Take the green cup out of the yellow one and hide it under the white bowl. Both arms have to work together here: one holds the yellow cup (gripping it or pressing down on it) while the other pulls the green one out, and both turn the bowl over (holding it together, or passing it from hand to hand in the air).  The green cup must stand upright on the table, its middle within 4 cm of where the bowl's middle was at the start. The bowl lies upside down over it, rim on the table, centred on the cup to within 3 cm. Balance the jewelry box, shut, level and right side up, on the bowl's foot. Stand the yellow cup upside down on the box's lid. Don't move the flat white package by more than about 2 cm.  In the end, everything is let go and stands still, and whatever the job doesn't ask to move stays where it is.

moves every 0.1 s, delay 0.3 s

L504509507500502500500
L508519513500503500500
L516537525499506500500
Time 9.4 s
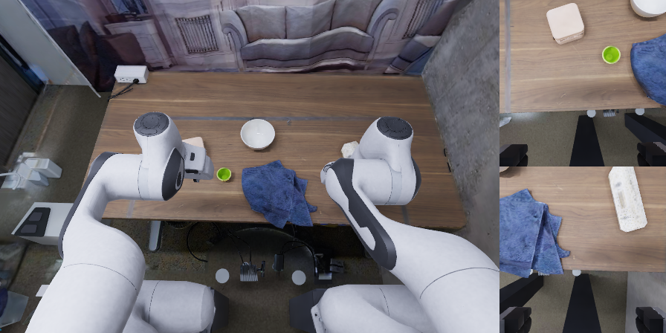C564 R573702335499600499600501498079e572615221 L451699340497600504600503493078e447616223

L523554534498509500500
L528568542496511499500
L531577547495512499500
L533579551495512499500
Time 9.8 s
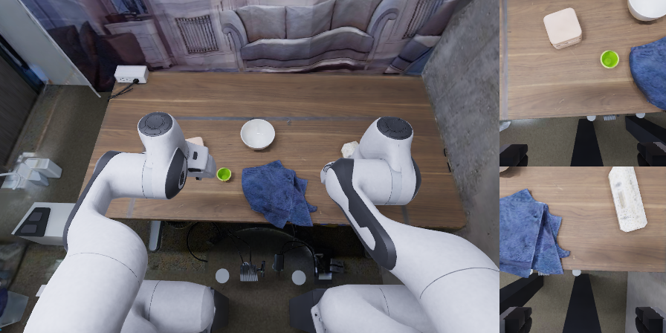C564 R573702335499600499600501498078e572615221 L453702344497600506600503491078e447614228

L534579555495512499500
L533578555495512499500
L532576555496512499500
L528570551496511499500
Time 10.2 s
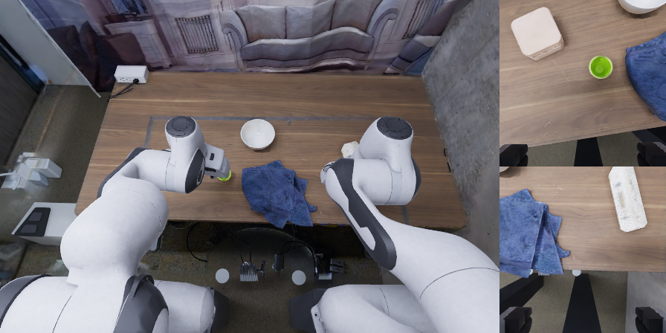C564 R573702335499600499600501498078e572615221 L461721355498600505598503480078e449609252

L525564546497510499500
L519551537498508500500
L515539530498507500500
L509525520499505500500
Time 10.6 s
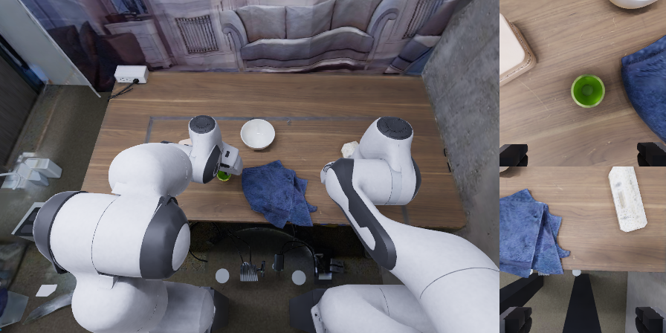C564 R573702335499600499600501498078e572615221 L470741368499600502595501470078e452613281

L506514513500504500500
L503508507
L502505504
L502504502
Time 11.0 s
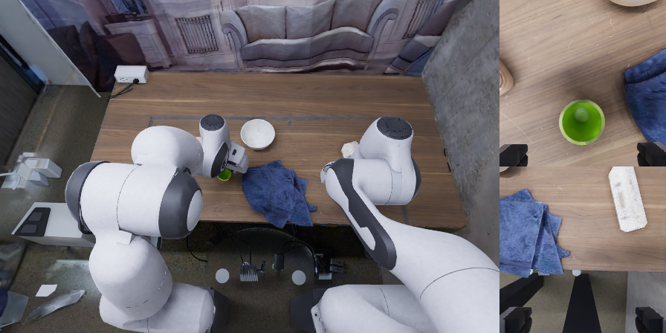C564 R573702335499600499600501498078e572615221 L475751375500600500594500465078e455619295

L501505502
L501505502
L501504501
L501503501
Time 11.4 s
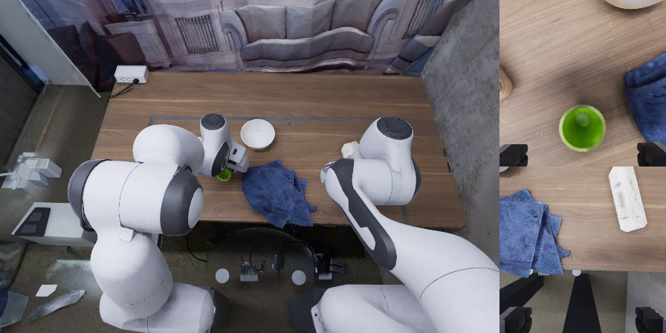C564 R573702335499600499600501498078e572615221 L475752376500600501593501464078e455619296

hold
hold
hold
hold
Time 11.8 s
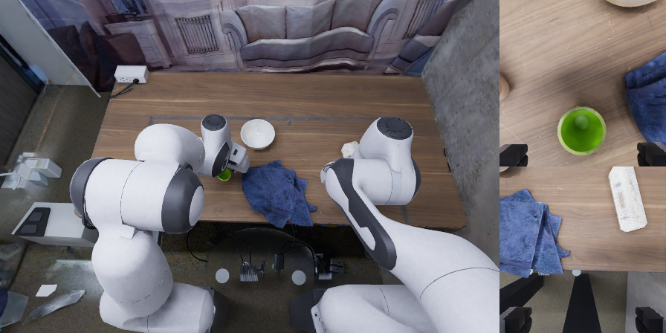C564 R573702335499600499600501498078e572615221 L475753377500600501593501463078e455620297

hold
L498509497
L498518496
L497528495
L497534494
L496534495
L496531496
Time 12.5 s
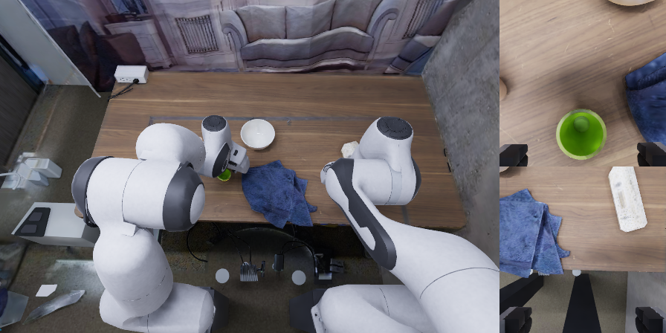C564 R573702335499600499600501498078e572615221 L476755377500600501593501462078e455621299

L496526498
L497521500
L497513502
L498507503
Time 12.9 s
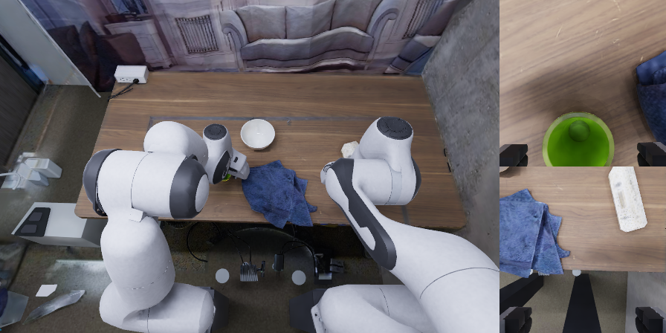C564 R573702335499600499600501498078e572615221 L475765375500600501592500461078e456625305

L498503503
L498500502
L498500501
hold
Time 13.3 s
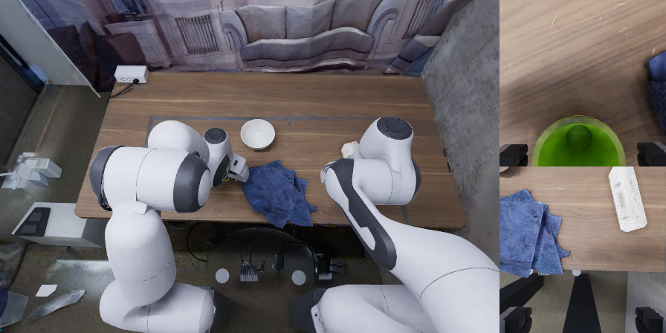C564 R573702335499600499600501498078e572615221 L475769375501600500592500461078e456628308

hold
hold
hold
L500500500500499500495
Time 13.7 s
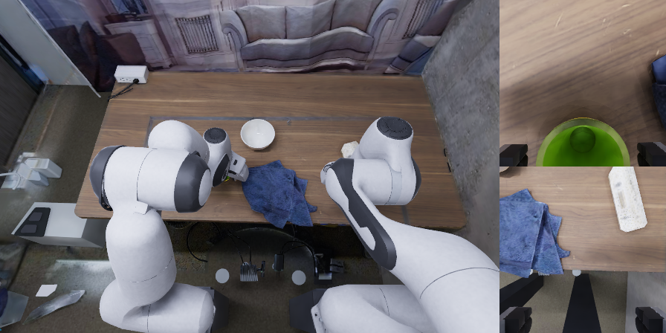C564 R573702335499600499600501498078e572615221 L475769375500600501592500462078e456628308

L500500500500500500495
L500500500500500500494
L500500500500500500494
L500500500500500500495
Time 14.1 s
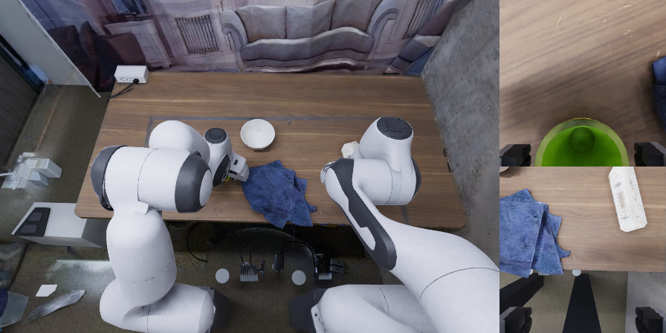C564 R573702335499600499600501498078e572615221 L475769375500600501593501463072e457628308

L500500500500500500494
L500500500500500500494
L500500500500500500494
L500500500500500500494
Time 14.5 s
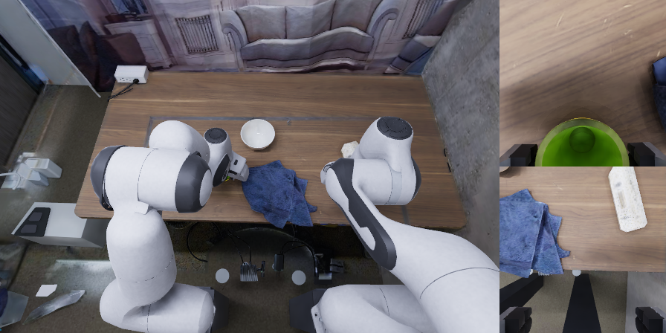C564 R573702335499600499600501498078e572615221 L475769375500600501593501463061e457628308

L500500500500500500495
L500500500500500500494
L500500500500500500495
L500500500500500500495
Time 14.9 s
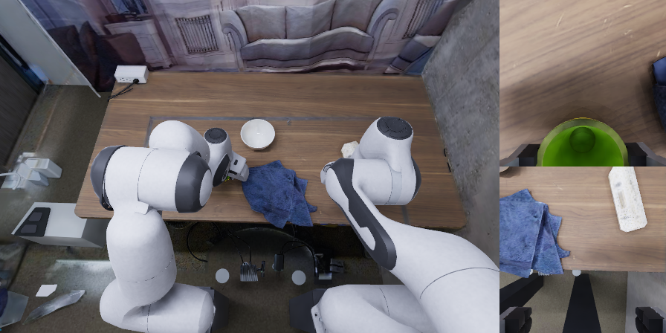C564 R573702335499600499600501498078e572615221 L475769375500600501593501463054e457628308

L500500500500500500507
hold
hold
hold
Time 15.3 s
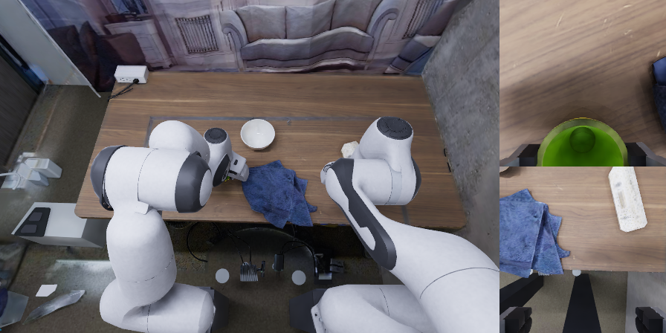C564 R573702335499600499600501498078e572615221 L475769375500600501593501463054e457628308

R489503507498502505500 L500488500
R479505513496503510500 L500477500
R459511526492506518500 L497455504497495495500
R445515536488508524500 L494435506494489490500
R433520547484510530500 L489432510489482482500
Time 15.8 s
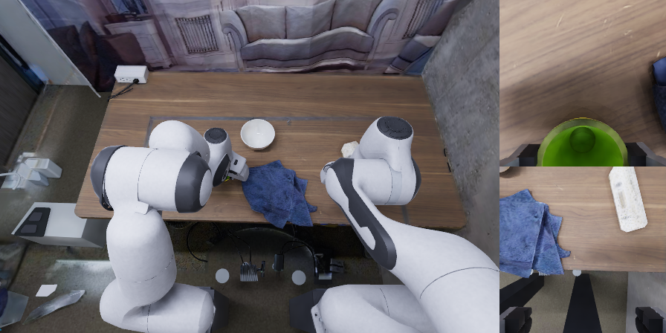C564 R573702335498600498600502498078e573615222 L475768376500600501593501463054e456627307

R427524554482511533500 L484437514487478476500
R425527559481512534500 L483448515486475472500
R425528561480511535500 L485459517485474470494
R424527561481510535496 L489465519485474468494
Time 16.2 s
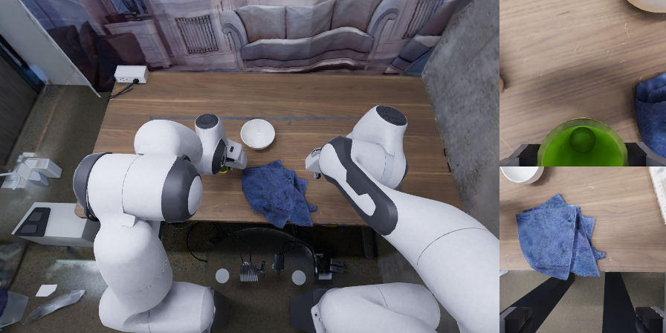C564 R557704343473596492596526488078e575611236 L473755380509600497597491477049e452623302

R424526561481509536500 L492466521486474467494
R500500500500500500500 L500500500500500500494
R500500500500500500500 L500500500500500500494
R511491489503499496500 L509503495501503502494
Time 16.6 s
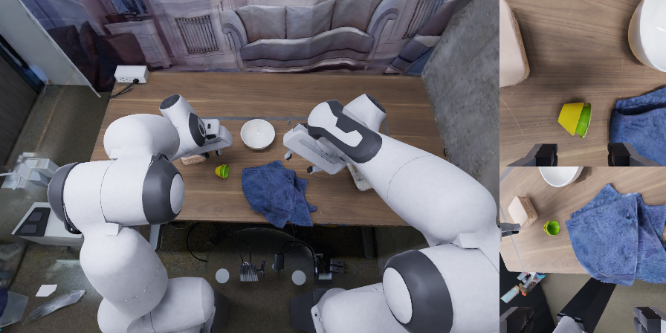C564 R534710359439577483578555469073e573609262 L466743385536593490593465510039e446620298

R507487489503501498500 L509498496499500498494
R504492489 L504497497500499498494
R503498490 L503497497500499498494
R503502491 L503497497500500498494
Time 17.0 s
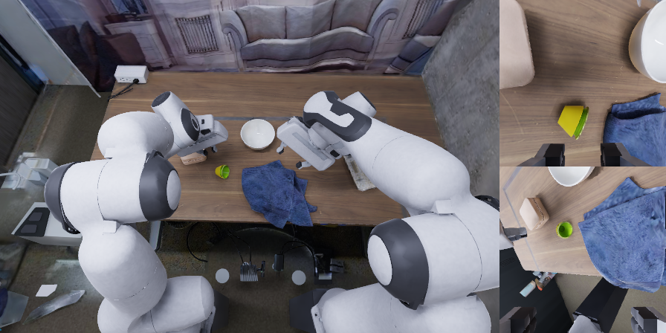C564 R531712363434573482574558467072e571611271 L464742386539592489592463514020e444621299

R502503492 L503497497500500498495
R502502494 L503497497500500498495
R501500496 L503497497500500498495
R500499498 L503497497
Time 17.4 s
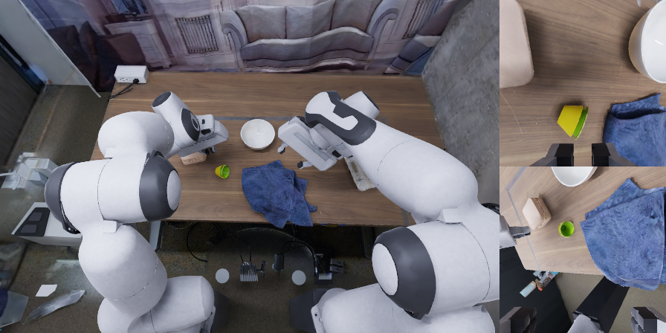C564 R531711362434573482574558467072e572610269 L464742386539592489592463514010e444621299

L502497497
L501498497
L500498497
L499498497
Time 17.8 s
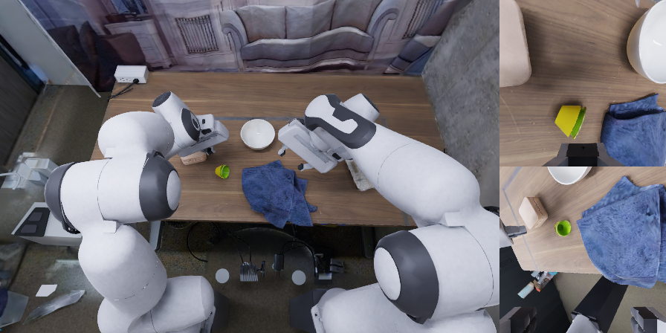C564 R531711360435574483575557466072e572610267 L465742386540591489591462515000e444621299

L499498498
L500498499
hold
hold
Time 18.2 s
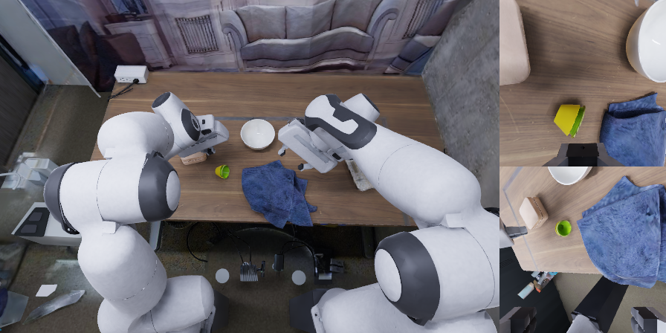C564 R531711360435574483575557466072e572610267 L465742386540591489591462515000e444621299

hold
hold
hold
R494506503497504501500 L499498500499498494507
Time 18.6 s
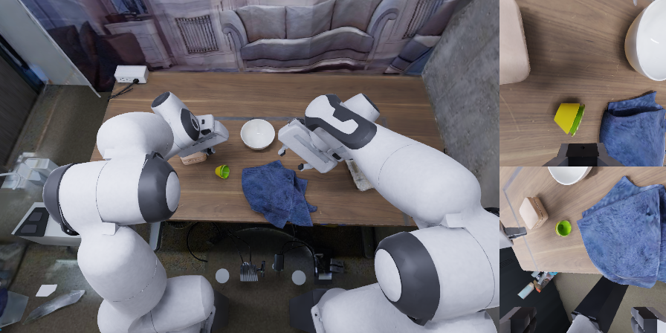C564 R531711360435574483575557466072e572610267 L465741386540591489591461514000e444620298

R488512505495509501500 L499495499497496489507
R477523508490518501500 L496491499494493479513
R467531511486525502500 L493487500492491472510
R458539513483530503500 L492484503490490466515
R454543515481533503500 L491484506490489463509
R453545516479535503505 L492486509489488461515
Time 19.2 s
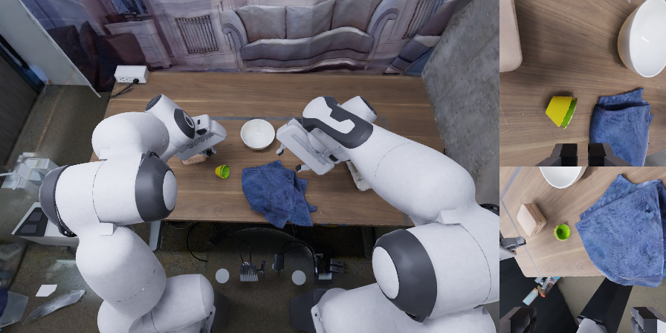C564 R529714362434574486571555456072e571610269 L465740383553584487584450521010e442621298

R454545517479536503505 L492489509488488460510
R454544519479536503500 L492491509488488459516
R453543522479537503500 L492492509488488459510
R453542524479536503500 L491492509488489459515
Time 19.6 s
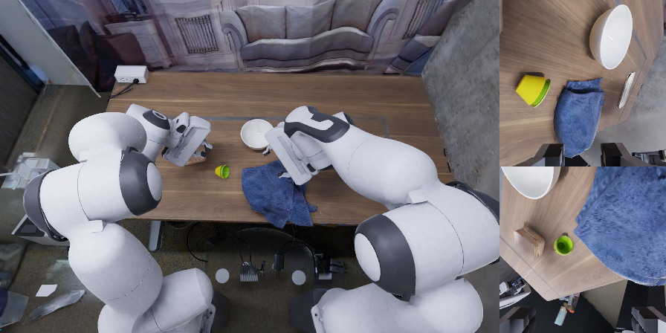C564 R517726364430571495551545426074e566613278 L463732382581557488557426537029e434623300

R452543525479536503500 L491492509488489460509
R453543525480535503500 L491492508488489460514
R453543525481535503500 L491493507487490461509
R457539524483531503500 L491495506487491464512
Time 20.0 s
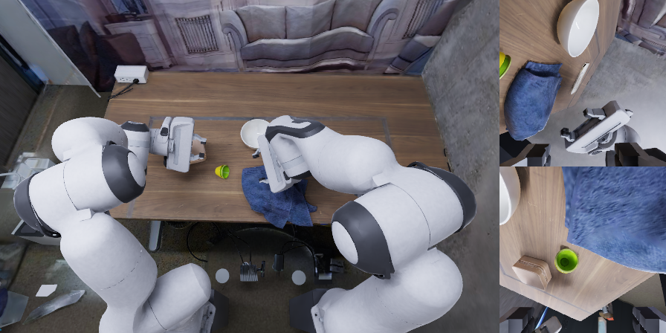C564 R505738367429570506519528406074e559617287 L461726381598517495517416551048e424629304

R461536523485528503500 L491496505487493467507
R470528520488522503500 L494499505489495475507
R476521518491518503500 L496501504490497481500
R484513515495512503500 L498504503492499488500
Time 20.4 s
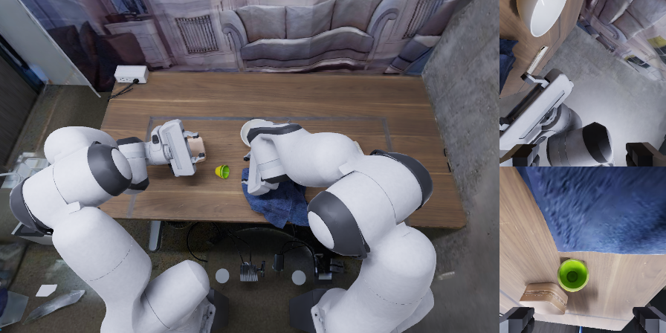C564 R494749371432571516487510401074e551624296 L458721382597478507478422559064e415636308

R489507513498508503500 L500505501493501493500
R492503510499505502500 L500506501494502496500
R493502509499504502500 L501506500495502498500
R493501507500503502500 L501507500495502498500
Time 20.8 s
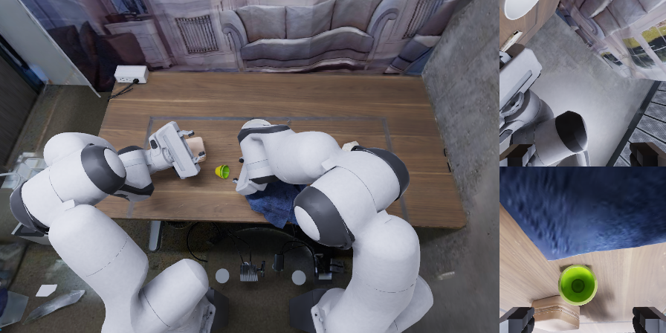C564 R489755374434572520473501404074e546629300 L457719383591462514461430561067e411641310

R493502507500503502500 L501507500495503498500
R494502506 L500507500495502499500
R496503504 L500506501497502499500
R499502503 L499504501
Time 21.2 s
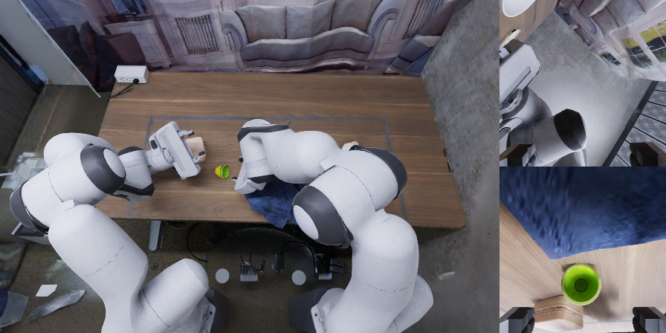C564 R488755375434572521470500404074e546630301 L457719383591460514461432562067e410642310

L499502501
hold
R502499500
hold
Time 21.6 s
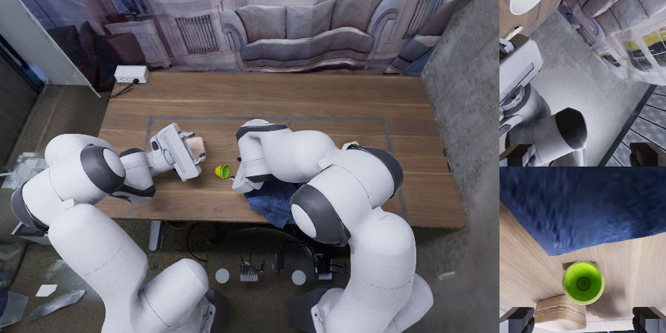C564 R487756376433571522468499405074e545631302 L457721383590459515460435565067e409643311

hold
hold
hold
hold
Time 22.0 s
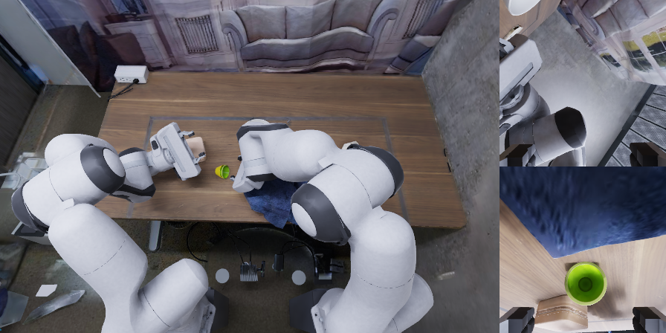C564 R487756376433571522468500405074e546631303 L457721383590460515460435565067e409643311

hold
hold
hold
R493508501
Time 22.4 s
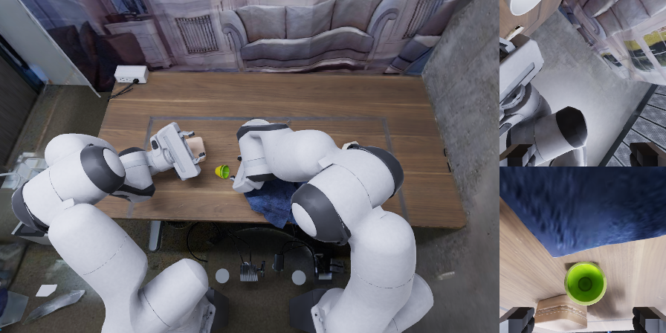C564 R487756376433571522469500405074e546631303 L457721383591460514461435565067e409643311

R485517502
R476528505
R469536509
R469537511
R471534512
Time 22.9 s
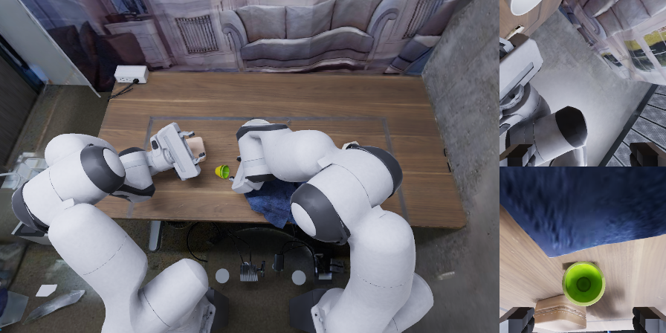C564 R485757376433571522469500405074e545632303 L457721383591460514461435565067e409643311

R476529512
R479523512
R485516511
R490510509
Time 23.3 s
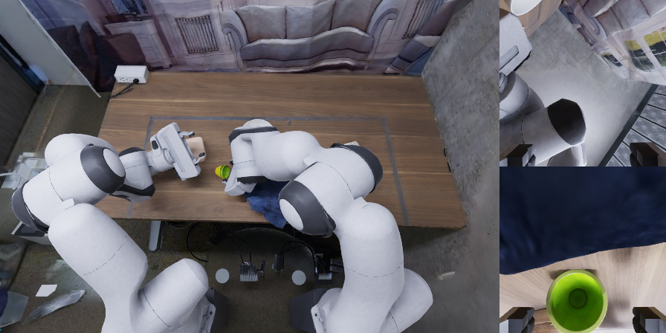C564 R478766377432571521469499405074e540639308 L457721383591460514461435565067e409643311

R494506507
R496504505
R496503504
R496504504
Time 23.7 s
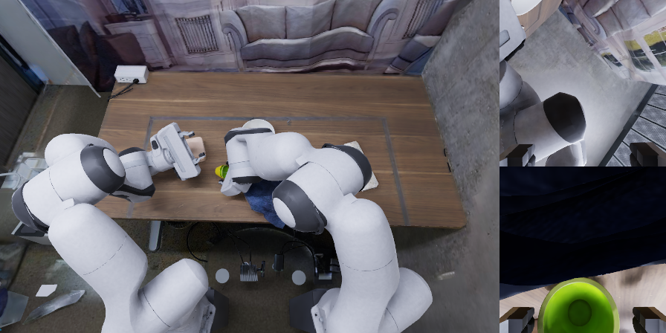C564 R475770379433571521469499405074e538643310 L457721383591460514461435565067e409643311

R497504503
R498504502
R499502501
hold
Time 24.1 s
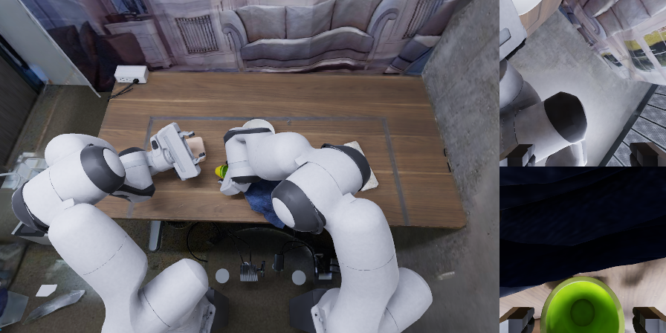C564 R474770379433571522469500405074e537644311 L457721383591460514461435565067e409643311

hold
hold
hold
R501499500500500500495
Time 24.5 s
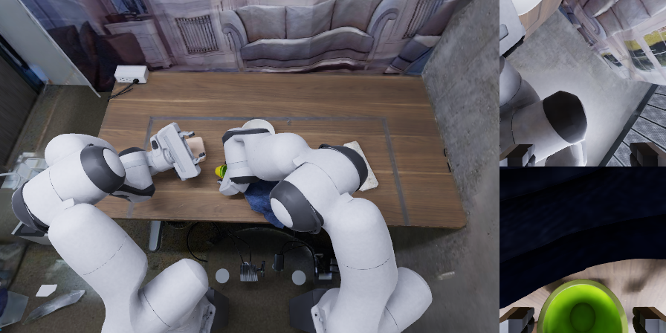C564 R473771380433571522469500405074e537645311 L457721383591460514461435565067e409643311

R500499499499500500495
R500499499499500500493
R500499499499500500493
R500499499499500500493
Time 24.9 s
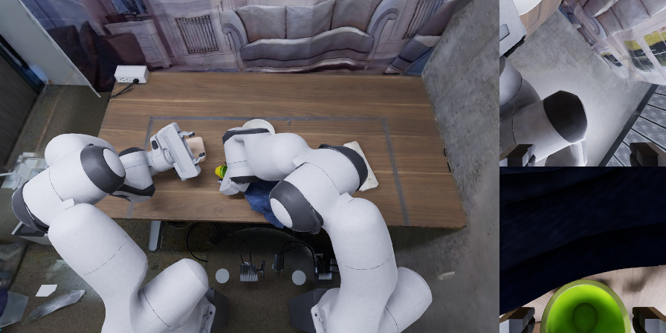C564 R474771380433571522469500405069e536645311 L457721383591460514461435565067e409643311

R500499499499500500493
R500499499499500500493
R500499499499500500495
R500499499500500500493
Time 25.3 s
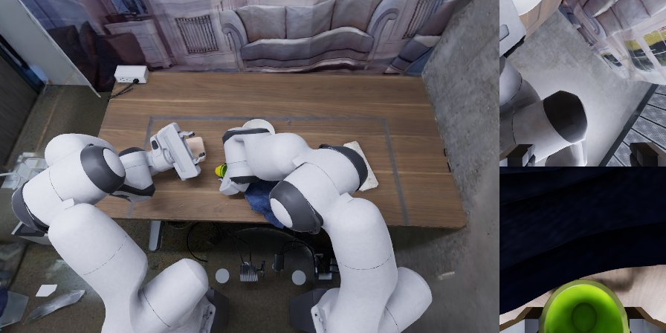C564 R474771380433571522469500405055e536645311 L457721383591460514461434565067e409643311

R500499499500500500495
R500499499500500500495
R500499499500500500506
hold
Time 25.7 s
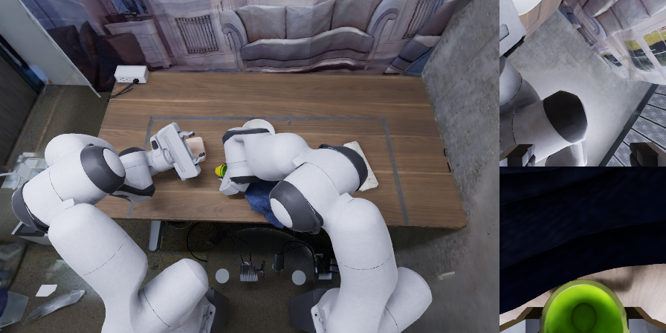C564 R474771380433571522468500405054e536645311 L457721383591460514461434565067e409643311

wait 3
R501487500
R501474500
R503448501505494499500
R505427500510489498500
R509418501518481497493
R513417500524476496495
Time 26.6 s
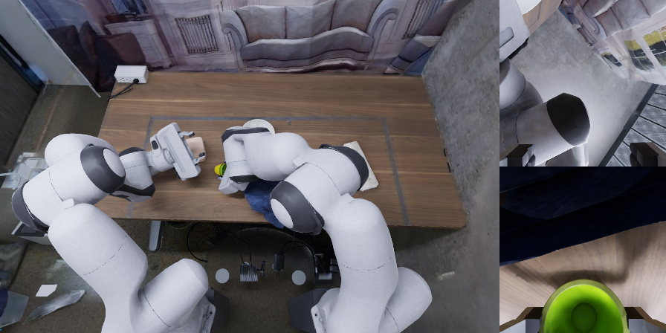C564 R473768381433571522469501405051e537643309 L457721383591460514461434565067e409643311

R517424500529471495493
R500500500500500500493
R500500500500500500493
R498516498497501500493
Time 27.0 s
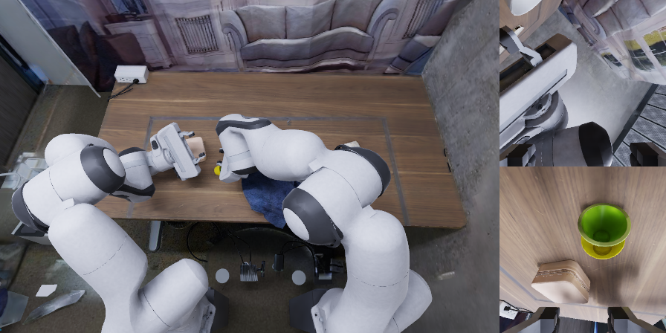C564 R473745385432569524485519403038e542632302 L457721383591460514461434565067e409643311

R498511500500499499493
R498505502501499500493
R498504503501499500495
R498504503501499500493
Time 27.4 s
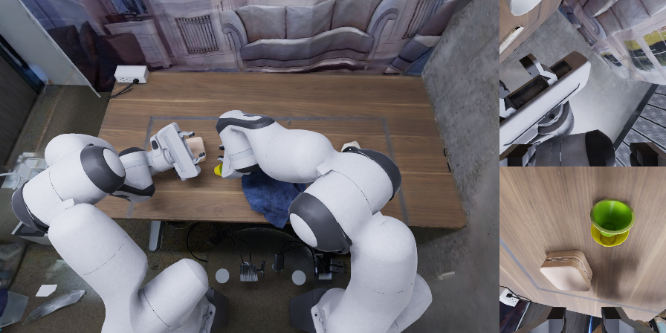C564 R474740384432569524487522403019e544629299 L457721383591460514461434565067e409643311

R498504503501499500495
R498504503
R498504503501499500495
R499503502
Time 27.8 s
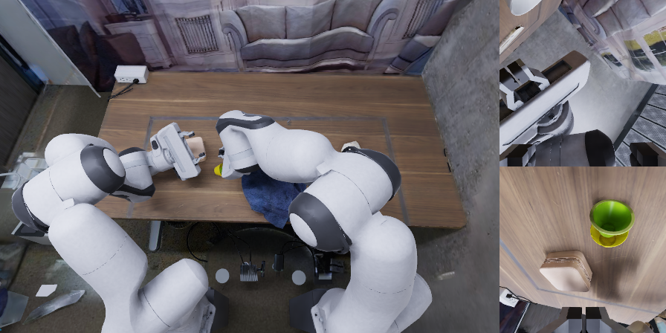C564 R474741384432569524487522403004e543629299 L457721383591460514461434565067e409643311

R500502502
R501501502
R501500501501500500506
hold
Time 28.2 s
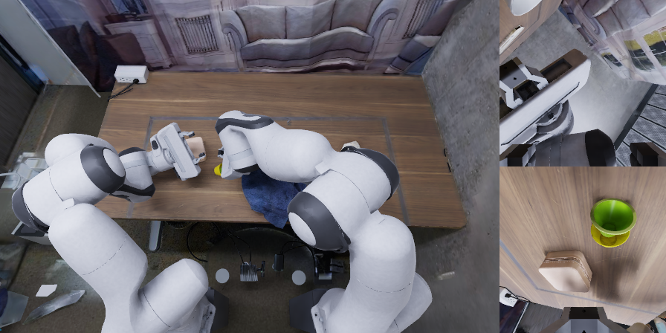C564 R473741385432569524488522403000e543630300 L457721383591460514461434565067e409643311

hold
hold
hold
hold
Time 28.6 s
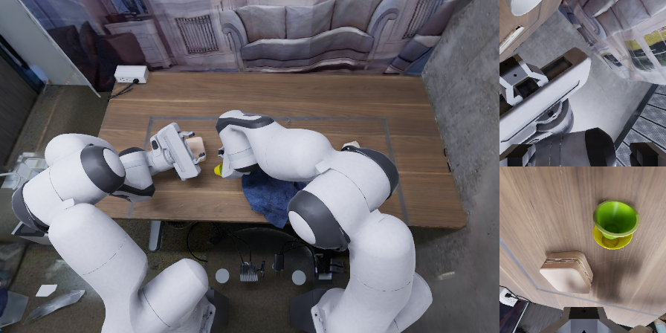C564 R473742385432569524489523403000e543630300 L457721383591460514461434565067e409643311

hold
R504507498497501500540
R508515496494501501540
R513525493491502501540
R516532490488503501539
R517535488485503502525
R517535486484502503510
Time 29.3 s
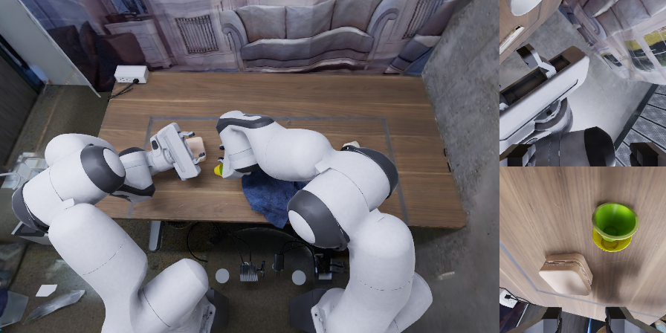C564 R474743385432569524488522403039e543631301 L457721383591460514461434565067e409643311

R515534487485502503500
R514533488486501503500
R508530490488500502500
R502528491490500502500
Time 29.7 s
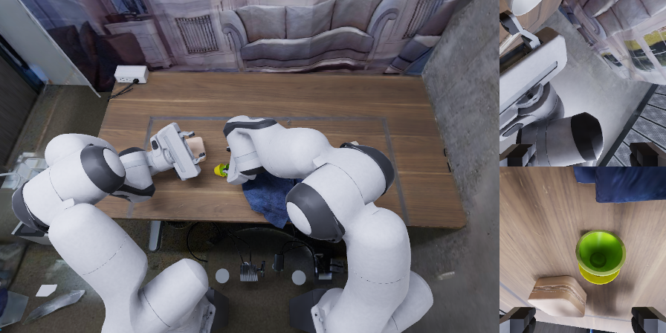C564 R479754383432571519485512402071e543634305 L457721383591460514461434565067e409643311

R497525494493499501500
R492523497495499501500
R490520500496499501500
R489519501497499501500
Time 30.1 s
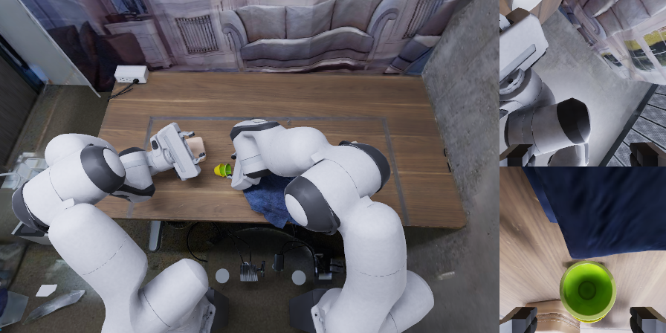C564 R482763381432572515483504402070e543638309 L457721383591460514461434565067e409643311

R491513501497500501500
R493508501
R495504501
R496501500
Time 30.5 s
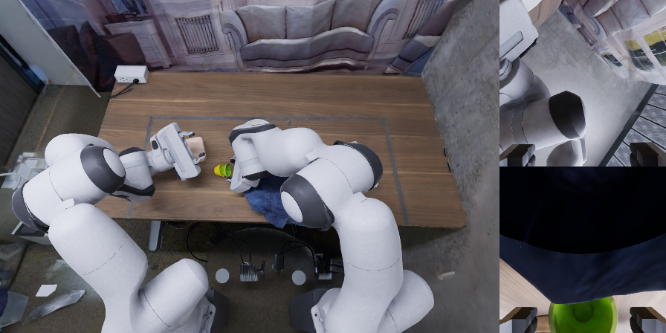C564 R480769380432572513483501401070e542642311 L457721383591460514461434565067e409643311

R496500499
R497500499
R498501499
hold
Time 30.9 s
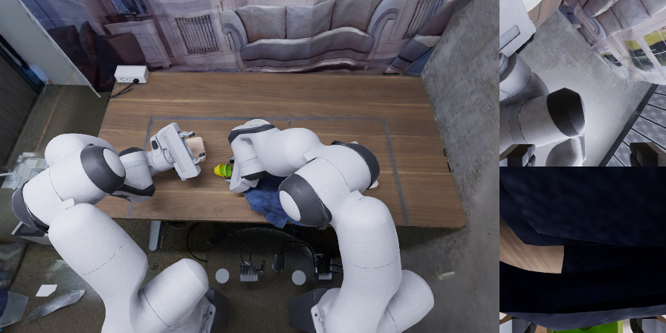C564 R479770381432572513483501401070e541643312 L457721383591460514461434565067e409643311

hold
hold
hold
hold
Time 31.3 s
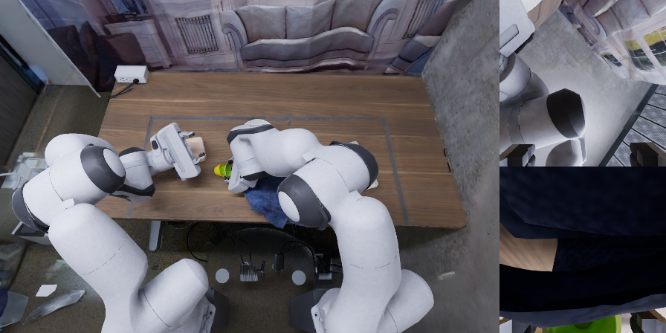C564 R478770380431572512483500402070e541643312 L457721383591460514461434565067e409643311

hold
hold
R500500499500499500495
R500500500500499500495
R500500500500500500495
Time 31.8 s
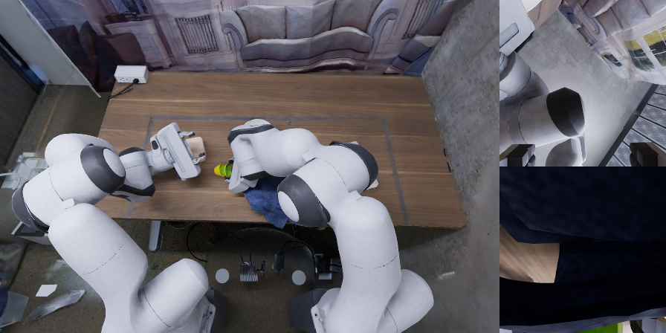C564 R479770381431572512483499402070e541643312 L457721383591460514461434565067e409643311

R501500500500500500495
R500500500500500500495
R500500500500500500495
R500500500500500500495
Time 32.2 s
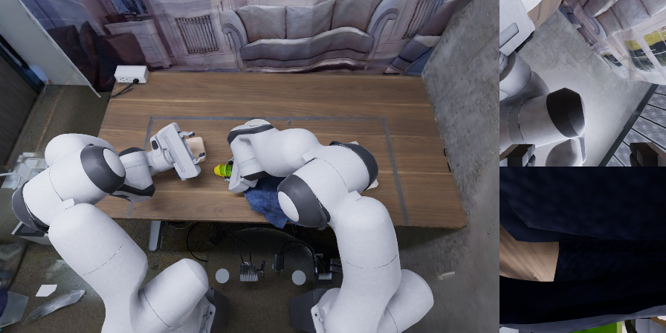C564 R479770380431572511483499401060e541643312 L457721383591460514461434565067e409643311

R500500500500500500495
R500500500500500500495
R500500500500500500495
R500500500500500500495
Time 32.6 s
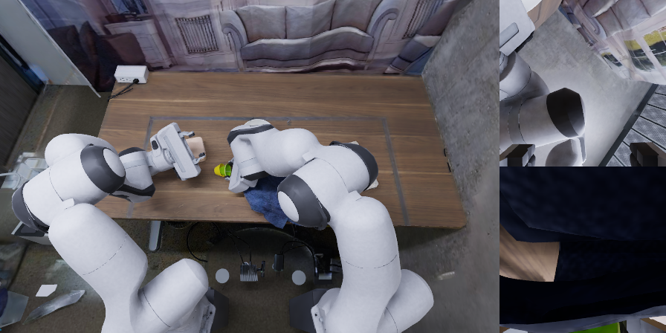C564 R479770380431572511483499401051e541643312 L457721383591460514461434565067e409643311

R500500500500500500508
hold
hold
hold
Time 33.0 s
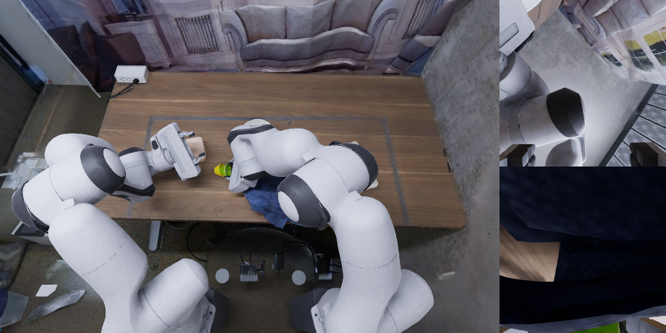C564 R479770380431572511483499401051e541643312 L457721383591460514461434565067e409643311

R496500500
R491500501
R487500501
R485500501
R489501501
R493501501
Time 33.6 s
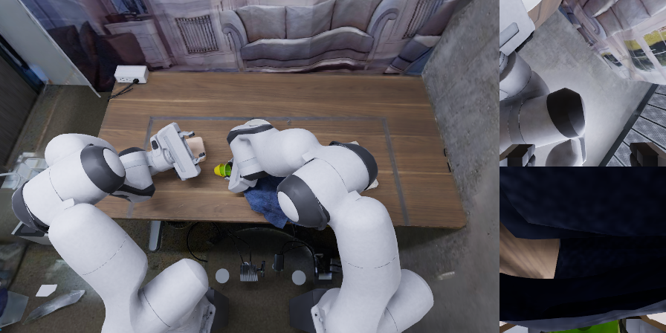C564 R478770381431571511483499401051e540644312 L457721383591460514461434565067e409643311

R497502501
R499501501
hold
hold
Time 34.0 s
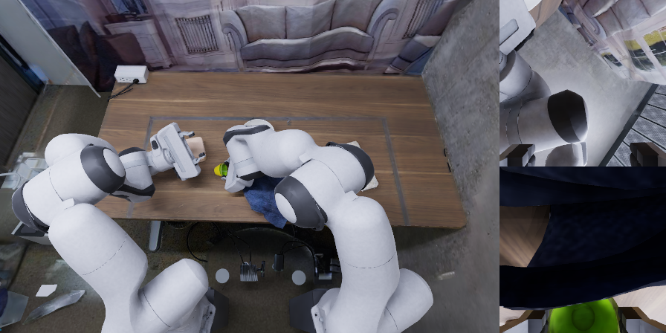C564 R475770381430571510484499401051e539644312 L457721383591460514461434565067e409643311

hold
R500501501501501499515
R500501501501501499515
R500501500501500500511
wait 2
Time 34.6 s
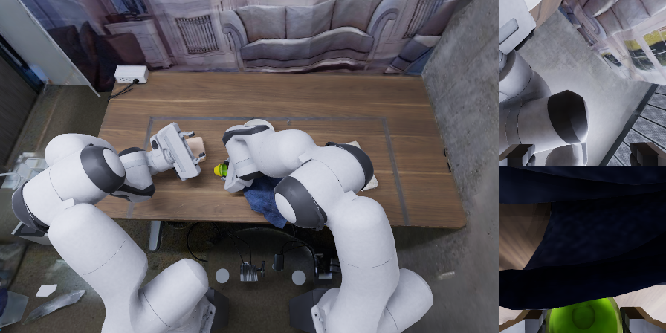C564 R475770381431571511484499401060e539645312 L457721383591460514461434565067e409643311

hold
R497501501
R492502501
R492502501
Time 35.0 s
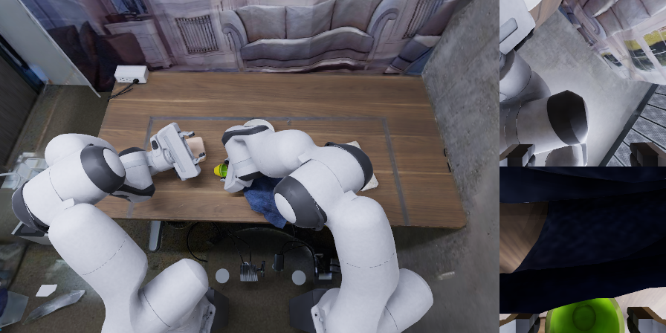C564 R474770381431572511484499401066e539645312 L457721383591460514461434565067e409643311

R494502501
R497501501
hold
hold
hold
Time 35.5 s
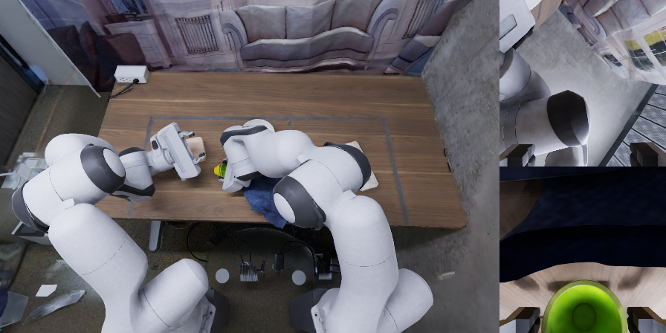C564 R473771381431571511484499401066e539646313 L457721383591460514461434565067e409643311

R500500499500500500495
R500500499500500500495
R500500499500500500493
R500500499500500500493
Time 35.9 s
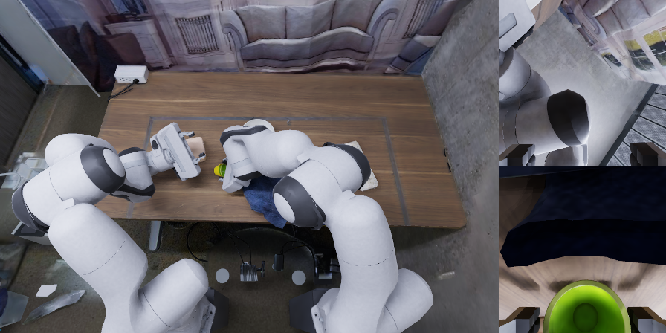C564 R473771381431571511484500401063e538646313 L457721383591460514461434565067e409643311

R500500499500500500495
R500500499500500500493
R501500500500500500495
R501500500500500500495
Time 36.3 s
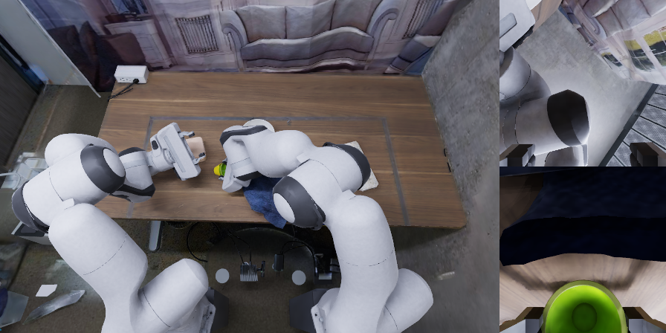C564 R472771381431571511484499401054e538646313 L457721383591460514461434565067e409643311

R501500500500500500506
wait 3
R501488500
R501477500
R504452502503497499500
R507429503506493499500
R516412506513486498500
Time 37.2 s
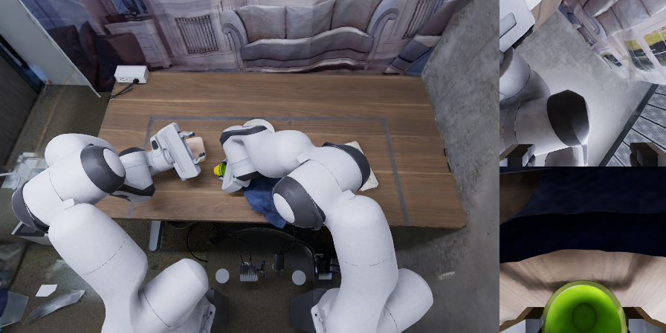C564 R472771381431571511483500401054e539645312 L457721383591460514461434565067e409643311

R523404506518480497500
R530405506521474497500 L509500505496502499500
R534409504523471497500 L518501509491504498500
R534421502522471497500 L531502515485507497500
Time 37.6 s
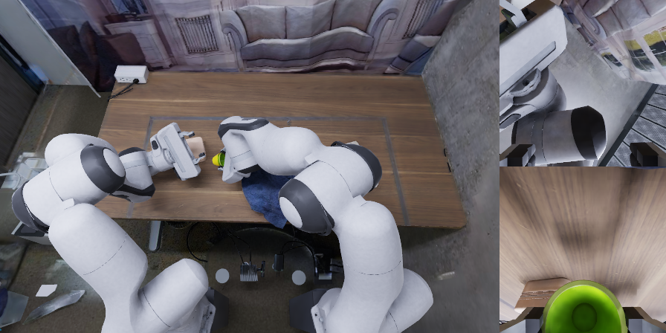C564 R473754387430570514491511401054e542638308 L457721383591460514461434565067e410643311

R532432500520473497500 L540502521480508497500
R525452495514479498500 L537504522481507497500
R519467492510484498500 L531504520483506498500
R513484489505489498500 L517504515488503498500
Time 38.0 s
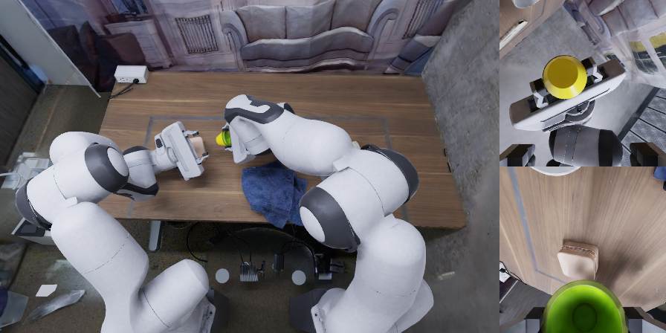C564 R480727393429569515516536408054e549626298 L462721384591459513463440571067e411643312

R509494487501492498500 L506505512492501499500
R507499487499494498500 L499505510494500499500
R507500488498495498500 L498505510495500499500
R507499489498496498500 L498504510496500499500
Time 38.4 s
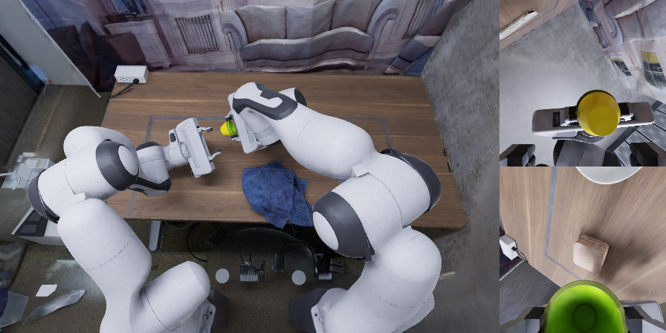C564 R484716395428568514527547416054e553622294 L471720387591460512467449580067e416643315

R507499489498496498500 L498504510496499499500
R507498491498498499500 L498504509
R505497493 L499503507
R502497496 L500502505
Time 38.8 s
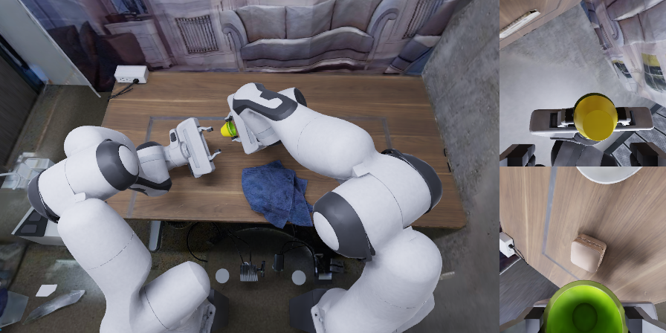C564 R484716394428568512530547417054e554622293 L471721387591460513468452581067e416643315

R500498498 L500501503
R498499499
R498500500
R498501501
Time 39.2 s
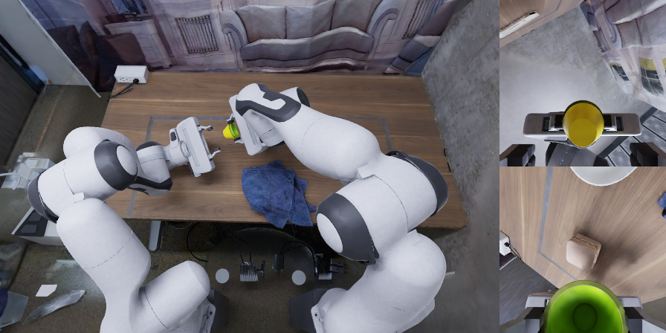C564 R486716392428569510532546417054e555621292 L471722389590460514466454582067e414644315

R499501502
R500501502
R500501502
R500501502
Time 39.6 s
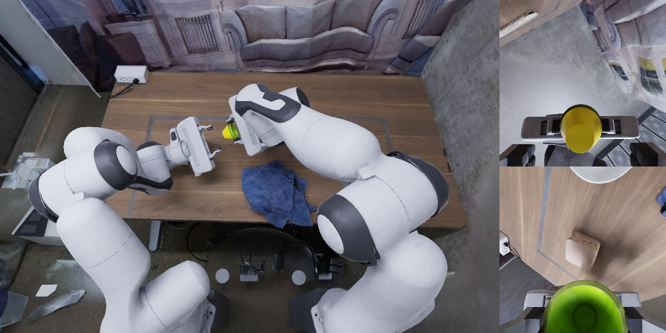C564 R485716392428569510532545417054e555620292 L471722390590459514466454582067e414645315

R499501502
R499501502
R499501502
R499501502 L509493499
R499501502 L518487500
R499501502 L525483501
R499501502 L530483501
R499501502 L528485500
R499501502 L525488499
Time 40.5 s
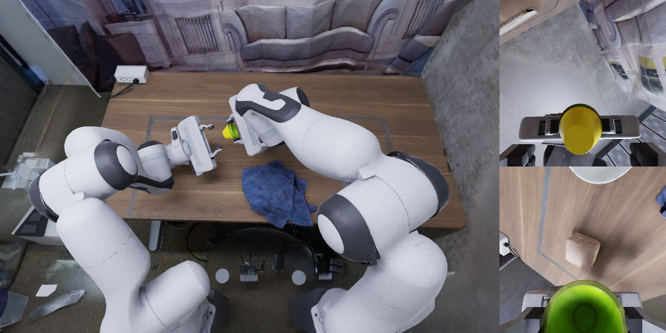C564 R485715392428569510532545417054e555620292 L473720390590458514466454582067e415645315

R499501502 L517492497
R499501502 L509496496
R499500502 L504498496
L502499496
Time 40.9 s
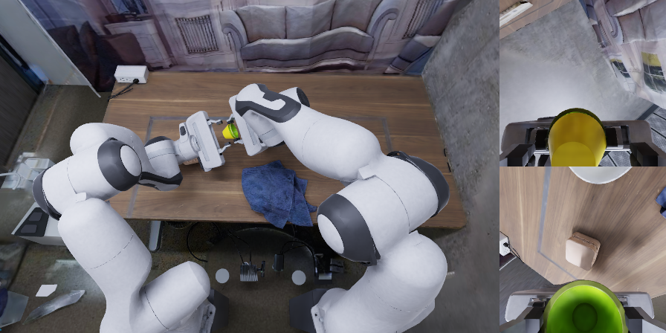C564 R485716392428569510532545417054e555620292 L481716392590458513466453582067e418643315

L502499496
L502499496
L501499496
L501499497
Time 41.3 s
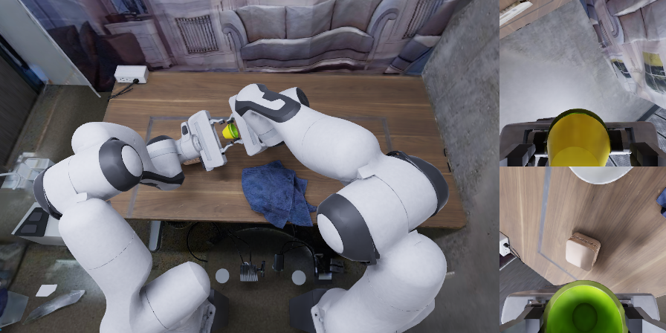C564 R485716392428569510532545417054e555620292 L482716391590458513466453582067e419642315

hold
hold
hold
hold
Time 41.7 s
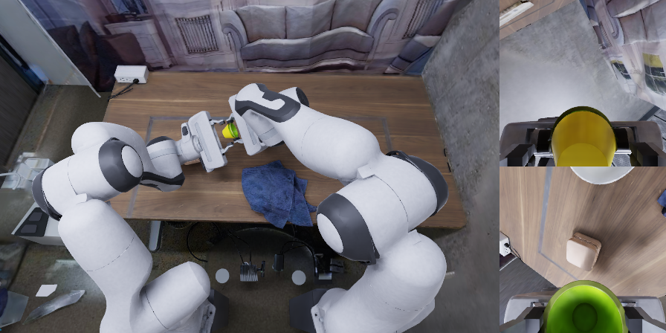C564 R485716392428569510532545417054e555621292 L482715391590459514466454582067e419641314

L500501501500501500494
L500501501500501500494
L500500501501500500489
L500500501501500500489
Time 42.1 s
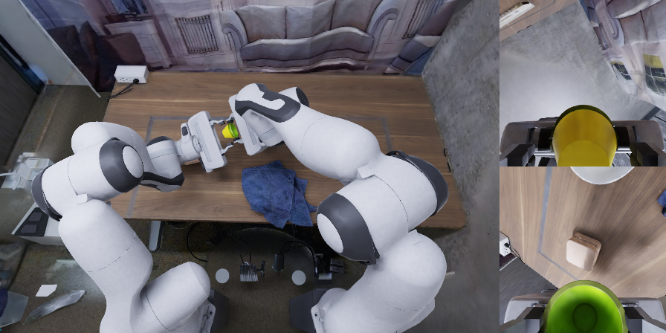C564 R485716392428569510532545417054e555621292 L482715390591460514466454582066e420640314

L500500501501500500489
L500500500501501500489
L500500500501501500489
L500500500501501500489
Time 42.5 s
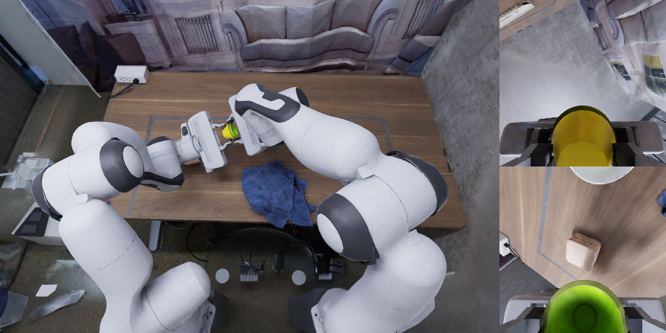C564 R485716392428569510532545417054e555621292 L482715390590460515466454582043e420640314

L500500500501501500494
L500500500501501500494
L500500500501501500494
L500500500501501500504
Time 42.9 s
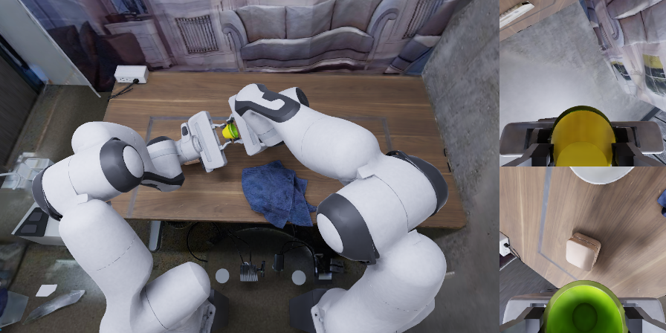C564 R485716392429569510532545417054e555621292 L482715390590460515466454582040e420640314

hold
hold
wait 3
R500501499500500500518
R500501499500500500518
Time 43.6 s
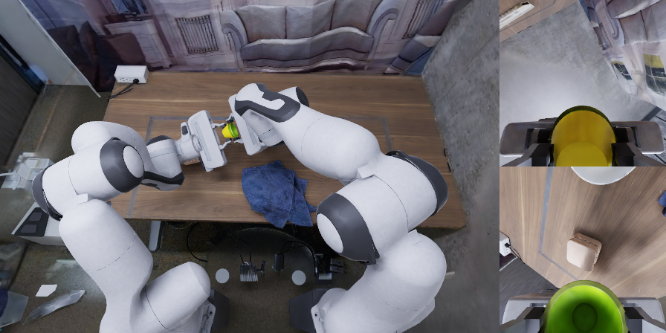C564 R485716392429569511532546417054e555621292 L482715391591460514467453582040e420640314

R500501499500500500513
hold
hold
hold
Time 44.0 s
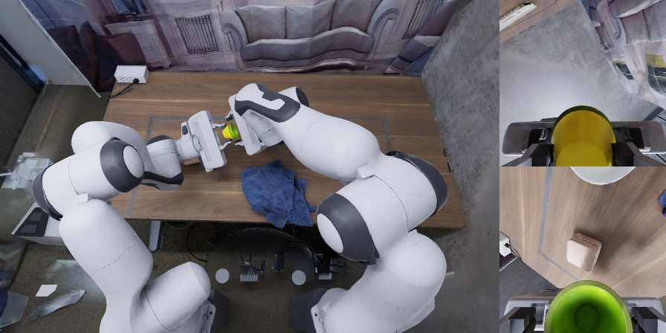C564 R485716392429569511531545417072e555621292 L482715390591461513468453582040e420640314

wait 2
R501500499499498503500
R502499499498496506500
R502498499496494509500
R503497501496493512500
R504496504496492514500
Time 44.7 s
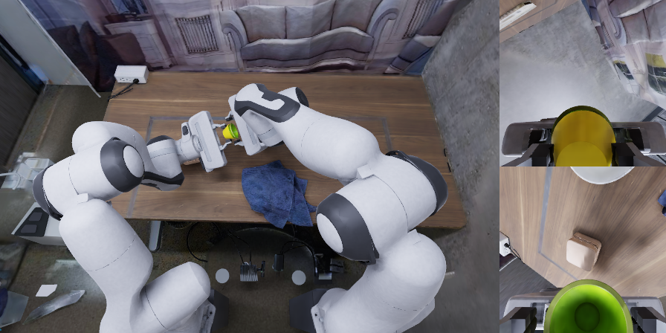C564 R485716392428569510532545417071e555621292 L482715390591460513468453582040e420640314

R503495506496492516500
R501495506496492516500
R500495507497492516500
R499495507497492516500
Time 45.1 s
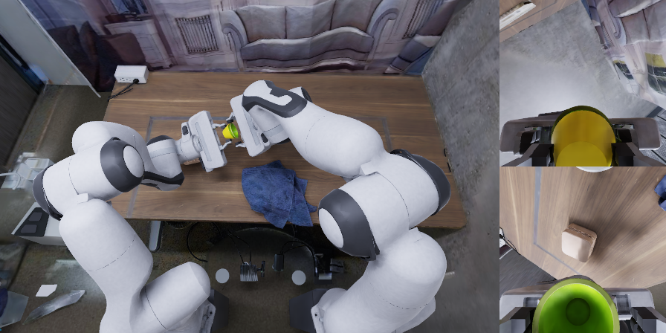C564 R486716390423563502533543416071e556621294 L482715390591460513468453582040e420640314

R499494507497492517500
R499494507498493515500
R499494507498494514500
R498494507500496511500
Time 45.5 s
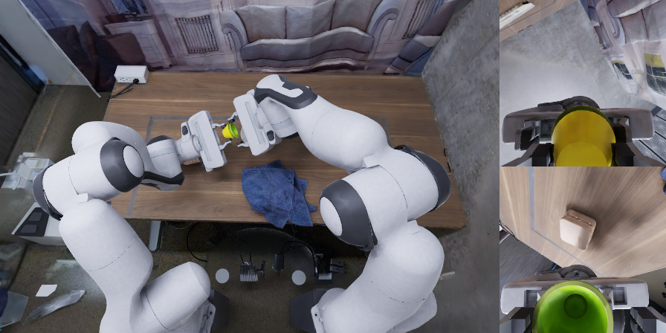C564 R487716390416553494533542415071e558623298 L482715391591460513467453582040e420640314

R497494506501497508500
R496494505502498507500
R496494504502498506500
R497494504502498506500
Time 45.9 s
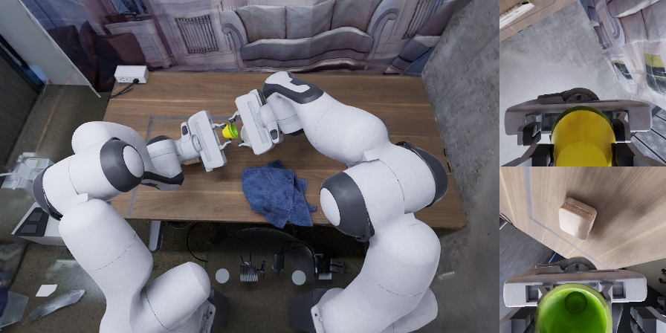C564 R487716391412545488533542415071e559625301 L482715391591460513467453582040e420640314

R499496505501499504500
R501498504
R500499502
hold
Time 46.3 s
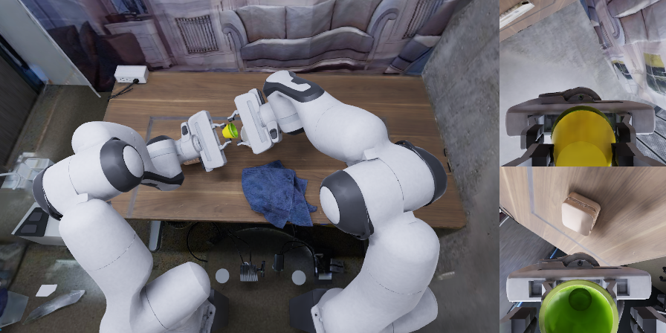C564 R486715391410542487533544416071e559626302 L482715391591460513467453582040e420640314

hold
hold
R500500499500500500495
R501500500500500500495
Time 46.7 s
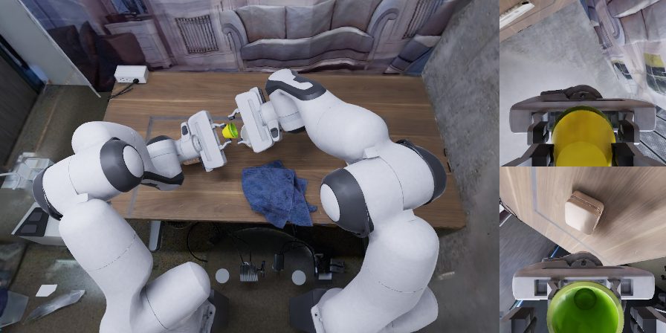C564 R487714392410541487532545417071e560626303 L482715391591460513467453582040e420640314

R501500500500500500495
R501500500500500500495
R501500500500500500495
R501500500500500500495
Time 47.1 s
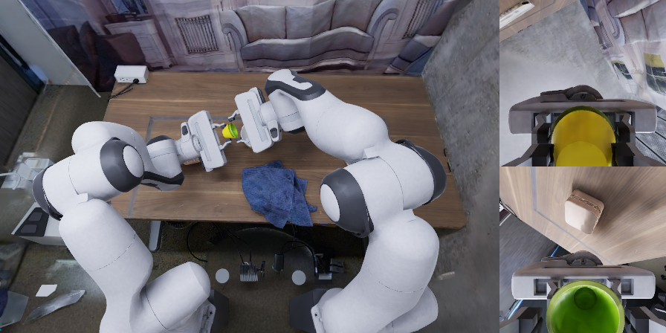C564 R486714392410541487532545417062e560627303 L482715391591460513467453582040e420640314

R501500500500500500495
R501500500500500500495
R501500500500500500495
R501500500500500500495
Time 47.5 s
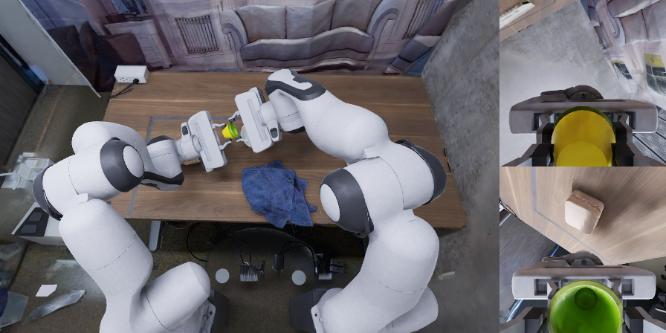C564 R486714392410541487532545417053e560627303 L482715391591460513467453582040e420640314

R501500500500500500495
R500500499500500500508
hold
hold
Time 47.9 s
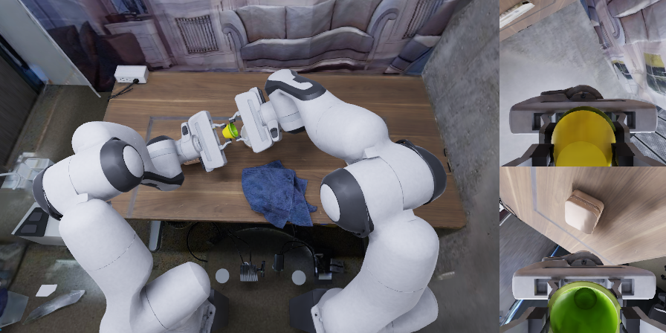C564 R486714392409541487532545417051e560627303 L482715391591460513467453582040e420640314

hold
R507497501
R514494502
R522490503
R528486504
R542480505503497497500
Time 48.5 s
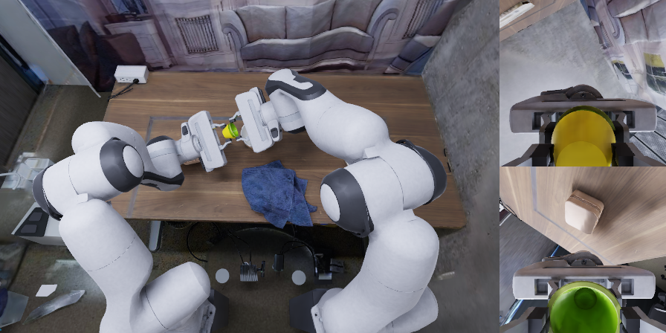C564 R487714392409540487532545417051e560626303 L482715391591460513467453582040e420640314

R554475505505493495500
R551481504512484491500 L496503501501501506500
R541489503517476488500 L493506502502502512500
R528499502521471485500 L486511504503505522500
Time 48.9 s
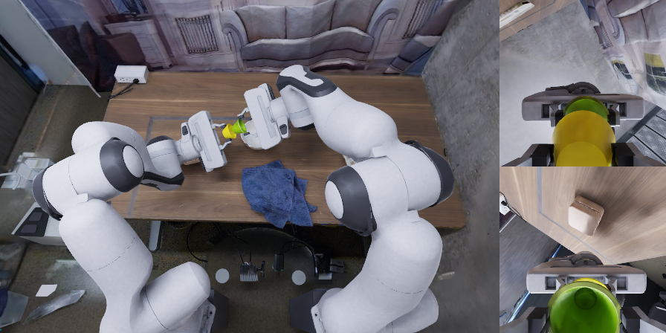C564 R496711395409539487532546417051e562626303 L482715391591460513467453582040e420640314

R517505502523468484500 L480514506505507532500
R514509504523467483500 L475516509507509540500
R514511507523466483500 L472516511507511544500
R515512509523466483500 L473516513507511546500
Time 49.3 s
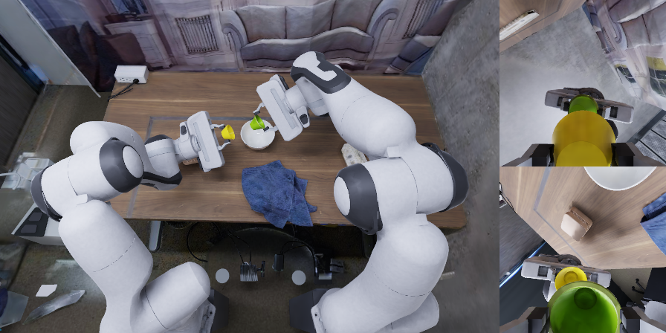C564 R509707395417551476553554434051e566625302 L480717391594468512472449581040e420639313

R516511510524466484500 L473516514506511547500
R517510511524466484500 L472516514506511547500
R518509511524466484500 L471516514506510547500
R518508512525467483500 L469516514506509546500
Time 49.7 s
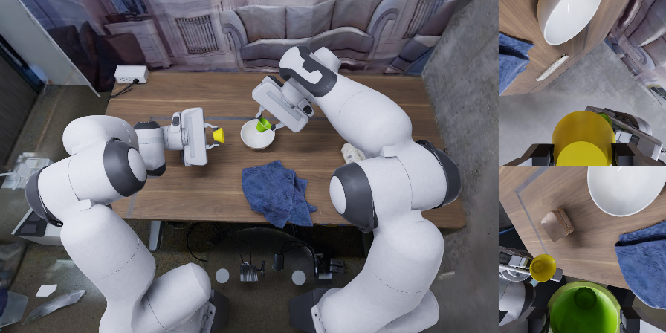C564 R513709395437570466577556470051e564626303 L472723392600505503501436577040e424633309

R517508513526467484500 L468516515506509546500
R517507513527468484500 L467515515506509546500
R517505512527468484500 L466514516507508546500
R518503509526469485500 L466513517508508545500
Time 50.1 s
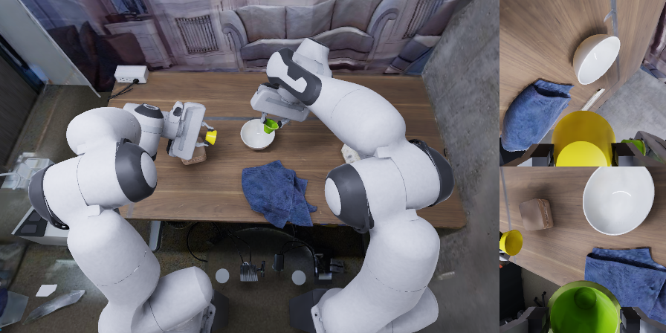C564 R518712396460585465588546510051e562627303 L464729395588548495537439570040e431628306

R519502505526469485500 L466512517508508545500
R518500502524471487500 L466511515508507545500
R516499500522474488500 L467511514509507544500
R513497498518480490500 L470509512509506540500
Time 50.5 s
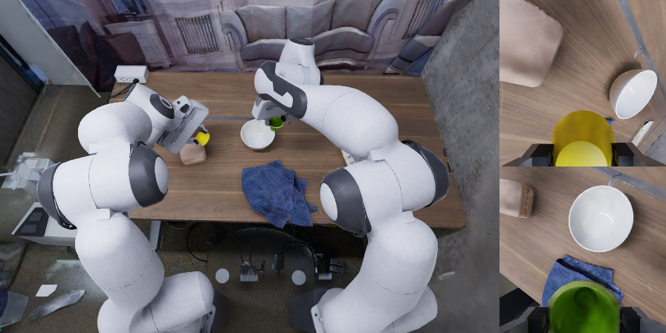C564 R522716400482596477584527547051e560626302 L455735398558581492568457560040e438625305

R510496497514484493500 L474507511509505535500
R506494497510490495500 L481506509507503526500
R504493497508494497500 L486507508506502518500
R503493498507497498500 L491503507505500511500
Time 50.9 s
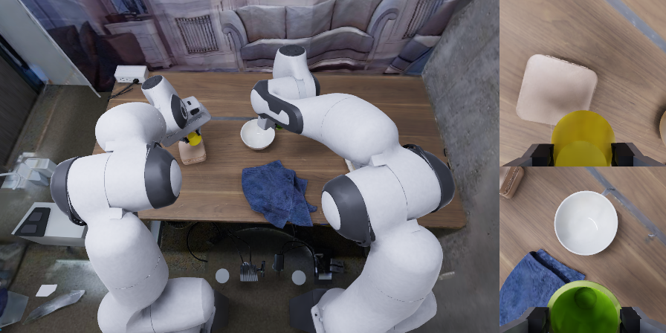C564 R526718401497600492572508569051e559623298 L446741402520598495585485550040e443625305

R502493499506497498500 L493501508504499507500
R501493499505498498500 L495499508504499505500
R501494499505498498500 L496497509503499505500
R500494498504499498500 L497497509503499504500
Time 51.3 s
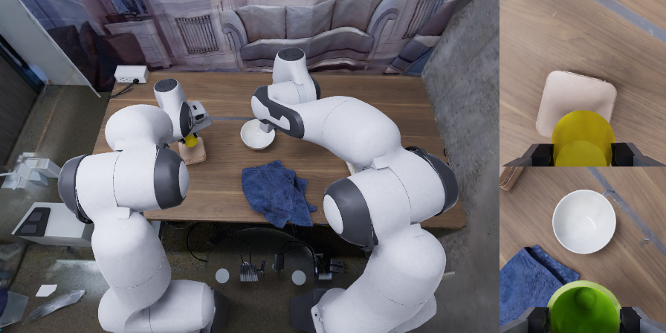C564 R527718401499600495568505573051e559622296 L443743402504600498588497546040e446625305

R500496498503499499500 L498497509503499504500
R500498498 L499497508503499503500
L499498506502499502500
L499499504
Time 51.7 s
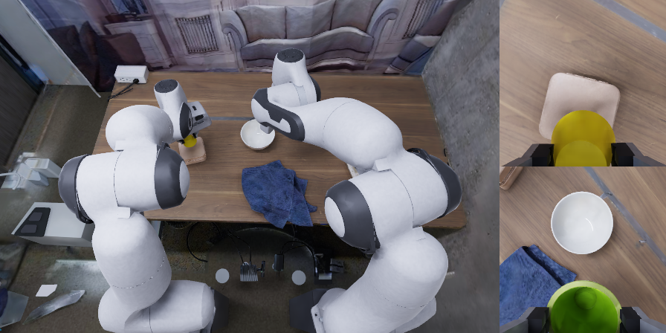C564 R528716401500600498566501575051e560621295 L442744402502600499588499547040e446625305

R500501502 L499499503
R500501502 L499499502
R499501502 L499500502
R499501502
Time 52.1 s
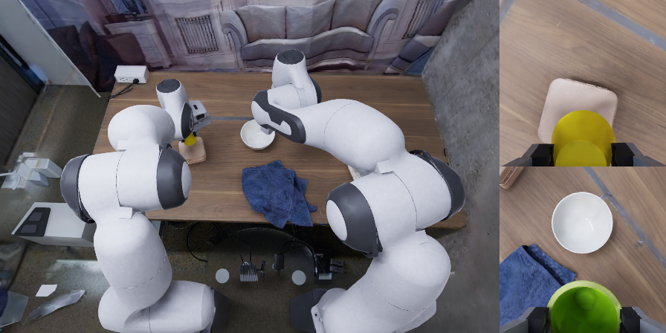C564 R528716400500600500566500575051e560620293 L442743403500600501588499547040e447625305

R499501502
R499501502
R499501502
R499501502
R499501502
R499501502
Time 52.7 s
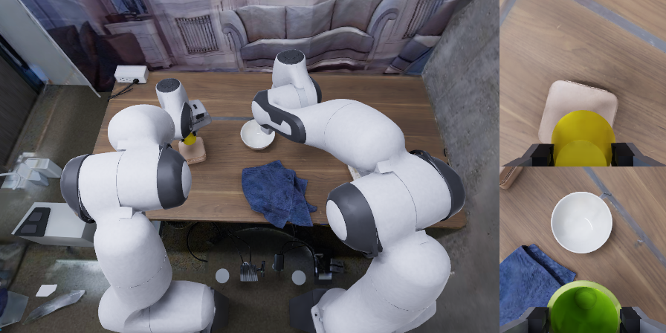C564 R528716400500600500566500575051e560620294 L442743404500600501588499548040e447625306

R499501502
R499501502
R499500502
R499500502
R499499502
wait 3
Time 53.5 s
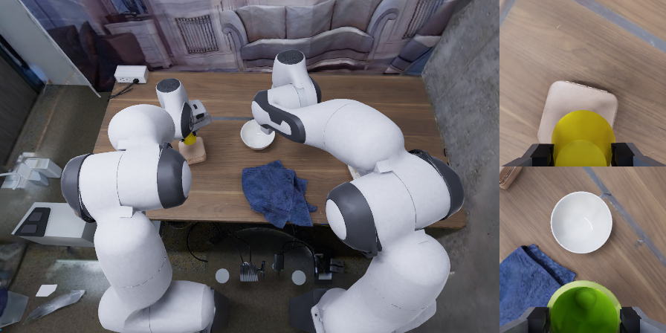C564 R528716400500600500567500575051e560620294 L442743404500600501588499548040e447625306

hold
L499512499
L497525499
L497536499
L497542501
L498538502
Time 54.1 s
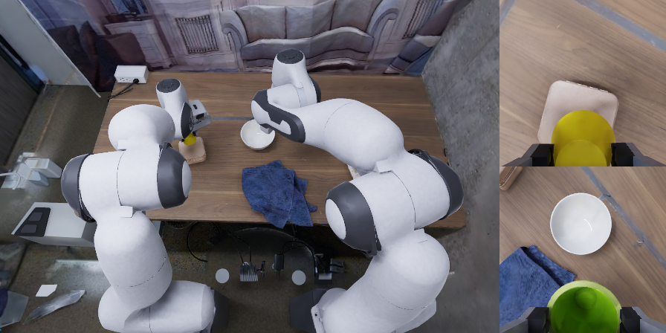C564 R528716401500600500566500575051e560621294 L441744404500600501588500548040e447626306

L500530504
L501518505
L501508506
L501502505503501499500
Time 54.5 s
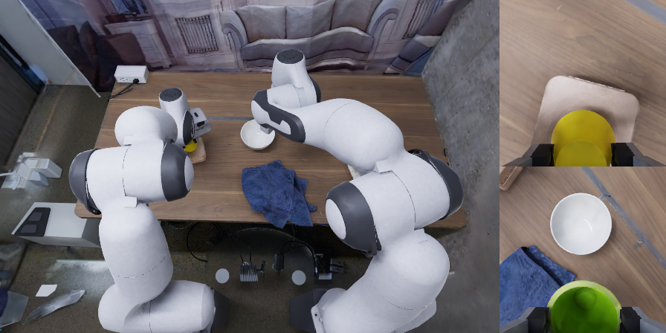C564 R528716401500600500566500575051e560621294 L440755402499600499588501548040e447630311

L501501505503501499500
L501501504
L501502502
L501502501
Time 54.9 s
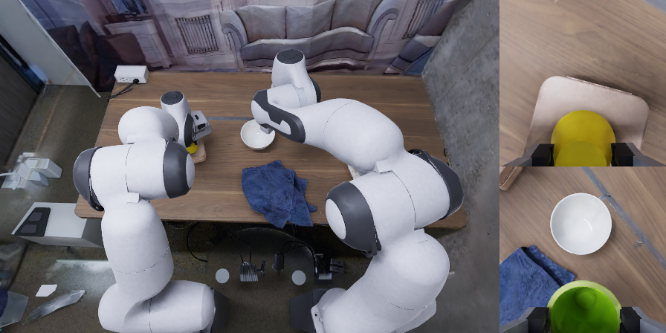C564 R528716401500600500566500575051e560621294 L440758403499600499588501548040e447632313

hold
L501501499500500500526
L501501499500500500526
L501500499500500500517
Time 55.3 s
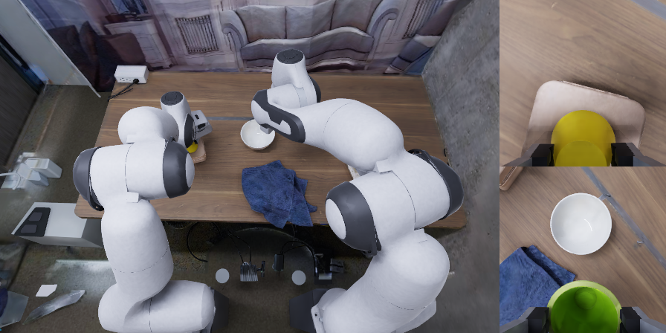C564 R528716401500600500566500575051e560621294 L440758404500600501588500548040e446632313

hold
hold
hold
hold
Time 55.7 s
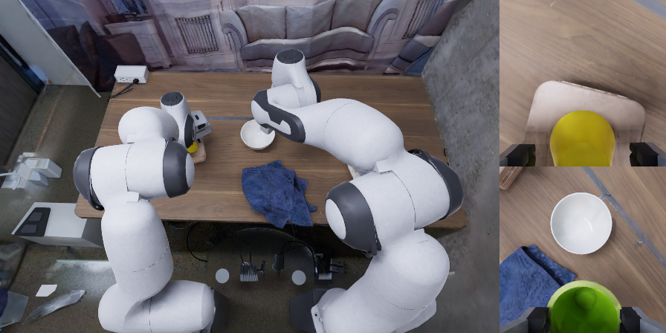C564 R528716401500600500566500575051e560621294 L440758404500600501588500547066e446632314

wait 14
L500491498
L500480498
L505459499
L509442498499500499500
L533448500501500496496
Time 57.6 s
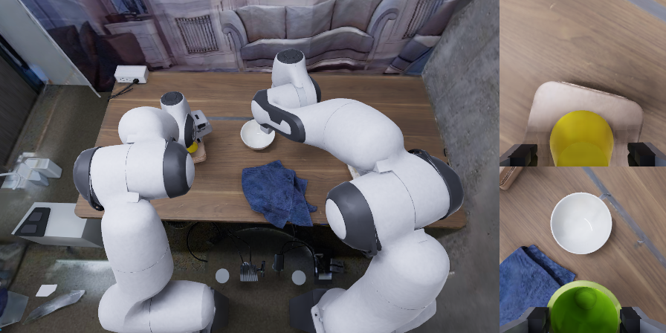C564 R528716401500600500566500575051e560621294 L440757404500600502588499547064e447631313

L555461501503500493500
L574482502503499490493
L583497502503499489500
L582504504503498490495
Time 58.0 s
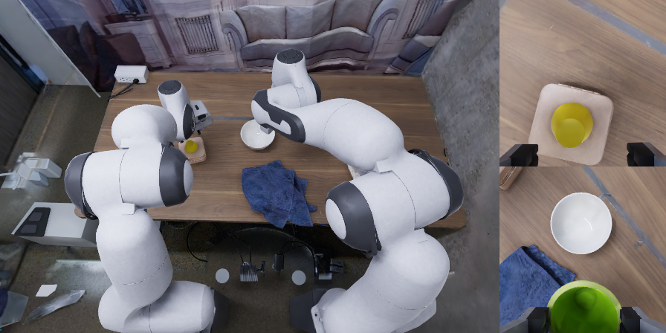C564 R528716401500600500566500575051e560621294 L445743406502600504588496546060e448626307

L577506508505498490500
L565506510505498491500
L556507511505498492500
L541507511503497494500
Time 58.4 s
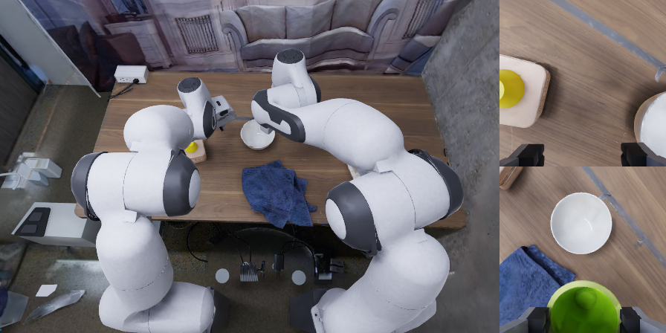C564 R528716401500600500566500575051e560621294 L470739405513599507588485545054e452624304

L531507511502497495500
L519506511501497497500
L511505512501497498500
L506505512
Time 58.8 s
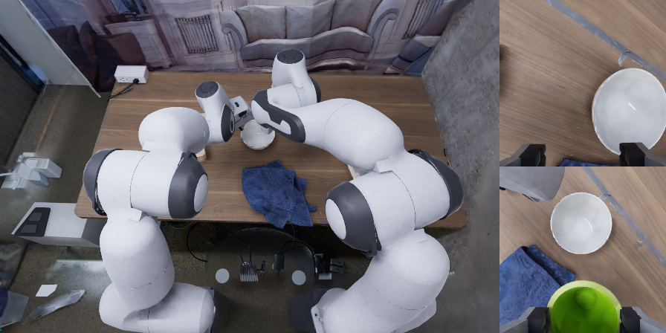C564 R528716401500600500566500575051e560621294 L486740405520597511587477544052e456625305

L504504512
L504504511
L505505511
L504505510
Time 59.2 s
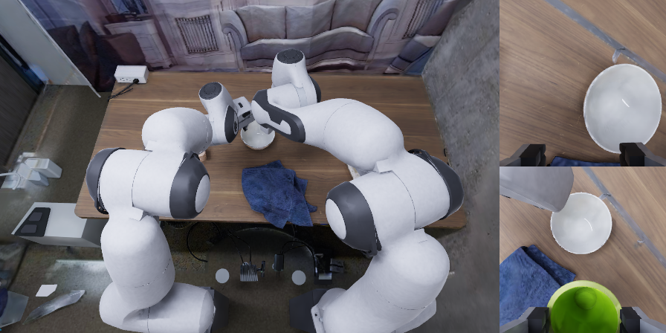C564 R528716401500600500566500575051e560621294 L489740405521597512586476544052e456626305

L503504507
L501502504
L499500502
L499499500
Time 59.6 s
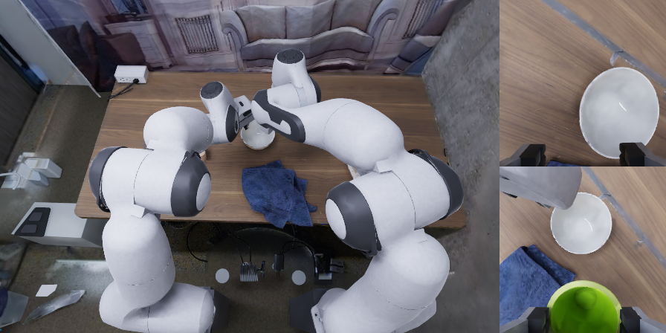C564 R528716401500600500566500575051e560621294 L490741407522597513585475546052e456627306

L499498499
L499498498
L499499498
L499499498
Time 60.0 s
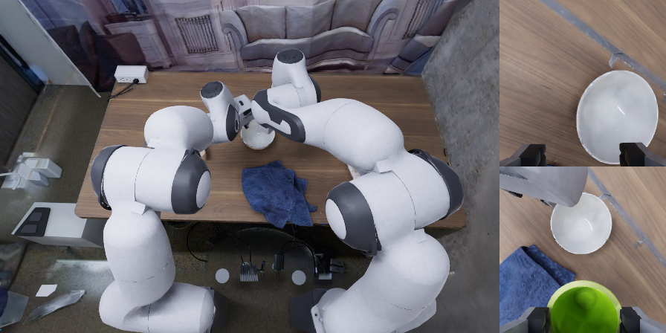C564 R528716401500600500566500575051e560621294 L490741409523597513585474546052e456628308

L499499498
L499499498
L499499498
L499499498
L501508499500501501494
L502517500500501500494
L505532502500500500493
L507546504
L508549506
L509546508
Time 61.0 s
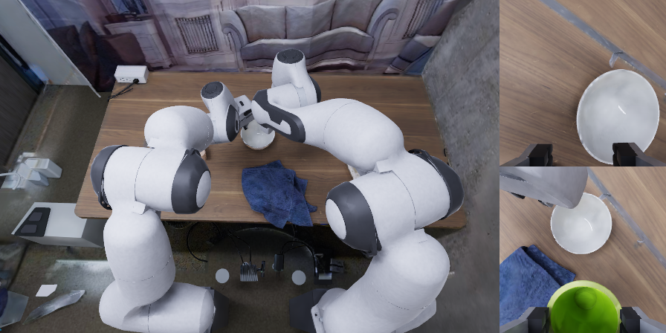C564 R528716401500600500566500575051e560621294 L490742408522597513585474546044e456628309

L509539511
L509533512
L509527512
L508523511
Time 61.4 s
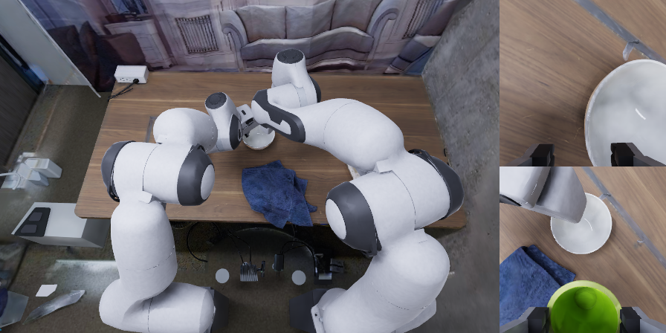C564 R528716401500600500566500575051e560621294 L492755408522597512585475547040e457634314

L506517509
L504511508
L503507507
L503505507
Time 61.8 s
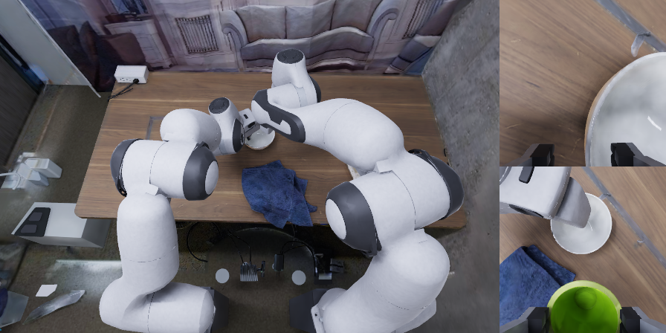C564 R528716401500600500566500575051e560621294 L493762409522597512585475547040e458638318

L503505506
L502505505
L502505504501502501460
L501504503501501501460
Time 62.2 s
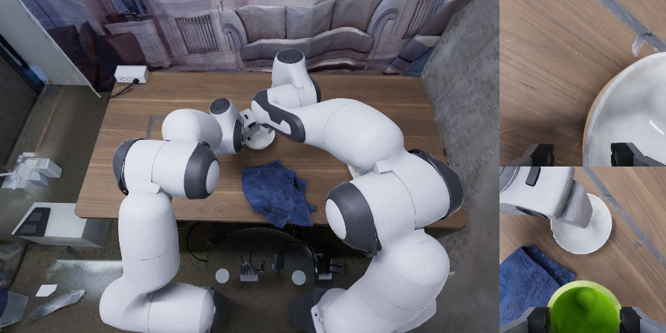C564 R528716401500600500566500575051e560621294 L494763410523597512584474547040e459640319

L499503502501501501476
L498501501500501500495
L498501500500501500495
L498501500500500500495
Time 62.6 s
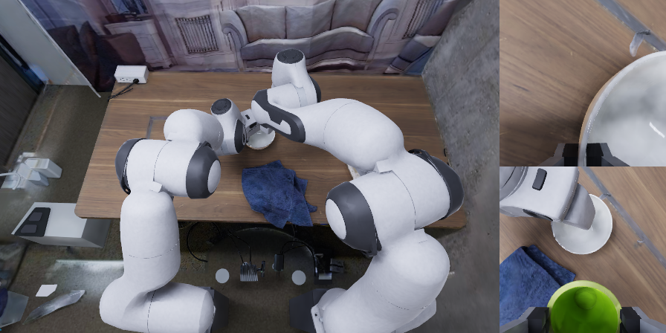C564 R528716401500600500566500575051e560621294 L495764411523597513585474546005e459641320

L498501499
hold
hold
hold
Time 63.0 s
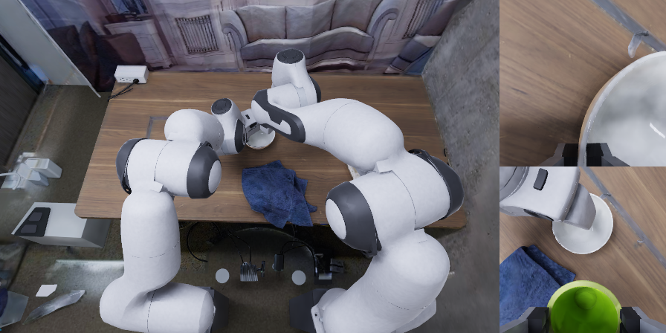C564 R528716401500600500566500575051e560621294 L495764411522597513585474545005e459641320

L499489499
L500476499
L496457498497496492495
L494438497494493484495
L490438495490490474495
L485445493487488467495
L483458492486486463495
L484468492486485461495
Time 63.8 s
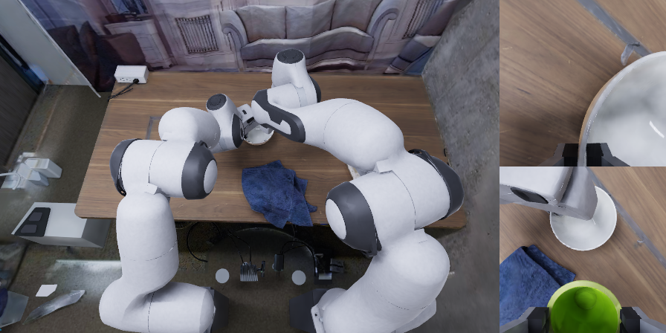C564 R528716401500600500566500575051e560621294 L494757412529595512580469551005e456638318

R494511505 L488472494486485460495
R488521509 L491473496487485460495
R475541520 L492473498487485460495
R464559531 L492473500487485459495
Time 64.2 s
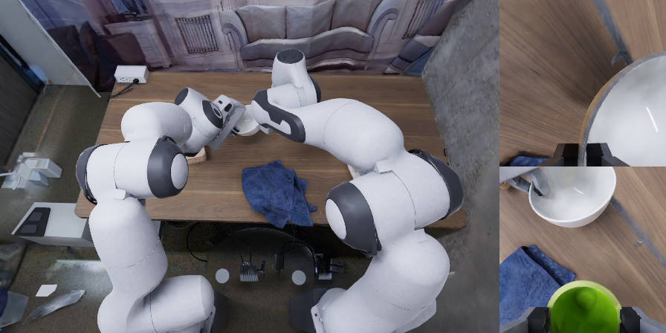C564 R528716401500600500566500575051e560621294 L486746411559580507556453568005e442634315

R455574542 L491473501488485459495
R451583548 L490472502488485458495
R453587548 L489472502488485458495
R457588547 L489472502488485459495
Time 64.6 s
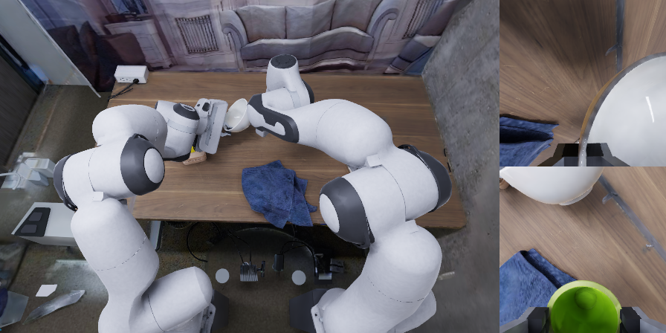C564 R523725402500600498566501575051e557625300 L481742410584554510523449583005e430637315

R470578538 L488472502488485459495
R480569529503501500500 L488472501488485460495
R488552522503501500500 L490473498488487463495
R492538517503501500500 L491473496489489466495
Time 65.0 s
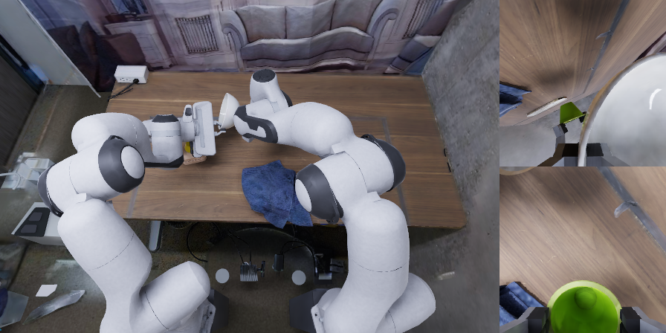C564 R511748411501600497566502575051e550640314 L476737410596520522489458590005e419642315

R493527515503501501500 L495475496491492473495
R494522513503501501500 L497477495493495478495
R494516512503501501500 L501479495496498485495
R494512511503501501500 L503481495497500490495
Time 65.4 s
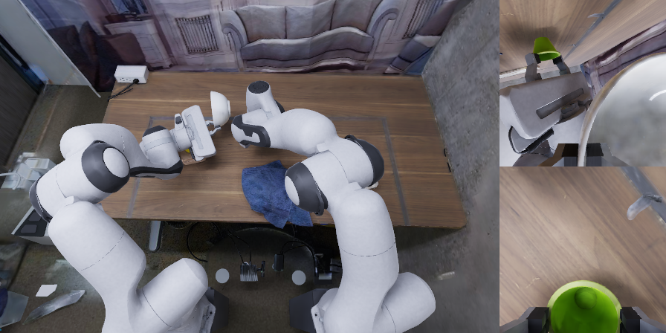C564 R509763414501600496566502575051e547651320 L471734412593492536463476590005e410648315

R495509510503501501500 L504482495498501493495
R495508510503501501500 L505482495499502494495
R495508509503501501500 L504482495499502495495
R496507508 L504483495499502495495
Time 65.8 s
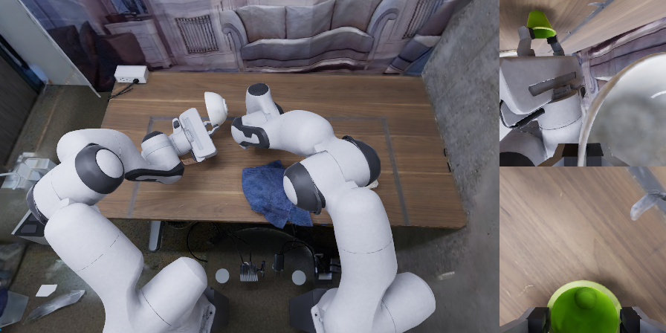C564 R509766415501600497566502575051e546654322 L470733412590483541456484588005e407650314

R497506505 L503486495499502496495
R498503503 L501491495
R499501501501500500521 L500495496
R499501499500500499521 L500497497
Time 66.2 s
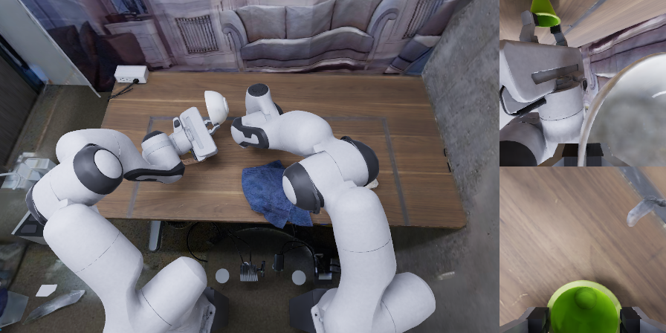C564 R508767417500600499567501574051e546655322 L471730411589480541456486589005e407650314

R500501499500500499514 L500498498
hold
R501498500
R502498500
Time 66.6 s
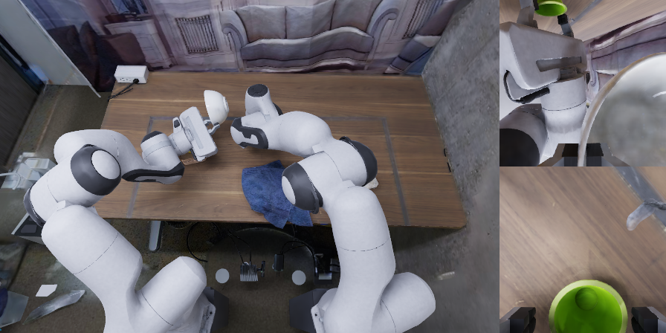C564 R507768418500600499567501574072e546657323 L471729410589478540457488589005e406649313

R502498500
R502498499 L500502501
R501498499 L500502501
R501498498 L500502501
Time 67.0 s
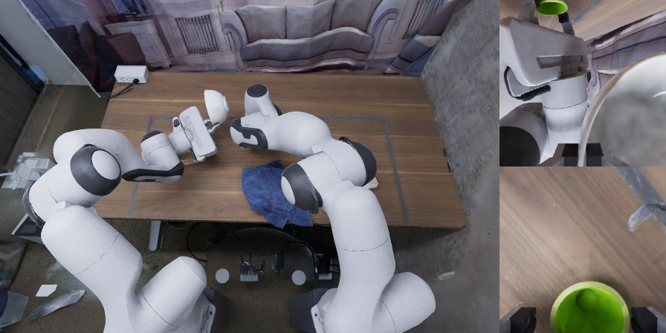C564 R507768418500600500567500574072e545657323 L471728410589479540457487589005e407648313

R500498498 L500502501
R500498498 L500502501
R501498498 L500502501
R501498499 L500502501
R501498499 L501502501
R501498499
R501499498
R501499498
R501500498
R501500498
R501500498
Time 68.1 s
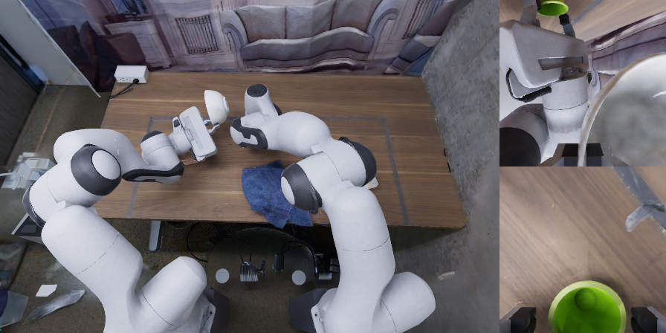C564 R507768418501600500567500574072e545657323 L471728410589479540457487590005e407648313

R501500498
R501487498
R501475499
R500455498496503508500
R499440498492506515500
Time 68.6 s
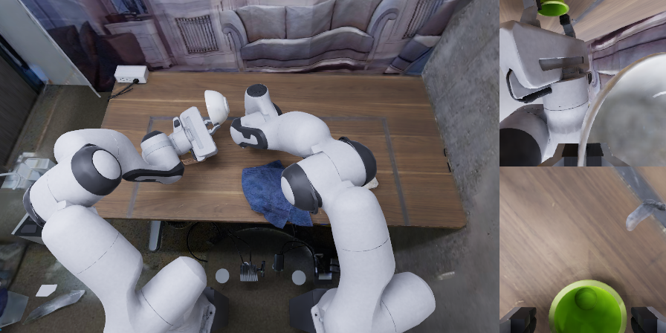C564 R507768418501600500567500574072e546656322 L471729410589479540457487590005e407648313

R498440497486511526500
R497445498482514533500
R494455502481515538500
R490463507481515540500
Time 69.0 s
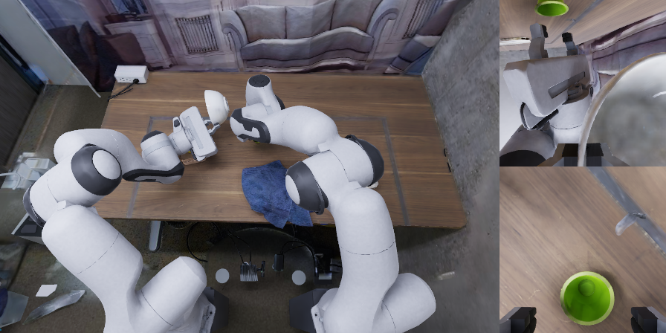C564 R507756418495600496570507571072e549651321 L471728410589479540457487590005e407648313

R483468514481515541500
R478470519481515541500
R474472524482516542500
R473474528482517542500
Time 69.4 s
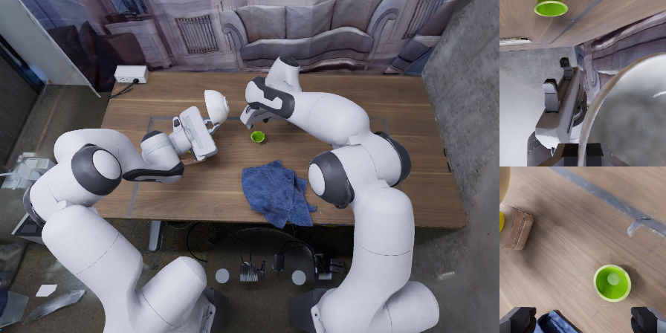C564 R507741417461590481573543553072e560647321 L471728410589479540457487590005e407648313

R475475530482517542505
R477474532482518542505
R481475532484517538506
R484476531485516535500
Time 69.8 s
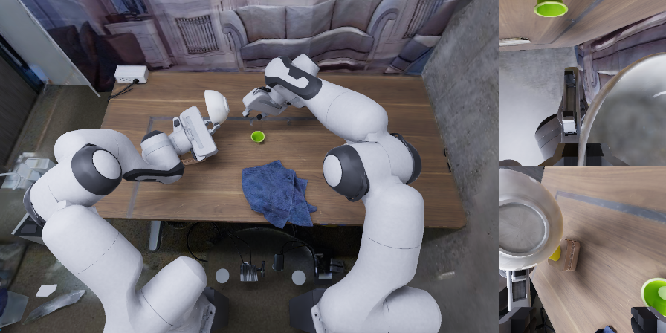C564 R501731419428565475558576530072e569651325 L471729410589479540457487590005e407649313

R488481527488513528500
R492484524490511522500
R496489520494508515500
R500492517497506511500
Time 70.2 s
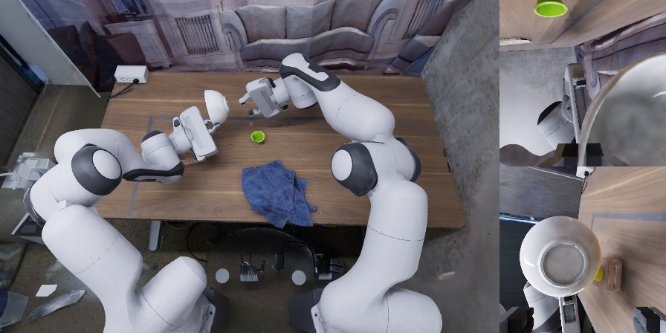C564 R495724424408533480532594509075e574659329 L471729410589479540457487590005e407649313

R502494516499505508500
R503495515499504507500
R503496515499504507500
R503497514499504506500
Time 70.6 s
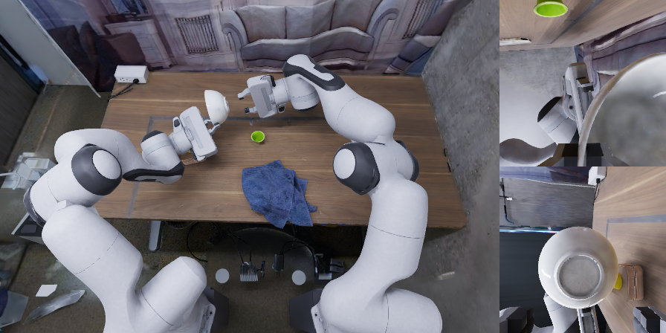C564 R493722426404522482522597502075e576662330 L471729410589479540457487590005e407649313

R504499512500504505500
R503501508500502504500
R501501505
hold
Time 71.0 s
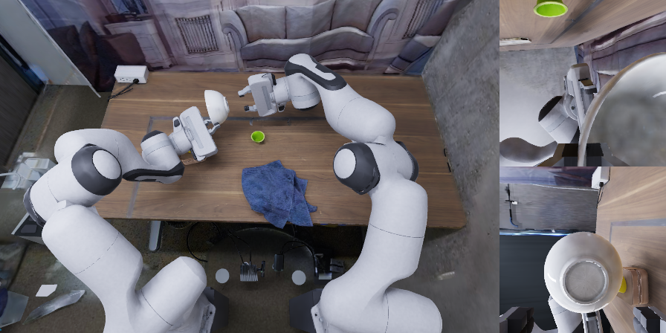C564 R493721428403519485519598501075e576663330 L471729410589479540457487590005e407649313

R498499500
R498499498
R499499498
R499500498
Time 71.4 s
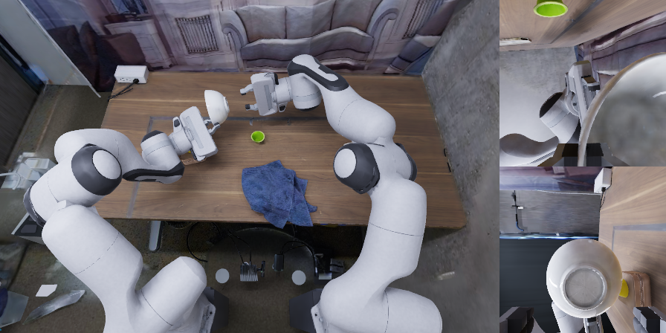C564 R494721430402516486516599500075e577666331 L471729410589479540457487590005e407649313

hold
hold
hold
hold
hold
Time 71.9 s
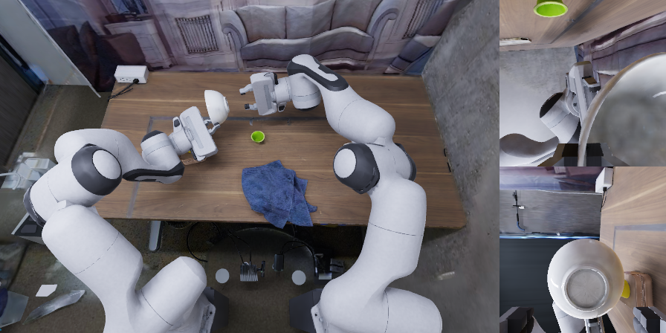C564 R494721430402515486515599501075e577666331 L471729410589479540457487590005e407649313

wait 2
R492503498
R482505496
R470507495
R462510495
R463511497
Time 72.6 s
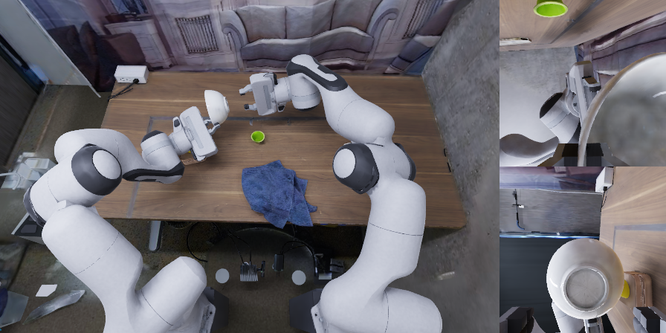C564 R493721430402516485516599501075e576666331 L471729410589479540457487590005e407649313

R468511500500503500500
R476510502500504500500
R483508505500504501500
R490506506500503501500
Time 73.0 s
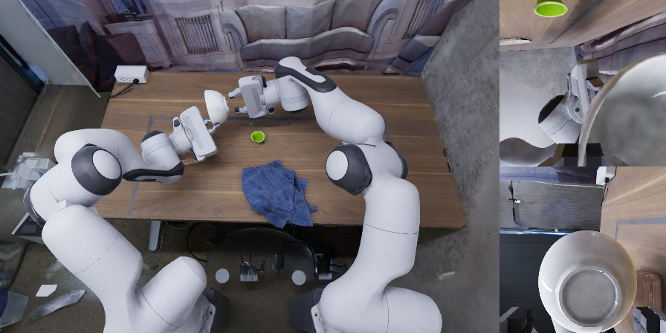C564 R483722427403517483517599502075e572666332 L471729410589479540457487590005e407649313

R495505507500503501500
R497504508500503501500
R497504508500503502500
R497504507499503502500
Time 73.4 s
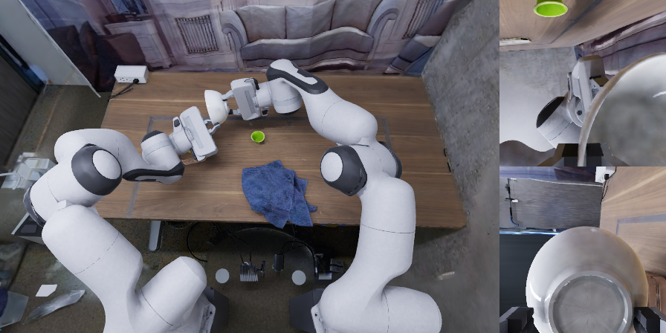C564 R478723426403518484518598502075e569667332 L471729410589479540457487590005e407649313

R497504507499503502500
R497504507
R497502505
R498500503
R499499502
hold
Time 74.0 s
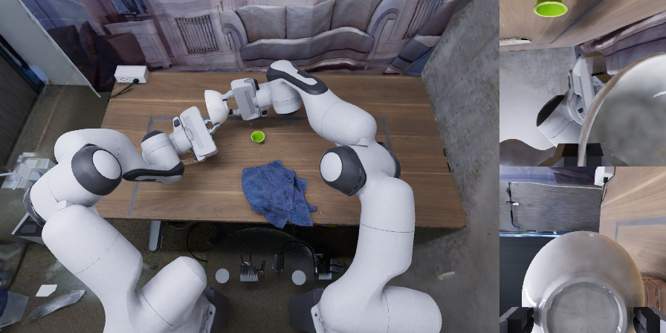C564 R477725427402517486517599501075e569668332 L471729410589479540457487590005e407649313

hold
hold
hold
hold
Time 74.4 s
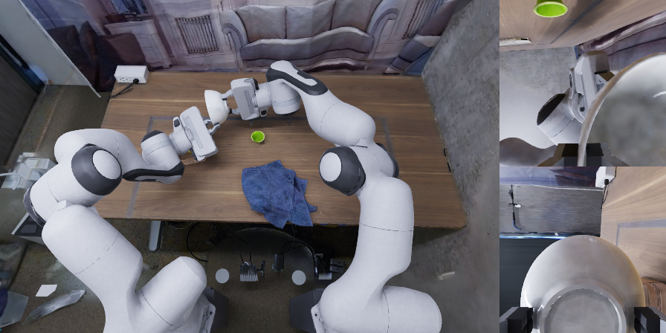C564 R477725428402516487516599501075e569669332 L471729410589479540457487590005e407649313

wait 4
R500499498500500499460
R500499498500500499460
R499499497500499499460
R498500496500499499460
R498500496500499499460
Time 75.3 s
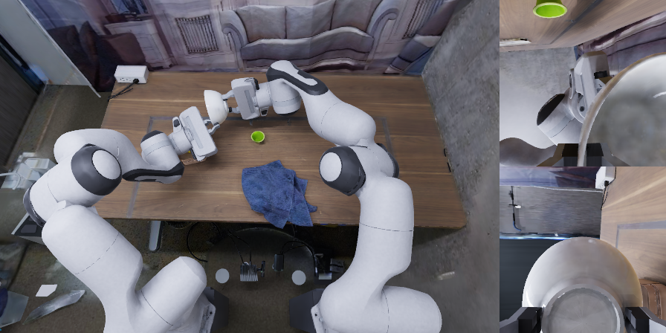C564 R477725428402516487516599501060e569669332 L471729411589479540457487589005e407649313

R498500496500499499460
R498500496
R498500496
R498500496
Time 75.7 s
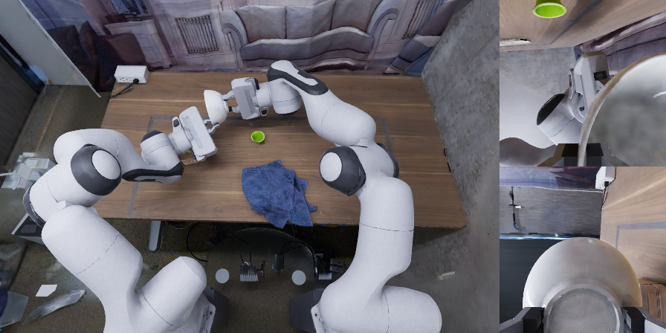C564 R477725428402516487516599501057e569669332 L471729411589479540457487589005e407649313

R498500496
R498500496
R498500496
R498500496
R498500496
R498500496
R498500496
R498500496
R498500496
R498500496
R498500496 L502499499500500500535
R498500496 L502499499500500500535
R499500497 L501500499500500500528
R504499502 L497501499500499500507
R509499506 L493502500
R511500507 L493502500
R509501506 L493502500
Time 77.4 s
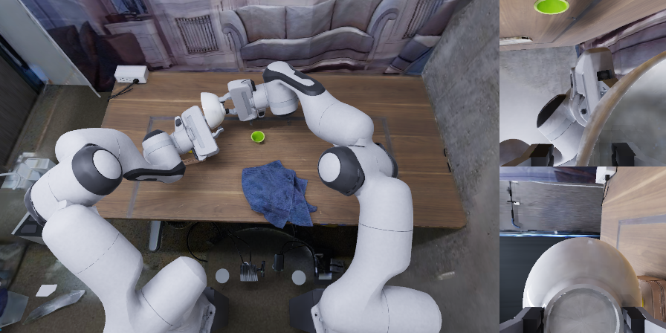C564 R474725426402516485516599501057e568669332 L473728410590479539458487590041e407649313

R505502503 L495502500
L498501500
R498501499 L489503494
R497501499 L479505489
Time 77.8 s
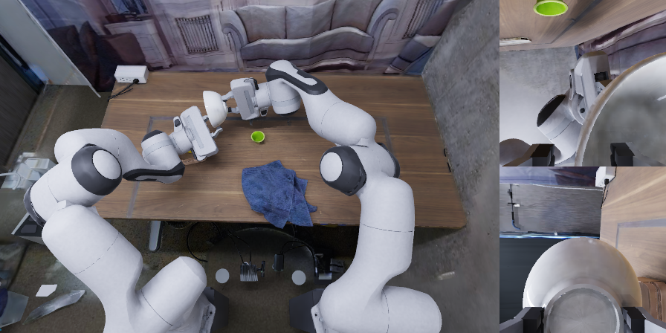C564 R477724427402517487517599501057e569668332 L471728410589479539457487590040e407649313

R497500499 L457510479498501504500
R497500499 L440514471496502508500
R510499502 L441514473491503519500
R523497504501499499490 L450511479485503529500
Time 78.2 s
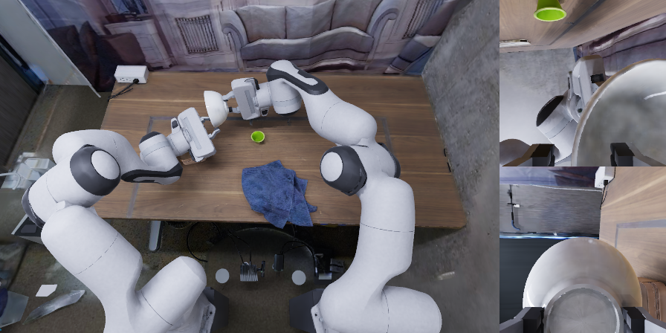C564 R478724428402517487517599501057e569668332 L468730410589480541456487589040e406648312

R533499502507494490490 L464507486481504536500
R538500498513488481490 L473504491479504541500
R535501493518483474490 L476503493478504543500
R529500491521480471490 L475505493478504544500
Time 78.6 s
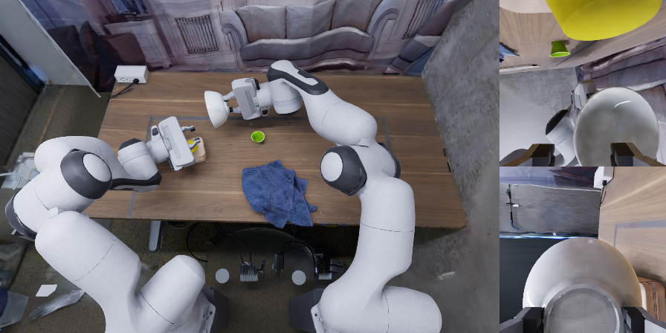C564 R479725428403519486519598502057e569668332 L449738403591498541459486590040e404644307

R522501490523479469490 L472506492478503543500
R519503490523478469490 L470508491479502542500
R520505489524477469490 L469508491480501541500
R522507489523477469490 L470509492481500540500
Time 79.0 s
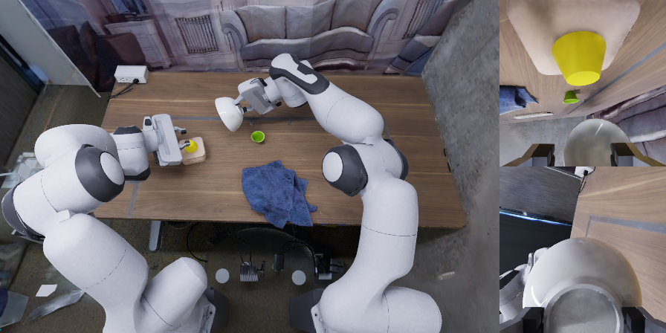C564 R490727426414546478542588522057e569662330 L440741402584543533469488594040e415633304

R525508488523477469490 L473507494483499536500
R526509488523478469490 L476505496485499532500
R526509488524478469490 L482503497489498525500
R526509487523478469490 L486501499492498520500
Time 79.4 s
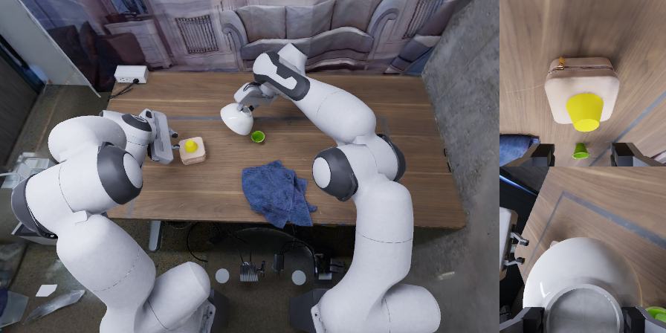C564 R496729424441577476561562550057e562655326 L430745399559579518477495597040e425628303

R524508486521479472490 L492499500496498513500
R522507486518481475490 L496498501498498508500
R518507488513485482490 L499496502499498505500
R514508490509488487490 L500496502500498504500
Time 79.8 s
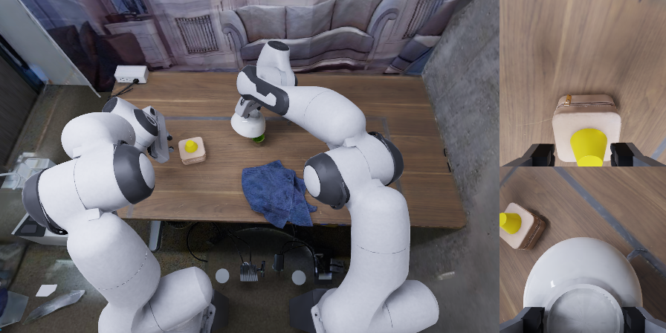C564 R502732422475596487563526573057e556647321 L424747398538592508479501598040e430627304

R510506492505492493490 L500496502500498503500
R508504494503495496490 L501495502500498503500
R505502496502496499490 L501496502500498503500
R504501497501497499490 L501497501
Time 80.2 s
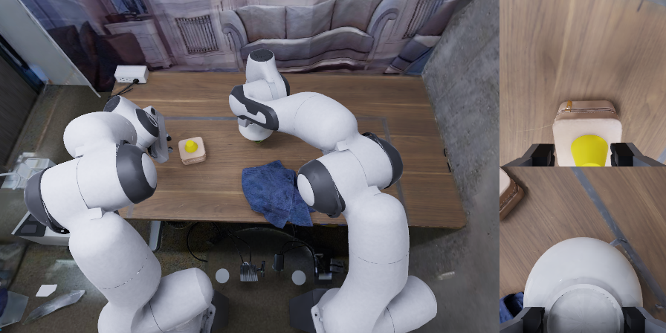C564 R506734420495600498556504583057e552642316 L423747398535593507479501598040e431626304

R502501497501497500490 L501498500
R501501497501497500490
R501501497
R500500498
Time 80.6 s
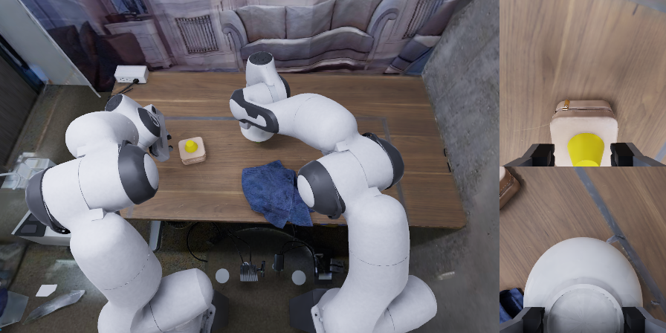C564 R507735419497600500555502583057e552641315 L424746398533594507477500597040e432626304

hold
hold
hold
hold
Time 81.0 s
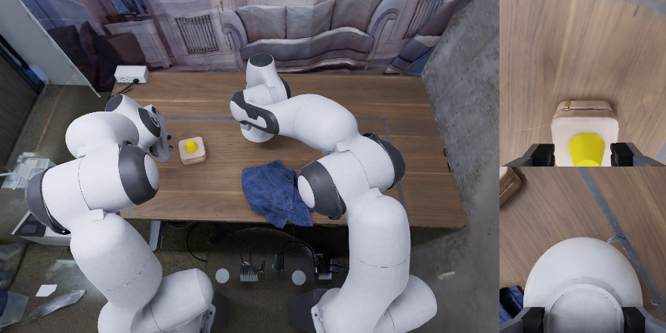C564 R508735418497600500553501585057e552640315 L424746398533594507477500597040e432626304

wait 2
R500512500
R500524500
R500541500
R499555502
R498557503
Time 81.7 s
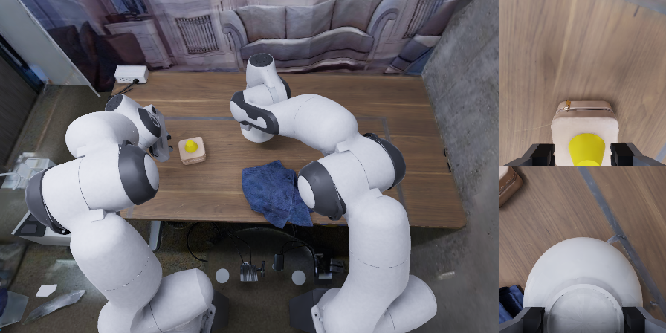C564 R508735418497600501553501585057e552641315 L424746398533594507477500597040e432626304

R498554504
R497541505
R497529506
R497521507
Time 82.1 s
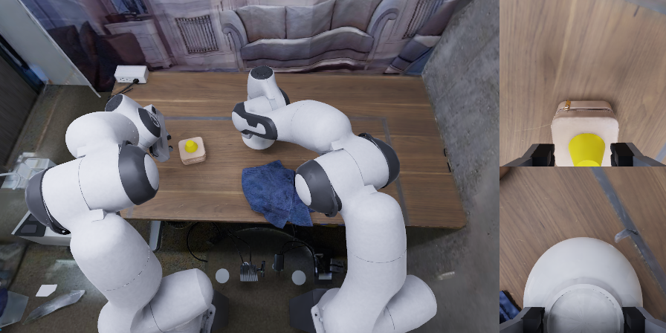C564 R508748417497600500553501585057e551644317 L424746398533594507477500597040e432626304

R497517508
R497512508
R497509508
R497507508
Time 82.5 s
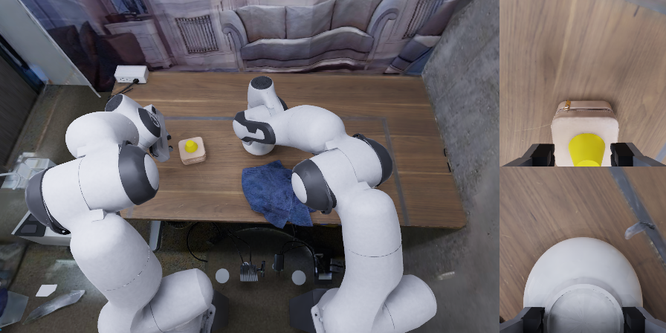C564 R508757416497600500553501585057e550649320 L424746398533594507477500597040e432626304

R496505508
R496505508
R497505507
R498505506
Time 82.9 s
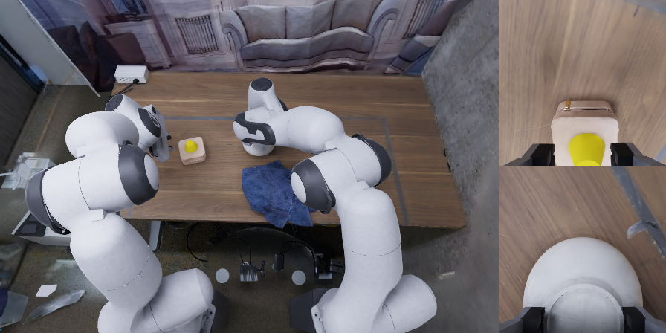C564 R508759416497600500553501585057e550650321 L424746398533594507477500597040e432626304

R499503504
R499501502499501499522
R500499500499501499522
R500499498499501499522
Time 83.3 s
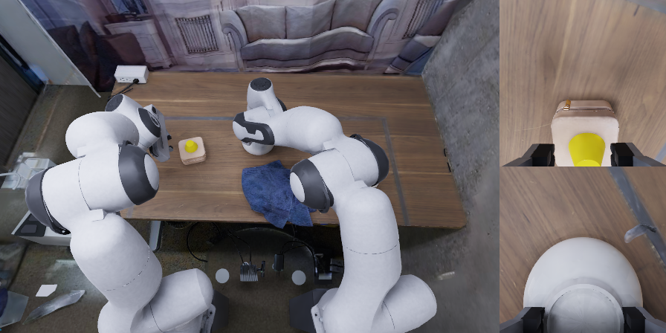C564 R508760418497600501552501585057e550651321 L424746398533594507477500597040e432626304

R501499497498501499505
R501500496
R501500497
R501500498
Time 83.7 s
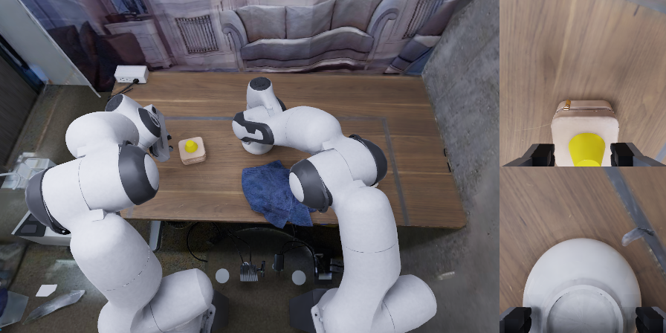C564 R507760419497600501552500585079e549652322 L424746398533594507477500597040e432626304

hold
hold
hold
hold
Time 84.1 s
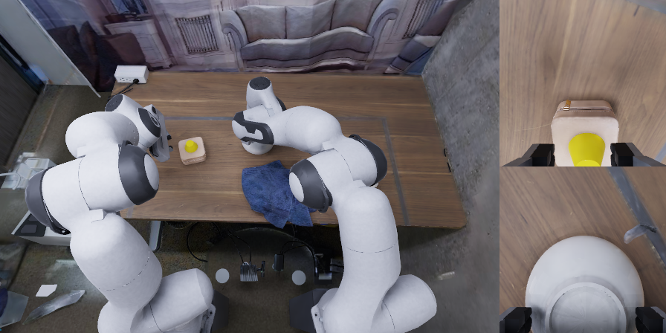C564 R508760418498600500553501585078e549652322 L424746398533594507477500597040e432626304

R500486499 L495503500
R500474500 L490506500
R483459495501491504493 L487508501
R466447490501483508493 L486508501
R442459483502471513490 L490506501
R428475478501464516493 L494504501
R422493476501460518484 L498502501
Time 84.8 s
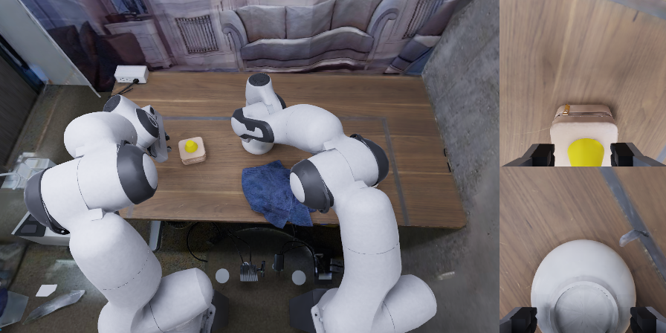C564 R505755419497600501551501586069e549650321 L421747398533594508477500597040e431626304

R420504478501458520500
R426508484501461520488
R432509491501465520500
R448508497501473518494
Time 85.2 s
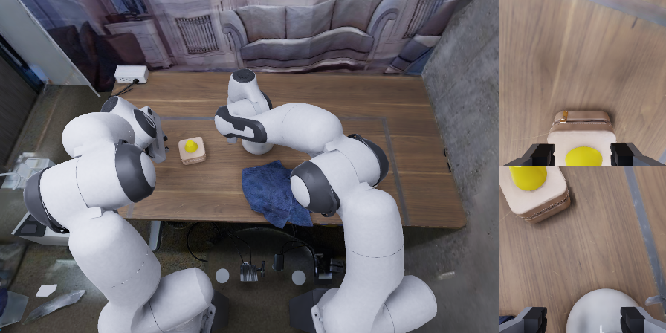C564 R484745412486599499519504598049e548648319 L420748398533594508477500597040e430627305

R460506501501480515500
R476503504500488511500
R487500505500493509500
R493498505499496507500
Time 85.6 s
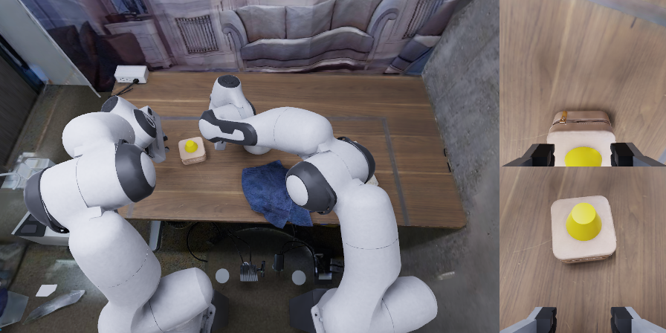C564 R465748406474596493485503599039e546654322 L420748398533594508477500597040e430627305

R495497504499497506500
R495497502499497506500
R495497501499497506500
R496498501499498505500
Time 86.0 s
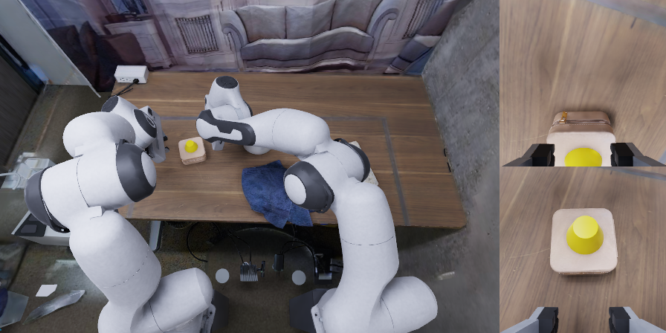C564 R462749407471595492479502598038e545658323 L420748398533594508477500597040e430627305

R498500501499499503500
hold
hold
hold
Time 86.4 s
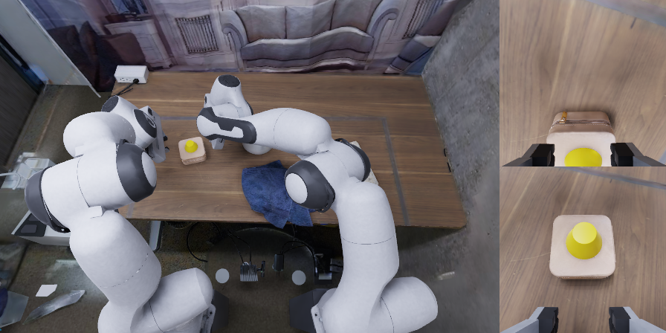C564 R461748408467594491477502597038e546658324 L419748398532594508477500597040e430627305

hold
hold
hold
hold
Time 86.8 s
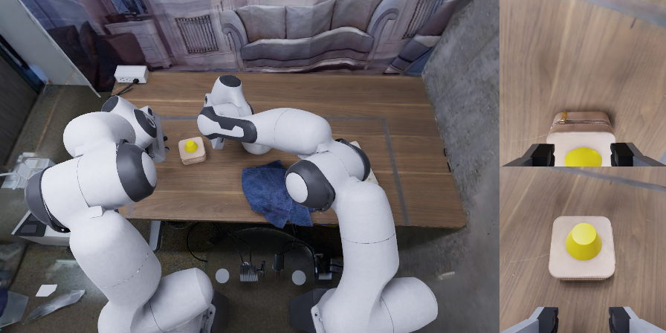C564 R461748408466593490477502597038e546659324 L419748398532594508477500597040e430627305

R499509499501500499488 L502510500500500499486
R498519498501500499488 L503520500500500499486
R496535497501501499483 L505535501500501499484
R494547498501501500494 L507547503501501500492
R494551500502501500493 L507551506502500500494
R494550502503501499508 L507550508502499500507
R492541504503500499500 L508541509
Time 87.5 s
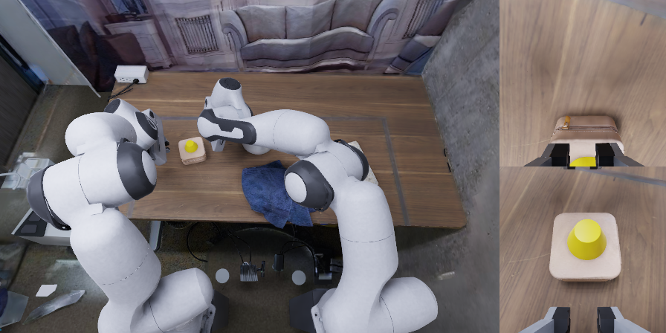C564 R460753406466593489477503597012e546661325 L420753397533594505478502598011e430629307

R490532504504500499500 L509532510503498500500
R489521505504500499500 L510522510503498499500
R489515505504500499500 L510515510503498499500
R493509506504500499500 L507508509504498500500
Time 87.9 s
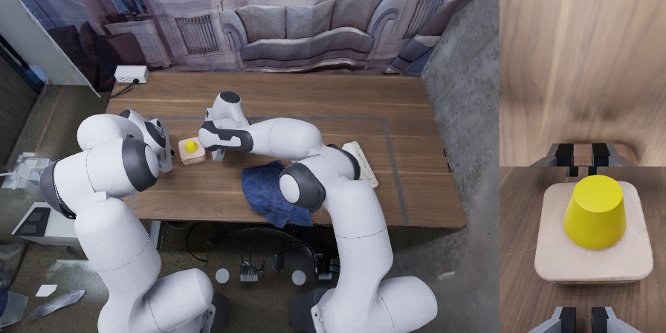C564 R459767405465593487478505597011e544669327 L422767397533594504479503598012e428636314

R496505506504500499500 L504504508504498500500
R499503506504500498500 L503502506503498500500
R500502506504500498500 L502501505503498500500
R500502505504500498500 L502501505503498500500
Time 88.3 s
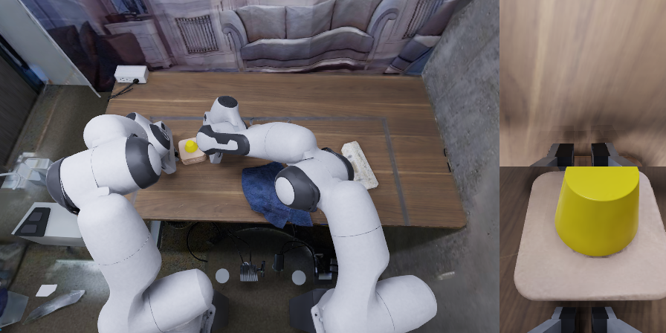C564 R456771404465593487478505597011e542673327 L424772398533594504479503598012e428640317

R500503504504500498500 L502501504503498500500
R499503503504500498500 L502502503
R499502502 L501502502
L501501500
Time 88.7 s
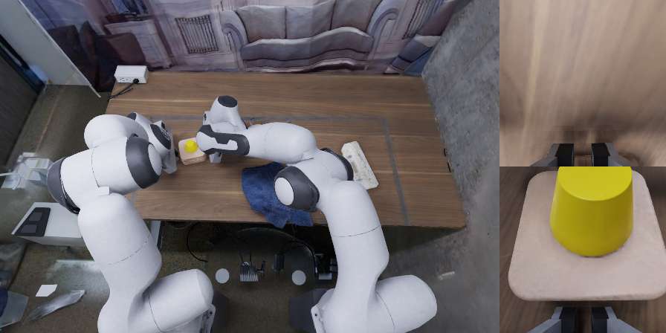C564 R456771405465593488478504597011e541674327 L424772399533594505479502598012e428640317

hold
hold
hold
hold
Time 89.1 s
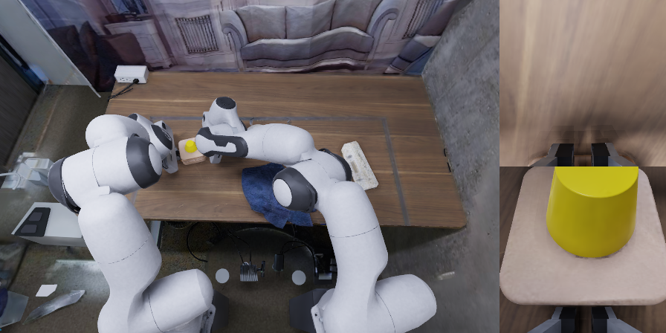C564 R456772406466594491476501597011e540674327 L425772400533594507478500597012e428640318

hold
hold
hold
hold
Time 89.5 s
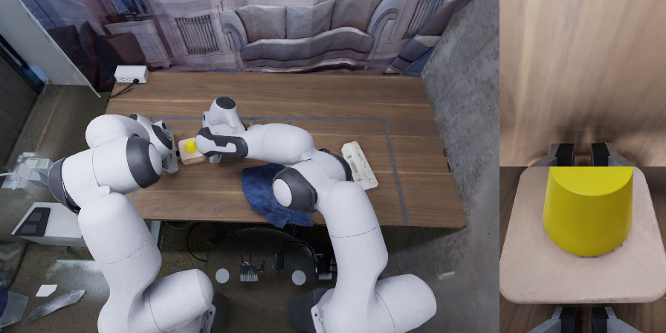C564 R456772406466594491478501597011e540674327 L425772400533594507478500597012e428640318

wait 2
R499500499 L502499499
R497500498 L503499500
R496500498 L504499500
R494500498 L505499500
R494500498 L505500500
R494500499 L505500500
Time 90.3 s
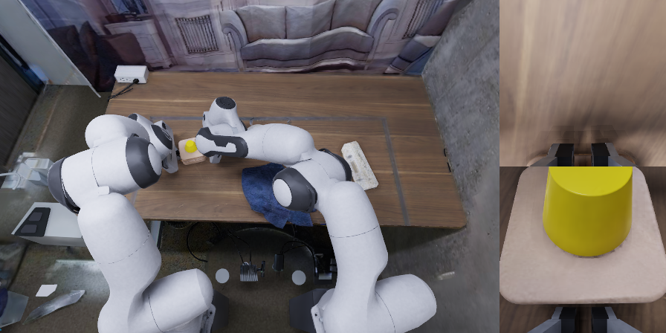C564 R456772406466594491478501598011e540674327 L425772400533594507478500597012e428640317

R494500499 L505500500
R494501499 L506500500
R493501499 L507500501
R491501498 L509500501
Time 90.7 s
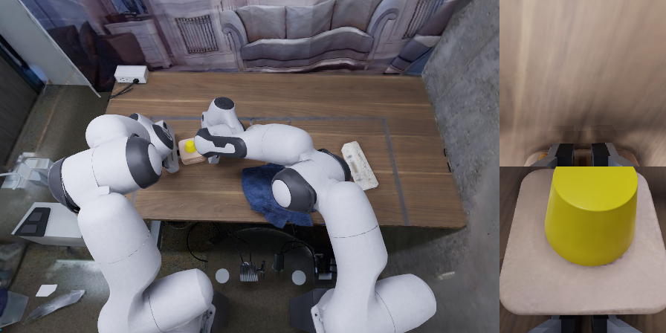C564 R455772405466594491478501597011e540674326 L426772400533594507478500598012e428640318

R492501498 L509500501
R492501498 L509500500
R492501498 L509500500
R492501498 L509500500
R492501498 L509500500
R492501498 L509500500
R492501498 L509500500
R493501497 L510500500
R493500497 L510500500
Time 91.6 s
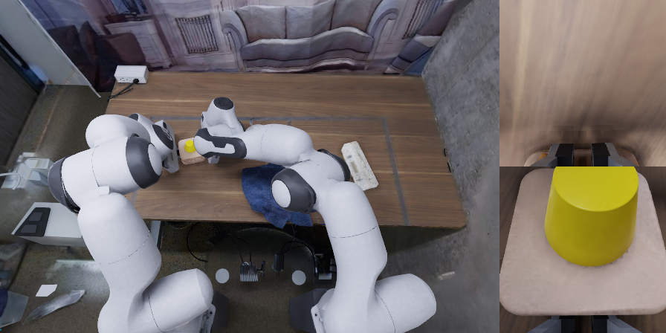C564 R454772406467594492478501598011e539674326 L426772400533594508478499598012e428640317

R493500497 L510500500
R493500497 L509500500
R493500497 L509500500
R492500497 L509500500
R492490497 L510490500
R491480496 L511480500
R491466496 L511466500
R491453495 L511454498
R492444492 L512446496497501498500
R493440490 L513442495497501498500
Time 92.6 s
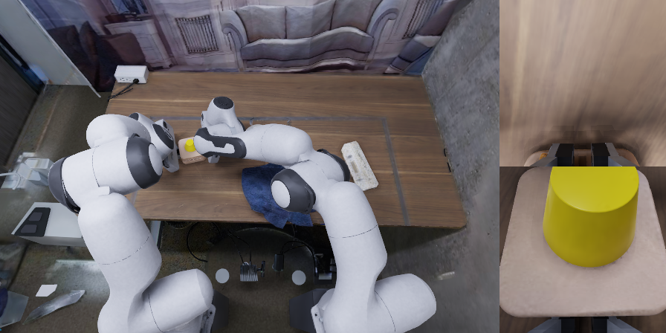C564 R454771407467594492478500598011e539674326 L426770401532594509478498597012e429639317

R499441489497500501500 L518444495496502498500
R505444487497502502500 L524448494496504499500
R517455487497504502500 L535459497495507499500
R527464487497506502500 L544469500495509499500
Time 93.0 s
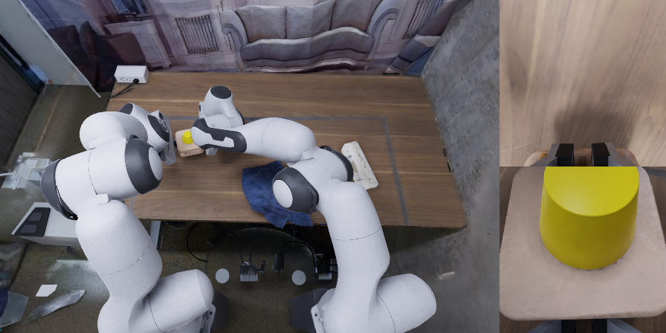C564 R454758409468594494478499598011e540668325 L425757403532594511477496597012e431633311

R534475487496508503500 L552482502495511499500
R537483487496510503500 L555492505495511500500
R538488488497511504500 L556497508495512500500
R537490488498511505500 L555499511495512499500
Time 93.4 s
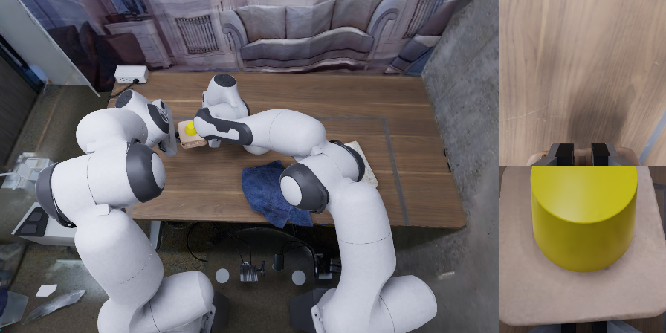C564 R460747411469595495482499598011e544660324 L432745405533594510481496598012e435627306

R535490488499511505500 L555500514495512499500
R534489488499512505500 L554501516495512499500
R534488489500512504500 L554503517495512499500
R534488489500512504500 L555504518495512499500
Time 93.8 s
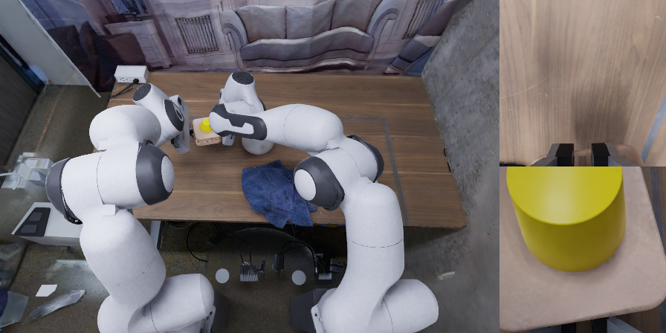C564 R475747412469595496491501600011e552653323 L446743406533594506491496600012e439627307

R534488490500512504500 L556504518495512499500
R534489491500512504500 L556505518495512499500
R534489491500512504500 L556505518496512499500
R533489492500512504500 L556505518496512499500
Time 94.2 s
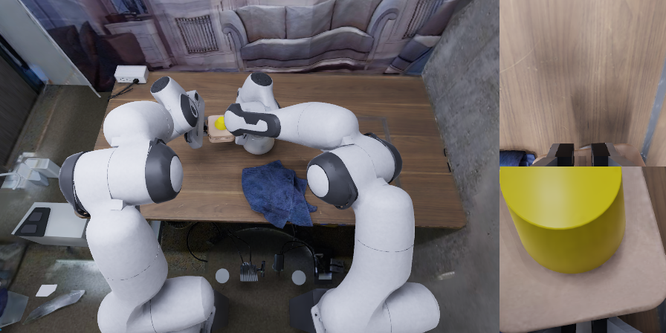C564 R489747413468595499502501600011e558647321 L459743410533594503502497600012e443629310

R532489492500512503500 L556505518495512500500
R532489493501512503500 L556505518495512500500
R531488494501512503500 L557505518495512500500
R531488495501512504500 L557505518496511500500
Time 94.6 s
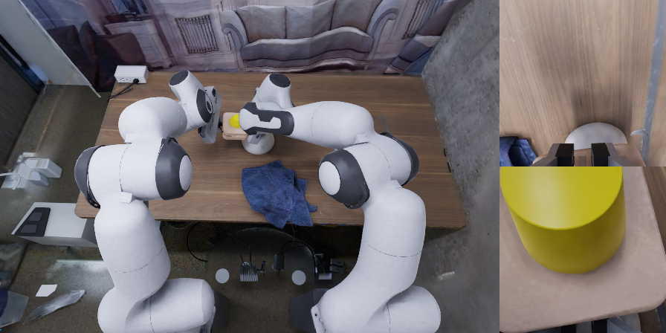C564 R502747415468595502512502599011e564643320 L473743415533594499512496599012e447633314

R528494494501511504500 L551511516496510500500
R524499494501510504500 L546516514495509500500
R512505492501507504500 L531522510495507500500
R502508491501505504500 L519525507495504500500
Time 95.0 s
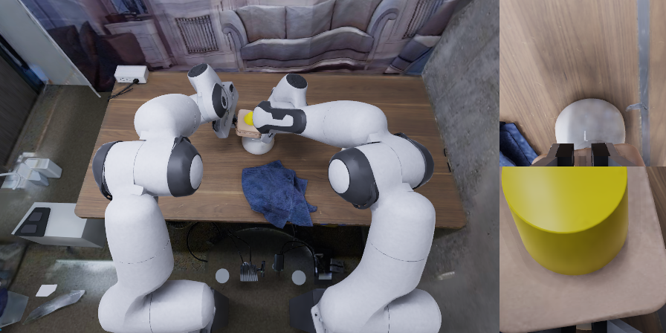C564 R516747416469595505522502598011e568641318 L486743419533594496523496597012e451638318

R494504492502503504500 L510520504495503501500
R490500494502502504500 L505513503496502501500
R490497495502501503500 L504507502497502501500
R491495496502501503500 L504502502497502501500
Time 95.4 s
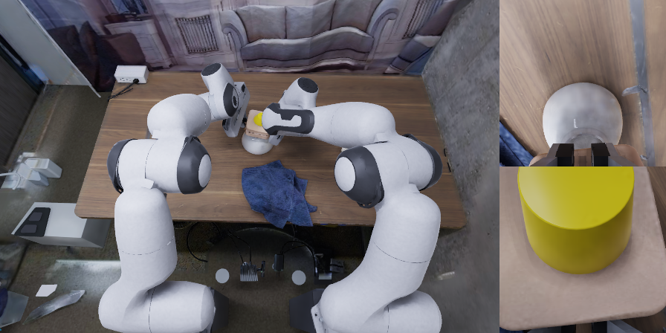C564 R523750415469595507528502596011e571640318 L495748422533594493528497596012e454643322

R491495496501501503500 L504501501497502501500
R491495496501501503500 L504502501497502501500
R492495496501501503500 L504502500497502501500
R492495496501501503500 L504502500497502501500
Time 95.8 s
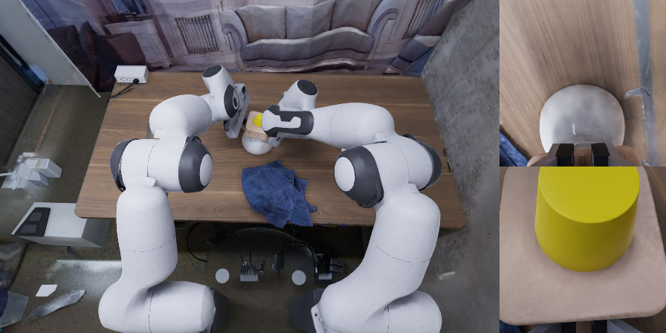C564 R523751415469595507528502596011e571640318 L495750422533594493528498596012e454645324

R492495496501501503500 L504502500497502501500
R492495496501501503500 L504502500497502501500
R492495496501501503500 L504502500497502501500
R492495496501501503500 L504502500497502501500
R492495496501501503500 L504502500497502501500
R491500496501501503500 L503510500497502501500
R490506497501501503500 L502518501497502501500
R490510497501501503500 L502521501497502501500
R490512498502501503500 L502523502497502501500
R490507499502501503500 L502518502
R490502500502501503500 L503512503
R491498500502501503500 L503507503
R491496500502501503500 L503504503
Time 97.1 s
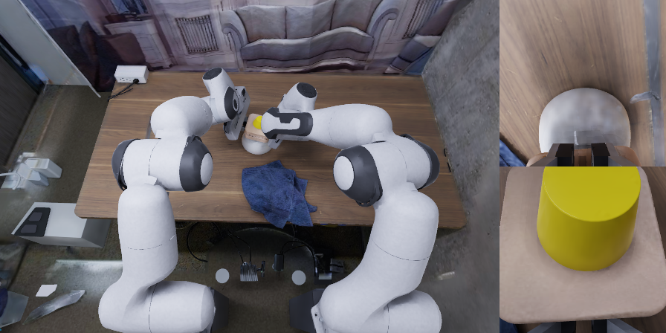C564 R523755414468595507529503596011e571642319 L495754422533594491528499596012e454647325

R491496500502501503500 L503504503
R491496500502501503500 L503504503
R491496500502501503500 L503504503
R491496500502501503500 L503504503
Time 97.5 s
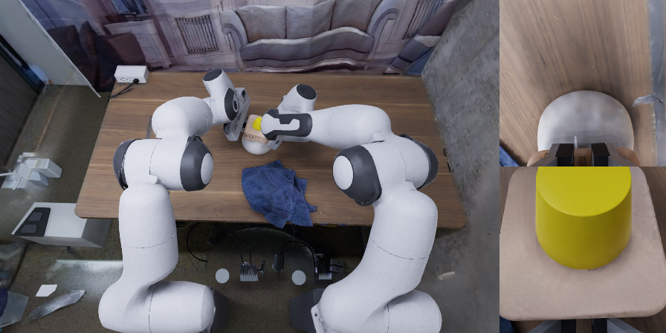C564 R522756414468595507529503596011e571642320 L494755422533594491528500596012e454648325

R491496500502501503500 L503504502
R491496499502501503500 L503505502
R491496499502501503500 L503505502
R491496499502501503500 L503505502
R491496499502501503500 L503505502
R495497498502501503500 L499504503
R500498497502501503500 L494503505
R505498495502501503500 L489503506
R510499494502500503500 L485502507
R523495489 L472498510
R535491484 L459494514
R546471480 L448474517
R551451476 L442455518
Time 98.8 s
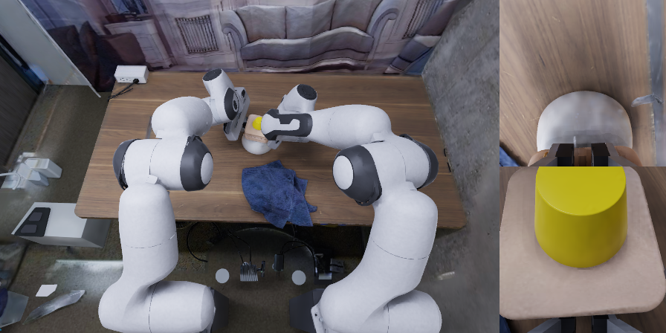C564 R523755415468594509530501595011e572642319 L494755422533594491528499596012e453648325

R546440474 L446445516
R540437470 L452441512499502502500
R530450469498498500500 L462452508499502503500
R523464470497498500500 L469466505499502503500
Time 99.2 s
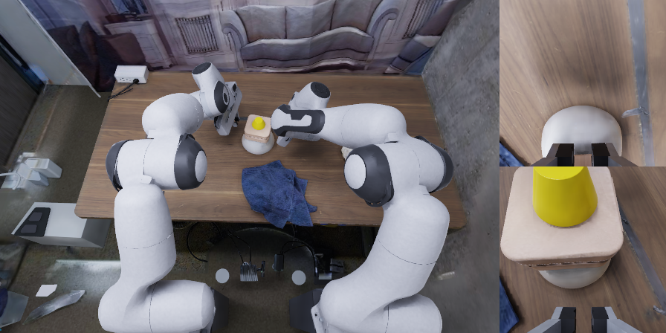C564 R533749416466593511531500595011e576638316 L485749426534593491528499596012e450646325

R516482472497498500500 L475482502499502503500
R511494476497497500500 L479493501498502503500
R509500478497497501500 L480499501498502503500
R508502480498497501500 L480500501498502503500
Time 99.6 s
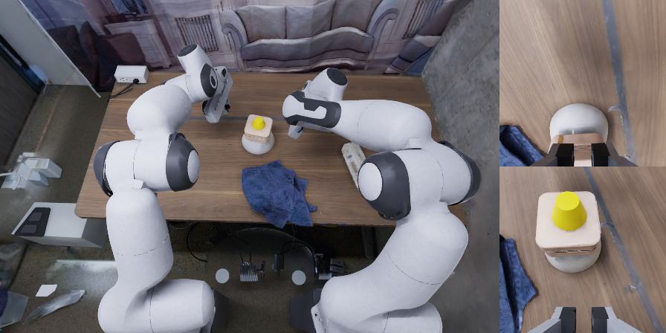C564 R540733413467594512532499595011e578629307 L478734429535593492528498596012e447642322

R508501481498498501500 L480500501498502503500
R509500482 L480500502498502503500
R508499484 L483499503499501503500
R506498488 L489499503
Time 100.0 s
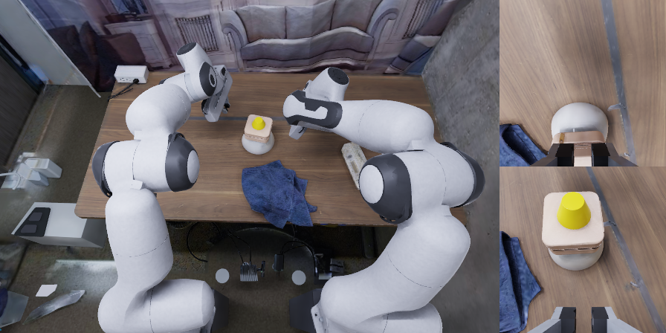C564 R540733412467594511531500595011e578628306 L478733428535593491528499596012e447641321

R503498493 L496501503
R500498497 L501502502
L502503501
R498501502 L503502501
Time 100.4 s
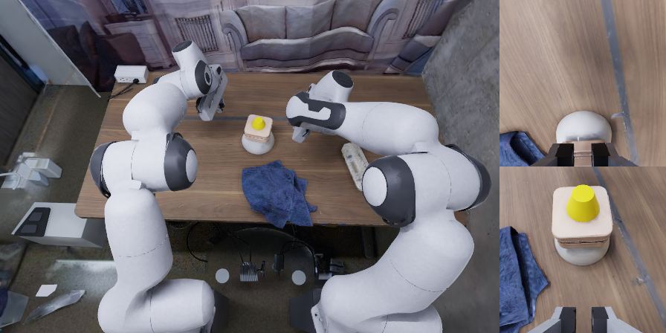C564 R542733408466594509530501595011e579626304 L473732429532594490529500596012e446641321

R499502502 L503501501
R500502502 L502500501
R500502502
R500502502
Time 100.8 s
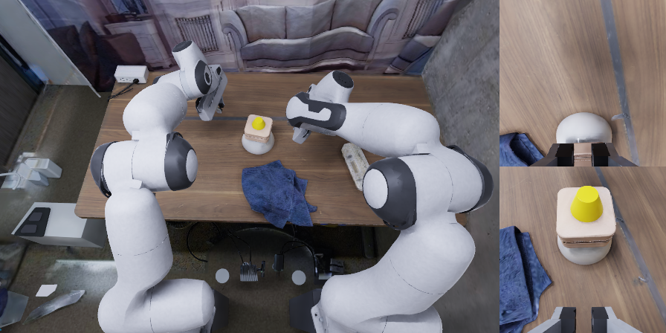C564 R542732407466594509529501596011e579625303 L473733429532594489530501596012e446642322

R500502502
R500502502
R500502503
R500502503500500500540 L500500499500500500540
R500501503500500500540 L500500499500500500540
R500501503500500500540 L500500499500500500540
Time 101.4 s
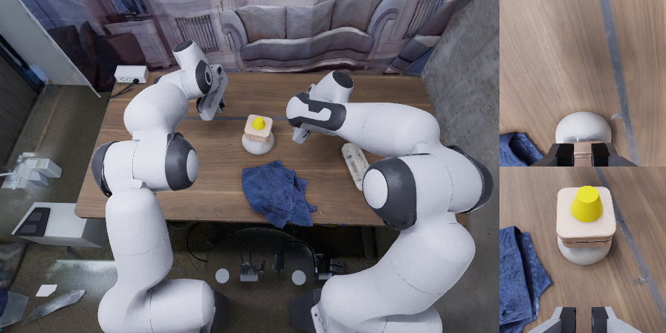C564 R542732407466594509529501596011e579625303 L473733429532594490530501595012e447642322

R500500503500500500531 L500500499500500500530
R500500503500500500520 L500500499500500500517
R500499503500500500507 L500500499500500500505
R499499502
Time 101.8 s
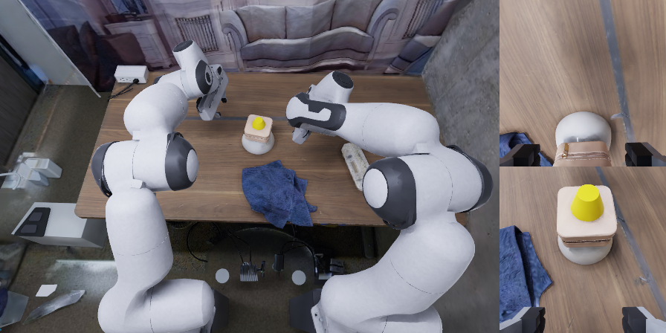C564 R542733407466594509529502596065e579626303 L473733429532594490530501595067e447642322

R499500501
hold
hold
hold
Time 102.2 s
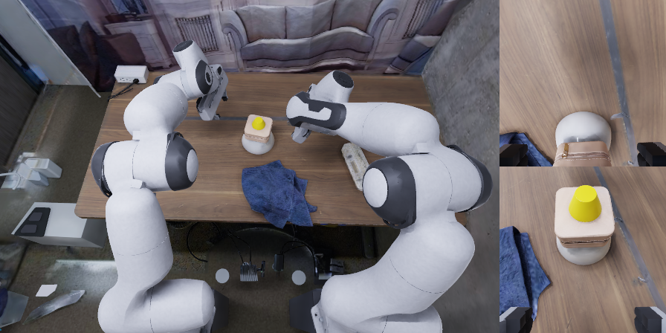C564 R542733408466594509530501596077e579626303 L473733429532594490530501595078e447642322

hold
hold
hold
hold
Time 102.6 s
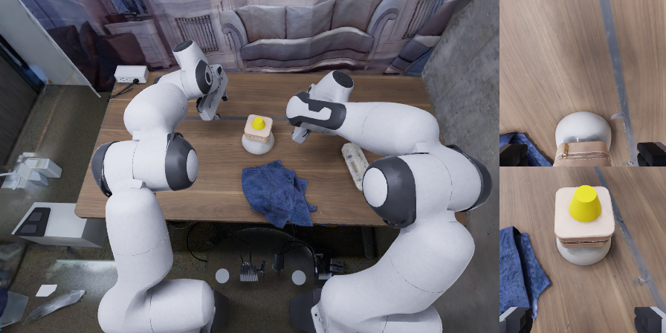C564 R542733408466594509529502596077e579626303 L473733429532594490530501595078e447642322

hold
hold
hold
hold
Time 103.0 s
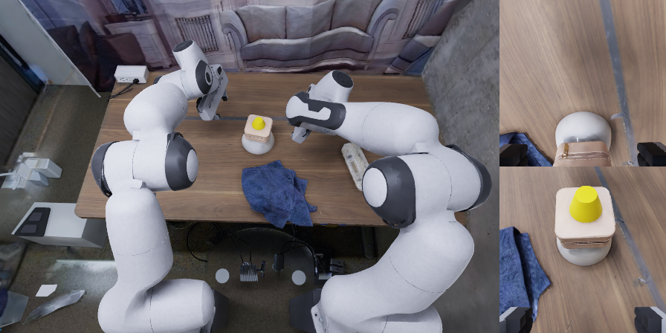C564 R542733408466594509529502596077e579626303 L473733429532594490530501595078e447642322

hold
hold
hold
hold
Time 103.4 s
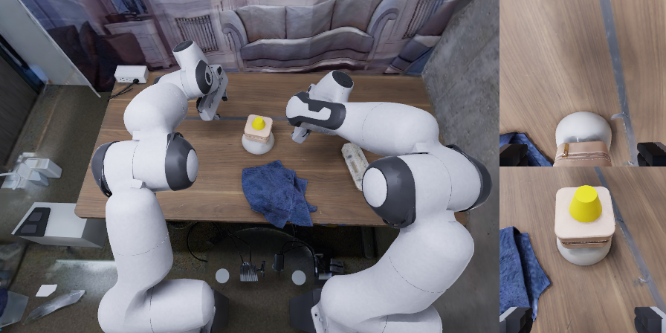C564 R542733408466594509529502596077e579626303 L473733429532594489530501595078e447642322

done
